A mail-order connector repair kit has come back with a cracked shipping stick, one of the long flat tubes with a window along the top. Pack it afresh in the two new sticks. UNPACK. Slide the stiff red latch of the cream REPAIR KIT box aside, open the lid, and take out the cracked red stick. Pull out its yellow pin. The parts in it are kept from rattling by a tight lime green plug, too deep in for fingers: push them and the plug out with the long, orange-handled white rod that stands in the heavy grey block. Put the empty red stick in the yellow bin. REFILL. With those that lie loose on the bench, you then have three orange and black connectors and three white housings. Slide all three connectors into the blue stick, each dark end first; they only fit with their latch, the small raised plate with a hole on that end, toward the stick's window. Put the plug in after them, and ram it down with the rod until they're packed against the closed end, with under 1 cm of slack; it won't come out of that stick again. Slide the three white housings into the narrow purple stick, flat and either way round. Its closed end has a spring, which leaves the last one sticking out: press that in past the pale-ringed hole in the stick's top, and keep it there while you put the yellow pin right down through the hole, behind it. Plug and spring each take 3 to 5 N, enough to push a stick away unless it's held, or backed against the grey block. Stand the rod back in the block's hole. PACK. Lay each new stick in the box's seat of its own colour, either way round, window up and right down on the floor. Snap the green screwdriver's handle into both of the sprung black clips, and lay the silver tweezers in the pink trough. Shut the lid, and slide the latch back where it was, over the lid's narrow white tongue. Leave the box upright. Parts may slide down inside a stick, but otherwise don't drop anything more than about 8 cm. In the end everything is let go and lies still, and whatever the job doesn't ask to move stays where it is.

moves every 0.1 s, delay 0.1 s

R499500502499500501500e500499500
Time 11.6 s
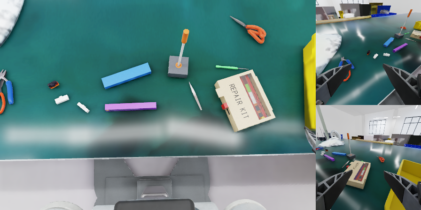C575 R621673283449527582584498554080e603645171 L375670279540557572587501451080e397656174

R495499506497501503500e501498501
R488499511494501505500e502496502
R481500515491501506500e504494503
R475503517488502507500e505492504
R469507516484501507500e506491505
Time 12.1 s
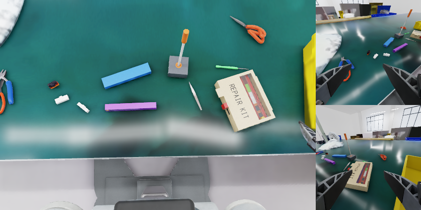C575 R616674287449532580586511550080e604643171 L375670279540557572587501451080e397656174

R463512512481500506500e507490506
R459516507479500505500e507490507
R456521500477499503500e507490507
R456523492477497501500e507490507
R457523484477496499500e507491507
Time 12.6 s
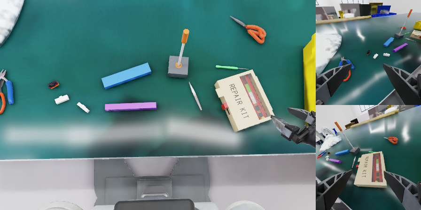C575 R594684289447559561585537538080e608638174 L375670279540557572587501451080e397656174

R462523478478496498500e506491506
R467520476480495497500e505492506
R474516477483496496500e505494506
R480510481488496496500e503496504
R488506488493497498500e502497502
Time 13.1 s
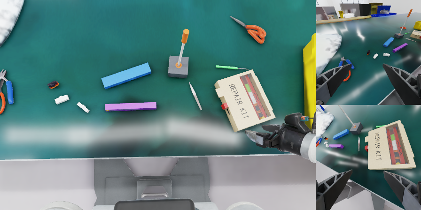C575 R581693278449578536586542529080e610635177 L375670279540557572587501451080e397656174

R496502496e501499501
hold
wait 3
L501501501e500501500
L502503503500500499500e500502501
L505506507501500498500e501505502
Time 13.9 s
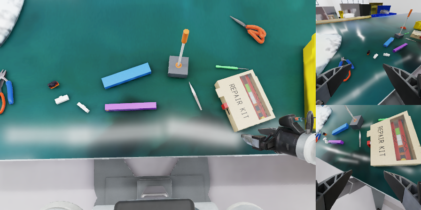C575 R579694276450580532586542529080e610634178 L375671279540557572587500451080e397657174

L508508510502499496500e502508503
L511510513502499495500e503511505
L515513517502500494500e503513507
L519515520502500493500e503515508
L523516523502500493500e504516509
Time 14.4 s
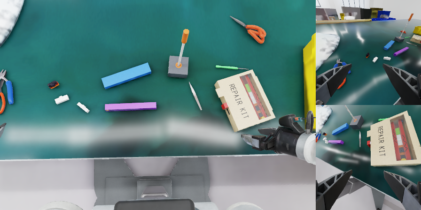C575 R579694276449580532586542529080e610634178 L381677287543550575588494453080e398662177

L528516526503500492500e505518511
L533516529503500491500e505520513
L538517531502501490500e506521516
L544515533502502490500e506521519
L549512534502503490500e506521521
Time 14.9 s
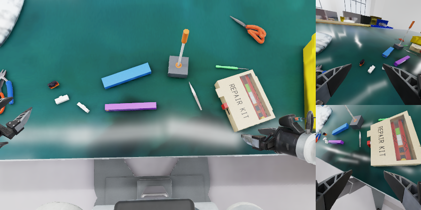C575 R579694276449580532586542529080e610634178 L395685301549541577587484453080e400671183

L555510534502504490500e507521523
L561507535502504490500e508520525
L568504534502505490500e508519527
L573500531501507491500e509518530
L577497527501508492500e509517532
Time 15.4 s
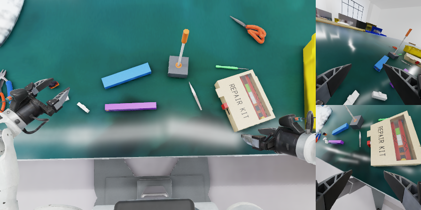C575 R579694276449580532586542529080e610634178 L427690321561529574579470447080e404681197

L581492524501508493500e510515534
L584490519500509494500e510512535
L586486513501511495500e510510537
L587485506501512497500e510507538
L587485500501512499500e510505538
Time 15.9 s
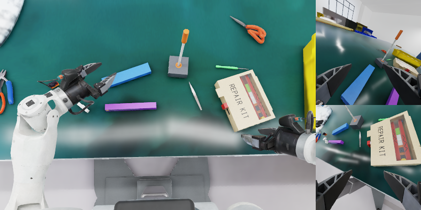C575 R579694276449580532586542529080e610634178 L464687331573523565568464436080e407687213

L585484493501512501500e510502538
L582486486501512502500e510499538
L578488480502513504500e510497537
L573491475502513505500e510495536
L566493471502512506500e509492535
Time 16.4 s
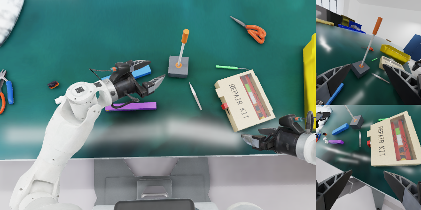C575 R579694276449580532586542529080e610634178 L505682328583525549555467424080e412687232

L560498468503511508500e509490533
L553501466504511509500e509489532
L546504465504511510500e508488530
L538508466504510510500e508486528
L531511467504509510500e507486525
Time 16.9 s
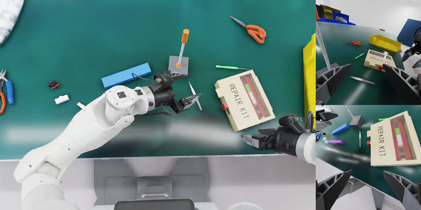C575 R579694276449580532586542529080e610634178 L532683313586537535545478414080e415682248

L524513469505508510500e506486522
L519513472505508510500e506486521
L514514475505507510500e506486519
L510514480505505509500e505487516
L507513482504505508500e504489513
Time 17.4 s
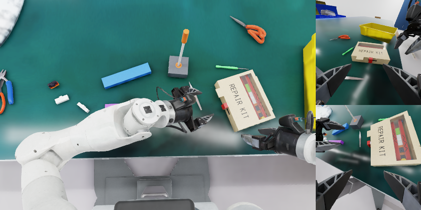C575 R579694276449580532586542529080e610634178 L543691300582550528537492407080e418675258

L504511485503504507500e503490511
L502509489503503505500e502492508
L501507492502502504500e501494506
L501503496e501496504
L501500497e501498502
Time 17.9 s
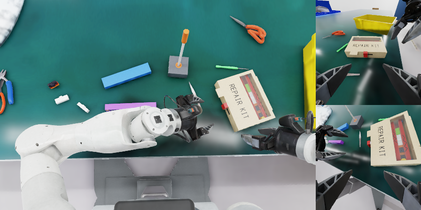C575 R579694276449580532586542529080e610634178 L544696294577557527533499406080e419671263

hold
hold
hold
hold
R499508502500500500474 L509506504500501500488
R499516504500500500474 L518513509500501500488
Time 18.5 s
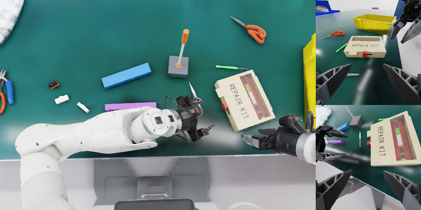C575 R579695276449580532586542529068e610635178 L546696294578557526532499405075e421671264

R499519504500500500460 L525520513501500500478
R499519505500500500471e501520504 L528523515501500500483
R499519505500500500460e500522504 L526522513500500501480e525496512
R498514511503501500471 L522519512500500501487e522495511
R500509506502501499487 L512510508500500501494
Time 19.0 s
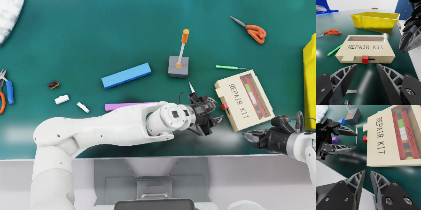C575 R578704277450580532586542529007e611639180 L558705300578557526532500405046e430672268

R500502502 L503504503
hold
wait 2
R500507504 L505504502
R500514507 L510507503
R499512508 L512509503
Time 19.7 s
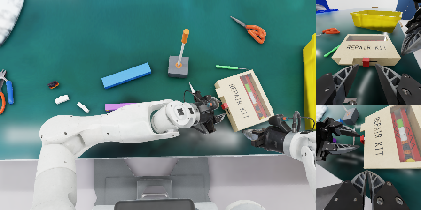C575 R578708279450580533586542529000e612640182 L561708302578557526532500405042e434671270

R498507508 L513509503
R498503505 L508506500
R499501502 L503503496
R500500501 L502502492
R500500501 L504501488
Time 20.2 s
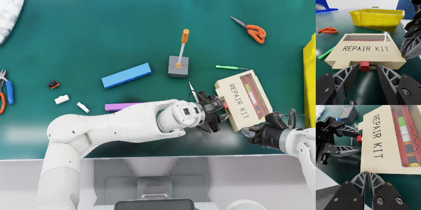C575 R578710282450580533586542529000e613641185 L565710302577557527532500405042e439672270

L504501486
L504501486
L505501483
L505501482
L504501486
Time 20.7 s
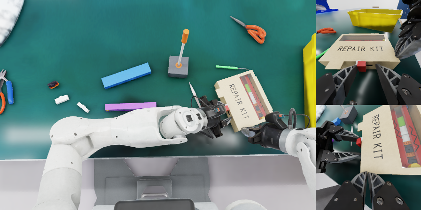C575 R578710282450580533586542529000e613641185 L566710298577557528533501406042e439674269

L503501491
L502501494
L501501494
L501501494
L501501494
L501501496
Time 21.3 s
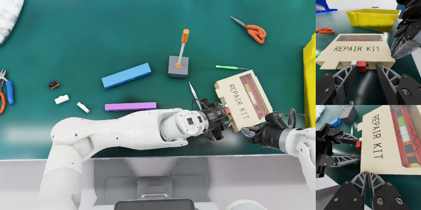C575 R578710282450580533586542529000e613641185 L567710296577557527533501405042e440675268

L501501497
L501501498
hold
hold
R501495496 L490493499
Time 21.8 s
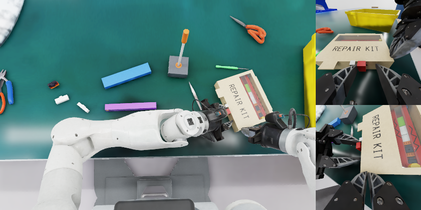C575 R578710282450580533586542529000e613641184 L567710296578557527532500405042e438674268

R502491491 L480486499
R500483493 L466474500504502501500
R498479496 L457466503507504503500
R494479507499499496514 L455464515518513508500
R492483516498499492507 L458465526529521513500e464427524
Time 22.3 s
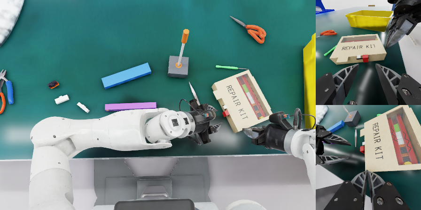C575 R577702281451581533587541529002e613640184 L553701292577560523524507403042e427667269

R485491526496497485508 L457467535535523517500e469414521
R480500532496498479500 L458466536536525517500
R481505517497496487500 L474478526522514510500
R488502505499496495500e505498518 L491490515508502503500
R496501500 L499497504
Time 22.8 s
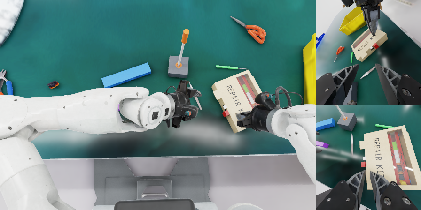C575 R572698293470590532593521529011e619632200 L536689303570567525484549414042e414637275

R499501498 L500496504
R500501498 L500496504
R501501498 L500496505
R501501498 L500497504
R500501499 L500498503
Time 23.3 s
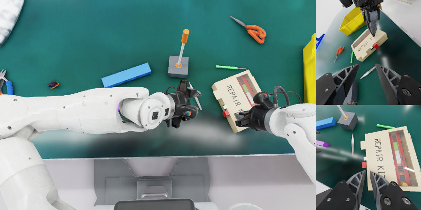C575 R571698293470590532593521530011e620632201 L536689303570567525483550415042e414636275

L500499502
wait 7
R497499505499500497500 L498496504504503502500
R494498509498499494500 L496493507509507505500
R485496520497495487510 L492486515518515510500
R480494529496493481510 L489480521526521515500
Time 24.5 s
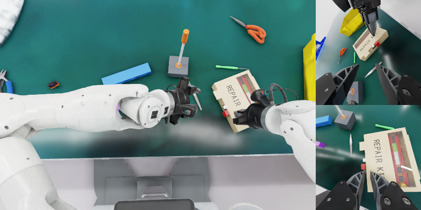C575 R571698295478592531595514528014e620631208 L534686306568568527473557422042e414631275

R474494530498491478511 L487475528531524517500
R474494529501490477507 L486474528532525518500
R476499520507492477500 L485475529532525518500
R479503512511494477500e482486555 L486475528532525518500
R480505505512494476500e477483555 L485475528532525518500
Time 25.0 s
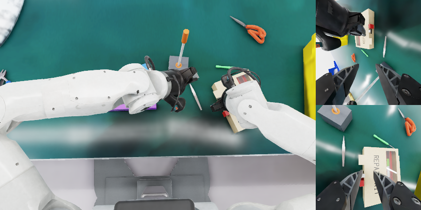C575 R563698306514593535590473534027e615628241 L528674319560571536429568483042e415610272

R483497511516494475500 L485475527531525517500
R481502507515493476500 L485474528531525517500
R483500508515493474500 L485475528532524517500
R485496513514492478500e396439561 L486476526530523516500
R488502513511493482500e401465543 L486478524528522516500
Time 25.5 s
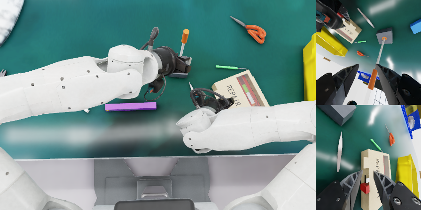C575 R557702307545569556570433526027e590611270 L521660332557566549420529553042e415598267

R491503508505495490500 L489483519520516512500
R493500504502496496500 L492490512512509507500
Re485491501 L496496506506504503500
Re488491500 L498500502
R499498503
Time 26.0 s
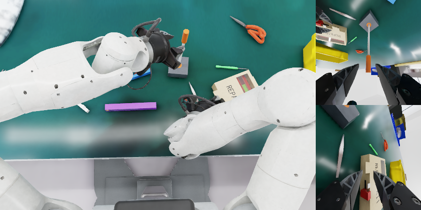C575 R555703309550559563560424523027e566602279 L517654339558561554432500573042e414595264

hold
hold
hold
hold
hold
hold
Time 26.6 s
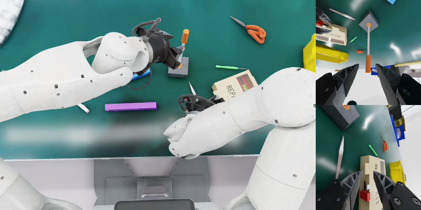C575 R554703309550559564560423523027e565601279 L516654339558561554431500573042e415595264

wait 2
R503504504 L507508506
R505508509 L513515512
R508511511e486495501 L516520514
R510511511e481492501 L516520515
R506503511 L511514510
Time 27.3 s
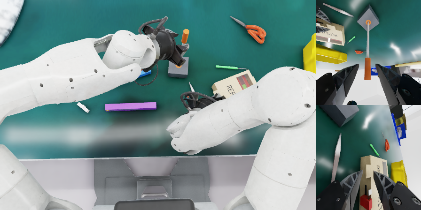C575 R557707313550559563560424524027e562600279 L522660345558561554432500573042e419597268

R504502507 L506509505
R502497503499499501494e489487495 L503504503500500500460
R501492501498500502494e489480491 L501503501500500500460
R501479504500499503494 L500501500500500500472
R503474503499500504500 L500501500499500500485
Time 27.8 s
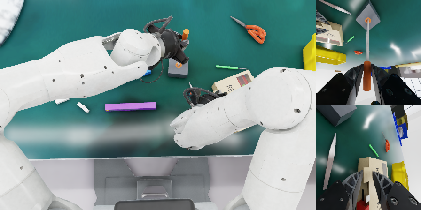C575 R558705315548562563562426526021e561593274 L524662346557561554432500573016e422598271

R509463504498501507500 L500501500499500500485
R513454506498501510500 L501501500500500500485
R520450510499502511500
R524451513499502511500
R528455514499502512500
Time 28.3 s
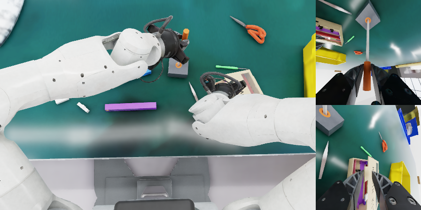C575 R564688316539573557571437532020e576579256 L524662346557561554432500573016e422598271

R531458516500502512500
R536464518499502513500
R539470518498502514500
R542478519498503513500e533521472
R543484519498502511500
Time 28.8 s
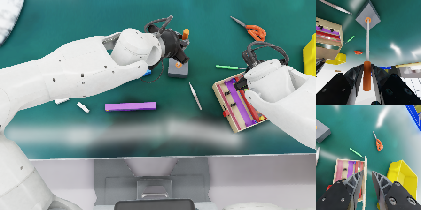C575 R582673324524584550582456535019e596579233 L524662346558561554432500573016e422598271

R544493517498502511500
R543499516498502510500
R535504512498502508500e500502508
R527507508497501506500e494497511
R519503504498500502505
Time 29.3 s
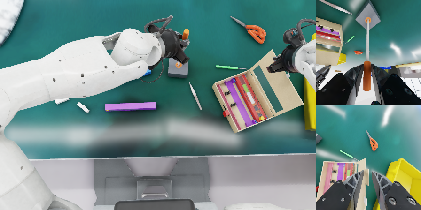C575 R600670333509589545589473536019e603586231 L524662346558561554432500573016e422598271

R513501502499501501505
R505495498e494493500
R502489495e491489496
R501483494
R500482494
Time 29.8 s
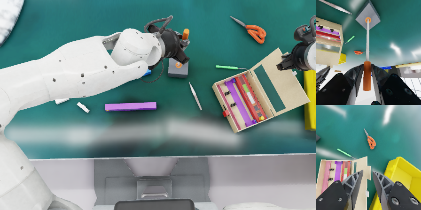C575 R605668332508590543590475536024e601583232 L524662346558561554432500573016e422598271

R500489496
R500496499e496495499
Re496497501
hold
hold
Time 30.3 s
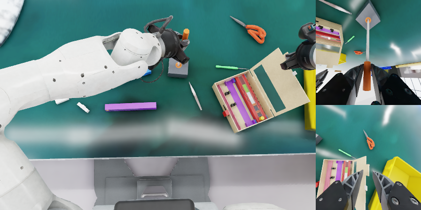C575 R605664331508589544590474535024e599581229 L524662346558561554432500573016e422598271

R499502499
hold
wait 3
R492502495495501499505 L499492499
R484504490491502498505 L499483499
R468508483483503495516 L500476501
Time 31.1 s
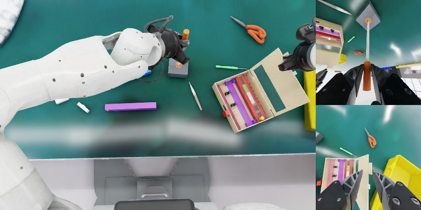C575 R603665329509592539590476535027e596580232 L524661346557562553432500573016e422598271

R456513474476505494514e448474539 L501472502
R462524476479503494513e447479539 L490473502498496498490
R476532478484502493506 L480474502495493496490
R490545480491501496500 L455488500488485493490
R499552484497499498500 L433502498481479491490
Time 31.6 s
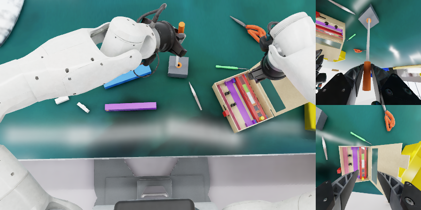C575 R587679317519598509591479536046e579574247 L514652345554565553424512564016e415595264

R504555483e495510522 L424510498478477491490
R503555483e498513523 L425509499478476491490
R504541486 L425508499479476490490
R502529489 L425508498479476490490
R501514495 L426510494479476491490
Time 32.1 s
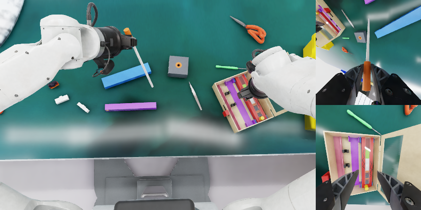C575 R589700311520598508591479536046e578578255 L479659342547576545412542520016e398600252

R500505497 L427510493480476491490
L430512488480477491490
L432514484480477491490
L436516479481478491490
L438518474481478491490
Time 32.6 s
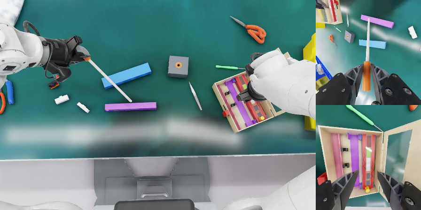C575 R589702310520598507591479536046e578579256 L443669332544584531423553465016e386609237

L440520468482478491490
L442521465482479492490
L446523461482479491490
L447524459483479491490
L449525456483479491490
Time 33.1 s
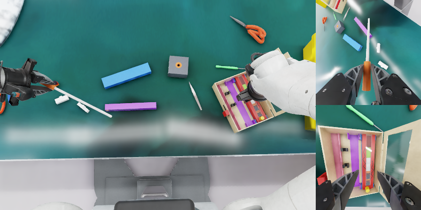C575 R589702310520598507591479536046e579579256 L414682311547586518452542423016e379625220

L450524457483479491490
L449524457483480491490
L448526456482479491490
L446530453481479493490
L443533448479478493490
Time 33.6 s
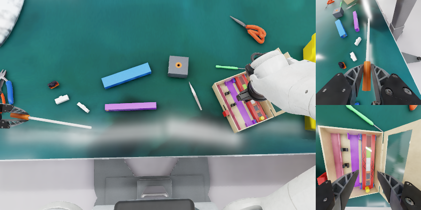C575 R589702310520598507591479536046e579579256 L391695288556582510487520403016e379636207

L450528455481482494490e499473503
L458523462484485495490e500476508
L472516474489490497490e500484508
L482511484493494499490e500492505
L493505493497498501490
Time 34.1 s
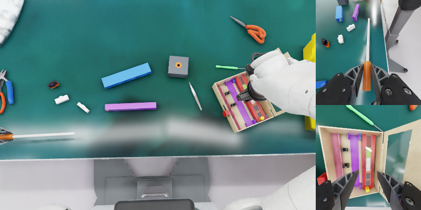C575 R589702310520598507591479536046e579579256 L376704274562579506508501400016e379627207

hold
L499498502
L498497502
L498497502
L499498501
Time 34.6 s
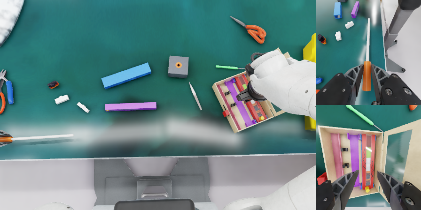C575 R589702310520598507591479536046e579579256 L376704273561579505509500400016e379627208

hold
hold
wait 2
R502511501
R504521501
R505527499
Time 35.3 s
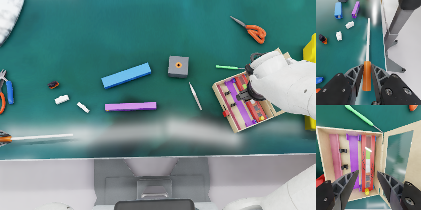C575 R589706311520598508591479536046e579581258 L375704273561579505509500400016e379627208

R505528499
R504521499
R503513498
R501505499500500500460e505505501
R500502499500500500460e505502499
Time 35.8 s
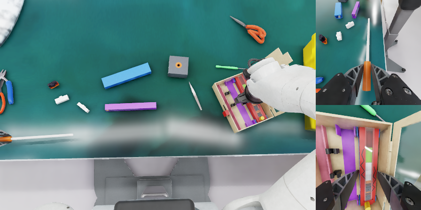C575 R591714311520598508591479536044e581587263 L375704273561579505509500400016e379627208

R500501499500500501460
R500501499500500501460
R500501499499500500460
hold
hold
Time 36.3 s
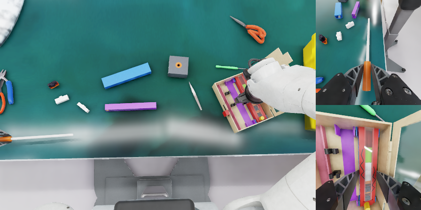C575 R591714311520598508591479536041e582587262 L375704273561579505509500400016e379627208

hold
R500491499
R500481499
R500472501
R500469501
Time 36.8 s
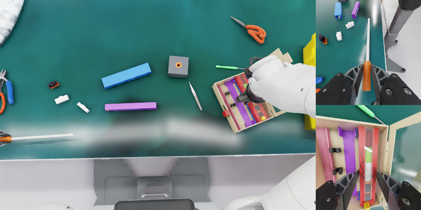C575 R591710311519598507591480536041e581584260 L375704273561579505509500400016e379627208

R484471498501496500490
R468474494501492500490
R448484490501485500490
R439493489501480499490e487489494
R434498485500479499490e486493500
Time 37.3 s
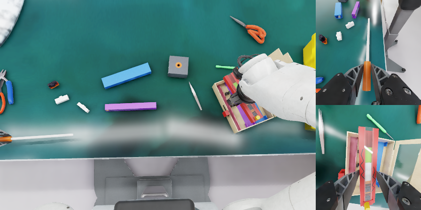C575 R575700307517598511585480549041e576576253 L375704273561579505509500400016e379627208

R435500485499480500490
R435500485499479499490
R436501485500479499490
R436502484500479499490e474499511
R437502484499479498490e474502513
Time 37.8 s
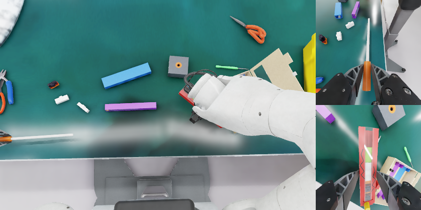C575 R537699299511598518558479579041e563574256 L375704273561579505509500400016e379627208

R436502483499479499490
R436503484499479499490
R436503485500479499490
R436503484500479499490
R436503484499479498490e463511512
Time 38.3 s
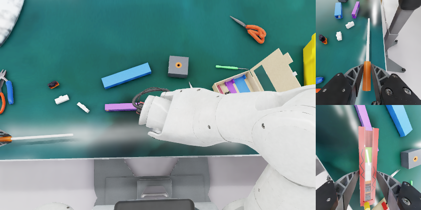C575 R503699290504598521526479594041e547576261 L375704273561579505509500400016e379627208

R435503485499479498490e462514511
R437506485499480500490
R441508485500481499490
R462520489500487499490
R480531492499493499490
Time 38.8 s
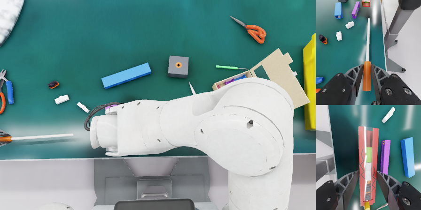C575 R476701283498598521496479598041e531582264 L375704273561579505509500400016e379627208

R495534495499497498490
R498532497
R501523498e499522516
R501514498e505518516
R500507497
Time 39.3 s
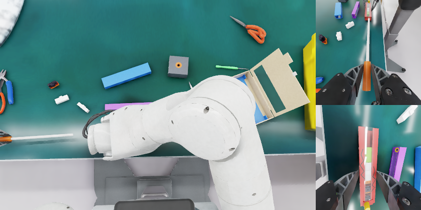C575 R473714282499598521491479597041e523591269 L375704273561579505509500400016e379627208

R500503499
hold
hold
hold
R500500501500500500514
R500500500500500500514
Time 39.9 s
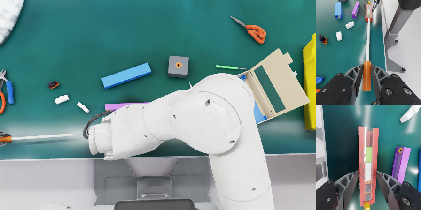C575 R472715281498598520491480597042e524593271 L375704273561579505509500400016e379627208

R501500500500500500512
hold
hold
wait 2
R500489500
R500478500
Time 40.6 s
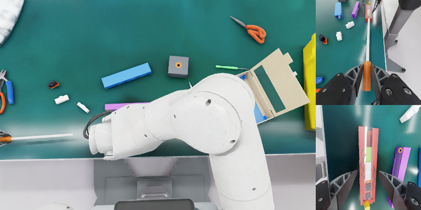C575 R473714282498598520491480597054e525593271 L375704273561579505509500400016e379627208

R515475500496501492491
R533477500491502483491
R541487503489503478482
R546498502487504475486e475501490
R527504499491503485493e474499488
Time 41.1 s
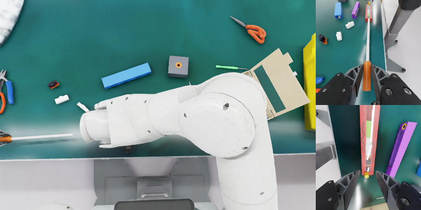C575 R488706281526596507491496599036e527589269 L375704273561579505509500400016e379627208

R507500503500500495500
hold
hold
hold
hold
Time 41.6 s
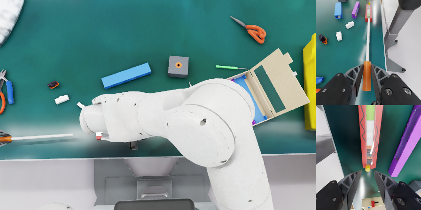C575 R492706282534594503492500600033e521589266 L375704273561579505509500400016e379627208

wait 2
R500508500
R499516500
R499515499e485506496
R499510499e486502494
R500503501500499499468
R499501500500500499468
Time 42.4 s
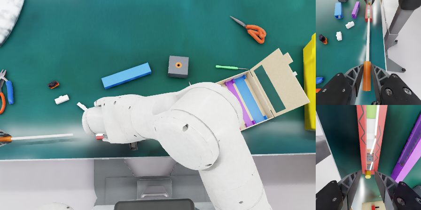C575 R492711282534594503492500600025e517591265 L375704273561579505509500400016e379627208

R499501501500500500482
R500501500500500500489
R500500501500500500489
R500500501500500500489
R500494500
R500488500
R499484500
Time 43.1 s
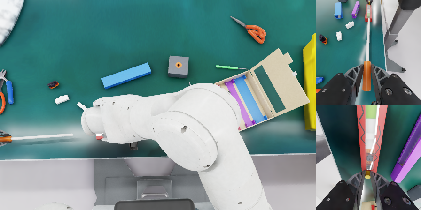C575 R492710282535594503491500600012e518589264 L375704273561579505509500400016e379627208

R500484501
R502485504502502507490e512480489
R505486506504505514490e524474488
R513491515508509524490
R516499518509512533490
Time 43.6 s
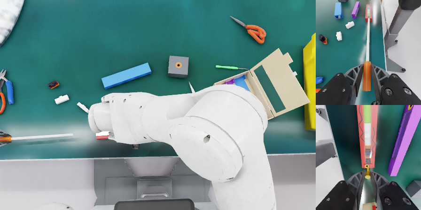C575 R492705284520598505496496600012e526583262 L375704273561579505509500400016e379627208

R521501516508514536490
R520502514508515537490
R519502513508515538490e597523506
R518504512507514538490e595538503
R518505512506515539490
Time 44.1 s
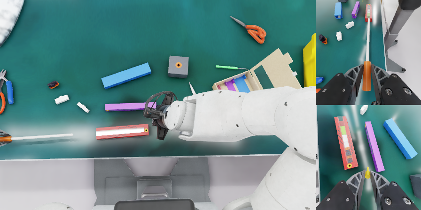C575 R501706295452584525526486596012e569586266 L375704273561579505509500400016e379627208

R519506513506515538490
R519509512506514534490
R520513513505513531490
R514523506502508519490e528556498
R510533500499505506490e512542504
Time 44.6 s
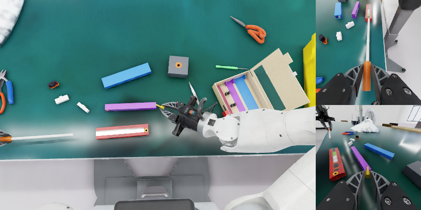C575 R507708302422545543547497588012e595609266 L375704273561579505509500400016e379627208

R502523499499502502490
R500514498
R499505499
hold
hold
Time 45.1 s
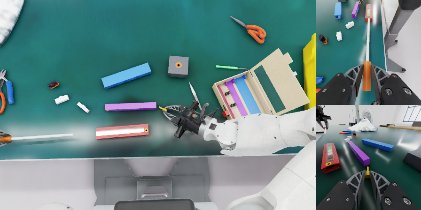C575 R509717302422543545550500586012e597619268 L375704273561579505509500400016e379627208

hold
R499499501500500501515
R500500501500500500515
R500500500500500500511
hold
hold
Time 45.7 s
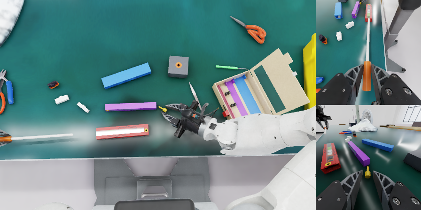C575 R509717302422542545550500587026e597618267 L375704273561579505509500400016e379627208

hold
R500489500
R500479500
R491471496499495494505
R482467492497491488505
R463475483496482477514
R449488476494474468512e441448519
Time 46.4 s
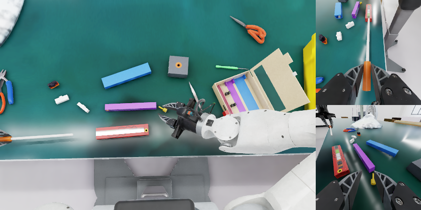C575 R502707297427560533539497592035e589604266 L375704273561579505509500400016e379627208

R441495468492469465517e421456524
R443499468492470464512
R456507475495476472512
R467513482497482480506
R485512490497491489500
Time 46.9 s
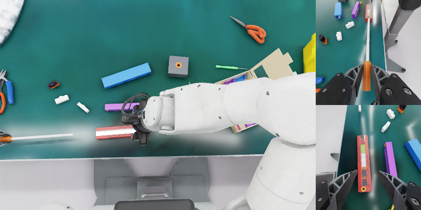C575 R480707284460592500497499600056e558588272 L375704273561579505509500400016e379627208

R493505496499497497500
R500502499
hold
hold
R501507500 L505507501500500499490
R501513500 L510514501
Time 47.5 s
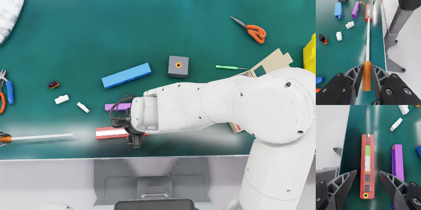C575 R477709282466594497492500600057e549589274 L375704273561579506509500400016e379627208

R501516499 L514518500499500498490
R500516498 L513518499
R500512499 L513517500500501498490
R500509499 L513516499
R500505500500500500460 L513512499
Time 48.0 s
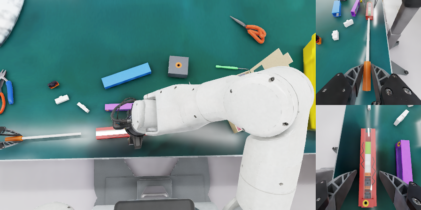C575 R477715282466594497492500600057e547593276 L381712274563577507510501400016e379628209

R501503500500500500460 L512509499
R501501501501500500460 L512507499
R501501500500500500461 L511507498
R501501500500500499461 L507505498
R501501500500500499461 L502502498
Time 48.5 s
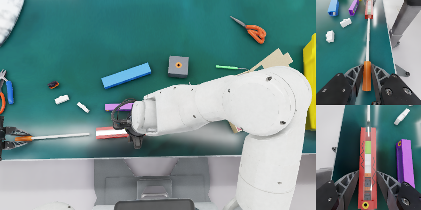C575 R477716282466594497492500600040e547593277 L387716275563577506509501400016e379628209

hold
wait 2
L506501500
L511502501
L513501501
L512500500
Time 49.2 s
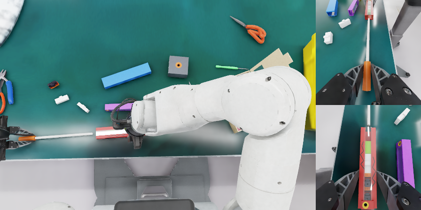C575 R477716282466594497492500600040e547593277 L390716275563577506509500400015e379627209

L512500500
L512500500
L507500499
L502500499
hold
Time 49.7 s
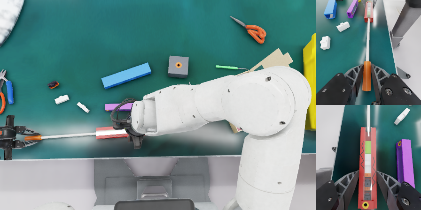C575 R477716282466594497492500600040e547593277 L395716275563577506509500400015e379626207

hold
L506501500
L512501501
L519500500
L522500500
L525500500
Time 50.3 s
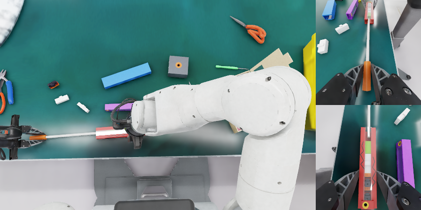C575 R477716282466594497492500600040e547593277 L400717276563577506509500400015e379626207

L527500500
L529499500
L530499501
L530499501
L530499501
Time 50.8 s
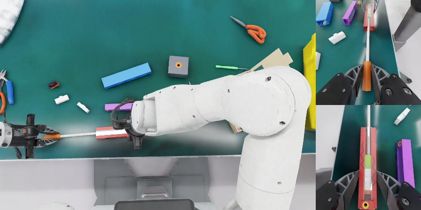C575 R477716282466594497492500600040e547593277 L413717277563578506510500400015e379625206

L529498501
L530498501
L531499501
L531499501
L529498501
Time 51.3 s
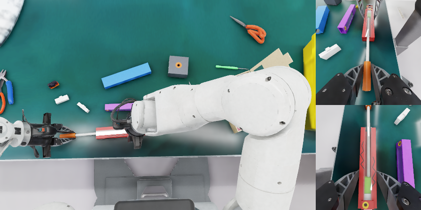C575 R477716282466594497492500600040e547593277 L426717278563578506510500400015e379626206

L529498501
L526498502
L523498502
L521498502
L519498502
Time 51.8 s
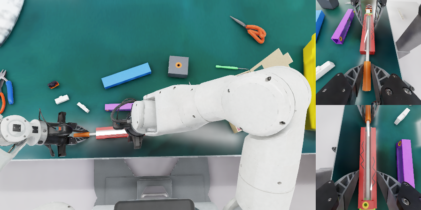C575 R477716282466594497492500600040e547593277 L438717279563577506510500400016e379627209

L512498501
L505498501
hold
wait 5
L488500500
L475500499
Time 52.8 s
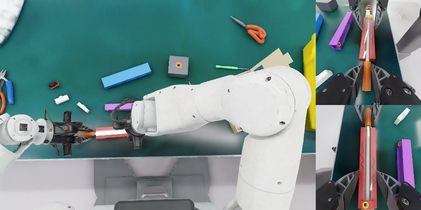C575 R477716282466594497492500600040e547593277 L442717279564577506508500400016e379628209

L462501499
L458501498
L456502499
L456502498
L456501498
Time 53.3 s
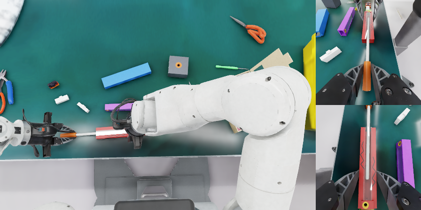C575 R477716282466594497492500600040e547593277 L424716278564577506508501400016e379626206

L455501498
L455502498
L456502498
L457501498
L457501498
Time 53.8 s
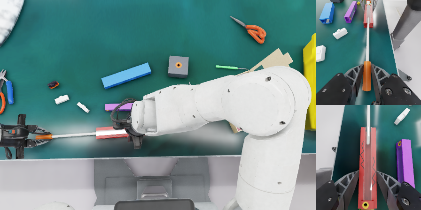C575 R477716282466594497492500600040e547593277 L402716276564577506508501400016e379626206

L465501498
L473501499
L480501499
L482502499
L487502499499499501490
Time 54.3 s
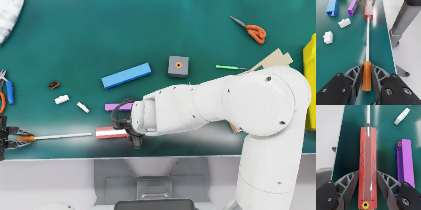C575 R477716282466594497492500600040e547593277 L388716275563577506508500400016e379628209

L491503499
L496502499
L498501499
hold
hold
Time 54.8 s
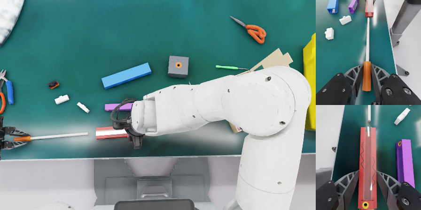C575 R477716282466594497492500600040e547592276 L385717275563578506509500400016e379629210

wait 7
R501490500 L500500500500500501519
R501479500 L500500500500500501519
R511465503500502501490 L500489500500500500515
R523458505501505501490 L500479501
R545458511502511501490 L500475502
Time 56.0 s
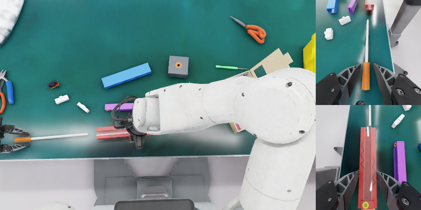C575 R482705282467594497494501600040e556587270 L385713274562578505509499400033e379628209

R562462513501514501490e570482461 L500475502
R569462514501516501490e577490453 L510475509
R566461513501516503490 L520475516501498501500
R566460513502516503490 L538485528501497501506
R566460514502516503490 L551494537501495500506
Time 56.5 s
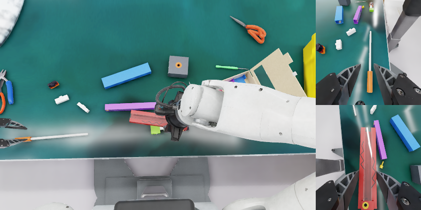C575 R514690287469595504517502598040e584580251 L390703279562578507513499401034e379626207

R565460513503516503490e554519433 L560498540501496499507
R565460512503517502490e545525434 L559498540501496500500
R563460510503517503490 L559498540501496501506
R565460511504517503490 L559498540501497501500
R567461510505518502490 L559498540501496500506
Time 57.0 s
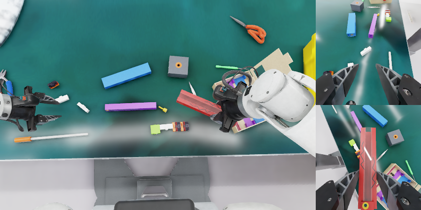C575 R553673292471595513548503588040e605586220 L421703303560579513524498403045e379633218

R569462509504518501490e490492457 L559497540502496500505
R572467508503519500490e485487468 L558497540502496500507
R577473507503520498490 L558497541501495500505
R576482505502520499490 L556499539501495500506
R576488505501520499490 L553499538501496500500
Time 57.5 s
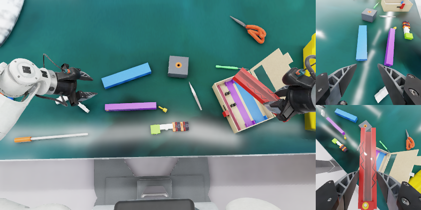C575 R590660296477594525575501566040e604585205 L449703324558579520534499406055e384643236

R577495504501521499490 L533509524
R578499503500521500490 L514519511e510515511
R577502503500521500490 L501516503e504510501
R577504503500522500490 L501505501
R574513503500520501490 L499499502
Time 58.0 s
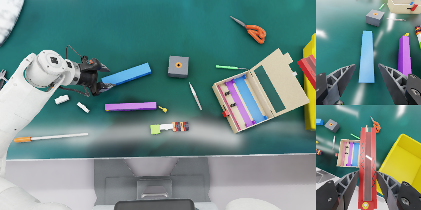C575 R626658299488594532593499537040e605587208 L458708331558578521535499406057e389650246

R571521503499517501490e515517530
R564537503499514501490e518525532
R560548503499512501490
R549558502498509502490
R540563500498507502490
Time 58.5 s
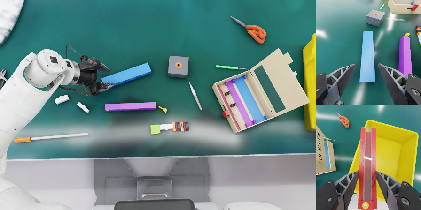C575 R661670304497593536599498511040e613598221 L458708331558579521535499406057e389650246

R523569496498504502490
R510573493497502501490
R501569495
R499566494
R499552491
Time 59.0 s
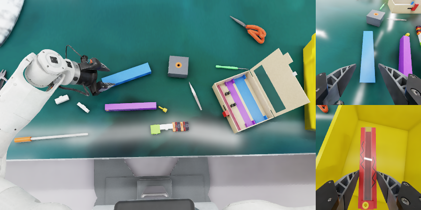C575 R670700306499593536600499507040e618616229 L458708331558579521535499406057e389650246

R500539489497501501490
R501525493
R500519494
R500511496
R501504497
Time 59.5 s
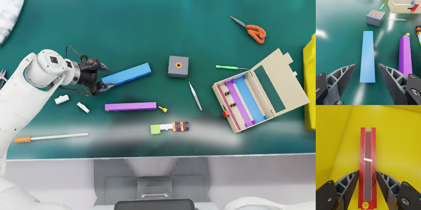C575 R669714304498594534600500506040e619623232 L458708331558579521535499406057e389650246

hold
hold
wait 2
R500500501500500500517 L500507500
R500500501500500500517 L500513500
R499491500500500500514 L500518499500499500500
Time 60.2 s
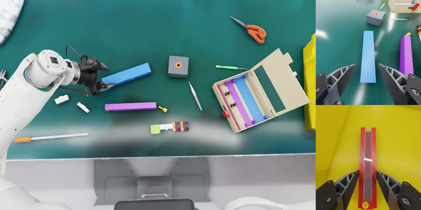C575 R670715304498594534600500506054e619622232 L458710332558578522535500406057e390650245

R499482500 L501518499
R499460504 L501514498
R499444505 L501510498
R497430512505499500500 L500506499499500500460
R495426511504498500500 L501504499499500500460
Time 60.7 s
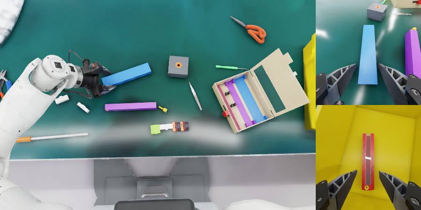C575 R669700301498595531600501506055e618616227 L458715331558579523536500407050e390652245

R483428506503494499500 L501502500500500500460
R472433501502491498500 L501502500500500500461
R461434501502488499500 L501502499500500500461
R457435501502487499500 L501502499499500500461
R468453499501491499500e487476483 L500502499
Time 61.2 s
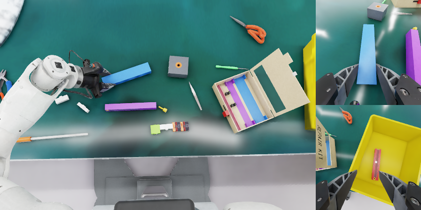C575 R655668302492594533598501520055e613598220 L458715332558579523536500407040e390652245

R480469499501494499500e492486488 L500502499
R489486501501497500500 L500502499
R497495501 L500502499
L500502499
L500502499
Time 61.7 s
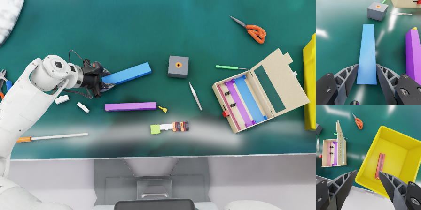C575 R648658301490594533596500528055e609592214 L458715332558579523536500407040e390652246

L500502499
L500502499
L500502499
L500502499
R489500500504496499500 L500492499
R477500500508492498500 L500482499
R452496501516483496500 L503468498498500497490
R433493502523476494500 L506460497496500495490
R421491503527473494500 L511466492490499488490
R420490502529472493500 L517473486484498482490
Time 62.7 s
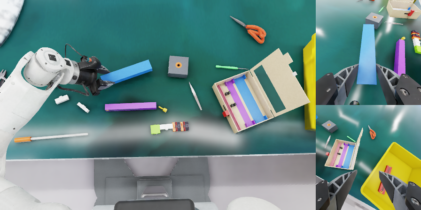C575 R626660301484585551584485551055e608594197 L460704329563576517536491407040e390650246

R421495503530471492500 L518481484481498481490
R422498505531471492500 L520482482480498479490
R423503508533470493500 L520483481479497479490
R424506510534469493500 L519483481479497479490
R422509512534469493500e522523517 L520483481479498479490
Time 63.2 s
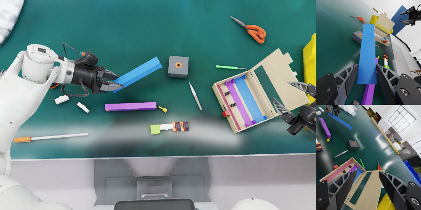C575 R587660302458550576545439565055e605604181 L471693319587549497527447420040e391653247

R421511512534468494500e531528533 L519483481478498479490
R420516511532467494500 L519484482479498479490
R420515513532467494500 L518485482481498480490
R419513515533467494500 L513490486486499486490e500503496
R420515516532467494500 L508494491491500491490e498498499
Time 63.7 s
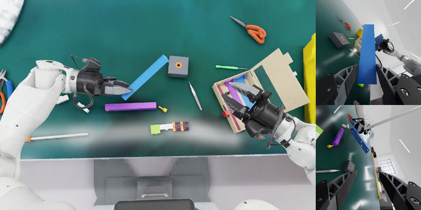C575 R546667308419511557502402521055e617623205 L482684310599508490501415447040e393660245

R421517516532467493500 L503496496496500497490
R420518516532467493500 L500497499
R422518515531468494500 L500497500
R424516515530470494500e464551579 L500497501
R442511511522478496505e467540555 L500497501
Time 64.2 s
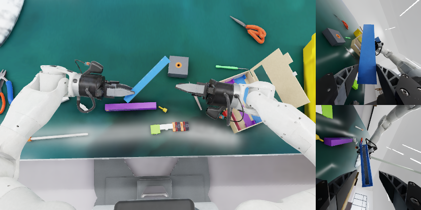C575 R514676314401503512492407465055e615642241 L483684309599505490499414450040e393659245

R460512503511486499505 L500498501
R480507500505493499500
R491499501502497500500 Le498494502
R498500500 Le498494502
hold
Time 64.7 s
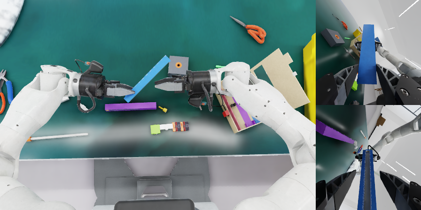C575 R500679316400505496498414449060e605652255 L483683309599504489498414450040e393658245

hold
hold
hold
hold
hold
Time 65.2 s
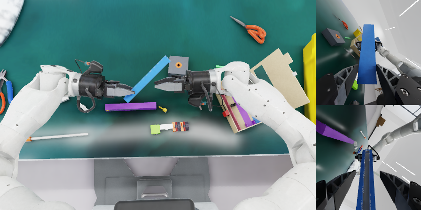C575 R500679315400505495498414449060e605652255 L483683309599505489499414450040e393658245

hold
hold
R489502500
R478503499
R472503498
R472503497
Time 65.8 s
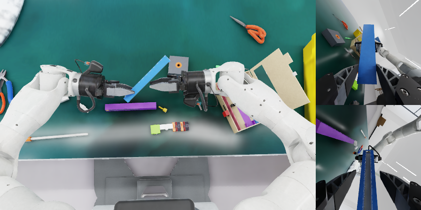C575 R495680316400505495498414448060e603653257 L483683309599505490499414449040e392658245

R480502497
R488501498
R495501500499500501460
R498501500499501500460
R500501500500501500460
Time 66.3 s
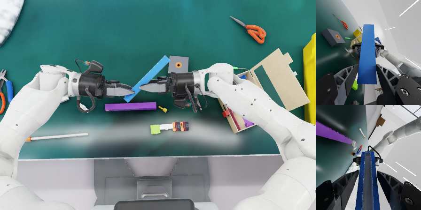C575 R488680315400505495499414449043e601655259 L483683309599505490499414449040e392658245

R500501499500500500461
R500500499500500500461
R500500500500500500461
L500499500500500500517
L500499500500500500517
L500499500500500500514
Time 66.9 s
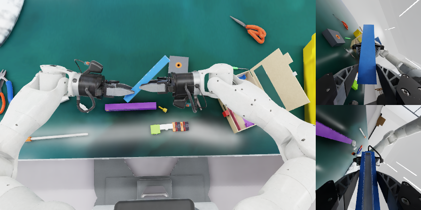C575 R488681315400505495498414449040e601655259 L482683309599504490499414449053e392658245

L500500499
hold
hold
hold
L488500502
L477500503
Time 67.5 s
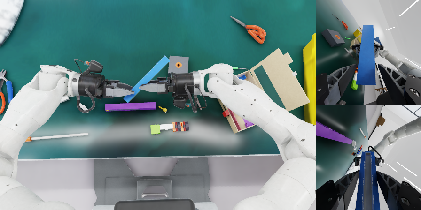C575 R488681315400505495498414449040e601655259 L482682309599504489498414449055e392657244

L463502507501496502500
L455502508501494504500
R499502502495502499490 L451506510502482513500
R498504504490504497490 L452509511504472521500
R497509508481507494490 L452510505504469524495
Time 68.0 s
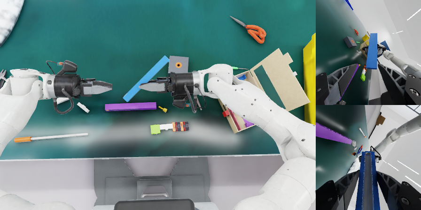C575 R487681315400506497496411454040e601655259 L461684313598518510520416449055e385648234

R495512512473510492490 L455512504504468524495
R494513512469512491490 L456514503503468525494
R493512512468512491490 L456514504503467525500
R493513512468512490490 L458515505504468524500
R492512513468512490490e491500511 L459517506503468524500
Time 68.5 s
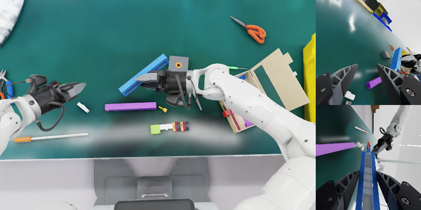C575 R485689322404526510475404509040e600653261 L435691318556553564579443478048e379626210

R491511512468511491490e487502514 L460518509503468523500
R490513512467512492490 L462518511504468523500
R490513512468512491490 L464520512504468523500
R489511513468511491490 L465520514503468522500
R489512513468511491490 L472522512503473518500
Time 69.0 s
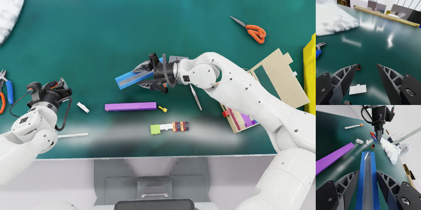C575 R482697329414551508468435569040e592652268 L410699324481558580593485533048e379631214

R488512514468511490490e464504524 L477524511503478515500
R488512513469511491490e460505523 L489518505501488508500
R486512511469511493490 L499508502500497501500
R489517508477508494490
R490519507485505495490
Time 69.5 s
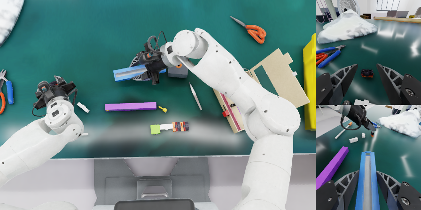C575 R478704335425566491479490597040e575653279 L402706327452550572583500555048e382648227

R494525501492502497490
R496526500
R498521498
R499514498
R499507499
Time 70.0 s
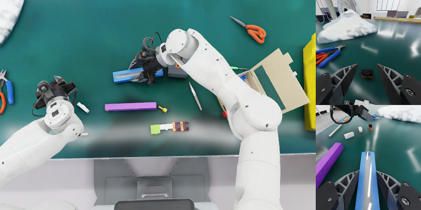C575 R476714336427567487483500598040e567655281 L402706327452550572583499555048e382648227

R500504499
hold
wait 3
R500502499 L500505500506503504500
R500503500 L500509500513506508500
R500503500 L500522496507504505500
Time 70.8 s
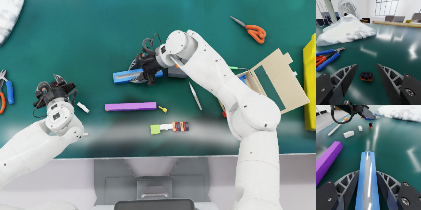C575 R476716336427567487482500598040e566656281 L401706328452538579585499552048e383649227

R500503500 L501527496
R501503500 L501517499
R501503500 L501511499
R501502500 L501505500500501501460
R501502499 L502503500500501501460
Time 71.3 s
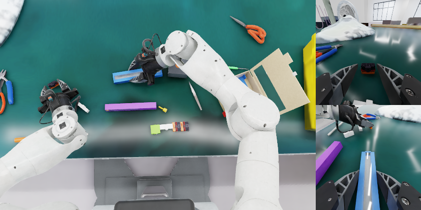C575 R476716336427567487482500598040e566656281 L401714327453537580586500551041e384652227

R501502499 L502501500500500500467
R501502500 L502501500500500500469
R501502500 L502501500500501500469
R501502500 L502501500500501500469
R501502500
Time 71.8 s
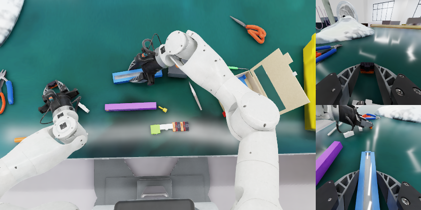C575 R476716336427567487482500598040e566656281 L401714327453537580586500551032e384652227

R501502500
R501502500
R501502500
R501502500 L500489499
R501502500 L500477500
R501502500 L505470503496507499490
R501502500 L511472504493514497490
R501502500 L518480504487525497490
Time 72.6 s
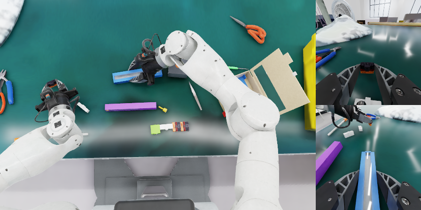C575 R476716336427567487482500598040e566656281 L404708327460543581590501544032e382647224

R501502500 L525489505482535496490
R501502500 L523490505481536498490
R501502500 L520491505481535502490
R501502500 L522491506481536505490
R501502500 L522491508481536507490
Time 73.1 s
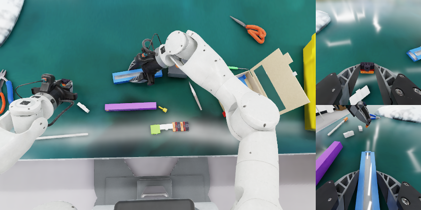C575 R476716336427567487482500598040e566656281 L419707326514574566598502478032e379634218

R501502500 L523491510483536510490
R501502500 L524491510485536512490
R501502500 L526493508485537515490
R501502500 L527494507485539518490e528486568
R501502500 L526493506487541522490e533475568
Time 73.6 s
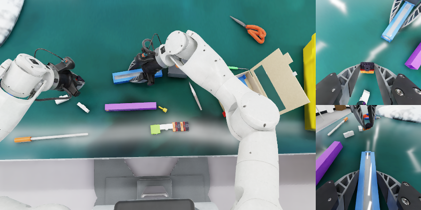C575 R476716336427567487482500598040e566656281 L431707328528592526566501425032e385642238

R501502500 L523491507490540523490e536469562
R501502500 L516497508495528517490
R501502500 L509507507498518511490
R501502500 L504518503499508506490
R501502500 L502522503
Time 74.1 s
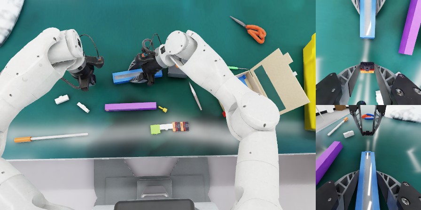C575 R476716336427567487482500598040e566656281 L441709330508600502518500402032e397634261

R501502500 L499518500e503500503
R501502500 L499510500e502496502
R501502500 L498501503
R501502500 L498500503
R501502500 L498500503
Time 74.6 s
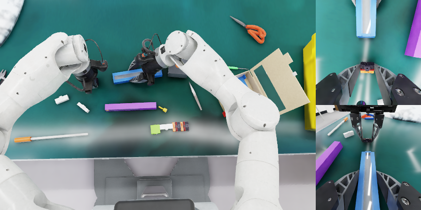C575 R476716336427567487482500598040e566656281 L441716329507600501518499402032e398634263

R501502500 L498500503
R501502500 L498500503
R501502500 L498500503
R501502500 L498500503
R501502500 L498500503
R501502500 L498500503501500500515
R501502500 L498500503501500500515
R501502500 L498500502500500500513
R501502500 L499498501
R501502500 L500498501
R501502500 L500498501
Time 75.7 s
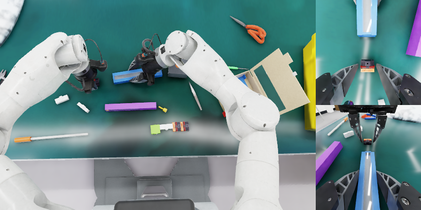C575 R476716336427567487482500598040e566656281 L441716330507600501518500402046e398634262

R501502500
R501502500 L498494501501500496500
R501502500 L496490500501500492500
R501502500 L493488499501499491500
R501502500 L494489498501500491500
R501502500 L497494499501500494500
R501502500
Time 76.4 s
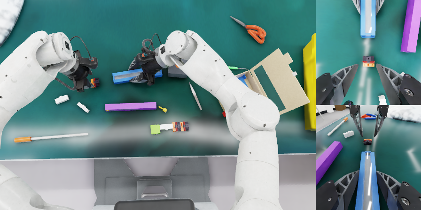C575 R476716336427567487482500598040e566656281 L438710330520598504518500402046e394634257

R501502500 L501501498
R501502500
R501502500
R501502500
R501502500
R501502500
R501502500 L501502500501501492500
R501502500 L502504499502502484500
R501502500 L497512499501500485500
R501502500 L497517499501500488500
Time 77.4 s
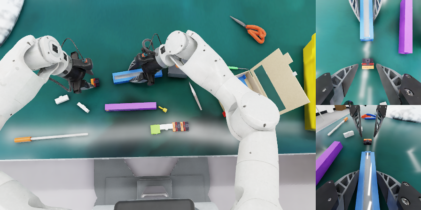C575 R476716336427567487482500598040e566656281 L440712330535594506515500401046e391636253

R501502500 L498515499500500494500
R501502500 L497510499
R501502500 L500504501500500500460
R501502500 L500502500500500500460
R501502500 L500501500500500500468
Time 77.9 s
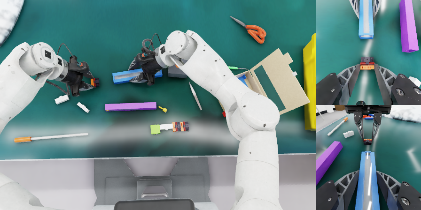C575 R476716336427567487482500598040e566656281 L439716329542591506515500401032e390639252

R501502500 L500501500500500500469
R501502500 L500501500500500500469
R501502500
R501502500
R501502500
R501502500
R501502500
R501502500 L500488500
R501502500 L501475500
R501502500 L520475506501498500490
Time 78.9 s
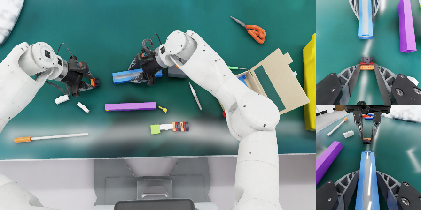C575 R476716336427567487482500598040e566656281 L439714329542591506515499401032e391639252

R501502500 L538483509501497500490
R501502500 L533503504
R501502500 L515518503
R501502500 L505519500
R501502500 L504510499
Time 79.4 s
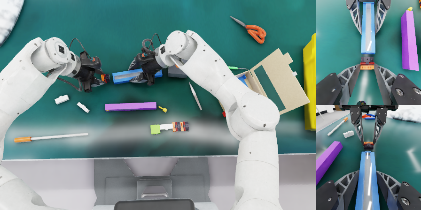C575 R476716336427567487482500598040e566656281 L450715332542591507518500402032e393639256

R501502500 L504503501
R501502500 L504501501
R501502500 L502500500
R501502500
R501502500
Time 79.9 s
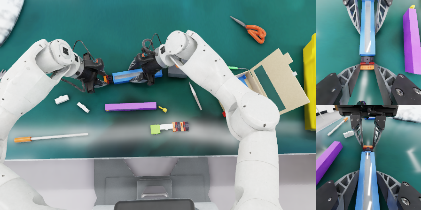C575 R476716336427567487482500598040e566656281 L452715332542591507518500402032e394640257

R501502500
R501502500
R501502500
R501502500
R501502500
R501502500 L502499501
R501502500 L504498501
R501502500 L506498501
R501502500 L506498502
R501502500 L505500501
R501502500 L503501501
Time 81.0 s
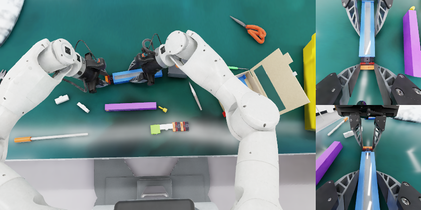C575 R476716336427567487482500598040e566656281 L453715332542591507518500402032e394640257

R501502500 L503501501
R501502500 L503502501
R501502500 L502501501
R501502500
R501502500
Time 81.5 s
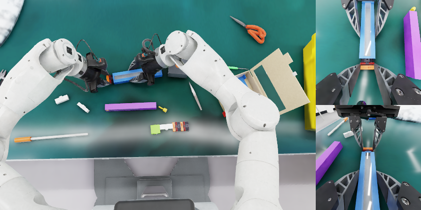C575 R476716336427567487482500598040e566656281 L454715332542590507518500402032e395641258

R501502500
R501502500
R501502500
R501502500
R501502500
R501502500 L504500500
R501502500 L507499501
R501502499 L511499501
R501502499 L514499501
R501502499 L512499501500501500514
R501502499 L503499500500500500511
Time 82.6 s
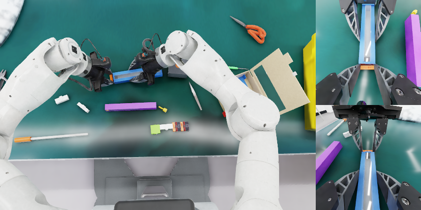C575 R476716337427567487483500598040e566656281 L458715333542591507518500402032e396641259

R501502499 L501499500500500500508
R501502499
R501502499
R501502499
R501502499 L498488499
R501502499 L496476499
R501502499 L504473485
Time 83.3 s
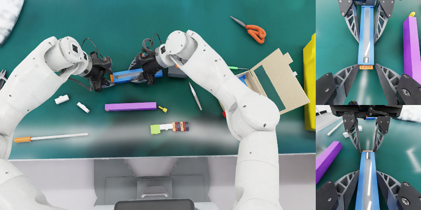C575 R476716337427567487483500598040e566656281 L458711332541591507518499402041e395640258

R501502499 L514477469501501500500
R501502499 L524487451501503500500
R501502499 L529493442501503500500
R501502499 L535498440500504499506
R501502499 L538499445500504499506
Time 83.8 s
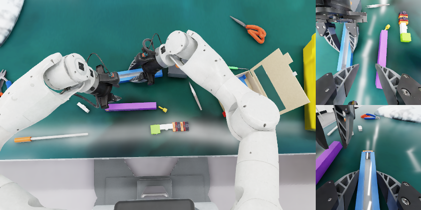C575 R476716337427567487483500598040e566656281 L470705310541591507516500401044e391639252

R501502499 L545500453499504500500
R501502499 L552501459499504500500
R501502499 L560501467500504499500e526497534
R501502499 L564502472500503499500e536481543
R501502499 L560502478501503502500
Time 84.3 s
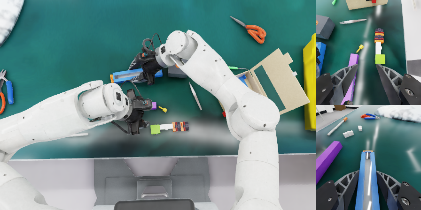C575 R476716337427567487483500598040e566656281 L499705292543590504513499401047e399641261

R501502499 L561502478501504501500
R501502499 L541511486
R501502499 L520520493e522496514
R501502499 L506515498e510492507
R501502499 L499504501
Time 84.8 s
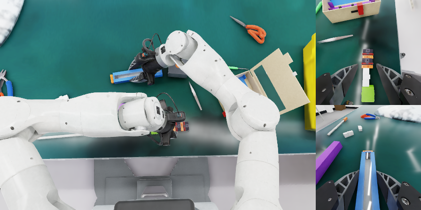C575 R476716337427567487483500598040e566656281 L517710286543590503509499400047e414638274

R501502499 L500500502
R501502499
R501502499
R501502499
R501502499
R501502499
R501502499 L500509500
R501502499 L501518500500502500500
R501502499 L500517499e508490505
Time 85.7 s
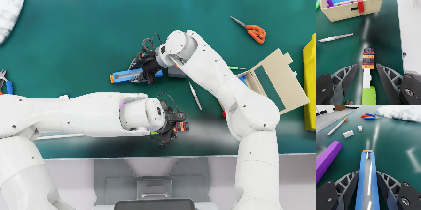C575 R476716337427567487483500598040e566656281 L518713287543590504509500400047e415637275

R501502499 L500511499e508484505
R501502499 L498504503501500501460
R501502499 L498502501501500501460
R501502499 L500500500500500500467e503490502
R501502499 L500500499500500500469e503491502
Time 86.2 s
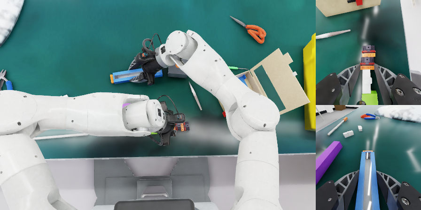C575 R476716337427567487483500598040e566656281 L518717286543590503508500400032e417634277

R501502499 L499500501501500501469
R501502499 L499500499500500500469
R501502499
R501502499
R501502499
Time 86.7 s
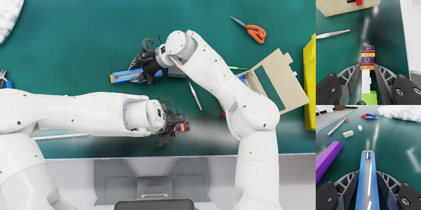C575 R476716337427567487483500598040e566656281 L518717286542591503508500400032e417632277

R501502499
R501502499
R501502499
R501502499 L500489500
R501502499 L500478500
R501502499 L484475508e487471492
R501502499 L468479513501499500490e475466484
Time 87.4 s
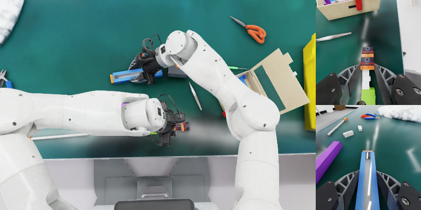C575 R476716337427567487483500598040e566656281 L516711286543590502508499400032e415629275

R501502499 L449488521502497501490
R501502499 L442494522
R501502499 L438498524500497501490
R501502499 L439498525500496501490
R501502499 L443498531500496500490
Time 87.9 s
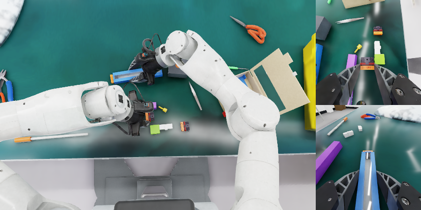C575 R476716337427567487483500598040e566656281 L490707294542591504510500400032e398619261

R501502499 L446499535500496500490
R501502499 L450500542501496501490
R501502499 L453501547501496501490
R501502499 L455502551501496500490
R501502499 L456503553500497500490
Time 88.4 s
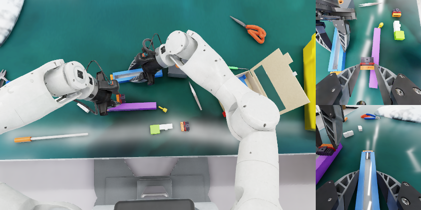C575 R476716337427567487483500598040e566656281 L464707312542590506514500401032e392617253

R501502499 L461506548500497501490
R501502499 L464509544500497501490
R501502499 L479518525
R501502499 L490525511
R501502499 L500520500
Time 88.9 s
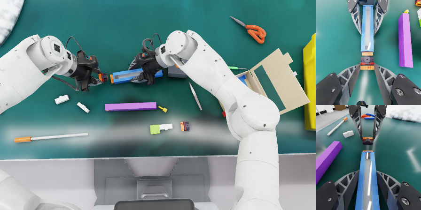C575 R476716337427567487483500598040e566656281 L448712331542590508517500402032e396619259

R501502499 L502512500
R501502499 L505505501
R501502499 L506502501
R501502499 L506500501
R501502499 L506501501
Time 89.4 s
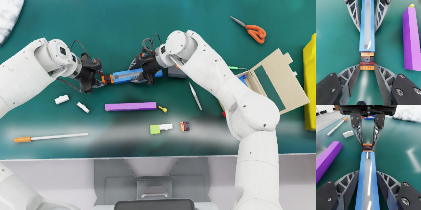C575 R476716337427567487483500598040e566656281 L450715332542591507518500402032e398621261

R501502499 L504501500
R501502499
R501502499
R501502499
R501502499
R501502499
R501502499
R501502499
R501502499 L503499501
R501502499 L506499502
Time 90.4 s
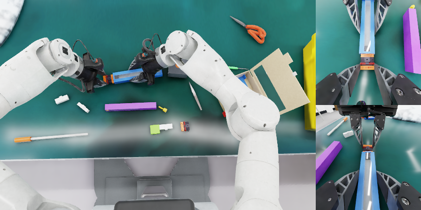C575 R476716337427567487483500598040e566656281 L451715332542591507518500402032e398621262

R501502499 L507499502
R501502499 L505500502
R501502499 L502501501
R501502499 L503502501
R501502499 L503502501
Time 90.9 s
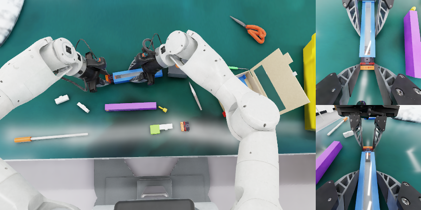C575 R476716337427567487483500598040e566656281 L454715333542591507518500402032e399621263

R501502499 L503502500
R501502499 L501500501
R501502499
R501502499
R501502499
R501502499
R501502499
R501502499
R501502499
R501502499 L504500500
R501502499 L507500501
R501502499 L511500501
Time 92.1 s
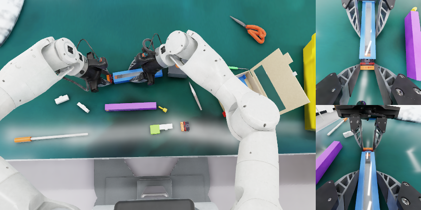C575 R476716337427567487483500598040e566656281 L455716333542591507518499402032e400621264

R500502498 L514500501
R500502498 L512500500501501500514
R500502498 L503500500500500501510
R500501498 L500499499500500500508
R500501498 L500499500
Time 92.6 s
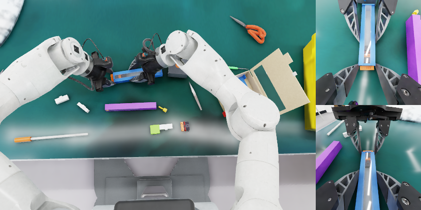C575 R476716337427567487483500598040e566656281 L459716333541591507518500402041e401621265

R500502498
R500502498
R500502498 L498489500
R500501499 L496479500
R501501499 L502474488
R501501499 L510475474501501500500
R501502499 L521484456500503500500
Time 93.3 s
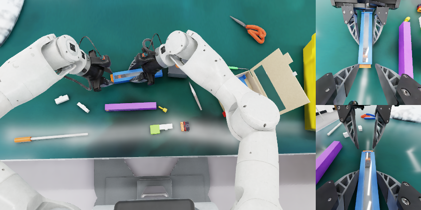C575 R476716337427567487483500598040e566656281 L459708330541591508518500402041e399618261

R501502499 L526492446
R500501499 L532497442500503499506
R500501499 L534497444500504499506
R501501499 L541497452499503500500
R501501499 L546498459500503500500
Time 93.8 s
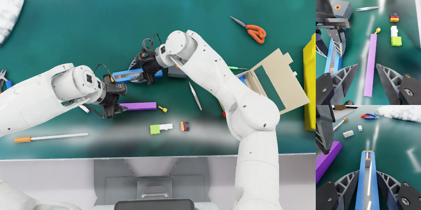C575 R476716337427567487483500598040e566656281 L475705305541591507515500401046e394617255

R500501499 L554501466500504500500e520508525
R500501499 L559503472499503500500
R501502499 L563503476499503499500
R501501499 L563503477499503499500
R501501499 L562503480e553500533
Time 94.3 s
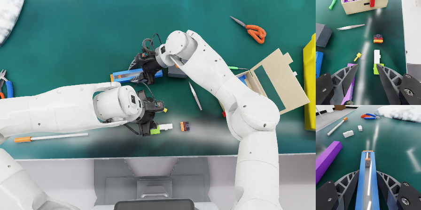C575 R476716337427567487483500598040e566656281 L507705291542591505512500401046e408620270

R500502499 L561503481500503500500e559496529
R500501499 L538511489
R501501499 L519518495
R501501499 L505515498
R500501499 L501506499e505497501
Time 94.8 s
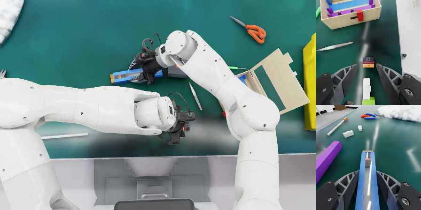C575 R476716337427567487483500598040e566656281 L525710287542591504509501400046e425622280

R501502499 Le503494500
R501501499
R500501499
R501502499
R501501499
R500501499
R501501499 L501509500500499500500
R501501499 L501518500500498500500
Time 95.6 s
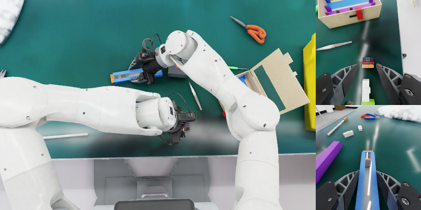C575 R476716337427567487483500598040e566656281 L525711287542591504509501400046e426622280

R501502499 L500517498
R501502499 L500511498
R501501499 L501505500500500500460e505496501
R500501499 L500503500500500500460e505493501
R500501499 L499500501500500500468
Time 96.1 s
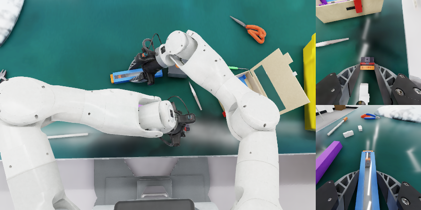C575 R476716337427567487483500598040e566656281 L525717286542591505511500401032e428624281

R501502499 L499500500500500500468
R501501499 L500500501500500500468
R501501499
R501502499
R501502499
R500501499
R500501499
R501501499 L500488500
R501501499 L499476500
R501501499 L480474506
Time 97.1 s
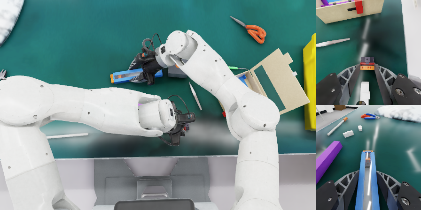C575 R476716337427567487483500598040e566656281 L525714287542591504511500401032e427621280

R501502499 L461480511
R500502499 L444490517501498500490
R501501499 L437495518500497500490
R501501499 L433498518e452489464
R501501499 L434498520
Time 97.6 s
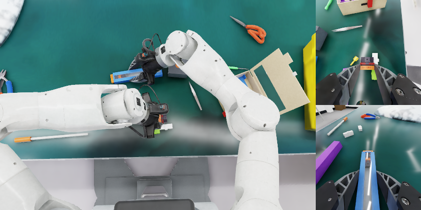C575 R476716337427567487483500598040e566656281 L501707292542590505512500401032e408614268

R501502499 L437498525500497501490
R500502499 L441498531500497501490
R501501499 L446499539501497500490
R501501499 L449501545501497500490e490504489
R501501499 L452502551500497500490
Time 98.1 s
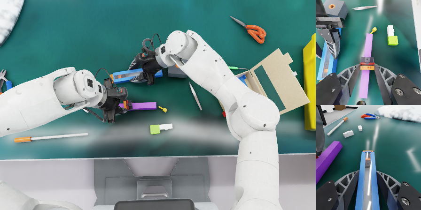C575 R476716337427567487483500598040e566656281 L470706306542591506513500401032e394612254

R501502499 L456503555500497500490
R501502499 L459507552500497501490
R501501499 L462509548500497501490
R500501499 L477518529
R501502499 L491526512
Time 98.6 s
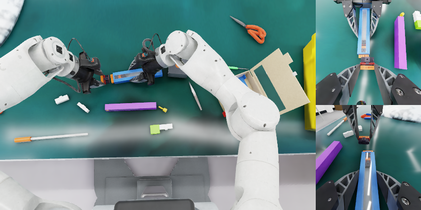C575 R476716337427567487483500598040e566656281 L449709330542591508517501401032e397614259

R501501499 L501521500
R500501499 L503511499
R501501499 L506504500
R501501499 L508501501
R501502499 L508500501
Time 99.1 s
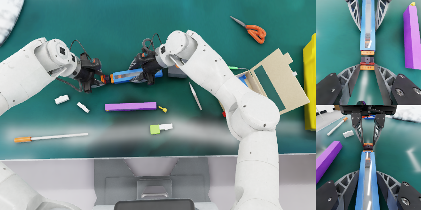C575 R476716337427567487483500598040e566656281 L449715332541591508517500402032e399617262

R500502499 L507501501
R500501499 L504501500
R501501499 L502501499
R501501499
R501501499
R501502499
R500502499
R501501499
R501501499
R501501499
R501502499
R500502499 L503500500
R501501499 L505499500
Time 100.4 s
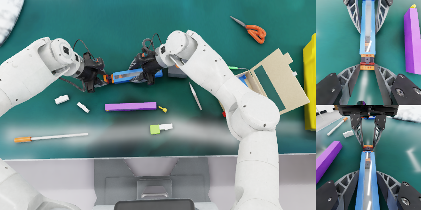C575 R476716337427567487483500598040e566656281 L452715332541591508518500402032e400618263

R501501499 L506499500
R501501499 L505500501
R501502499 L504501501
R500502499 L502502501
R500501499 L503501501
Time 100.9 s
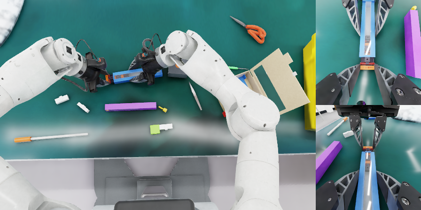C575 R476716337427567487483500598040e566656281 L454716332541591507518500402032e401618264

R501501499 L503501501
R501501499
R501501499
R501502499
R500502499
R500501499
R501501499
R501501499
R501501499
R501502499 L503500500
R500501499 L507500501
R501501499 L510500501
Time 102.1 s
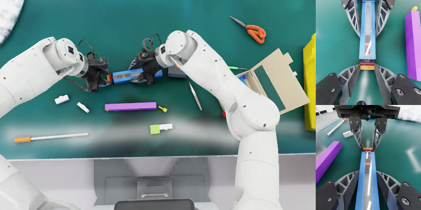C575 R476716337427567487483500598040e566656281 L456716333541591508518500402032e402618265

R501501499 L511500501
R501501499 L507500501500500500514
R500502499 L503500500500500500510
R500502499 L500500500500500500508
R501501499
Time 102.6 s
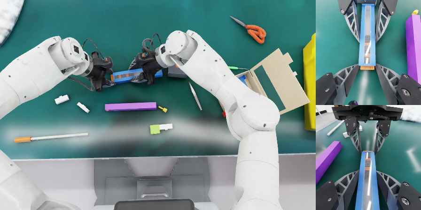C575 R476716337427567487483500598040e566656281 L459716333541591507518500402041e403618266

R501501499
R501501499
R501502499499500500516 L498489500
R500502499499500500516 L496478500
R502493499500500499514 L503473487
R501480501502500498500 L510475473501501500500
R511481505507501492500 L521484454500503500500
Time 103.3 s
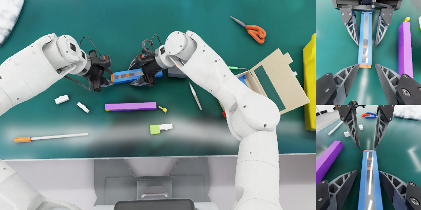C575 R477715335429569486482501598055e567654281 L460707328541591507517500402041e400614261

R518487507510502487500 L527492444500503500500
R522490507511502485500 L532496438500504499505
R522491507512503484500 L532496439500504499505
R522491507512503484500 L538498444500504499500
R522490506512502484500 L544499449500504500500e503508507
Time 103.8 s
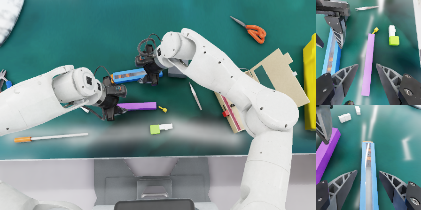C575 R486713337448585503485488598055e574648281 L474705303542591506514500401045e394613254

R517491506510501488500 L550502453499504500500e514509520
R511491504507500492500 L554504455499505499500
R506495503504501496500 L535512470500504500500
R501495503e500502500 L518520483
R501497503 L506514493
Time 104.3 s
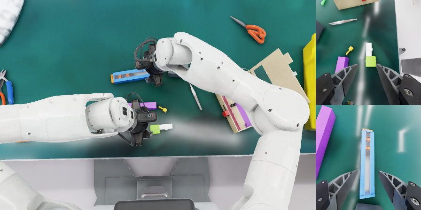C575 R492710339463592515483478596055e576642281 L496708285542591505509501400046e401616263

L501505496
hold
R500498501
R500498501
R500498501
hold
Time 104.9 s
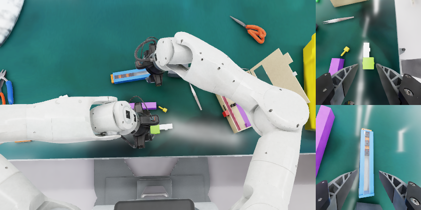C575 R492710339463592515484477596055e577643281 L497711284542591504508500400046e402618265

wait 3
R500509501 L499509499
R501518501 L498518498500498500500
R501518500 L498517497
R500513498 L499511497
R499506499500499499460 L500505500500501500460
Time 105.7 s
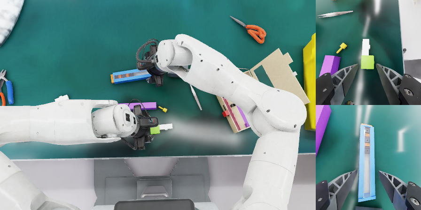C575 R493715340462591515484477596055e576645280 L497716283542591505510500401046e402621266

R499504499500499499460 L500502500500501500460
R499502499500500500460 L500501500500500500468
R499502499500500500460 L500500500500500500469
R499502499500500500460 L500500500500500500469
R499502499
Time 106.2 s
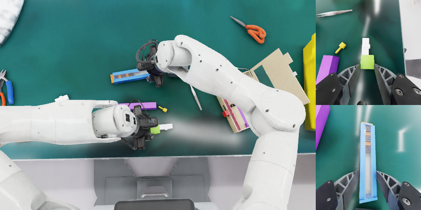C575 R493715340463591515484477596041e576646280 L497717283542591505510500400031e402621265

R499502499
R499502499
R500502499
R500502499
R499502499 L499488500
R499502499 L499475501
R500502499 L483472516500499500490
R499502499 L466478530
R499502499 L452488545502496500490
R500502499 L448493549502496500490
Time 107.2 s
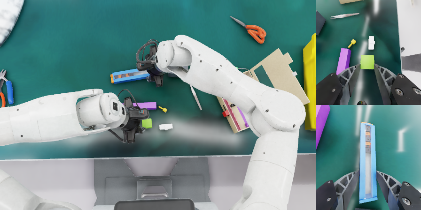C575 R493715340462591515484477596041e576646280 L484707292542591504510499401031e396616258

R500502499 L447497553501496500490
R499502499 L450499556501496500490
R500502499 L451501558501496501490
R500502499 L453501559501497501490
R500502499 L456504556
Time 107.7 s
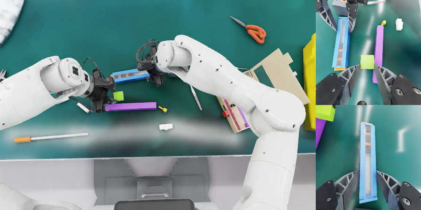C575 R493715340462591515484477596041e576646280 L459707318542590506515500401031e393615254

R499502499 L458507552500497501490
R499502499 L474517532
R500502499 L490525514
R500502499 L501519502
R499502499 L503510500
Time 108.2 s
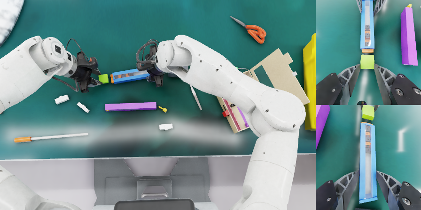C575 R493715340462591515484477596041e576646280 L447714331541591507517500401031e398618261

R500502499 L506502501
R500502499 L507500501
R500502499 L508499502
R499502499 L508500501
R499502499 L506499501
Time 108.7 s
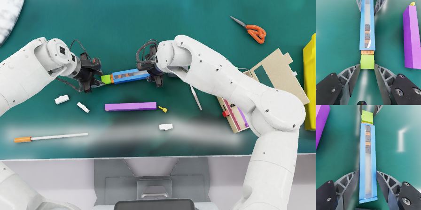C575 R493715340462591515484477596041e576646280 L449715332541591507517500402031e399619262

R500502499 L503499500
R500502499 L502499500
R500502499 L502499500
R500502499
R499502499
R499502499
R500502499
R500502499
R500502499
R500502499
R499502499 L501500501
R499502499 L502500501
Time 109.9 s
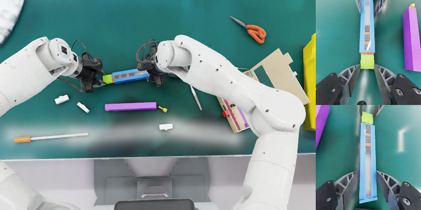C575 R493715340462591515484477596041e576646280 L450715332541591507517500401031e400619263

R500502499 L503500501
R500502499 L503501501
R500502499 L504501500
R500502499 L504501500
R499502499 L504500500
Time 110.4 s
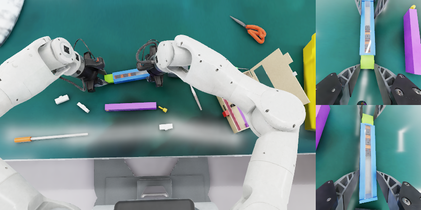C575 R493715340462591515484477596041e576646280 L452715333541591507517500401031e400618263

R499502499 L504501500
R500502499 L503500500
R500502499
R500502499
R500502499
R499502499
R499502499
R500502499
R500502499
R500502499 L505500501
R500502499 L509500502
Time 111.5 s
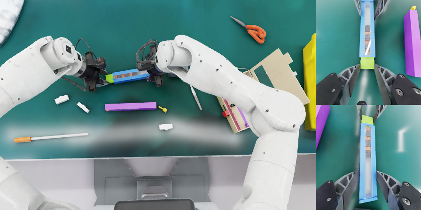C575 R493715340462591515484477596041e576646280 L454715333541591507517500402031e401619264

R500502499 L511500502
R500502499 L510500502
R500502499 L506500501500500500514
R500502499 L503500500501500499511
R500502499 L501500500501500499508
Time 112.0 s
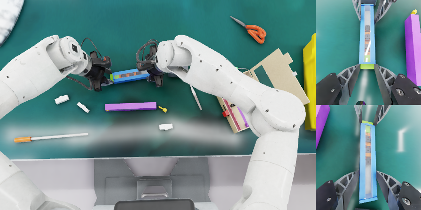C575 R493715340462591515484477596041e576646280 L458715334542591507517500401041e402619265

R500502499 L498501500
R500502499 L497501500
R500502499 L497502500
R500502499 L496490500
R500502499 L495479500
R500502499 L482475491
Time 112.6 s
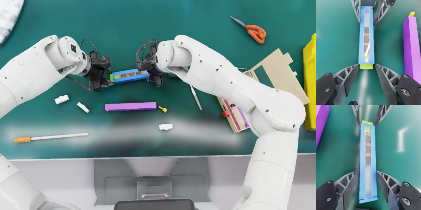C575 R493715340462591515484477596041e576646280 L457713333542590507517500402041e401618263

R500502499 L470479481501501498500
R500502499 L457489470500501496500
R500502499 L451495463500501496500
R500502499 L447499460500501496500
R500502499 L449498461501501495500
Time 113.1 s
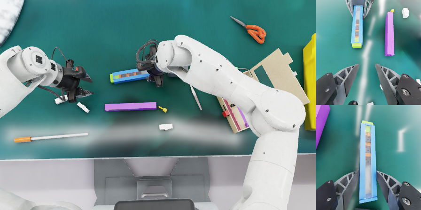C575 R493715340462591515484477596041e576646280 L438706318546588506515499401041e388618245

R500502499 L448499462501501495500
R500502499 L449498462501501494500
R500502499 L449498463501501494495
R500502499 L448498464501500495495
R500502499 L448498465502500495500
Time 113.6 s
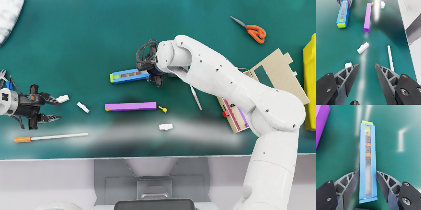C575 R493715340462591515484477596041e576646280 L412706296554584504510498401038e379630218

R500502499 L448497466502500495500
R500502499 L447499465501500495500e503512474
R500502499 L448500465501500496500e500487484
R500502499 L464511475
R500502499 L480522483498500500500
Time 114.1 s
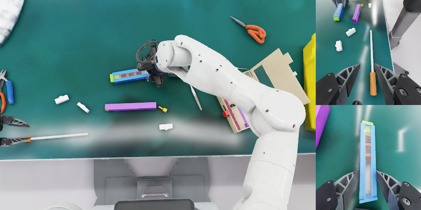C575 R493715340462591515484477596041e576646280 L386707276561579505508500400037e380638203

R500502499 L493514494
R500502499 L498505497
R500502499
R500502499
R500502499
R500502499
R500502499
R500502499
R500502499 L500505500500499499500
R500502499 L500510500
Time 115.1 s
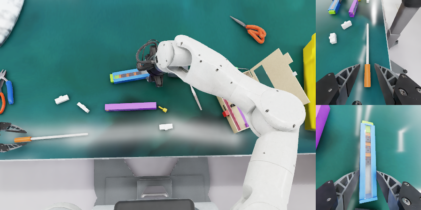C575 R493715340462591515484477596041e576646280 L385711275561579505508500400037e380637204

R500502499 L500513499
R500502499 L500512500500499500500
R500502499 L500510500
R500502499 L500508499
R500502499 L500504500499500501463
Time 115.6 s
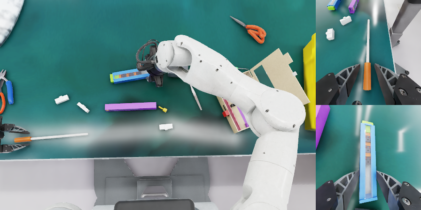C575 R493715340462591515484477596041e576646280 L385717275562579506509500400037e379636205

R500502499 L499501500499500501463
R500502499 L500500500500500500478
R500502499 L500500500500500500485e499495503
R500502499 L500500500500500500485e499495503
R500502499 L500501500500501500485
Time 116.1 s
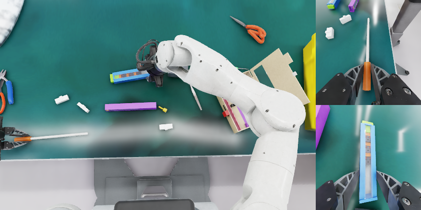C575 R493715340462591515484477596041e576646280 L385717275561579506510500400015e379635205

R500502499
R500502499
R500502499
R500502499
R500502499
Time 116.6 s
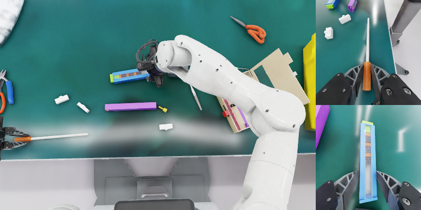C575 R493715340462591515484477596041e576646280 L385717275561579506509500400015e379635206

R500502499
R500502499 L500492500
R500502499 L500483500
R500502499 L501474503
R500502499 L501470506
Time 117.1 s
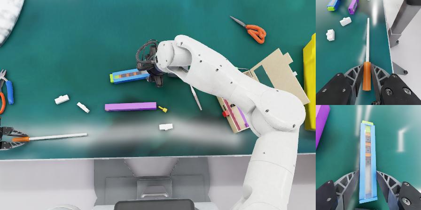C575 R493715340462591515484477596041e576646280 L385711274561579505509499400015e379635206

R500502499 L505480522501499500490
R500502499 L509491537501498500490
R500502499 L512497543500498499490
R500502499 L511500542500498499490
R500502499 L510502542499498500490
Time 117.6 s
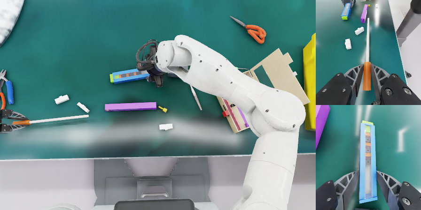C575 R493715340462591515484477596041e576646280 L388706292562578509513501401015e379632217

R500502499 L510502542499498500490
R500502499 L510502542499497500490
R500502499 L510503542
R500502499 L510503542500498500490
R500502499 L510503542500498500490e518508540
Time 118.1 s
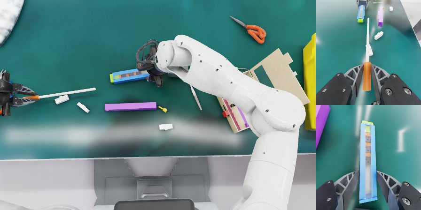C575 R493715340462591515484477596041e576646280 L393706315562577511517500401015e383630237

R500502499 L506506525
R500502499 L505510509
R500502499 L501512500
R500502499 L503511500
R500502499 L503511500
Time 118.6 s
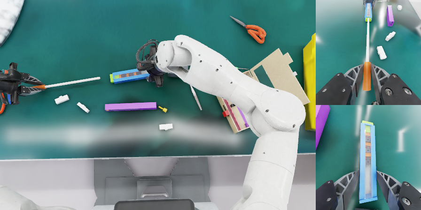C575 R493715340462591515484477596041e576646280 L395710322562578512518500402015e387632247

R500502499 L503512500
R500502499 L503512499
R500502499 L503512499
R500502499 L502507499
R500502499 L501502499
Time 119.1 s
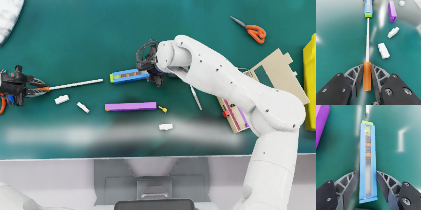C575 R493715340462591515484477596041e576646280 L396716322562578512518500402016e388634248

R500502499
R500502499
R500502499
R500502499
R500502499
R500502499
R500502499 L505499501
R500502499 L509499502
R500502499 L511499502
R500502499 L511499501
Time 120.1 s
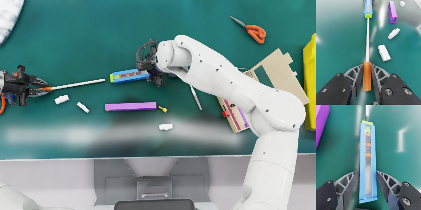C575 R493715340462591515484477596041e576646280 L399716322562577512518500402016e388634248

R500502499 L512499501
R500502499 L512499502
R500502499 L513499502
R500502499 L512500502
R500502499 L514500502
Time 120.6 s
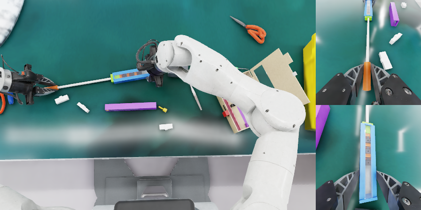C575 R493715340462591515484477596041e576646280 L405716324562578512519500402016e387633247

R500502499 L514499502
R500502499 L509499501
R500502499 L504499500
R500502499
R500502499
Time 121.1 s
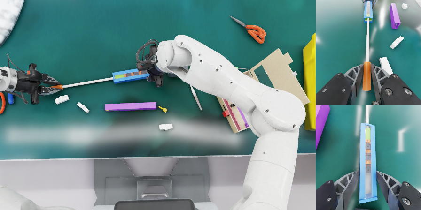C575 R493715340462591515484477596041e576646280 L408716324562578512519500402016e387633246

R500502499
R500502499
R500502499
R500502499
R500502499
R500502499 L506500502
R500502499 L512500502
R500502499 L516499502
R500502499 L515499502
R500502499 L514500502
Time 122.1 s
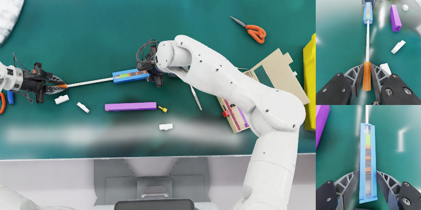C575 R493715340462591515484477596041e576646280 L413716325562578511518500402016e387632247

R500502499 L513500502
R500502499 L514500503
R500502499 L514500503
R500502499 L509499502
R500502499 L503499501
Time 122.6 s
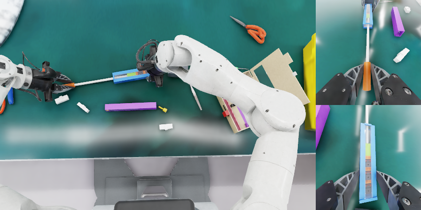C575 R493715340462591515484477596041e576646280 L420716326562578511518500402016e387632247

R500502499
R500502499
R500502499
R500502499
R500502499
R500502499
R500502499 L502500500
R500502499 L503500501
R500502499 L504500501
R500502499 L504500501
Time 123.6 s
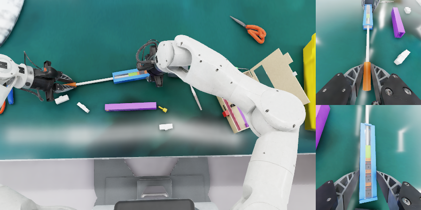C575 R493715340462591515484477596041e576646280 L421716327562578512518500402016e387632247

R500502499 L504500500
R500502499 L506500500
R500502499 L500500500
R499502498 L500500500500500500490
R499502498
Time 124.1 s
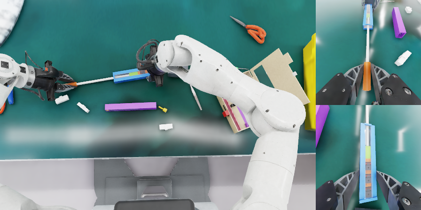C575 R493715340463591516484477596041e576646280 L422716327562578512518500402016e387632248

R499502498
R499502498
R499502498
R499502498 L489500498
R499502498 L478500496
R499502498 L466501495
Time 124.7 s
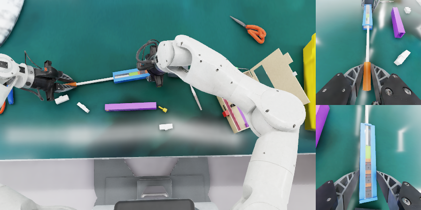C575 R493715340463591516484477596041e576646280 L420715327562578511518501402016e387632247

R499502498 L463502494
R499502498 L462502494
R499502498 L463502493
R499502498 L465499498499495501490
R499502498 L467496503499492502490
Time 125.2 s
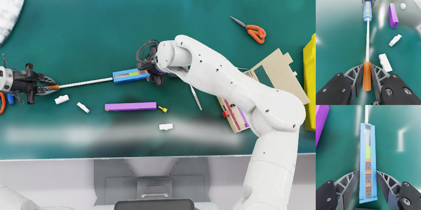C575 R493715340463591516484477596041e576645280 L402714324562578513520500402016e387633247

R499492498 L479500503499495502490
R499481499 L491505501
R501465501 L497509499
R502454504 L497510498
R522465496501509501490 L497507498500499501519
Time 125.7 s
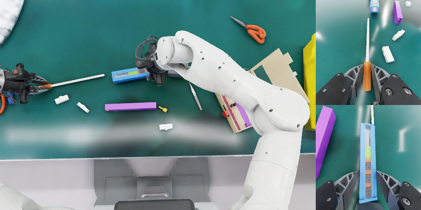C575 R493707339463592514483479596041e579643279 L398715325560579515523500403016e387633247

R542480487502518501490 L497504498500499501519
R559494480501523500490 L497490497499499500515
R564499476500524501490 L496477498
R565502475500525501490e548501453 L496470500
R566503474500526501490e545475453 L497470500
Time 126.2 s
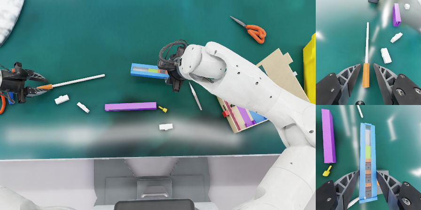C575 R518700330470591529522477595041e599639265 L398709324560579515524499403033e386632246

R568501474501526500490 L498482500
R571492479503527499490 L498494500
R569488481503526500490 L497501498
R566490481503526500490 L496502498
R566493478503526500490 L496502498
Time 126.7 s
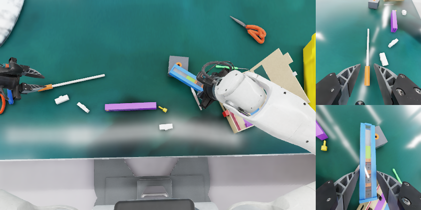C575 R548702318484591538558478578041e615630243 L398704325560578515524500403033e385629244

R563492478503526501490 L497502499
R563491480503526502490 L498501499e501495502
R561485485505526502490 Le501494502
R561505472498523500490
R558518464494521500490e497489460
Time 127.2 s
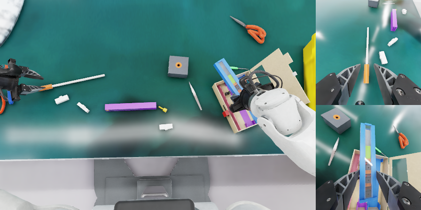C575 R577698311499588548586476545041e621631218 L397704324560579515525500403033e386628244

R545514479497512500490
R530515488497504499490
R516507495
R505501499
hold
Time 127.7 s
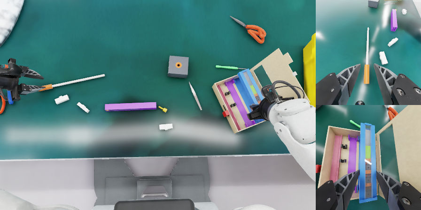C575 R594703304507590543591477533041e620629207 L397705324560579515525500403033e386628244

hold
R501501500
R501503500
R500505499
R500504499
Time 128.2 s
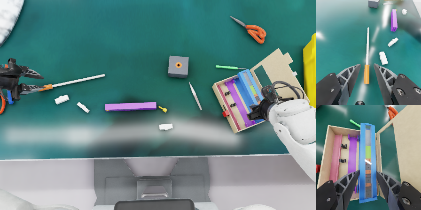C575 R594704304507590544591477533041e620628207 L397704324560579515525500403033e386628244

R501503498
R502502497
R501502497
R500503499499500500490e500493503
R500504500498500500490e501494507
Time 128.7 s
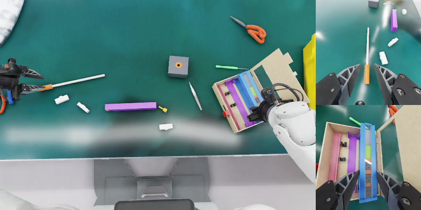C575 R594704304507589544592477533041e620628207 L397704324560579515525500403033e386628244

R500509497496500499490
R499507498
R499505501
R500505501
R500505501
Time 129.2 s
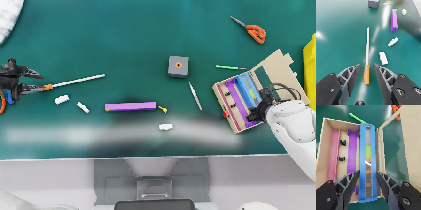C575 R594708303507591541591477534041e621627209 L397704324560579515525500403033e386628244

R500505501499500500490
R500505502
R499505502
R499503501
R499503501
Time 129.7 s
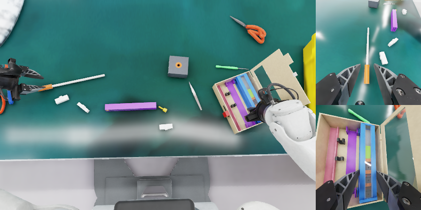C575 R594710303508591540591478534041e621627211 L397704324560579515525500403033e386628244

R500504501499500499490e500496506
R500505501e500496507
R499511497
R499509497
R500506501
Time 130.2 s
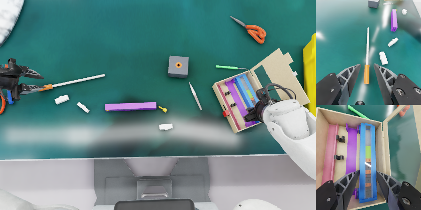C575 R594712303508592539591477534041e621627213 L397704324560579515525500403033e386628244

R500506501
R500503501
hold
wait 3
R500500500499500500514
R500500500499500500505
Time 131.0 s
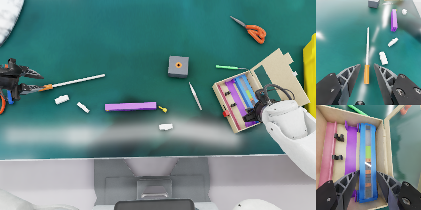C575 R594714303508592539591477534042e621627213 L397704324560579515525500403033e386628244

hold
hold
hold
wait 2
R499491496
R498482493
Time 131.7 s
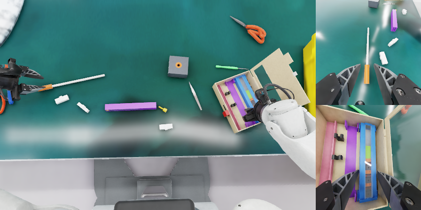C575 R594714303508592538591478534046e621627213 L397704324560579515525500403033e386628244

R498470490
R497462487
R476474502498500501495
R454491517495501503495e504510542
R436513515495501507493
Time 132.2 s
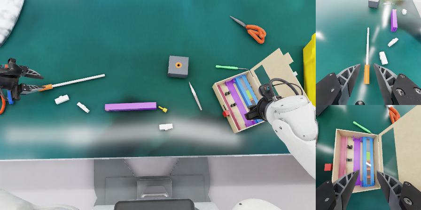C575 R588697303508591540592478533043e620625211 L397704324560579515525500403033e386628244

R454520502494501506495e501533536
R471509502498498504500e499518518
R492501501
R498501500
hold
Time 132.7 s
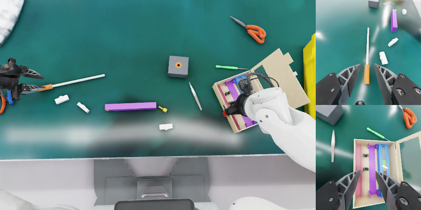C575 R574701305504594535593484533038e621633224 L397704324560579515525500403033e386628244

hold
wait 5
R491500503498500501500
R482500507497500502500
R461493521496499504495
R447486533496498505495
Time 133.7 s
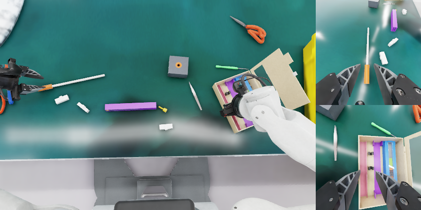C575 R569705304503596529594487533037e619635230 L397704324560579515525500403033e386628244

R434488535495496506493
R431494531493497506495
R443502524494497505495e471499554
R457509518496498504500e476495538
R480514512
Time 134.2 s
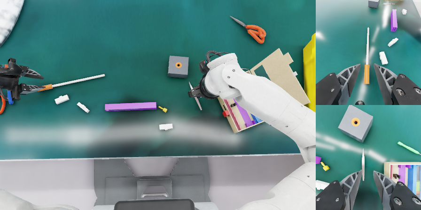C575 R542704316495599516593499536027e607642257 L397704324560579515525500403033e386628244

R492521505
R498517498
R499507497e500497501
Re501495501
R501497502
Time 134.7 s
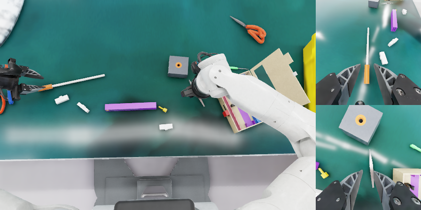C575 R538711317493599515593501537027e604643261 L397704324560579515525500403033e386628244

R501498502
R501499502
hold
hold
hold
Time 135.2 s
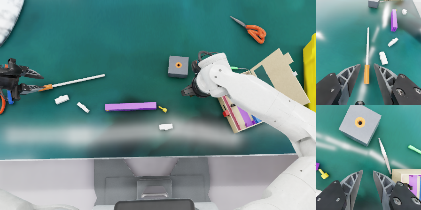C575 R538710318494599516593500536027e604642261 L397704324560579515525500403033e386628244

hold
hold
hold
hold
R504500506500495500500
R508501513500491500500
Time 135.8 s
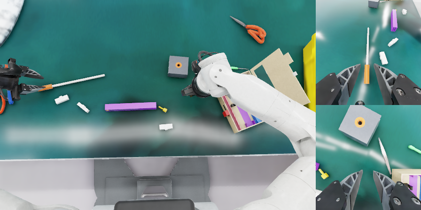C575 R538710318493599516593500538027e603641261 L397704324560579515525500403033e386628244

R515501528500484500500
R523495543502476499500e481420521
R525486548504477498500e478432520
R528487543502478497500e479448516
R524488530501484496500e484465511
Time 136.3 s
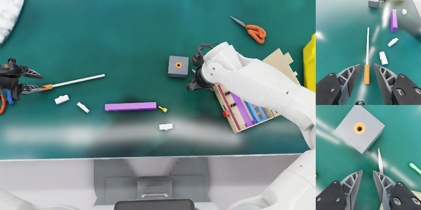C575 R542714329487598513580503560027e600625266 L397704324560579515525500403033e386628244

R517489518501491497500e490479506
R505491509502498498500
R498497501
R498500499
hold
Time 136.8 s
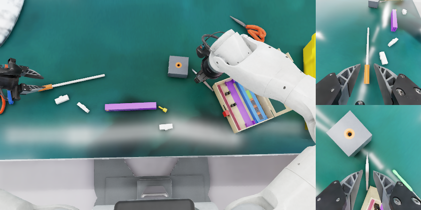C575 R546711334488598513575500566027e596619268 L397704324560579515525500403033e386628244

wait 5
R500511500
R500522499
R501521498
R501513498e493494505
R500506500500500500474e491487505
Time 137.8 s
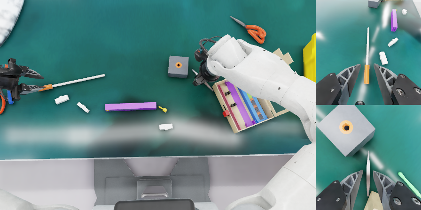C575 R546717333489599512575500566027e595620269 L397704324560579515525500403033e386628244

R500500500500500500500
R500500500500500500514
R499500499500500500519
R499500500500500500514
hold
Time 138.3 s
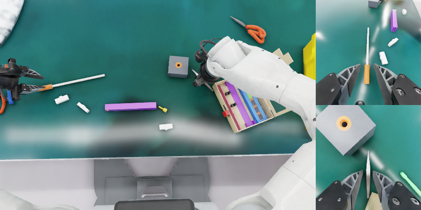C575 R546718333489599512575500566025e594617270 L397704324560579515525500403033e386628244

hold
hold
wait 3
R500501500500500500474
R500501500500500500474
R500500499500500500488
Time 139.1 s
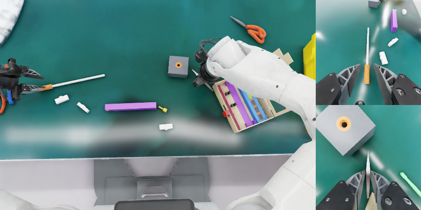C575 R546718333489599513575500566011e594617270 L397704324560579515525500403033e386628244

R500500499500500500492
R500500499500500500493
R500500500500500500492
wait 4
R499492500
R499484500
R498468502
R497456503e498473492
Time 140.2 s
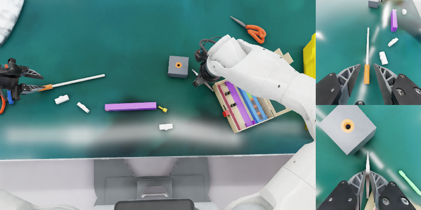C575 R546714332489599511575501566009e595615269 L397704324560579515525500403033e386628244

R509463493499505505493e510476481
R522474482498509507493
R536488469496514511493
R543494463494517513493
R546498460493519514493e537514442
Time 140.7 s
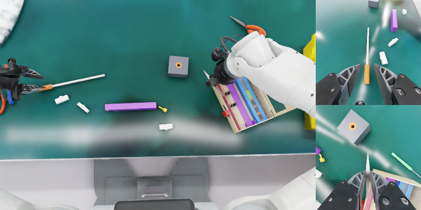C575 R555703322479598507583514555009e604610257 L397704324560579515525500403033e386628244

R544497461494519515493e528506443
R525501478498512510493
R506502500503505504493
R499504501
R501504499e497494503
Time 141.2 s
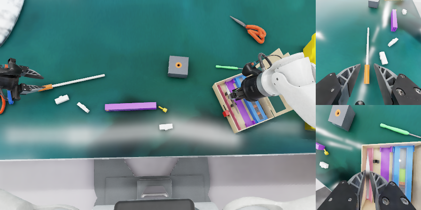C575 R569705310465593505588531535009e615614239 L397704324560579515525500403033e386628244

Re497493503
R501497502
R500497502
hold
hold
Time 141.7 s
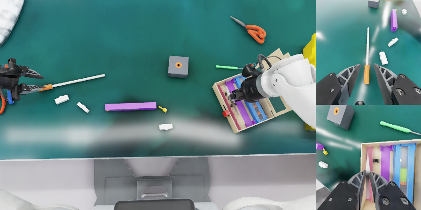C575 R569706310465593505588531535009e614613240 L397704324560579515525500403034e386628244

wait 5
R498508501
R496514502
R495519500
R493520500e490491518
R495516499e490488517
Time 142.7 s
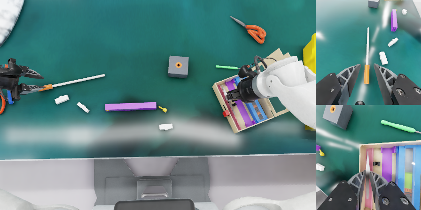C575 R567711311464593506588532535009e613612243 L397704324560579515525500403034e386628244

R498510499
R498504500
R499502499
hold
hold
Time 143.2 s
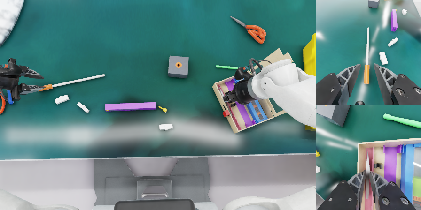C575 R566714310465593505588531535009e610610247 L397704324560579515525500403034e386628244

R500500500500501500514
R500500500500501500506
hold
hold
hold
hold
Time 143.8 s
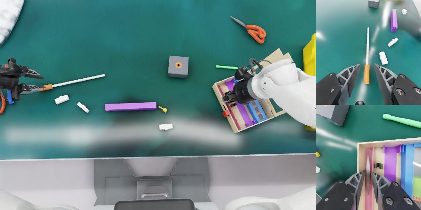C575 R566714310465594505589531534015e610610247 L397704324560579515525500403034e386628244

hold
R504490499
R508479498
R509472502501498500500
R509469505501497499500e495481495
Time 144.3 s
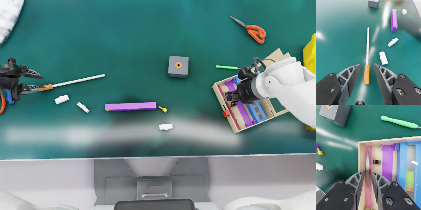C575 R568708309465594504588531535015e609607247 L397704324560579515525500403034e386628244

R509479524502482495512e477475527
R508487543505465490512
R505499549505459486507
R503505548505457486500
R502505549507457488500
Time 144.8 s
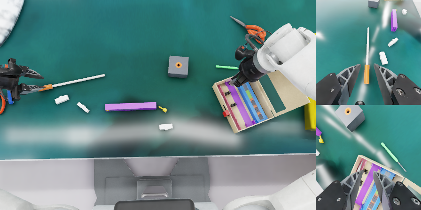C575 R571701327476597499563517576026e597601259 L397704324560579515525500403034e386628244

R502505549508457490500e468517537
R501510538506467493500e479521526
R500518526504478496500
R500525511501489497500
R498527502
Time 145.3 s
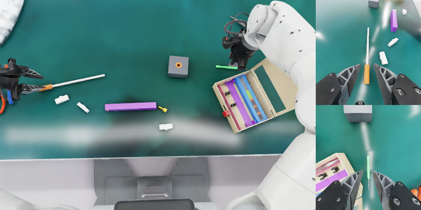C575 R572706347489599501510500599026e583608274 L397704324560579515525500403034e386628244

R498518499
R498507499
R498501501
hold
hold
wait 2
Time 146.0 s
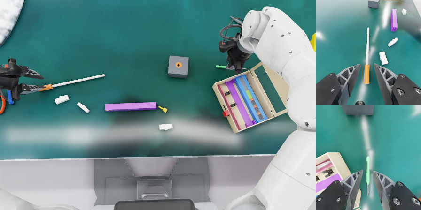C575 R571711346490600500510501600026e582611276 L397704324560579515525500403034e386628244

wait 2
R500505501
R500511500
R500514499500499501500
R500514499
R501512499
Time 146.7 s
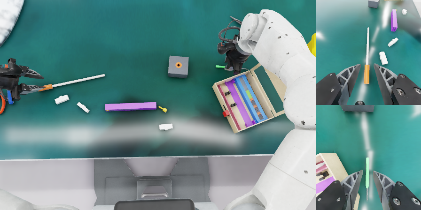C575 R571715347489599501509500600026e582613277 L397704324560579515525500403034e386628244

R501510499
R500505499500500500474
R500502500500500500474
R500500499500500500488
R500500499500500500494
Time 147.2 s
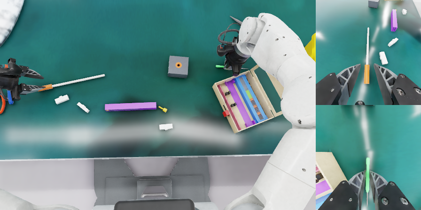C575 R571718347489599501509500600008e582615277 L397704324560579515525500403034e386628244

R500500499500500500494
R501500500500500500494
hold
R501490500
R501480499
R501464499500501500494
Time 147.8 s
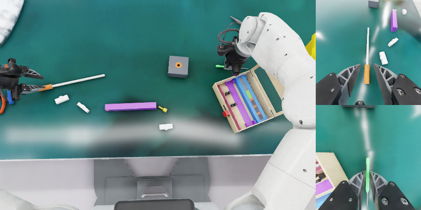C575 R571716346489599501509500600007e582613276 L397704324560579515525500403034e386628244

R501454498500503500494
R500465483501519500494
R499481466501535500494
R498492451500542501493e548494454
R498495449500545501493e554511449
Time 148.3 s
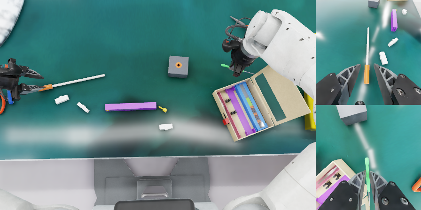C575 R572702337492600505543499590008e590602267 L397704324560579515525500403034e386628244

R496498446500546503494
R496500445500544503493
R498506458500535502493e515494470
R500512463499528500493e506490481
R500519476499516499493e499493495
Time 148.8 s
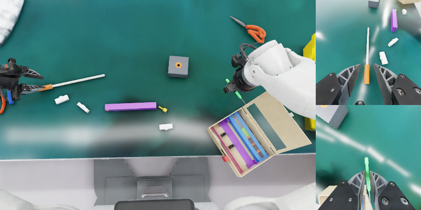C575 R571704317495599510590500543008e606605250 L397704324560579515525500403034e386628244

R499522492499503500493
R500514499
R500507498
hold
hold
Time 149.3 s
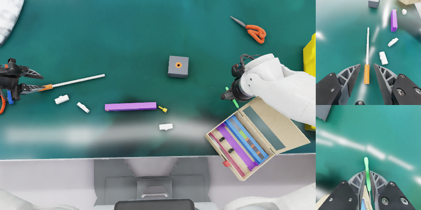C575 R572710313496599510593500536008e606604251 L397704324560579515525500403034e385628243

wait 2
R496500507 L510500498
R492500514 L519499497
R491501516 L539496493501498499500
R491502515e480489520 L555494491501496499500
R491501515e478488520 L566492487501498498500
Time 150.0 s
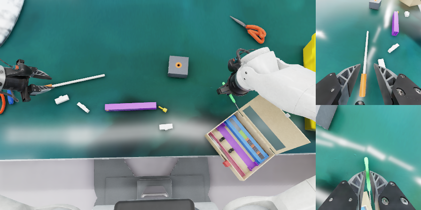C575 R568710318495599510594501535008e602603255 L408704323559579518529500404034e384627239

R492500516 L569492487501498498500
R488495523 L568492487501498498500
R483490530 L569492487501498498500
R483484537502499500493 L568493487501498498500
R486480540503498500493e473495519 L569493486500498498500
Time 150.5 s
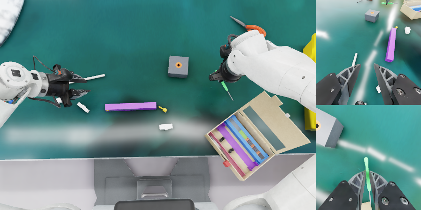C575 R560706332495599511593501536008e591600265 L445701319559577524536501407034e382626234

R497476541506498502493e483495510 L569494485500498498496
R507473542510497502493 L568495485500498499500
R513471542512497503493 L567495485500498499500
R514471542512497505493 L568495485500498499500e515505531
R515472540512498505493 L567496482500498499500e519508534
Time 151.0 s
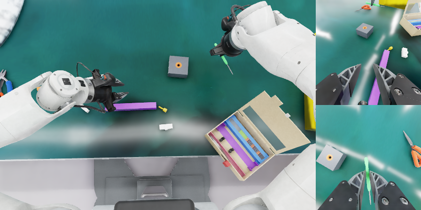C575 R560693352489596524591500541008e586599268 L476698316559576529543501410030e386626244

R515473539511498504493 L568497480500498498500
R511480528508499503493 L565498477500497498500
R508488518505500502493 L564499473500498498500
R503496508 L563500469500498498500
R502499503 L562501467500497498500
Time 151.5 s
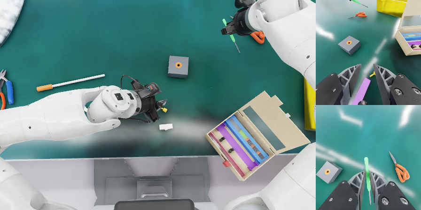C575 R565683367481591538590501543008e587601269 L513696307558573535551501414030e403631265

Re494494501 L561502464500497498500
Re493493501 L561502463500497498500
L561502462500497498500
L560503464500497499500e570528518
L554505471500497499500e564527509
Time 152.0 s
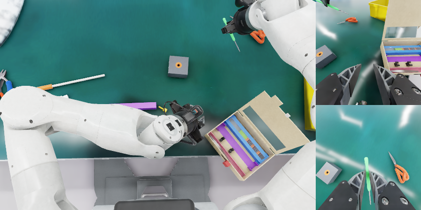C575 R565683367481591538590501544008e585600269 L541697293557571541557501418030e428638280

L550506477499497498500
L535510494
L523514506
Re494495501 L510510509
Re495495501 L503504502
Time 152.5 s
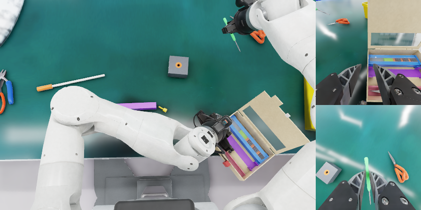C575 R565683367481591538590501543008e585599269 L560701289557571542560500420030e449646283

hold
hold
hold
hold
hold
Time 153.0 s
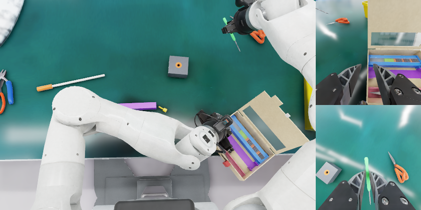C575 R565683367481591538590500544008e584599269 L560701289557571542560500420030e450646283

hold
hold
L500508500
L500516500
L500520500
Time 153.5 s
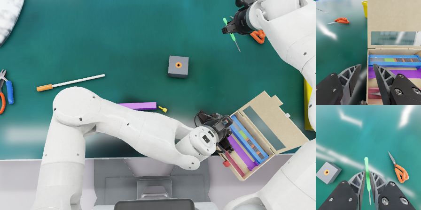C575 R565683367481591538590500544008e584598269 L560703289557570542559500420030e450647283

L500520500
L500515500
L499510499
L500504500500500500470
L500501500500500500470
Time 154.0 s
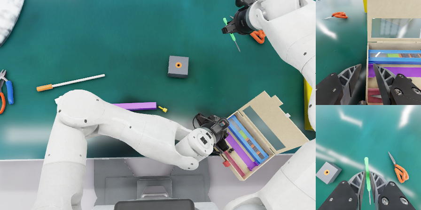C575 R565683367481591538590500544008e584598269 L560711289557571542559500420023e450650282

L500500500500500500484
hold
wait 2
L502500505500501500498
L503500509
L505500518500503500498
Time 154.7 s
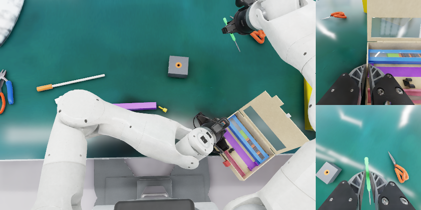C575 R565683367481591538590500544008e584598269 L561711289557571541558500419003e450650282

L507500524500504500498
L506500529501503500498
L506500530501503500498
L506500530501503501498
L507499530501503501498
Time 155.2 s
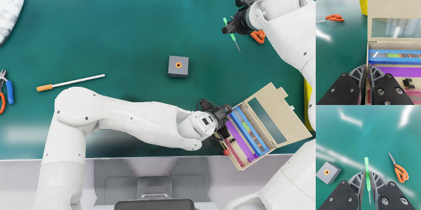C575 R565683367481591538590500544008e584598269 L565711300561571536551499414003e451646283

L507499530501503500498
L507499531501503500498
L508500530500504501498
L508500530500504501498
L507499530501503500498
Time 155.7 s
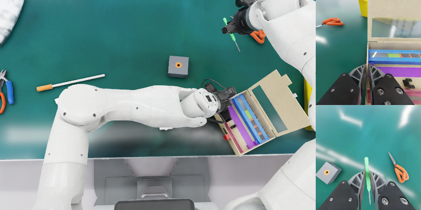C575 R565683367481591538590500544008e584598269 L570711314564571529542499409003e455642284

L507499530501503500498
L507499529501504500498
L507499530501504500498
L507499529501503500498
L506499528501503501498
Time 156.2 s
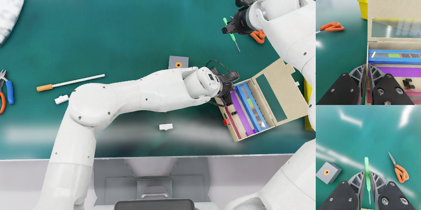C575 R565683367481591538590500544008e584598269 L574711326567571524535499406003e461640283

L504499522
L503499518501501500498e511504497
L501499510e505505498
L500499505
hold
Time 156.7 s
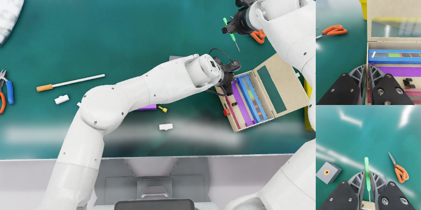C575 R565683367481591538590500544008e584598269 L575711333567571522532500405003e467641282

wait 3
L500499501500499500522
L500499501500500500522
L500500499500500500515
hold
hold
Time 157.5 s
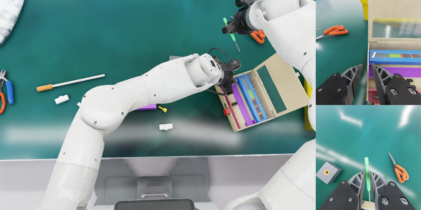C575 R565683367481591538590500544008e584598269 L575711334567571523532500405023e467641282

hold
hold
L497490499
L495480499
L483473496500501500500
L472472492500502500500
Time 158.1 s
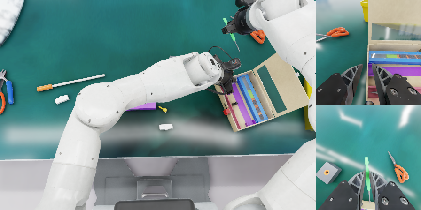C575 R565683367481591538590500544008e584598269 L573706333567571523532500405023e462638283

R500502493499500499493 L451481488500504500505
R499505487497501499493 L438491482500506501505
R500510472494504498493 L430498481500505502506
R500513461492506497493 L432498480500506501500e432493488
R499514454491506498493 L431498480500506501506e434494481
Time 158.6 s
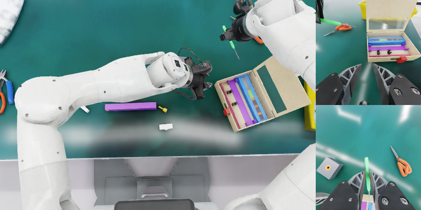C575 R565686359485593533591500540008e585596267 L545699325567572517525500403030e433630282

R499514453491506497493 L431498480500505501500
R501515453491506497493 L432498481500505501505
R501514453491505498494 L432499482500505501500
R506514454492505498494 L432501485500505501500
R510514455493504498493e506490484 L433503486500504501500
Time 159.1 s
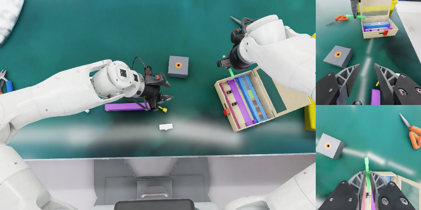C575 R566696332494599516596501529008e590591259 L506699312568573509513500401037e402626265

R514513455494504498493e507491483 L434505489500503501500
R516512456494504497494 L435507490500504501500
R511515470496503499493 L435508492500504501500
R506519484 L436509493500503501500
R504524493 L453514497e485510473
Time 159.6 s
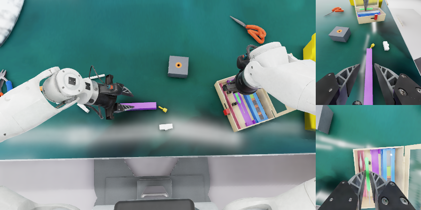C575 R573703315498600508597500524008e593589254 L476702306567574503505500400037e387626247

R502527495 L471519499e493510486
R501517497e497506510 L488513498
R500506498e496501505 L495505499
R501501500
hold
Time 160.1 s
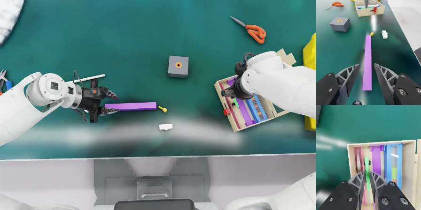C575 R573710313498600508597500524008e593592256 L466707305567574504505500400037e384628240

hold
R501504501
R500507501
R500507500
R499506500
R499505501
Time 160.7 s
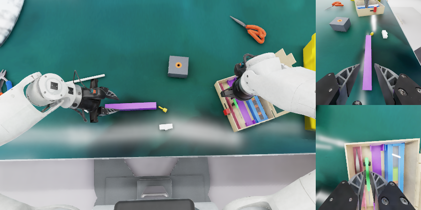C575 R573713313498600508597500524008e593593257 L466707305567574504505500400037e384628240

R499504501
R499505499
R500507499
R500507498
R500506498
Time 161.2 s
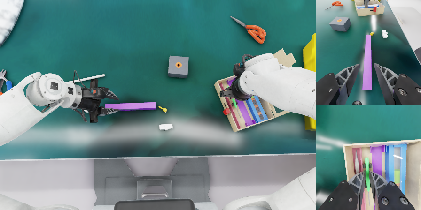C575 R573714314498600509597500524008e593594258 L466707305567574504505500400037e384628240

R501504499
R500502499
R500502499
R500502499
R500502499
R500502499
R500502499
R500502499
R501501499 L501508500
R501500499 L501516500
R501500499499500499514 L501520498
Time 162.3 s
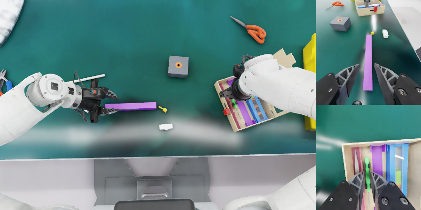C575 R573715314498600508597500524008e593594259 L466709305567574504505500400037e384628241

R501500499499500499508 L501520498
R501493499 L501515499
R501487499 L500510499
R501475500 L500505500500501500463
R501467499 L500502500500501500463
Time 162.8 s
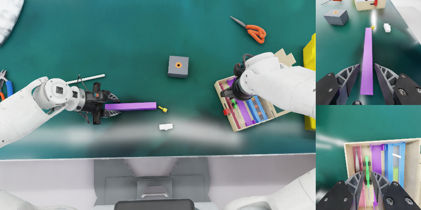C575 R574712313499600507597500524015e593592257 L466716305567574504505500400030e385630243

R500470501 L501501499500500500478
R499478501 L501501499500500500479
R499489500 L500501499500500500479
R500496500 L500500499500500500479
hold
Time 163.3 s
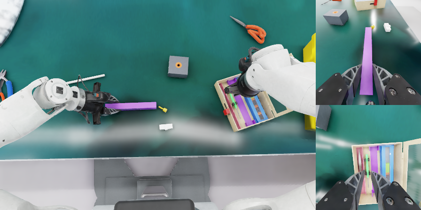C575 R574701313499600508597499524015e593587252 L466716305567574504505500400022e385630244

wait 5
R491497502503495500500 L500489500
R482494505506489500500 L500477500
R462487511512478499511 L505474505492496497490
R449483514516469498511 L508479508484493495490
R441481513518465498515 L507486511480491494490
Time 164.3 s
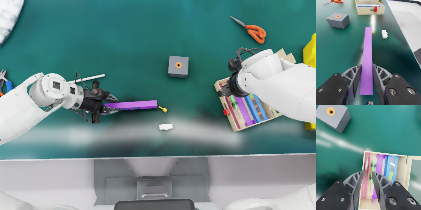C575 R564698316497598520589494546023e593586250 L467709304569573499508490401022e385629244

R441481513518465498510 L508490512478489494490
R441485510518464497512 L508493511477488494490
R443489507519464497508e502506506 L509492510477489493490
R445497501518463497500e505511510 L508492510477489493490
R446502498518464498500 L508493511477489494490
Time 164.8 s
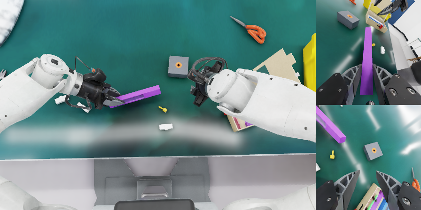C575 R533690321478586545541466585041e591585251 L471704308580559485523448417022e391630253

R447506494517464498500 L506495509483491496490
R448509492518463497500 L505496507489494497490
R450511492518463496500e489513525 L503497504495497498490
R452512491516464496500e488516526 L502498503
R464509495511475499500 L501498502
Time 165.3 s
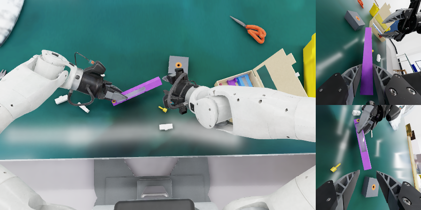C575 R506691318447570548481436574042e587589259 L473703310585550482527430434022e394632258

R477507496507484499500 L501498502
R488504498504492499500 L501498502
R495502500 L501498502
R498500500 L501498501
R498499501
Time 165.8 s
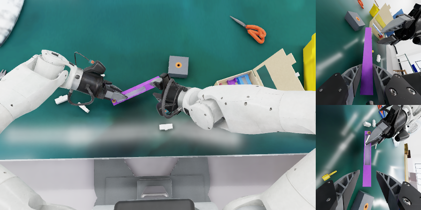C575 R498694316439567542466430563042e583591265 L473702311585550482527430434022e394632258

R498499501
R498499501
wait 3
R495506504
R489513507
R487518507
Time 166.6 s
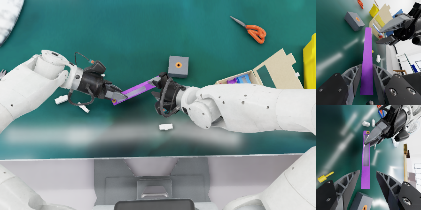C575 R496694318439566543467429562042e582592266 L473702311585549482527430434022e394632258

R487519506
R490514504
R494510501
R497505500500501500460
R499502500500501500460
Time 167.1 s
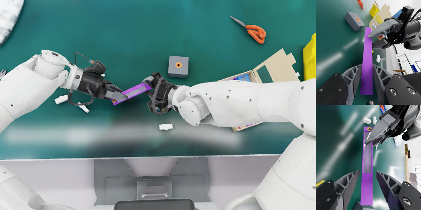C575 R492701321439566544467429562027e577597272 L473702311585549482527430434022e394632258

R499500499499500500474
R499500499499499500476
R499500499500499500476
R499500499500500500476
hold
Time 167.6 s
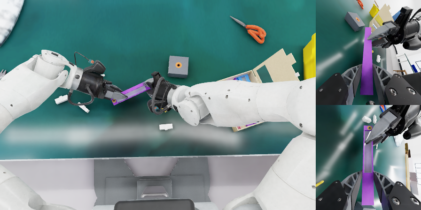C575 R492701321439567543467429563025e576597273 L473702311585549482527430434022e394632258

hold
hold
L500500500500500500519
L500500500500500500519
L500500500500500500515
hold
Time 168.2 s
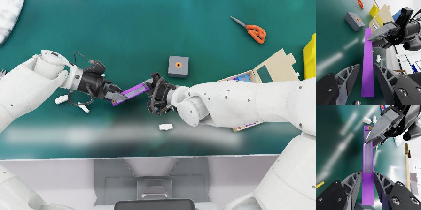C575 R491701320439567543467429563025e576597273 L473702311585549482527430434038e394632258

hold
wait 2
L492496502
L484491504
L469488509501500501500
L461485510502500502500
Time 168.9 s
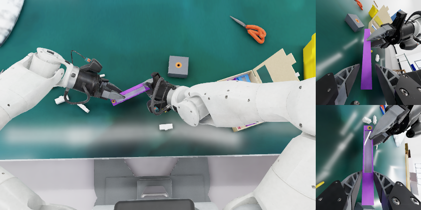C575 R491701320439567543467429563025e576597273 L469699311585549481526429434039e393631256

R502502502496499498490 L448496508510500510500
R503503503492499496490 L439507504517502517500
R504504508485498494490 L437509501519503518500
R505506510478497492490 L439508501519503518500
R507505515478498490490 L438509501519503519496
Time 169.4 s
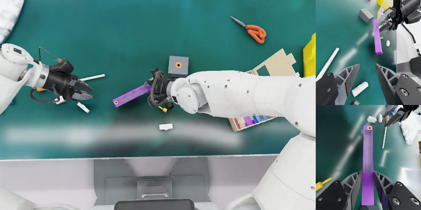C575 R494704321444579527460446574025e573597274 L440701312569572492537455419039e386626245

R506507513477497490490e481515516 L439509501519503519500
R505510512476497490490e478525521 L440509500519503518495
R506512512476498490490 L441509500518503517500
R504515509482498492490 L463514499511502510500
R501518507487498495490 L484519499505501504500
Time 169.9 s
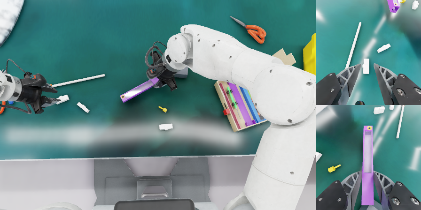C575 R499708328463592486450493586025e562605281 L408707312540590516540498409034e380627227

R501520502492499498490 L494515498
R500522502 L497507497
R500514499 L498502499
R500506499 L498502499
L498502499
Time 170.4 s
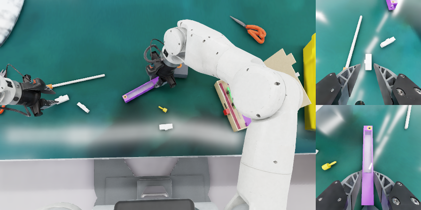C575 R499715328465591479450500586025e556613285 L407710312539590517539500408034e380628225

L498502499
hold
hold
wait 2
R503501501 L500509499
R506502503 L500518498
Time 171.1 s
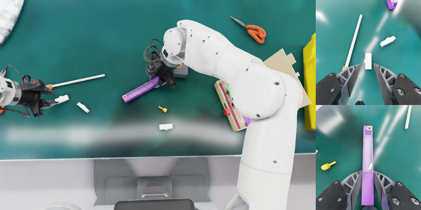C575 R499715329465591480449500586025e556614285 L407712312539591517540501408034e380628225

R505502503 L501516497
R503502501 L501510498
R502502500 L502504500500499500467
R502502501 L502502499500499500467
R502501500 L502500499500500500481
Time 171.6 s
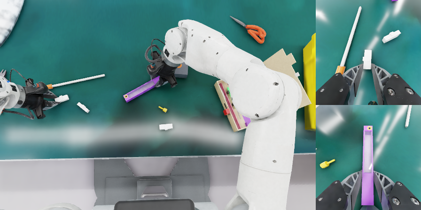C575 R500716330465591480449499586025e556614285 L407717311538591517541500409018e380629226

R502501499 L501500500500500500484
R502501499 L501500500499500500484
R502501499 L501500500499500500484
R502501499
R502501499
hold
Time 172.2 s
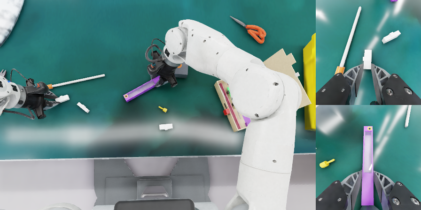C575 R500716330465591480449499586025e556615285 L407717311538591517541500409017e380629226

hold
L501487499
L501475499
L523474501502499499490
L543480498502497500490
L561489492501498499490
L568494490501497499490
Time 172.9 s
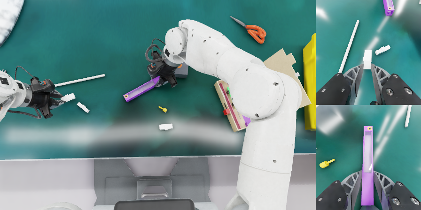C575 R500716330465591480449499586025e556615285 L418709310537591518545499411017e380628224

L571499488501497500490
L571499487501498500490
L566502487500499500490
L562504488500499500490
L539514492
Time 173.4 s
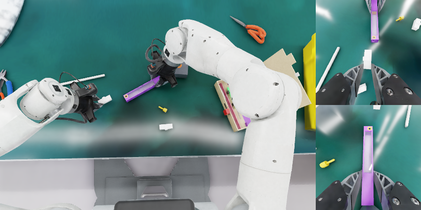C575 R500716330465591480449499586025e556615285 L453708306536590522552500414017e382627233

L518523495
L505519499
L503510500
L503503503
L504500503
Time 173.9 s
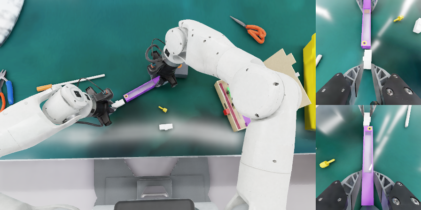C575 R500716330465591480449499586025e556615285 L461715305536591522551500414017e384628241

L502499503
L501499502
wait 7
L499500502500499500490
L498500503500498500490
L498500502
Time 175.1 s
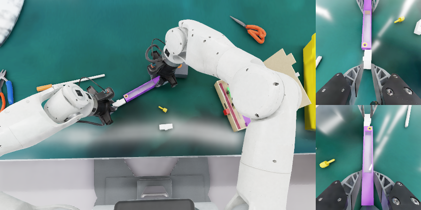C575 R500716330465591480449499586025e556615285 L461715306536590522552500415017e385628243

L500500502
L501501502
L502501502
L503500502e504494506
L503500502e504493507
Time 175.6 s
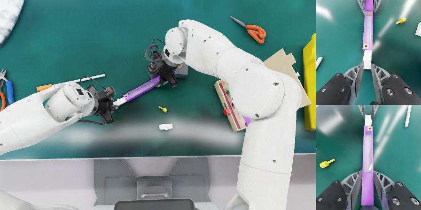C575 R500716330465591480449499586025e556615285 L462715307536590523553500415017e385627244

L503499503
L503500503
L502500502
hold
hold
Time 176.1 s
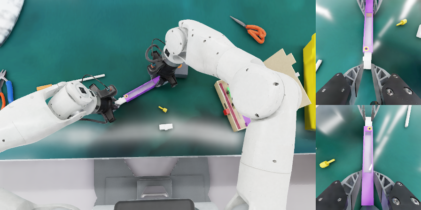C575 R500716330465591480449499586025e556615285 L464715308536591522553500415017e387626246

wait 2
L504500502
L508500504
L509500505
L509500505
L509500505
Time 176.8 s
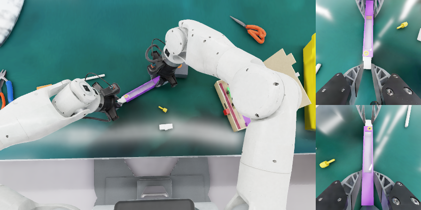C575 R500716330465591480449499586025e556615285 L466715310536591523553500415017e388625249

L509500505
L505500503500500500514e505495507
L501500501500500500511e503495503
L499500500500500501508
hold
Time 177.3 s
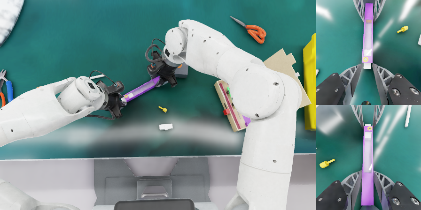C575 R500716330465591480449499586025e556615285 L469716311536591522553500415027e390624252

hold
hold
L498490499
L496480498
L484475498496496504506
L472476497492493510506
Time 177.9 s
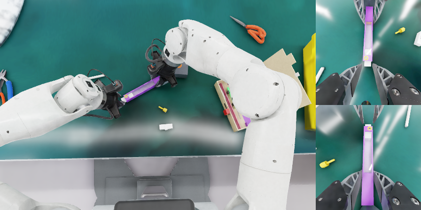C575 R500716330465591480449499586025e556615285 L467711310534592521554499416028e391621252

L456485498487489517517e508476505
L444494498483485522514e530443517
L436497498482483525520
L429495501483484528514
L451505501488489519511e555462523
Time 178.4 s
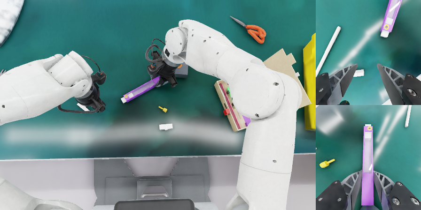C575 R500716330465591480449499586025e556615285 L443707305500600493573495432054e401602257

L471513503495494511505e535488518
L488510499497498505500
L496504498
hold
hold
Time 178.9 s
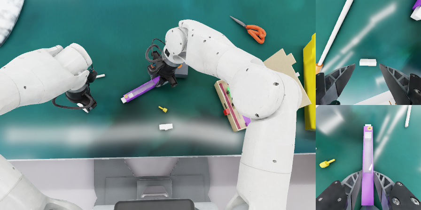C575 R500716330465591480449499586025e556615285 L432710305487598484579500438061e416594265

hold
L499510499
L499519499500499500500
L500517497
L500511498e520494507
L501505500500500500460e525488506
L496499501500500501460
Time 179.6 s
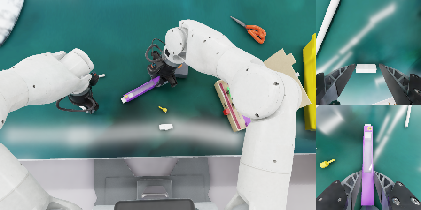C575 R500716330465591480449499586025e556615285 L433716304488598483579499439054e419595267

L498499501500500500460
L500499501501500500460e507496501
L501500501501500500460e507496501
L500499500500500500460
hold
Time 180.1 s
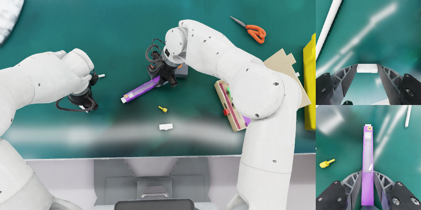C575 R500716330465591480449499586025e556615285 L432716304487598484579500439047e423593268

hold
hold
hold
hold
hold
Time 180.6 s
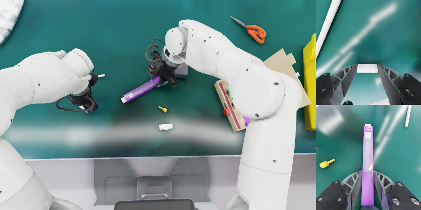C575 R500716330465591480449499586025e556615285 L432716304488598484579500439047e423592268

hold
L500489500
L500478500
L503474500506499497490e504474482
L507476500511499493490e499470474
L512485498519498487490
L519495497526496481490
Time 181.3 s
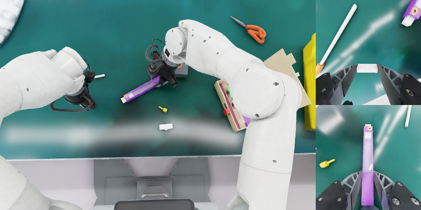C575 R500716330465591480449499586025e556615285 L435707306495600497580502440047e421584259

L522500491528496479490
L524500491529497478490
L524500489528497477490
L524501490527496477490e453538472
L523502490526495478490e459548484
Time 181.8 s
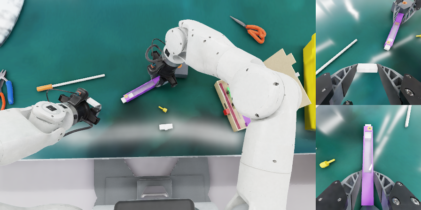C575 R500716330465591480449499586025e556615285 L446705306529581551584505446047e398590239

L523504489526496478490
L517514489519497483490
L510523490511497488490
L504526495505498494490
L500530496
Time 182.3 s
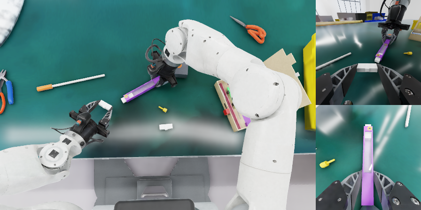C575 R500716330465591480449499586025e556615285 L455708304544544578587501451047e383616234

L499521498
L500513498
L500506499
L500502499
hold
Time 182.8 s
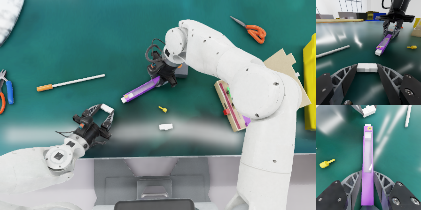C575 R500716330465591480449499586025e556615285 L455716304543544579588500452047e382625235

hold
hold
L501500500500500500515
L501500500500500500515
L500501499500500500513
hold
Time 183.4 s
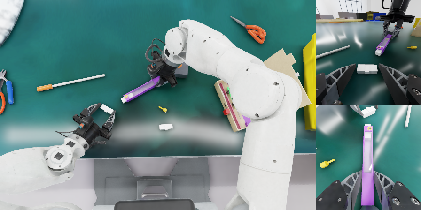C575 R500716330465591480449499586025e556615285 L455716304544544579587500452060e382624234

hold
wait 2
L500489500
L500477500
L501470503498510502488
L500470504495520505488
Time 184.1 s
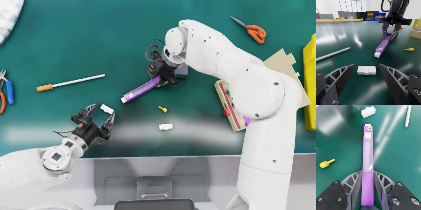C575 R500716330465591480449499586025e556615285 L456711302546546576586499449059e383620232

L494479508494531512477
L492492508492541516482
L490497511493543518491
L491498511495544519500
L493501508498544520500
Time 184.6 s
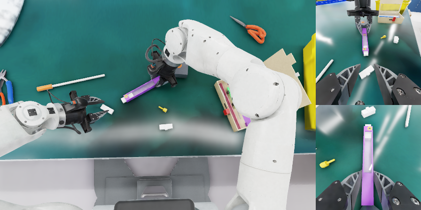C575 R500716330465591480449499586025e556615285 L455705302569568525535500406034e395597243

L494502508500544521500
L495502507503543520500
L496501508505542518500
L498510505504528512500e523504520
L500518504502514506500e510511514
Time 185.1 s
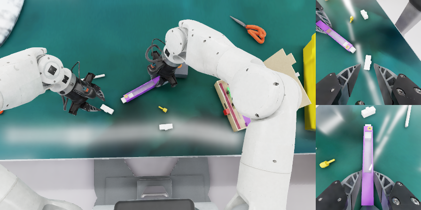C575 R500716330465591480449499586025e556615285 L451707305539590481455501410034e413592262

L500513499500505502500
L501504500
hold
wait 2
L500509500
L500518500
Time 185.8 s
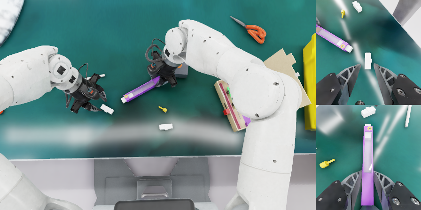C575 R500716330465591480449499586025e556615285 L451711305537591480452500412034e415595265

L499516499
L499510499
L500504501500500500466
L500502500500500500466
L500500501500500500481
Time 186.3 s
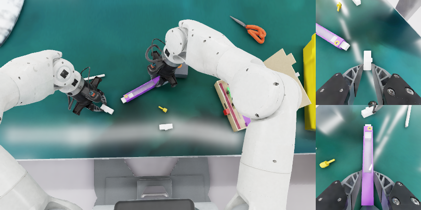C575 R500716330465591480449499586025e556615285 L451717305537591480452500412017e416597267

L500500500500500500484
L500500500500500500484
L500500500500500500484
L500490500
L500481500
L502477501501489500490
L503478500500479500490
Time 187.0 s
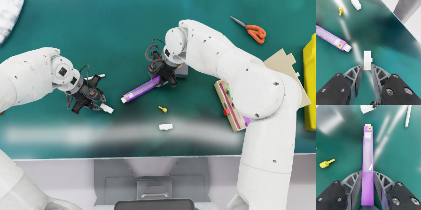C575 R500716330465591480449499586025e556615285 L451711305538591482457500410017e414594263

L505486497500469500490
L506495498501461500490
L507498494500459499490
L507498494500460499490e477497476
L507502494499465500490e479503482
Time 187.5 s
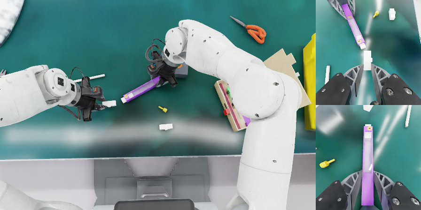C575 R500716330465591480449499586025e556615285 L454708305541591508518501402017e409589254

L508505494499470499490
L506513496500484499490
L505520497500496499490
L503517499
L503509500
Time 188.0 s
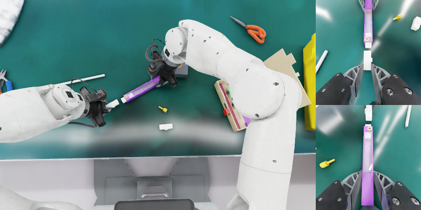C575 R500716330465591480449499586025e556615285 L456714304537590522551500414017e403592252

L506503503
L508501505
L509500506
L509500505
L505501503
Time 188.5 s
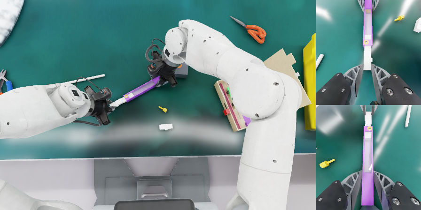C575 R500716330465591480449499586025e556615285 L460715306537590522551500414017e405594255

hold
hold
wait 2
L501500501
L502500502500501500490
L502500501
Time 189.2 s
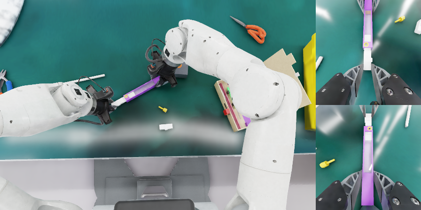C575 R500716330465591480449499586025e556615285 L461715307537590522551500414017e406594257

L503500501
L504500501
L504500502
L504500502
L504500502
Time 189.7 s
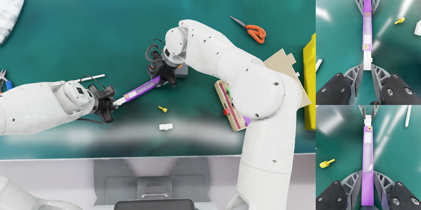C575 R500716330465591480449499586025e556615285 L463715308537590521550500413017e407594258

L503500502
L503500502
L503500502
L502500501
hold
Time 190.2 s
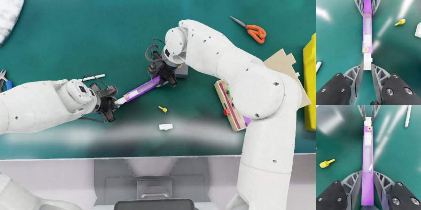C575 R500716330465591480449499586025e556615285 L464715308537591521550500413017e408595259

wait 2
L504500502
L507500504
L509500505
L509500505
L509500505
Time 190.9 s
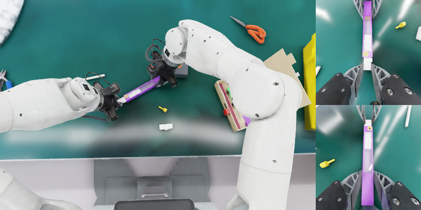C575 R500716330465591480449499586025e556615285 L467715310537590521550500413017e410595261

L508500505
L505500503500501500514
L502500501500501500510
L500500500500500500508
hold
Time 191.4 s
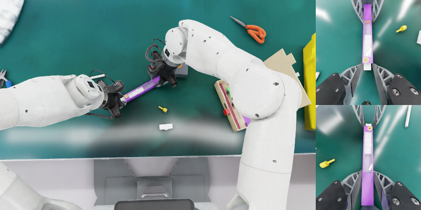C575 R500716330465591480449499586025e556615285 L469715312537590521550500413026e411595262

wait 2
L499491499
L498481498
L508476493500503500500
L518476486500506500500
L535485475500512500500
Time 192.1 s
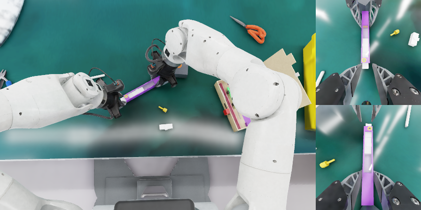C575 R500716330465591480449499586025e556615285 L471709309537591519547499412026e411592260

L546495468501515500500
L551500464500516500500e518502515
L551501462499516500500e520505516
L550501463500516500506
L549502463500516500506
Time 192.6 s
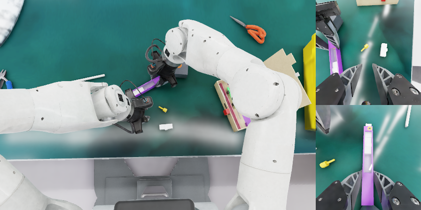C575 R500716330465591480449499586025e556615285 L498706293541591509520501402029e421590265

L531510476499510500500
L514517489499505500500
L504512497
L500505499e498506503
Le496504501
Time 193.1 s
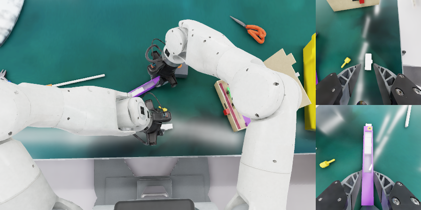C575 R500716330465591480449499586025e556615285 L506710286542591504510500401032e429593271

hold
hold
hold
L500504501
L500509500
L499512498500501500500
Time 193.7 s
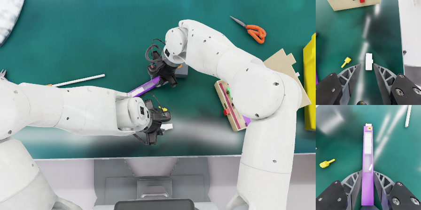C575 R500716330465591480449499586025e556615285 L506712287542591505510500401032e428594271

L498512498
L498510499
L499508499
L500505499500501500468
L500503499500501500468
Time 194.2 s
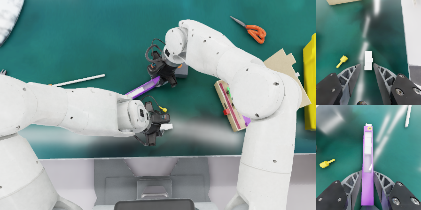C575 R500716330465591480449499586025e556615285 L506716286542591504509500400025e429597273

L500501499499500500482
L500501499499500500484
L499501499500500500484
L499501499500500500484
hold
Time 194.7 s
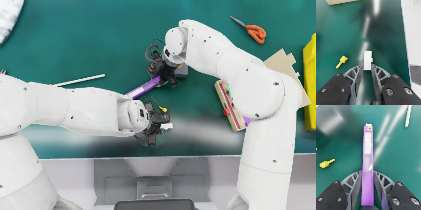C575 R500716330465591480449499586025e556615285 L506716286542591504509500400017e429597273

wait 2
L499489499
L499477499
L481475509500495500490
L463480517500490500490
L446490523501486500490
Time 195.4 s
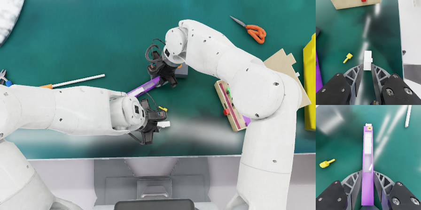C575 R500716330465591480449499586025e556615285 L501709288542591505513499401017e423593268

L438496525501484500490e449503469
L435499525500483500490e450508467
L436499525499483499490
L439501525500483500490
L442503525501484500490
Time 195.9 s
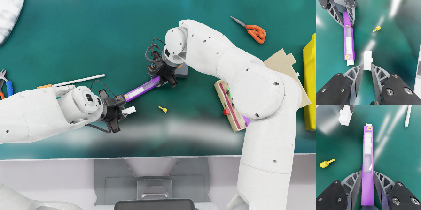C575 R500716330465591480449499586025e556615285 L469708299539591517540500409017e402594253

L466513515500491500490
L487521508500496500490
L499518501e499513509
L502510501e499509506
L507503503
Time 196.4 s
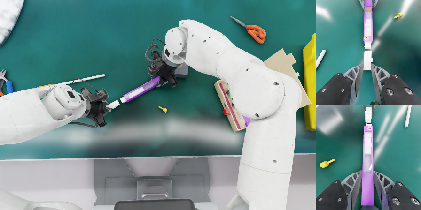C575 R500716330465591480449499586025e556615285 L457714304536591521551500414017e397599250

L509501504
L510500505
L509500505
L505500503
hold
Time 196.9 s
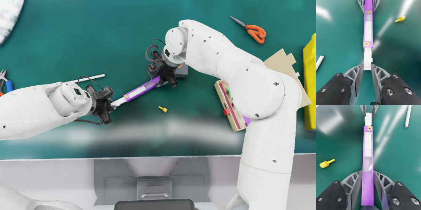C575 R500716330465591480449499586025e556615285 L461715307536591521551500414017e399600254

hold
hold
L502500500
L503500501500498500490
L504500502
L505500500
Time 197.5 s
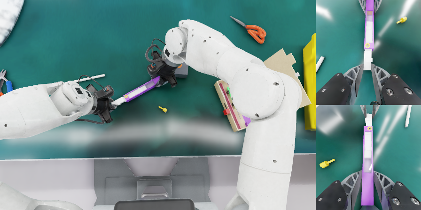C575 R500716330465591480449499586025e556615285 L461715308536591522552500415017e400600254

L504500501
L504500501
L504500502
L504500502
L504500502
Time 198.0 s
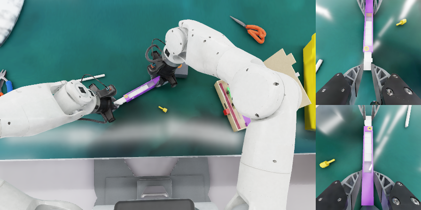C575 R500716330465591480449499586025e556615285 L463715308536591522552500415017e401600256

L502500502
hold
hold
hold
L504500502
L508500504
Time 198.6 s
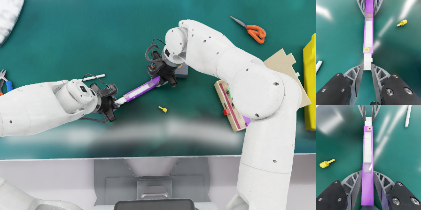C575 R500716330465591480449499586025e556615285 L464715309536591522552500415017e402600257

L510500505
L510500505
L509500505
L509500505
R501501500500499499514 L506500503500500500514
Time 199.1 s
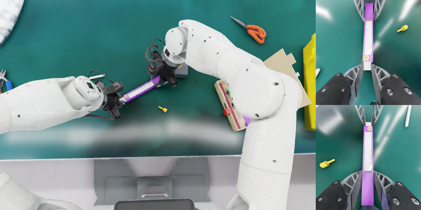C575 R500716330465591480449499586025e556615285 L469715311536591522552500415017e405600260

R501501500500499499514 L502500501500500500511
R501501500500500500512 L500500500500500500508
R497498501
R498498501
R498498501
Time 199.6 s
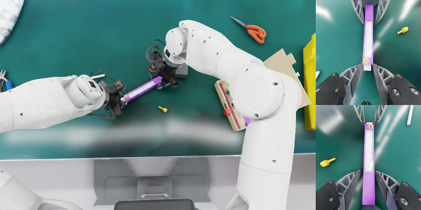C575 R501717329465591479449500586038e558613284 L470715312536591522552500415027e404600259

R498499501
R499490501 L498491499
R500481501 L496481498
R502473495499506503500 L483476502501502498500
R503471490498512506500 L471477506501503497500
R507481479496524514490 L453486513502504497500
R510491470495534520490e579500468 L442494517503506495500
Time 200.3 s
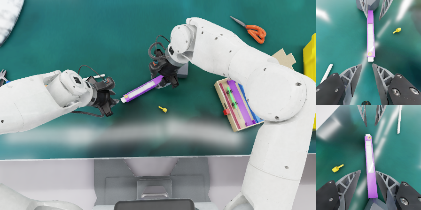C575 R500706325452586485466498594034e570609278 L459706312541589520546499411027e398599251

R516497464496537523495e591514456 L435499517503505495500e473518475
R514496464499538525500 L436499516502504495500e478519480
R515497462501538524500 L438499517502505495505
R514496463503537523500 L436500517503506496505
R510501470503529518500e543540447 L435501515502505496500
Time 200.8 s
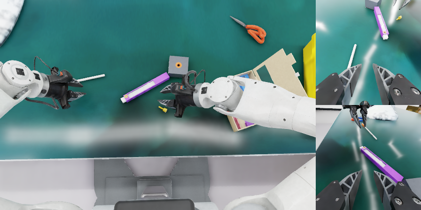C575 R506706310425563523527497596029e602615261 L430705318551584518536499407029e390605243

R507508476502521513500e525536464 L435502515502505496500
R505518486500511507500 L436503515502505496500
R502525490498503502500 L438505514501505496500
R501517497 L459514509501503498500
R499508496 L479523505
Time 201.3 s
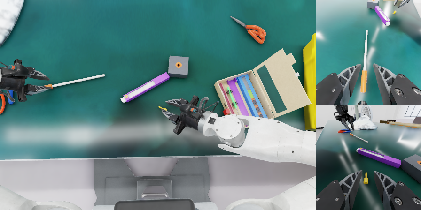C575 R509710303425549544551500586029e612627250 L400706324560579515525500403031e390616250

R500502498 L494516500
L498505499
hold
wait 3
R499508500 L501505500
R499516500 L502510501
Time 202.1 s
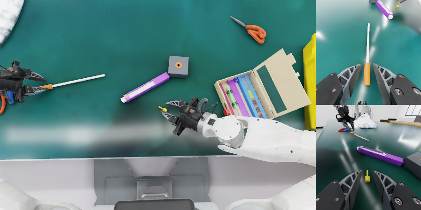C575 R509712303425550544550500586029e612628251 L397711324560579515525500403031e391621253

R499516498 L502513502500501500500
R499511498 L502513502
R499505499500499500472 L501511501
R499502500500499500472 L501508501
R499500500500500500486 L501504501500500500469
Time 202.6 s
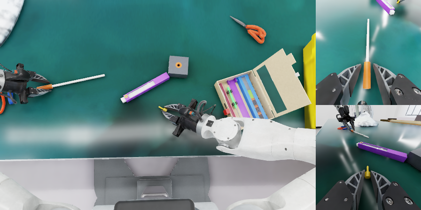C575 R509717302425550543550500587014e610630254 L397716325560579515524500403031e393624255

R499500500500500500489 L501502501500500500469
R499500500500500500489 L501501501500500500483
R499500500500500500489 L501500501500500500485
L501500501500500500485
L501500501500500500485
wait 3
R500489500 L500493498
R500478500 L501486495
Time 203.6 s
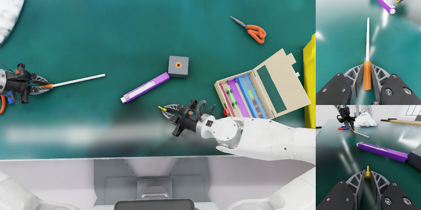C575 R508717302425550543550500587012e610629254 L398717325560579514524500403016e392624254

R499467503500497498490 L507489478501496499490
R498462504500494496490 L513495462501493499490
R490468508499485490490e498484501 L518497452500493498490
R484480510497476483490e483479525 L520494456501493497490
R482490510497472479490 L515493463502493498490
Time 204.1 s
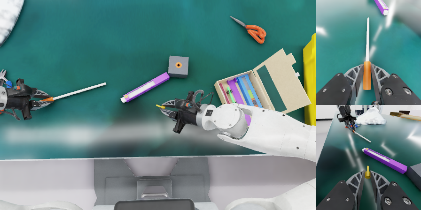C575 R506705302426562528534499594012e610622251 L402715309557580520534499406016e384616236

R487494507499482488490 L516493478502496498490e491504460
R485494507499481487490 L518493475503495498490
R484497505499474480490 L517497461502494498490
R478493511503469477490 L514499450499493499490
R478495509505468476490e437479537 L514501452498493500490
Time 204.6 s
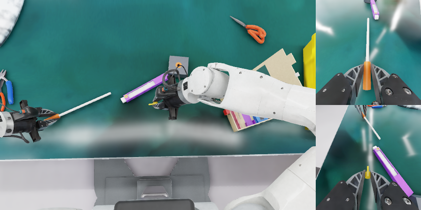C575 R498702305448585494486498599012e588609270 L410714289556578529546501411016e383607219

R477496509507468476490e435484530 L516501456499493499490
R476497506508470478490 L514504475500496499490
R477497506511469479490 L511507494e501499505
R477495507514468480490 L506504502e500502506
R478495508516468481490 L504501499
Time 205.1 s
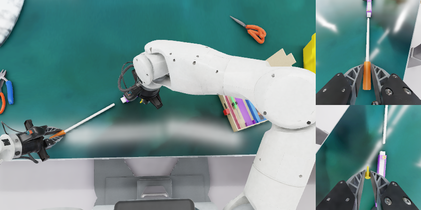C575 R489700309486599493439497579012e560600279 L415716280553578533551501414016e387597218

R479495508518469483490e453489496 L503500499
R480495508519469485490e461491494 L503500500
R478496505519469488490 L502500500
R479495506521469490490
R481496506521471491490
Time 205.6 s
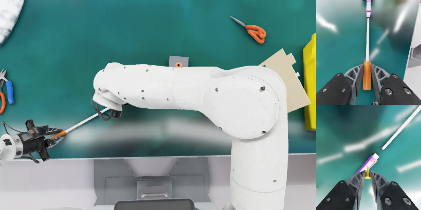C575 R478698313505596527406496533012e538594276 L416716280554578533551501414016e387597218

R484498506520474492490
R491509503512484495490e488505500
R498519500505493497490e496515509
R500519498
R501514498
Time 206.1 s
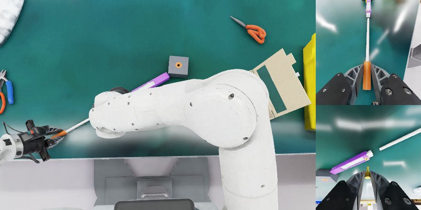C575 R472701315500586550400499502012e530593273 L416716280554578533551500414016e387597218

R501506500
R501502501
hold
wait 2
R501500502
hold
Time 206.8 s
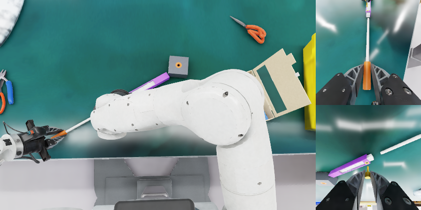C575 R472704315501587550400500502013e529595274 L416716280554578532551500414016e387597218

hold
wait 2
L503499501
L507499503499501501490
L508499505
L508499505
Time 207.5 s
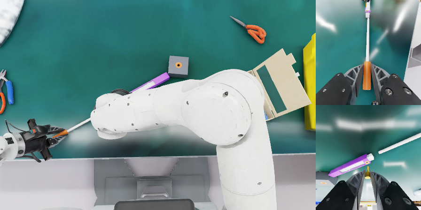C575 R472704315501587550400500502012e529595274 L418716280554578531550500414016e387598218

L508500504
L508500504
L508500504
L507501504
L507501504
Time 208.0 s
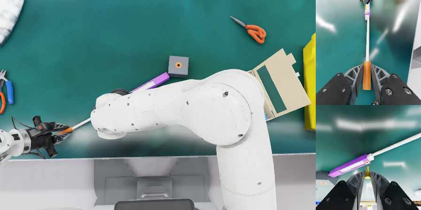C575 R472704315501587550400500502012e529595274 L422716283554578531550500413016e386599219

L507500504
L509500505
L509500505
L509499505
L509499505
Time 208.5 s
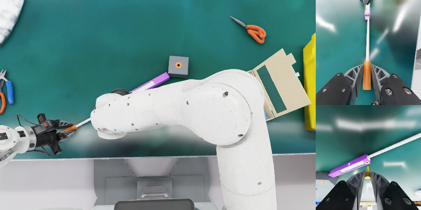C575 R472704315501587550400500501012e529595274 L425716285553579531550500413016e385600219

L510499505
L510499504e500500505
L507499503e501499505
L503499501
hold
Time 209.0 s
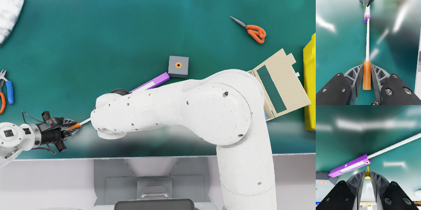C575 R472704315501587550400500501012e529595274 L428716287553579531550500414016e385601220

hold
R501502499
R501504499
R502505499
R502505498
R501504498e505507505
R500504499e505509506
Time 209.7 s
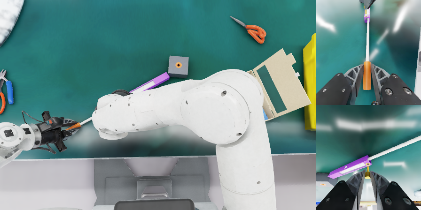C575 R473705315501586550400500501012e529596275 L429716287554578531550500414016e385601220

R500505498
R500505500
R500505500
R501505500
R500505499e504508505
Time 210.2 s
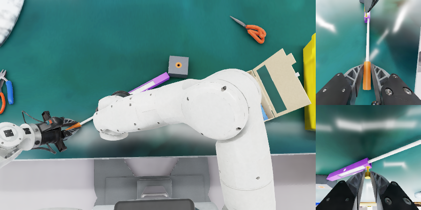C575 R473708315501587550400500501012e530599277 L429716287554578531550500414016e385601220

R500505500e504510506
R500506499
R501505500
R501505500
R500505500
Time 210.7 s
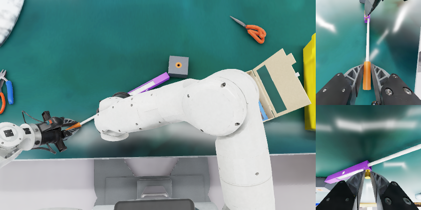C575 R473710315501587550400500501012e531602278 L429716287554578531550500414016e385601220

R500505500
R500505500e504509505
R500505500e504510505
R501506499
R500500500500500500490
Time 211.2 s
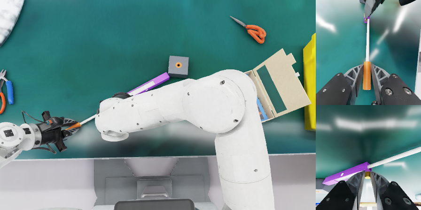C575 R472712315500586551400500501012e531605280 L429716287554578531551500414016e385601220

R500500500
R501499500
hold
R501500500500500500515
R500500500500501500515
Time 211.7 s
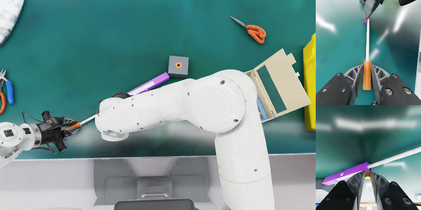C575 R472712315500586551400500501014e531605280 L429716287554578531550500414016e385601220

R500499500500501500511
hold
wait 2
R500491494 L496501499
R500482489 L493500498
R509480496495511502511 L487500495
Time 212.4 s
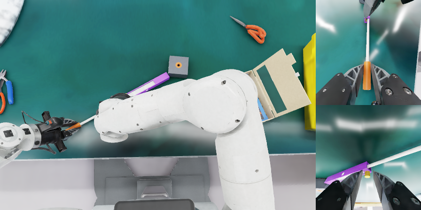C575 R472710313501586550400500502026e532604280 L428716286554578531550500413016e386600220

R519482504489522504511 L483500493
R527489516485533509510e536514511 L478499491
R533497522483540512500e541524513 L475498489
R537503524483542515500 L477489491
R536503524485542517500 L482480493
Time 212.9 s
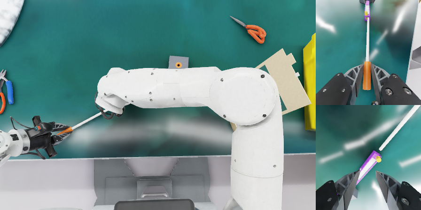C575 R483704318509596525414495551040e545607283 L421714282555578531550500413016e388596219

R533505521488536516500 L485477496
R529507518492531514500 L487478495500499500490
R517505510496517508500 L491487497e509487500
R507503504498505503500e511511500 L495497499e505494503
Re504507501 L497502498
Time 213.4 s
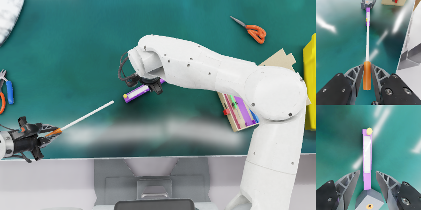C575 R495706326496600508450491586040e562616284 L416705280555577532550500414016e393588217

R501502500 L498501499
L498501499
L498501499
L498501500
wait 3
R500508499
R499515499500499499500
R499519499
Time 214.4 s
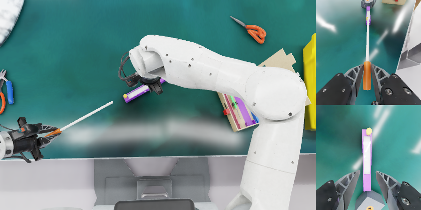C575 R495708326495600507450492586040e562618285 L415705279554578532551500414016e393588218

R497520498
R497515498
R498511498
R498505499501499500460
R499503499501499500460
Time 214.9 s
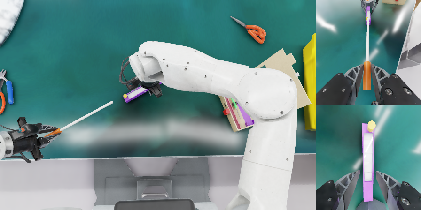C575 R495715326496600507450492586025e561622286 L415705279554578532551500414016e393588218

R499501499500500500475
R499501500500500500476
R499501500500500500476
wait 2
R498490499
R497479498
R495462499
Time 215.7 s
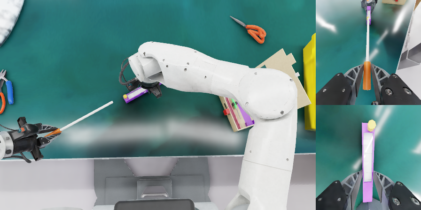C575 R495713325496600507449492586025e562621285 L415705279554578532551500414016e393587218

R495453500
R514462497502511501490 L505494508503505503490
R534476493502522501490 L511489516506509506490
R553489489501531502490e552505482 L523476534513517511490
R562495487501537502490e559514477 L532467548518523516490
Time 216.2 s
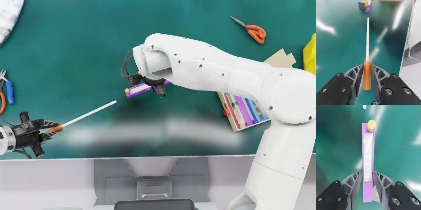C575 R505697322498600510475490596025e571612280 L419701287551580531538512408016e395585220

R567501484500539503490 L538461556521526518490
R567501484500539503490 L540460556521528519490e518485520
R575493487502544500490e522438456 L541461554520528519490e522484525
R585490487503550500490e526448451 L541463553520528519490
R591490485504553500490e533463447 L544465548520528519490
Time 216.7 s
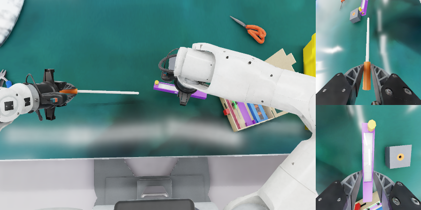C575 R529700315500600507526493596025e588605269 L435683313539584539487546412016e402579226

R592491483503555500490e539479445 L547466544520527519490
R588492481503553501490e539491446 L553468537520527519490
R579493481502548502490e533496449 L555469532520527519490
R558496488503534502490 L560471525520527519490
R545498495503524502490 L563472522520527519490
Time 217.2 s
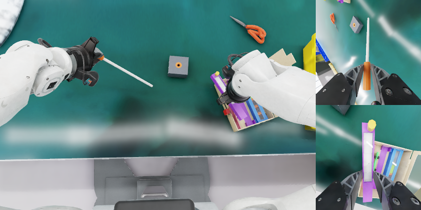C575 R570700307507600507589491546025e603596249 L460666335531580551433556452016e418572238

R532504497502512501490 L568474514519528519490
R523507501502503501490e503499492 L570475510520527519490
R510505500e494490500 L573476507520527519490
R505498502 L575477505520527519490e542496506
R500496503 L576477504520527519490e542499505
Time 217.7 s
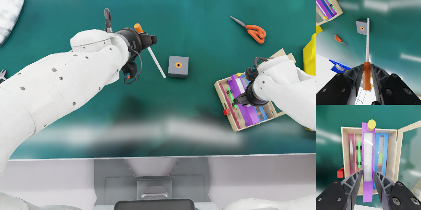C575 R582702306506600507595492531025e606596243 L494652343531571563406532510016e440566243

R500498502e487485506 L576477503519527519490
Re484481508 L557488503514520514490
R502497502 L536499502510513509490
L516511501504506505490
Re485485507 L505517499
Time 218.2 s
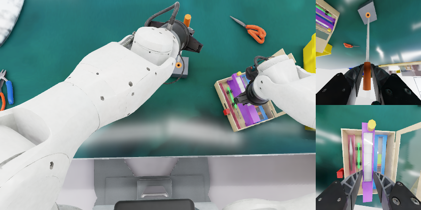C575 R583702306507599508594491532025e602592244 L522646346537563568412500547016e457567246

Re485485507 L500513500
R502498500 L499507499
hold
hold
hold
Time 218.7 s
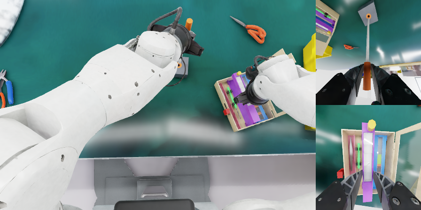C575 R583702307507599508595491531025e600589245 L523649346537563568412500548016e458568248

hold
hold
hold
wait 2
R501502500499501500490
R501504500
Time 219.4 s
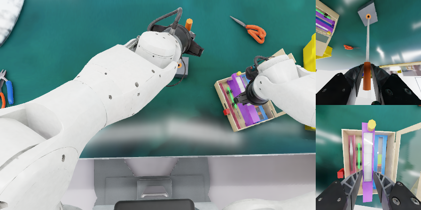C575 R582702306506600508595492531025e598588246 L523650346537563568412500548016e459568248

R501506500498500499490e488494511
R500505501e485492512
R503504498
R503503496
R502502497
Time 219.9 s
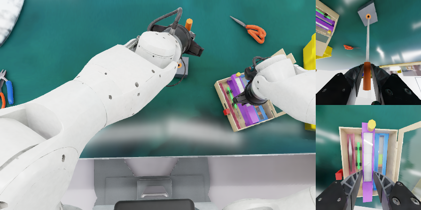C575 R583704306507600506595492531025e595586249 L523650346537563568412499548016e459568248

R501503500499500499490e490494507
R501505500e486494511
R502505500498499498490
R501503500
R500504500
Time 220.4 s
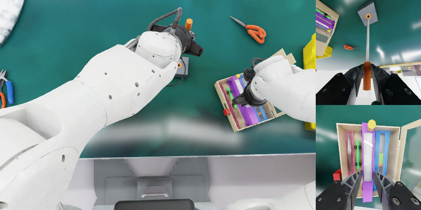C575 R583706306508600504595491531025e591585251 L523650346537563568412499548016e459568248

R500505500499500500490
R500506500e492499509
R500506500e490498509
R502505500498500499490
R501505500
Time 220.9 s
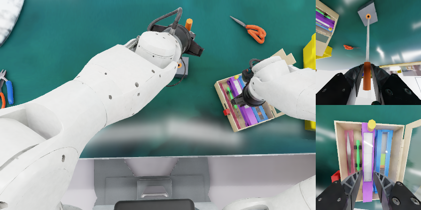C575 R583708306508600503595492531025e589585254 L523650346537563568412499548016e459568248

R500506501
R500504501
R500504501
R500505501
R500506501499500499490
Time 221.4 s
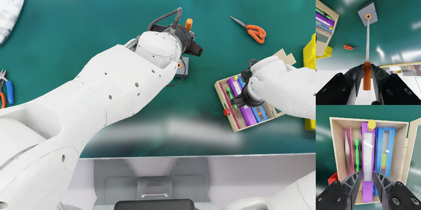C575 R583710306508600502595492531025e588586256 L523650346537563568412499548016e459568248

R500506501e494501508
R500506500
R501505500
R501505500
R500504500
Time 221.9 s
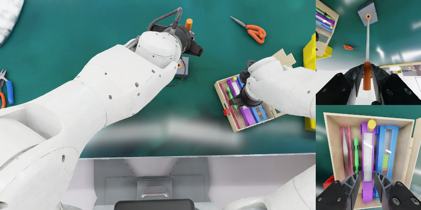C575 R583713306509600501595491531025e586587258 L523650346537563568412499548016e459568248

R500502500
hold
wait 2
L500502500
L500503501
L499505501
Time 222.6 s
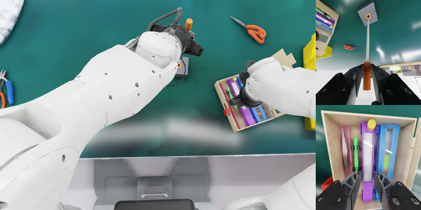C575 R583714306509600501595491531025e586587259 L523650346537563568412499548016e459568248

L500506500
L500506500
L500506500
L500506500
L501505500
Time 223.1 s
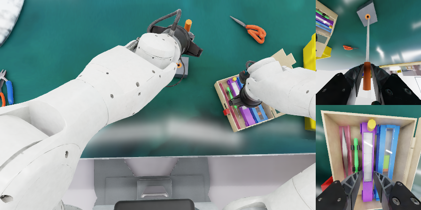C575 R583714306509600501595491531025e586588259 L523652346537563568412499548016e459569249

L500505500
L500505500
L500506499
L500506499
L500506500
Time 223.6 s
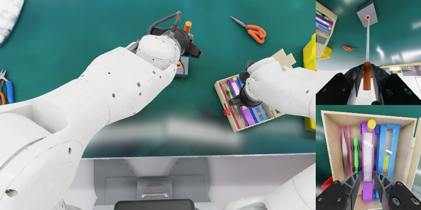C575 R583714306509600501595491531025e586588259 L523654346537563568412499548016e460569249

L500506500
L501506499
L500506499
L500507499
L500507499
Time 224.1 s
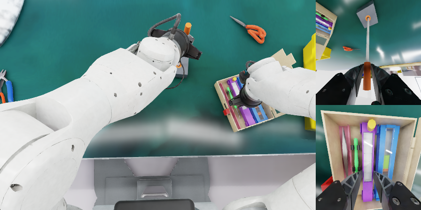C575 R583714306509600501595491531025e586588259 L523655346537563568412499548016e460570250

L499505500
L499503500
L499502500
L499502500
L499502500
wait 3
R500500500499500500514 L500505500
L500510500
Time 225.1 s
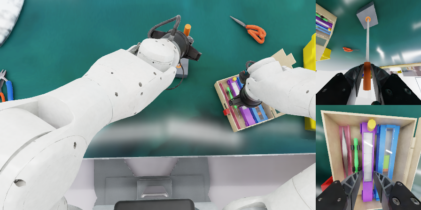C575 R583714306509600501595491531026e586587259 L523657346537563568412499548016e460570251

L500513499
R499501500500500500492 L500513499
R498489500500500500491 L501508500500500499530
R498478500500500500495 L501503500500500499530
R500463513 L501500499500500500523
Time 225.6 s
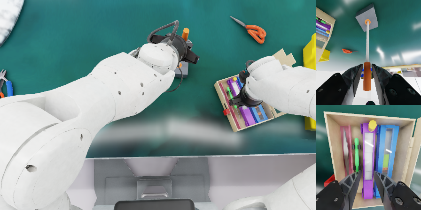C575 R583711306509600500594491532030e586586258 L523662346537563568412500548031e461572253

R503454523 L501499499500501500505
R506446534 L497492492e490495495
R508444537504500499500e483484495 L492484485e484489487
R516444533513498498500e488478478 L487478477498498498500
R525443525520497496500 L483476472496496496500
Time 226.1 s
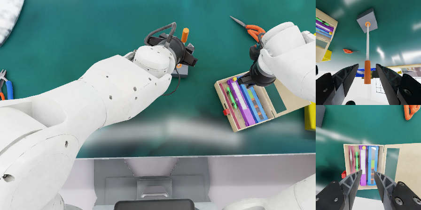C575 R584688318509600504594491532030e583579251 L520659342537564568412501548044e456570251

R529446515526497497500 L481490475486487488500
R533449512531496497500 L480506480475479480500
R531466509520498500500 L480515483470476476500
R529480511509499501500 L480518484469475475500
R529493511504500501500 L481519484469475476500
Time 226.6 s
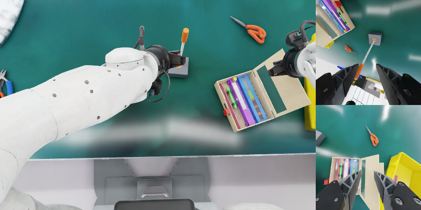C575 R601665327511590542591474532030e590574230 L509660330540575552411546503044e438569247

R527499509 L480519485469475476500
R516501505 L485514490477482482500
R506502501 L490510493485489489500
R501502500 L496504496493495495500
hold
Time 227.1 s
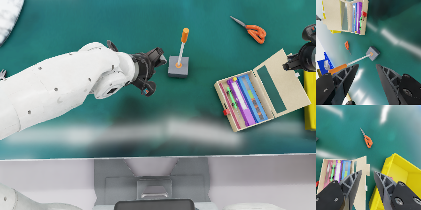C575 R608665330511589543592474531030e593576231 L503666325549578538432562462044e424574250

hold
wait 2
R501511505500500500495 L500502498497497497500
R502522510500500500495 L499504497494494495500
R501521507499500500494 L497507496489491492500
R499514502 L495508494486489489500
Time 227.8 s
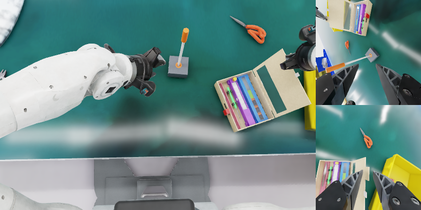C575 R608669332511589544592474531024e593577234 L502667323552578536439563452044e422576251

R493504500500501499495 L494508495486488489500
R487499497501500498500 L495509494485488489500
R477495494502499495500 L495510493485488489500
R469493492503500493500 L495510493485488489500
R460495490503499491500 L495510493485488489500
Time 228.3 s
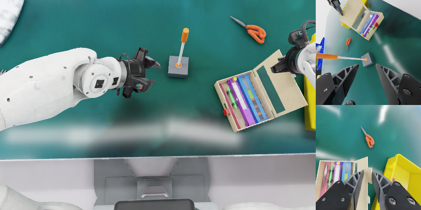C575 R600671330517588545590468529019e591576234 L500671319563573527468556423044e413583252

R457498488503499490500 L494510494486488489500
R456505487502498490500e485491503 L494510494486488489500
R458509487502498489500e483493511 L495509494485487489500
R460518486503499489500 L495509494485487489500
R463524486503499487500 L495510493485488489500e481521499
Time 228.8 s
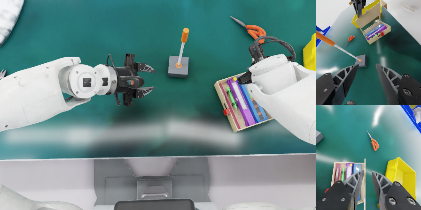C575 R581672325530580552584452526019e583572236 L498675316571565525496540408044e406590252

R467532486501499487500 L495510493485488489500e481522498
R469537486500498488500 L496509493485488489500
R474541487500498489500e469520553 L495509493486488489500
R477544488500499489500e469529555 L494510493485488489500
R482544489499499491500 L496509494488491491500
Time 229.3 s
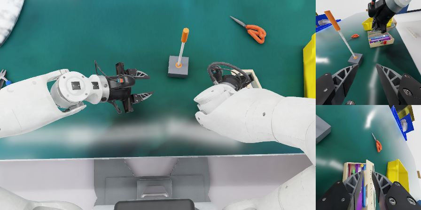C575 R566687320544568558573435521019e566575256 L496679313579556526523512403044e397599251

R486542491499498491500 L497507496491493493500
R492534494500499492500 L498504498495496497500
R495528495500499494500
R497523496500499495500e487526520
R498522497500499495500e487525517
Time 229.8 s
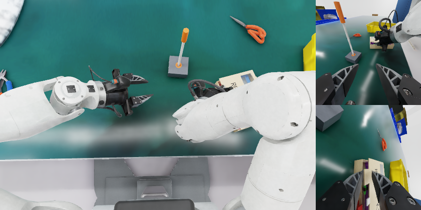C575 R561703318552561560564426520019e553589274 L495682311581552527531500405044e395603250

R497515497500500497507
R497507496499500498507
R491495492499500500505
R485488487
R487486501491495509494e519470478
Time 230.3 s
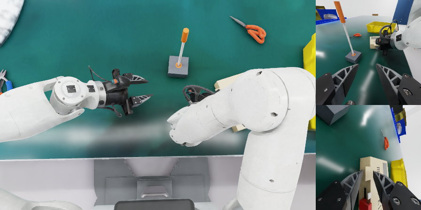C575 R558706315553560560562424520026e552593276 L495682311581552527531500405044e395603250

R491488517482492519493e547462465
R501482530480494524488
R504483535479494527492
R509488534478495528492
R512493531476495528500
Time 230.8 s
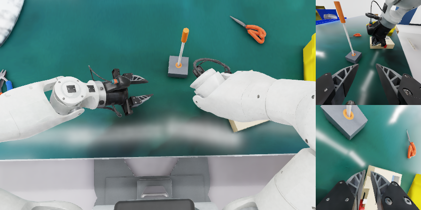C575 R553703323517592535575465556012e572584264 L495682311581552527531500405044e395603250

R517500526475494527500e533537511 L509503497
R521505523473493528500e514546527 L517506494
R520507517476494523494e502543530 L536513485500501499494
R520507512480495518494e494540530 L550519481500500499495
R515506506487497510500e494527521 L558523474498502500494
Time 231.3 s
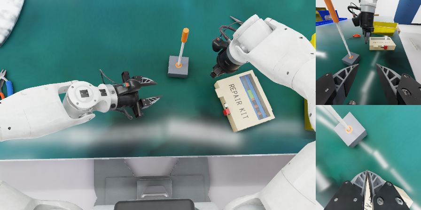C575 R557702334475597496570521568000e582596269 L508686309581551529533502406040e403605259

R509507502495499502500e496513510 L560523473e539520540
R500504500 L561523474499501500495e542526538
L561523475
L560523476
L560523477
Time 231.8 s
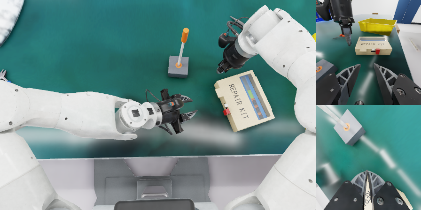C575 R559703334473596491569525568000e581602273 L539697299581552528532501405034e424614277

L552522487
L544521495e536531510
L532518504e525527506
L526516504
L514509504
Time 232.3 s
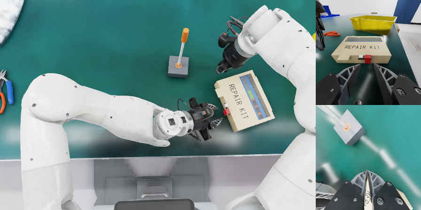C575 R559703334474596491569525568000e581602273 L558706297581552527532500405034e442626284

L504503502
hold
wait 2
R501505498 L505503503500500500495
R501511497 L511506504500500500495
R501513495 L514507503500500499495
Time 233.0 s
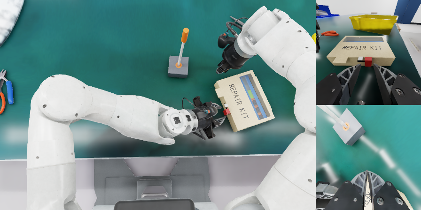C575 R559705334474596491569525568000e581602273 L562708298581552527532500405031e446628285

R502513495 L513508503
R502510495 L507505504
R502507494 L502501505
R501503496 L499500508
R501500498 L497500511
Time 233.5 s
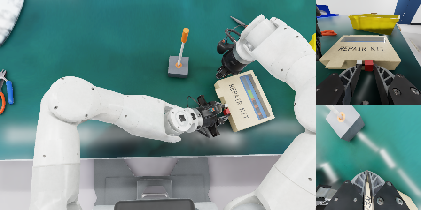C575 R560710331474596491569525568000e582604273 L565711300582551527531500405028e449631285

L496500513
L495500514
L495500516
L494500517
L496500513
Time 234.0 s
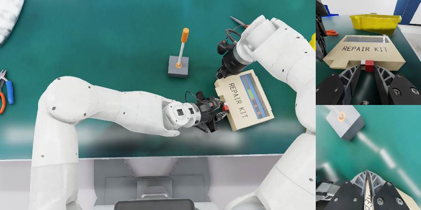C575 R560710331474596491569525568000e583604273 L564711304582551526531499405028e448631285

L497500509
L498500505
L498500505
L498500505
L498500505
L499500503
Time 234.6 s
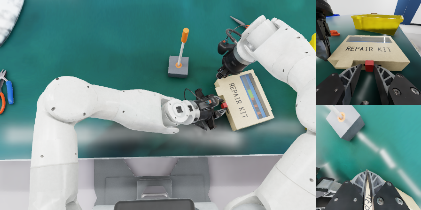C575 R560710331474596491569525568000e583604273 L564711306582551527531500405028e448631285

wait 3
R501500498
R501500496
R501501495
R501501494
R501502495
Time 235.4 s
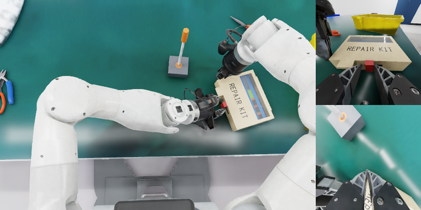C575 R560709331474596492569525568000e583603272 L563711306582551527531500405028e447631285

R501502496
R501502497
R501502497 L499500502
R501502497 L499500502
R501502497
R501502497
R501503497
R500502501 L500500499500499500505
R499502505 L501500496500499501505
R499498509 L494495493
R498492513 L488491490
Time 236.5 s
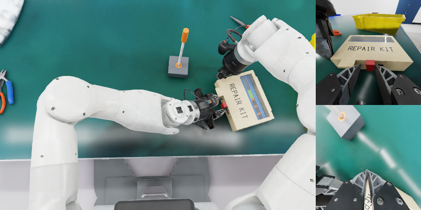C575 R561709331473596491569526567000e583603273 L563710306581552528533501406032e447630285

R503478514 L483486489
R508468513 L482483487
R513463514 L479477486
R513462514 L476474485
R511466513 L475472485
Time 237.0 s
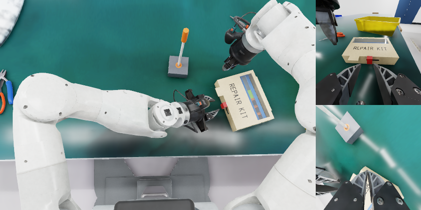C575 R564697335473596489569527567000e581601273 L552702303580552529533501406032e437623283

R510470512e501495497 L475471484e466484489
R505483508e502498498 L480476486e471488489
R500493506 L486480488
R499498503 L493489490
R499498503 L499496493
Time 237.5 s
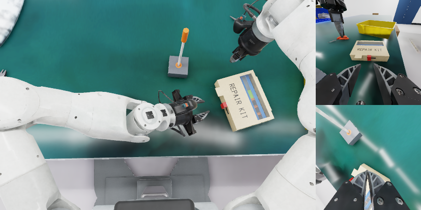C575 R568689338474596490569525568000e581599272 L541691299580552529533501406032e423615278

R499498503 L502500494
R499498503 L502500494
R498499502 L502500494
L502500494
L502500495
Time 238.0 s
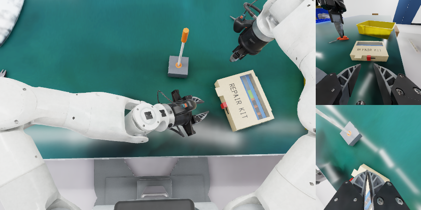C575 R567688339474596491569525568000e581599272 L541690298581552529533501406032e423615278

L501500497
L501500498
hold
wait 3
R500500500500500500540
R500500500500500500540
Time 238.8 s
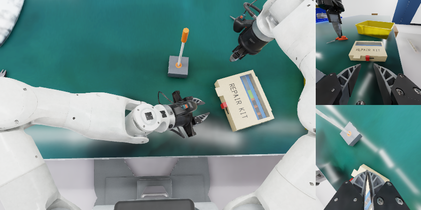C575 R567688339474596491569525568011e581599272 L542690297581552528532500405032e423615278

R500500500500500500529
R500500500500500500509
hold
hold
hold
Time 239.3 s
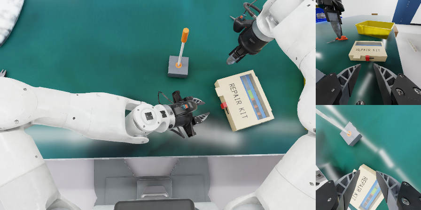C575 R567688339474596491569525568040e581599272 L542690297581552528532500405032e423615278

hold
hold
hold
hold
hold
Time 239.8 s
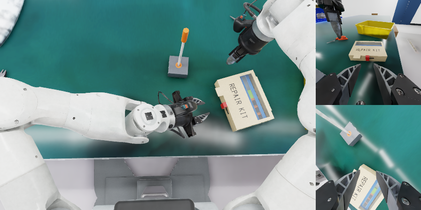C575 R567688339474596491569525568040e581599272 L542690297581552528532500405032e423615278

hold
hold
hold
hold
hold
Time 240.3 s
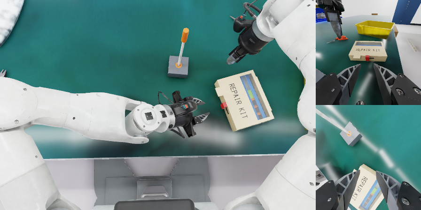C575 R567688339474596491569525568040e581599272 L542690297581552528532500405032e423615278

done
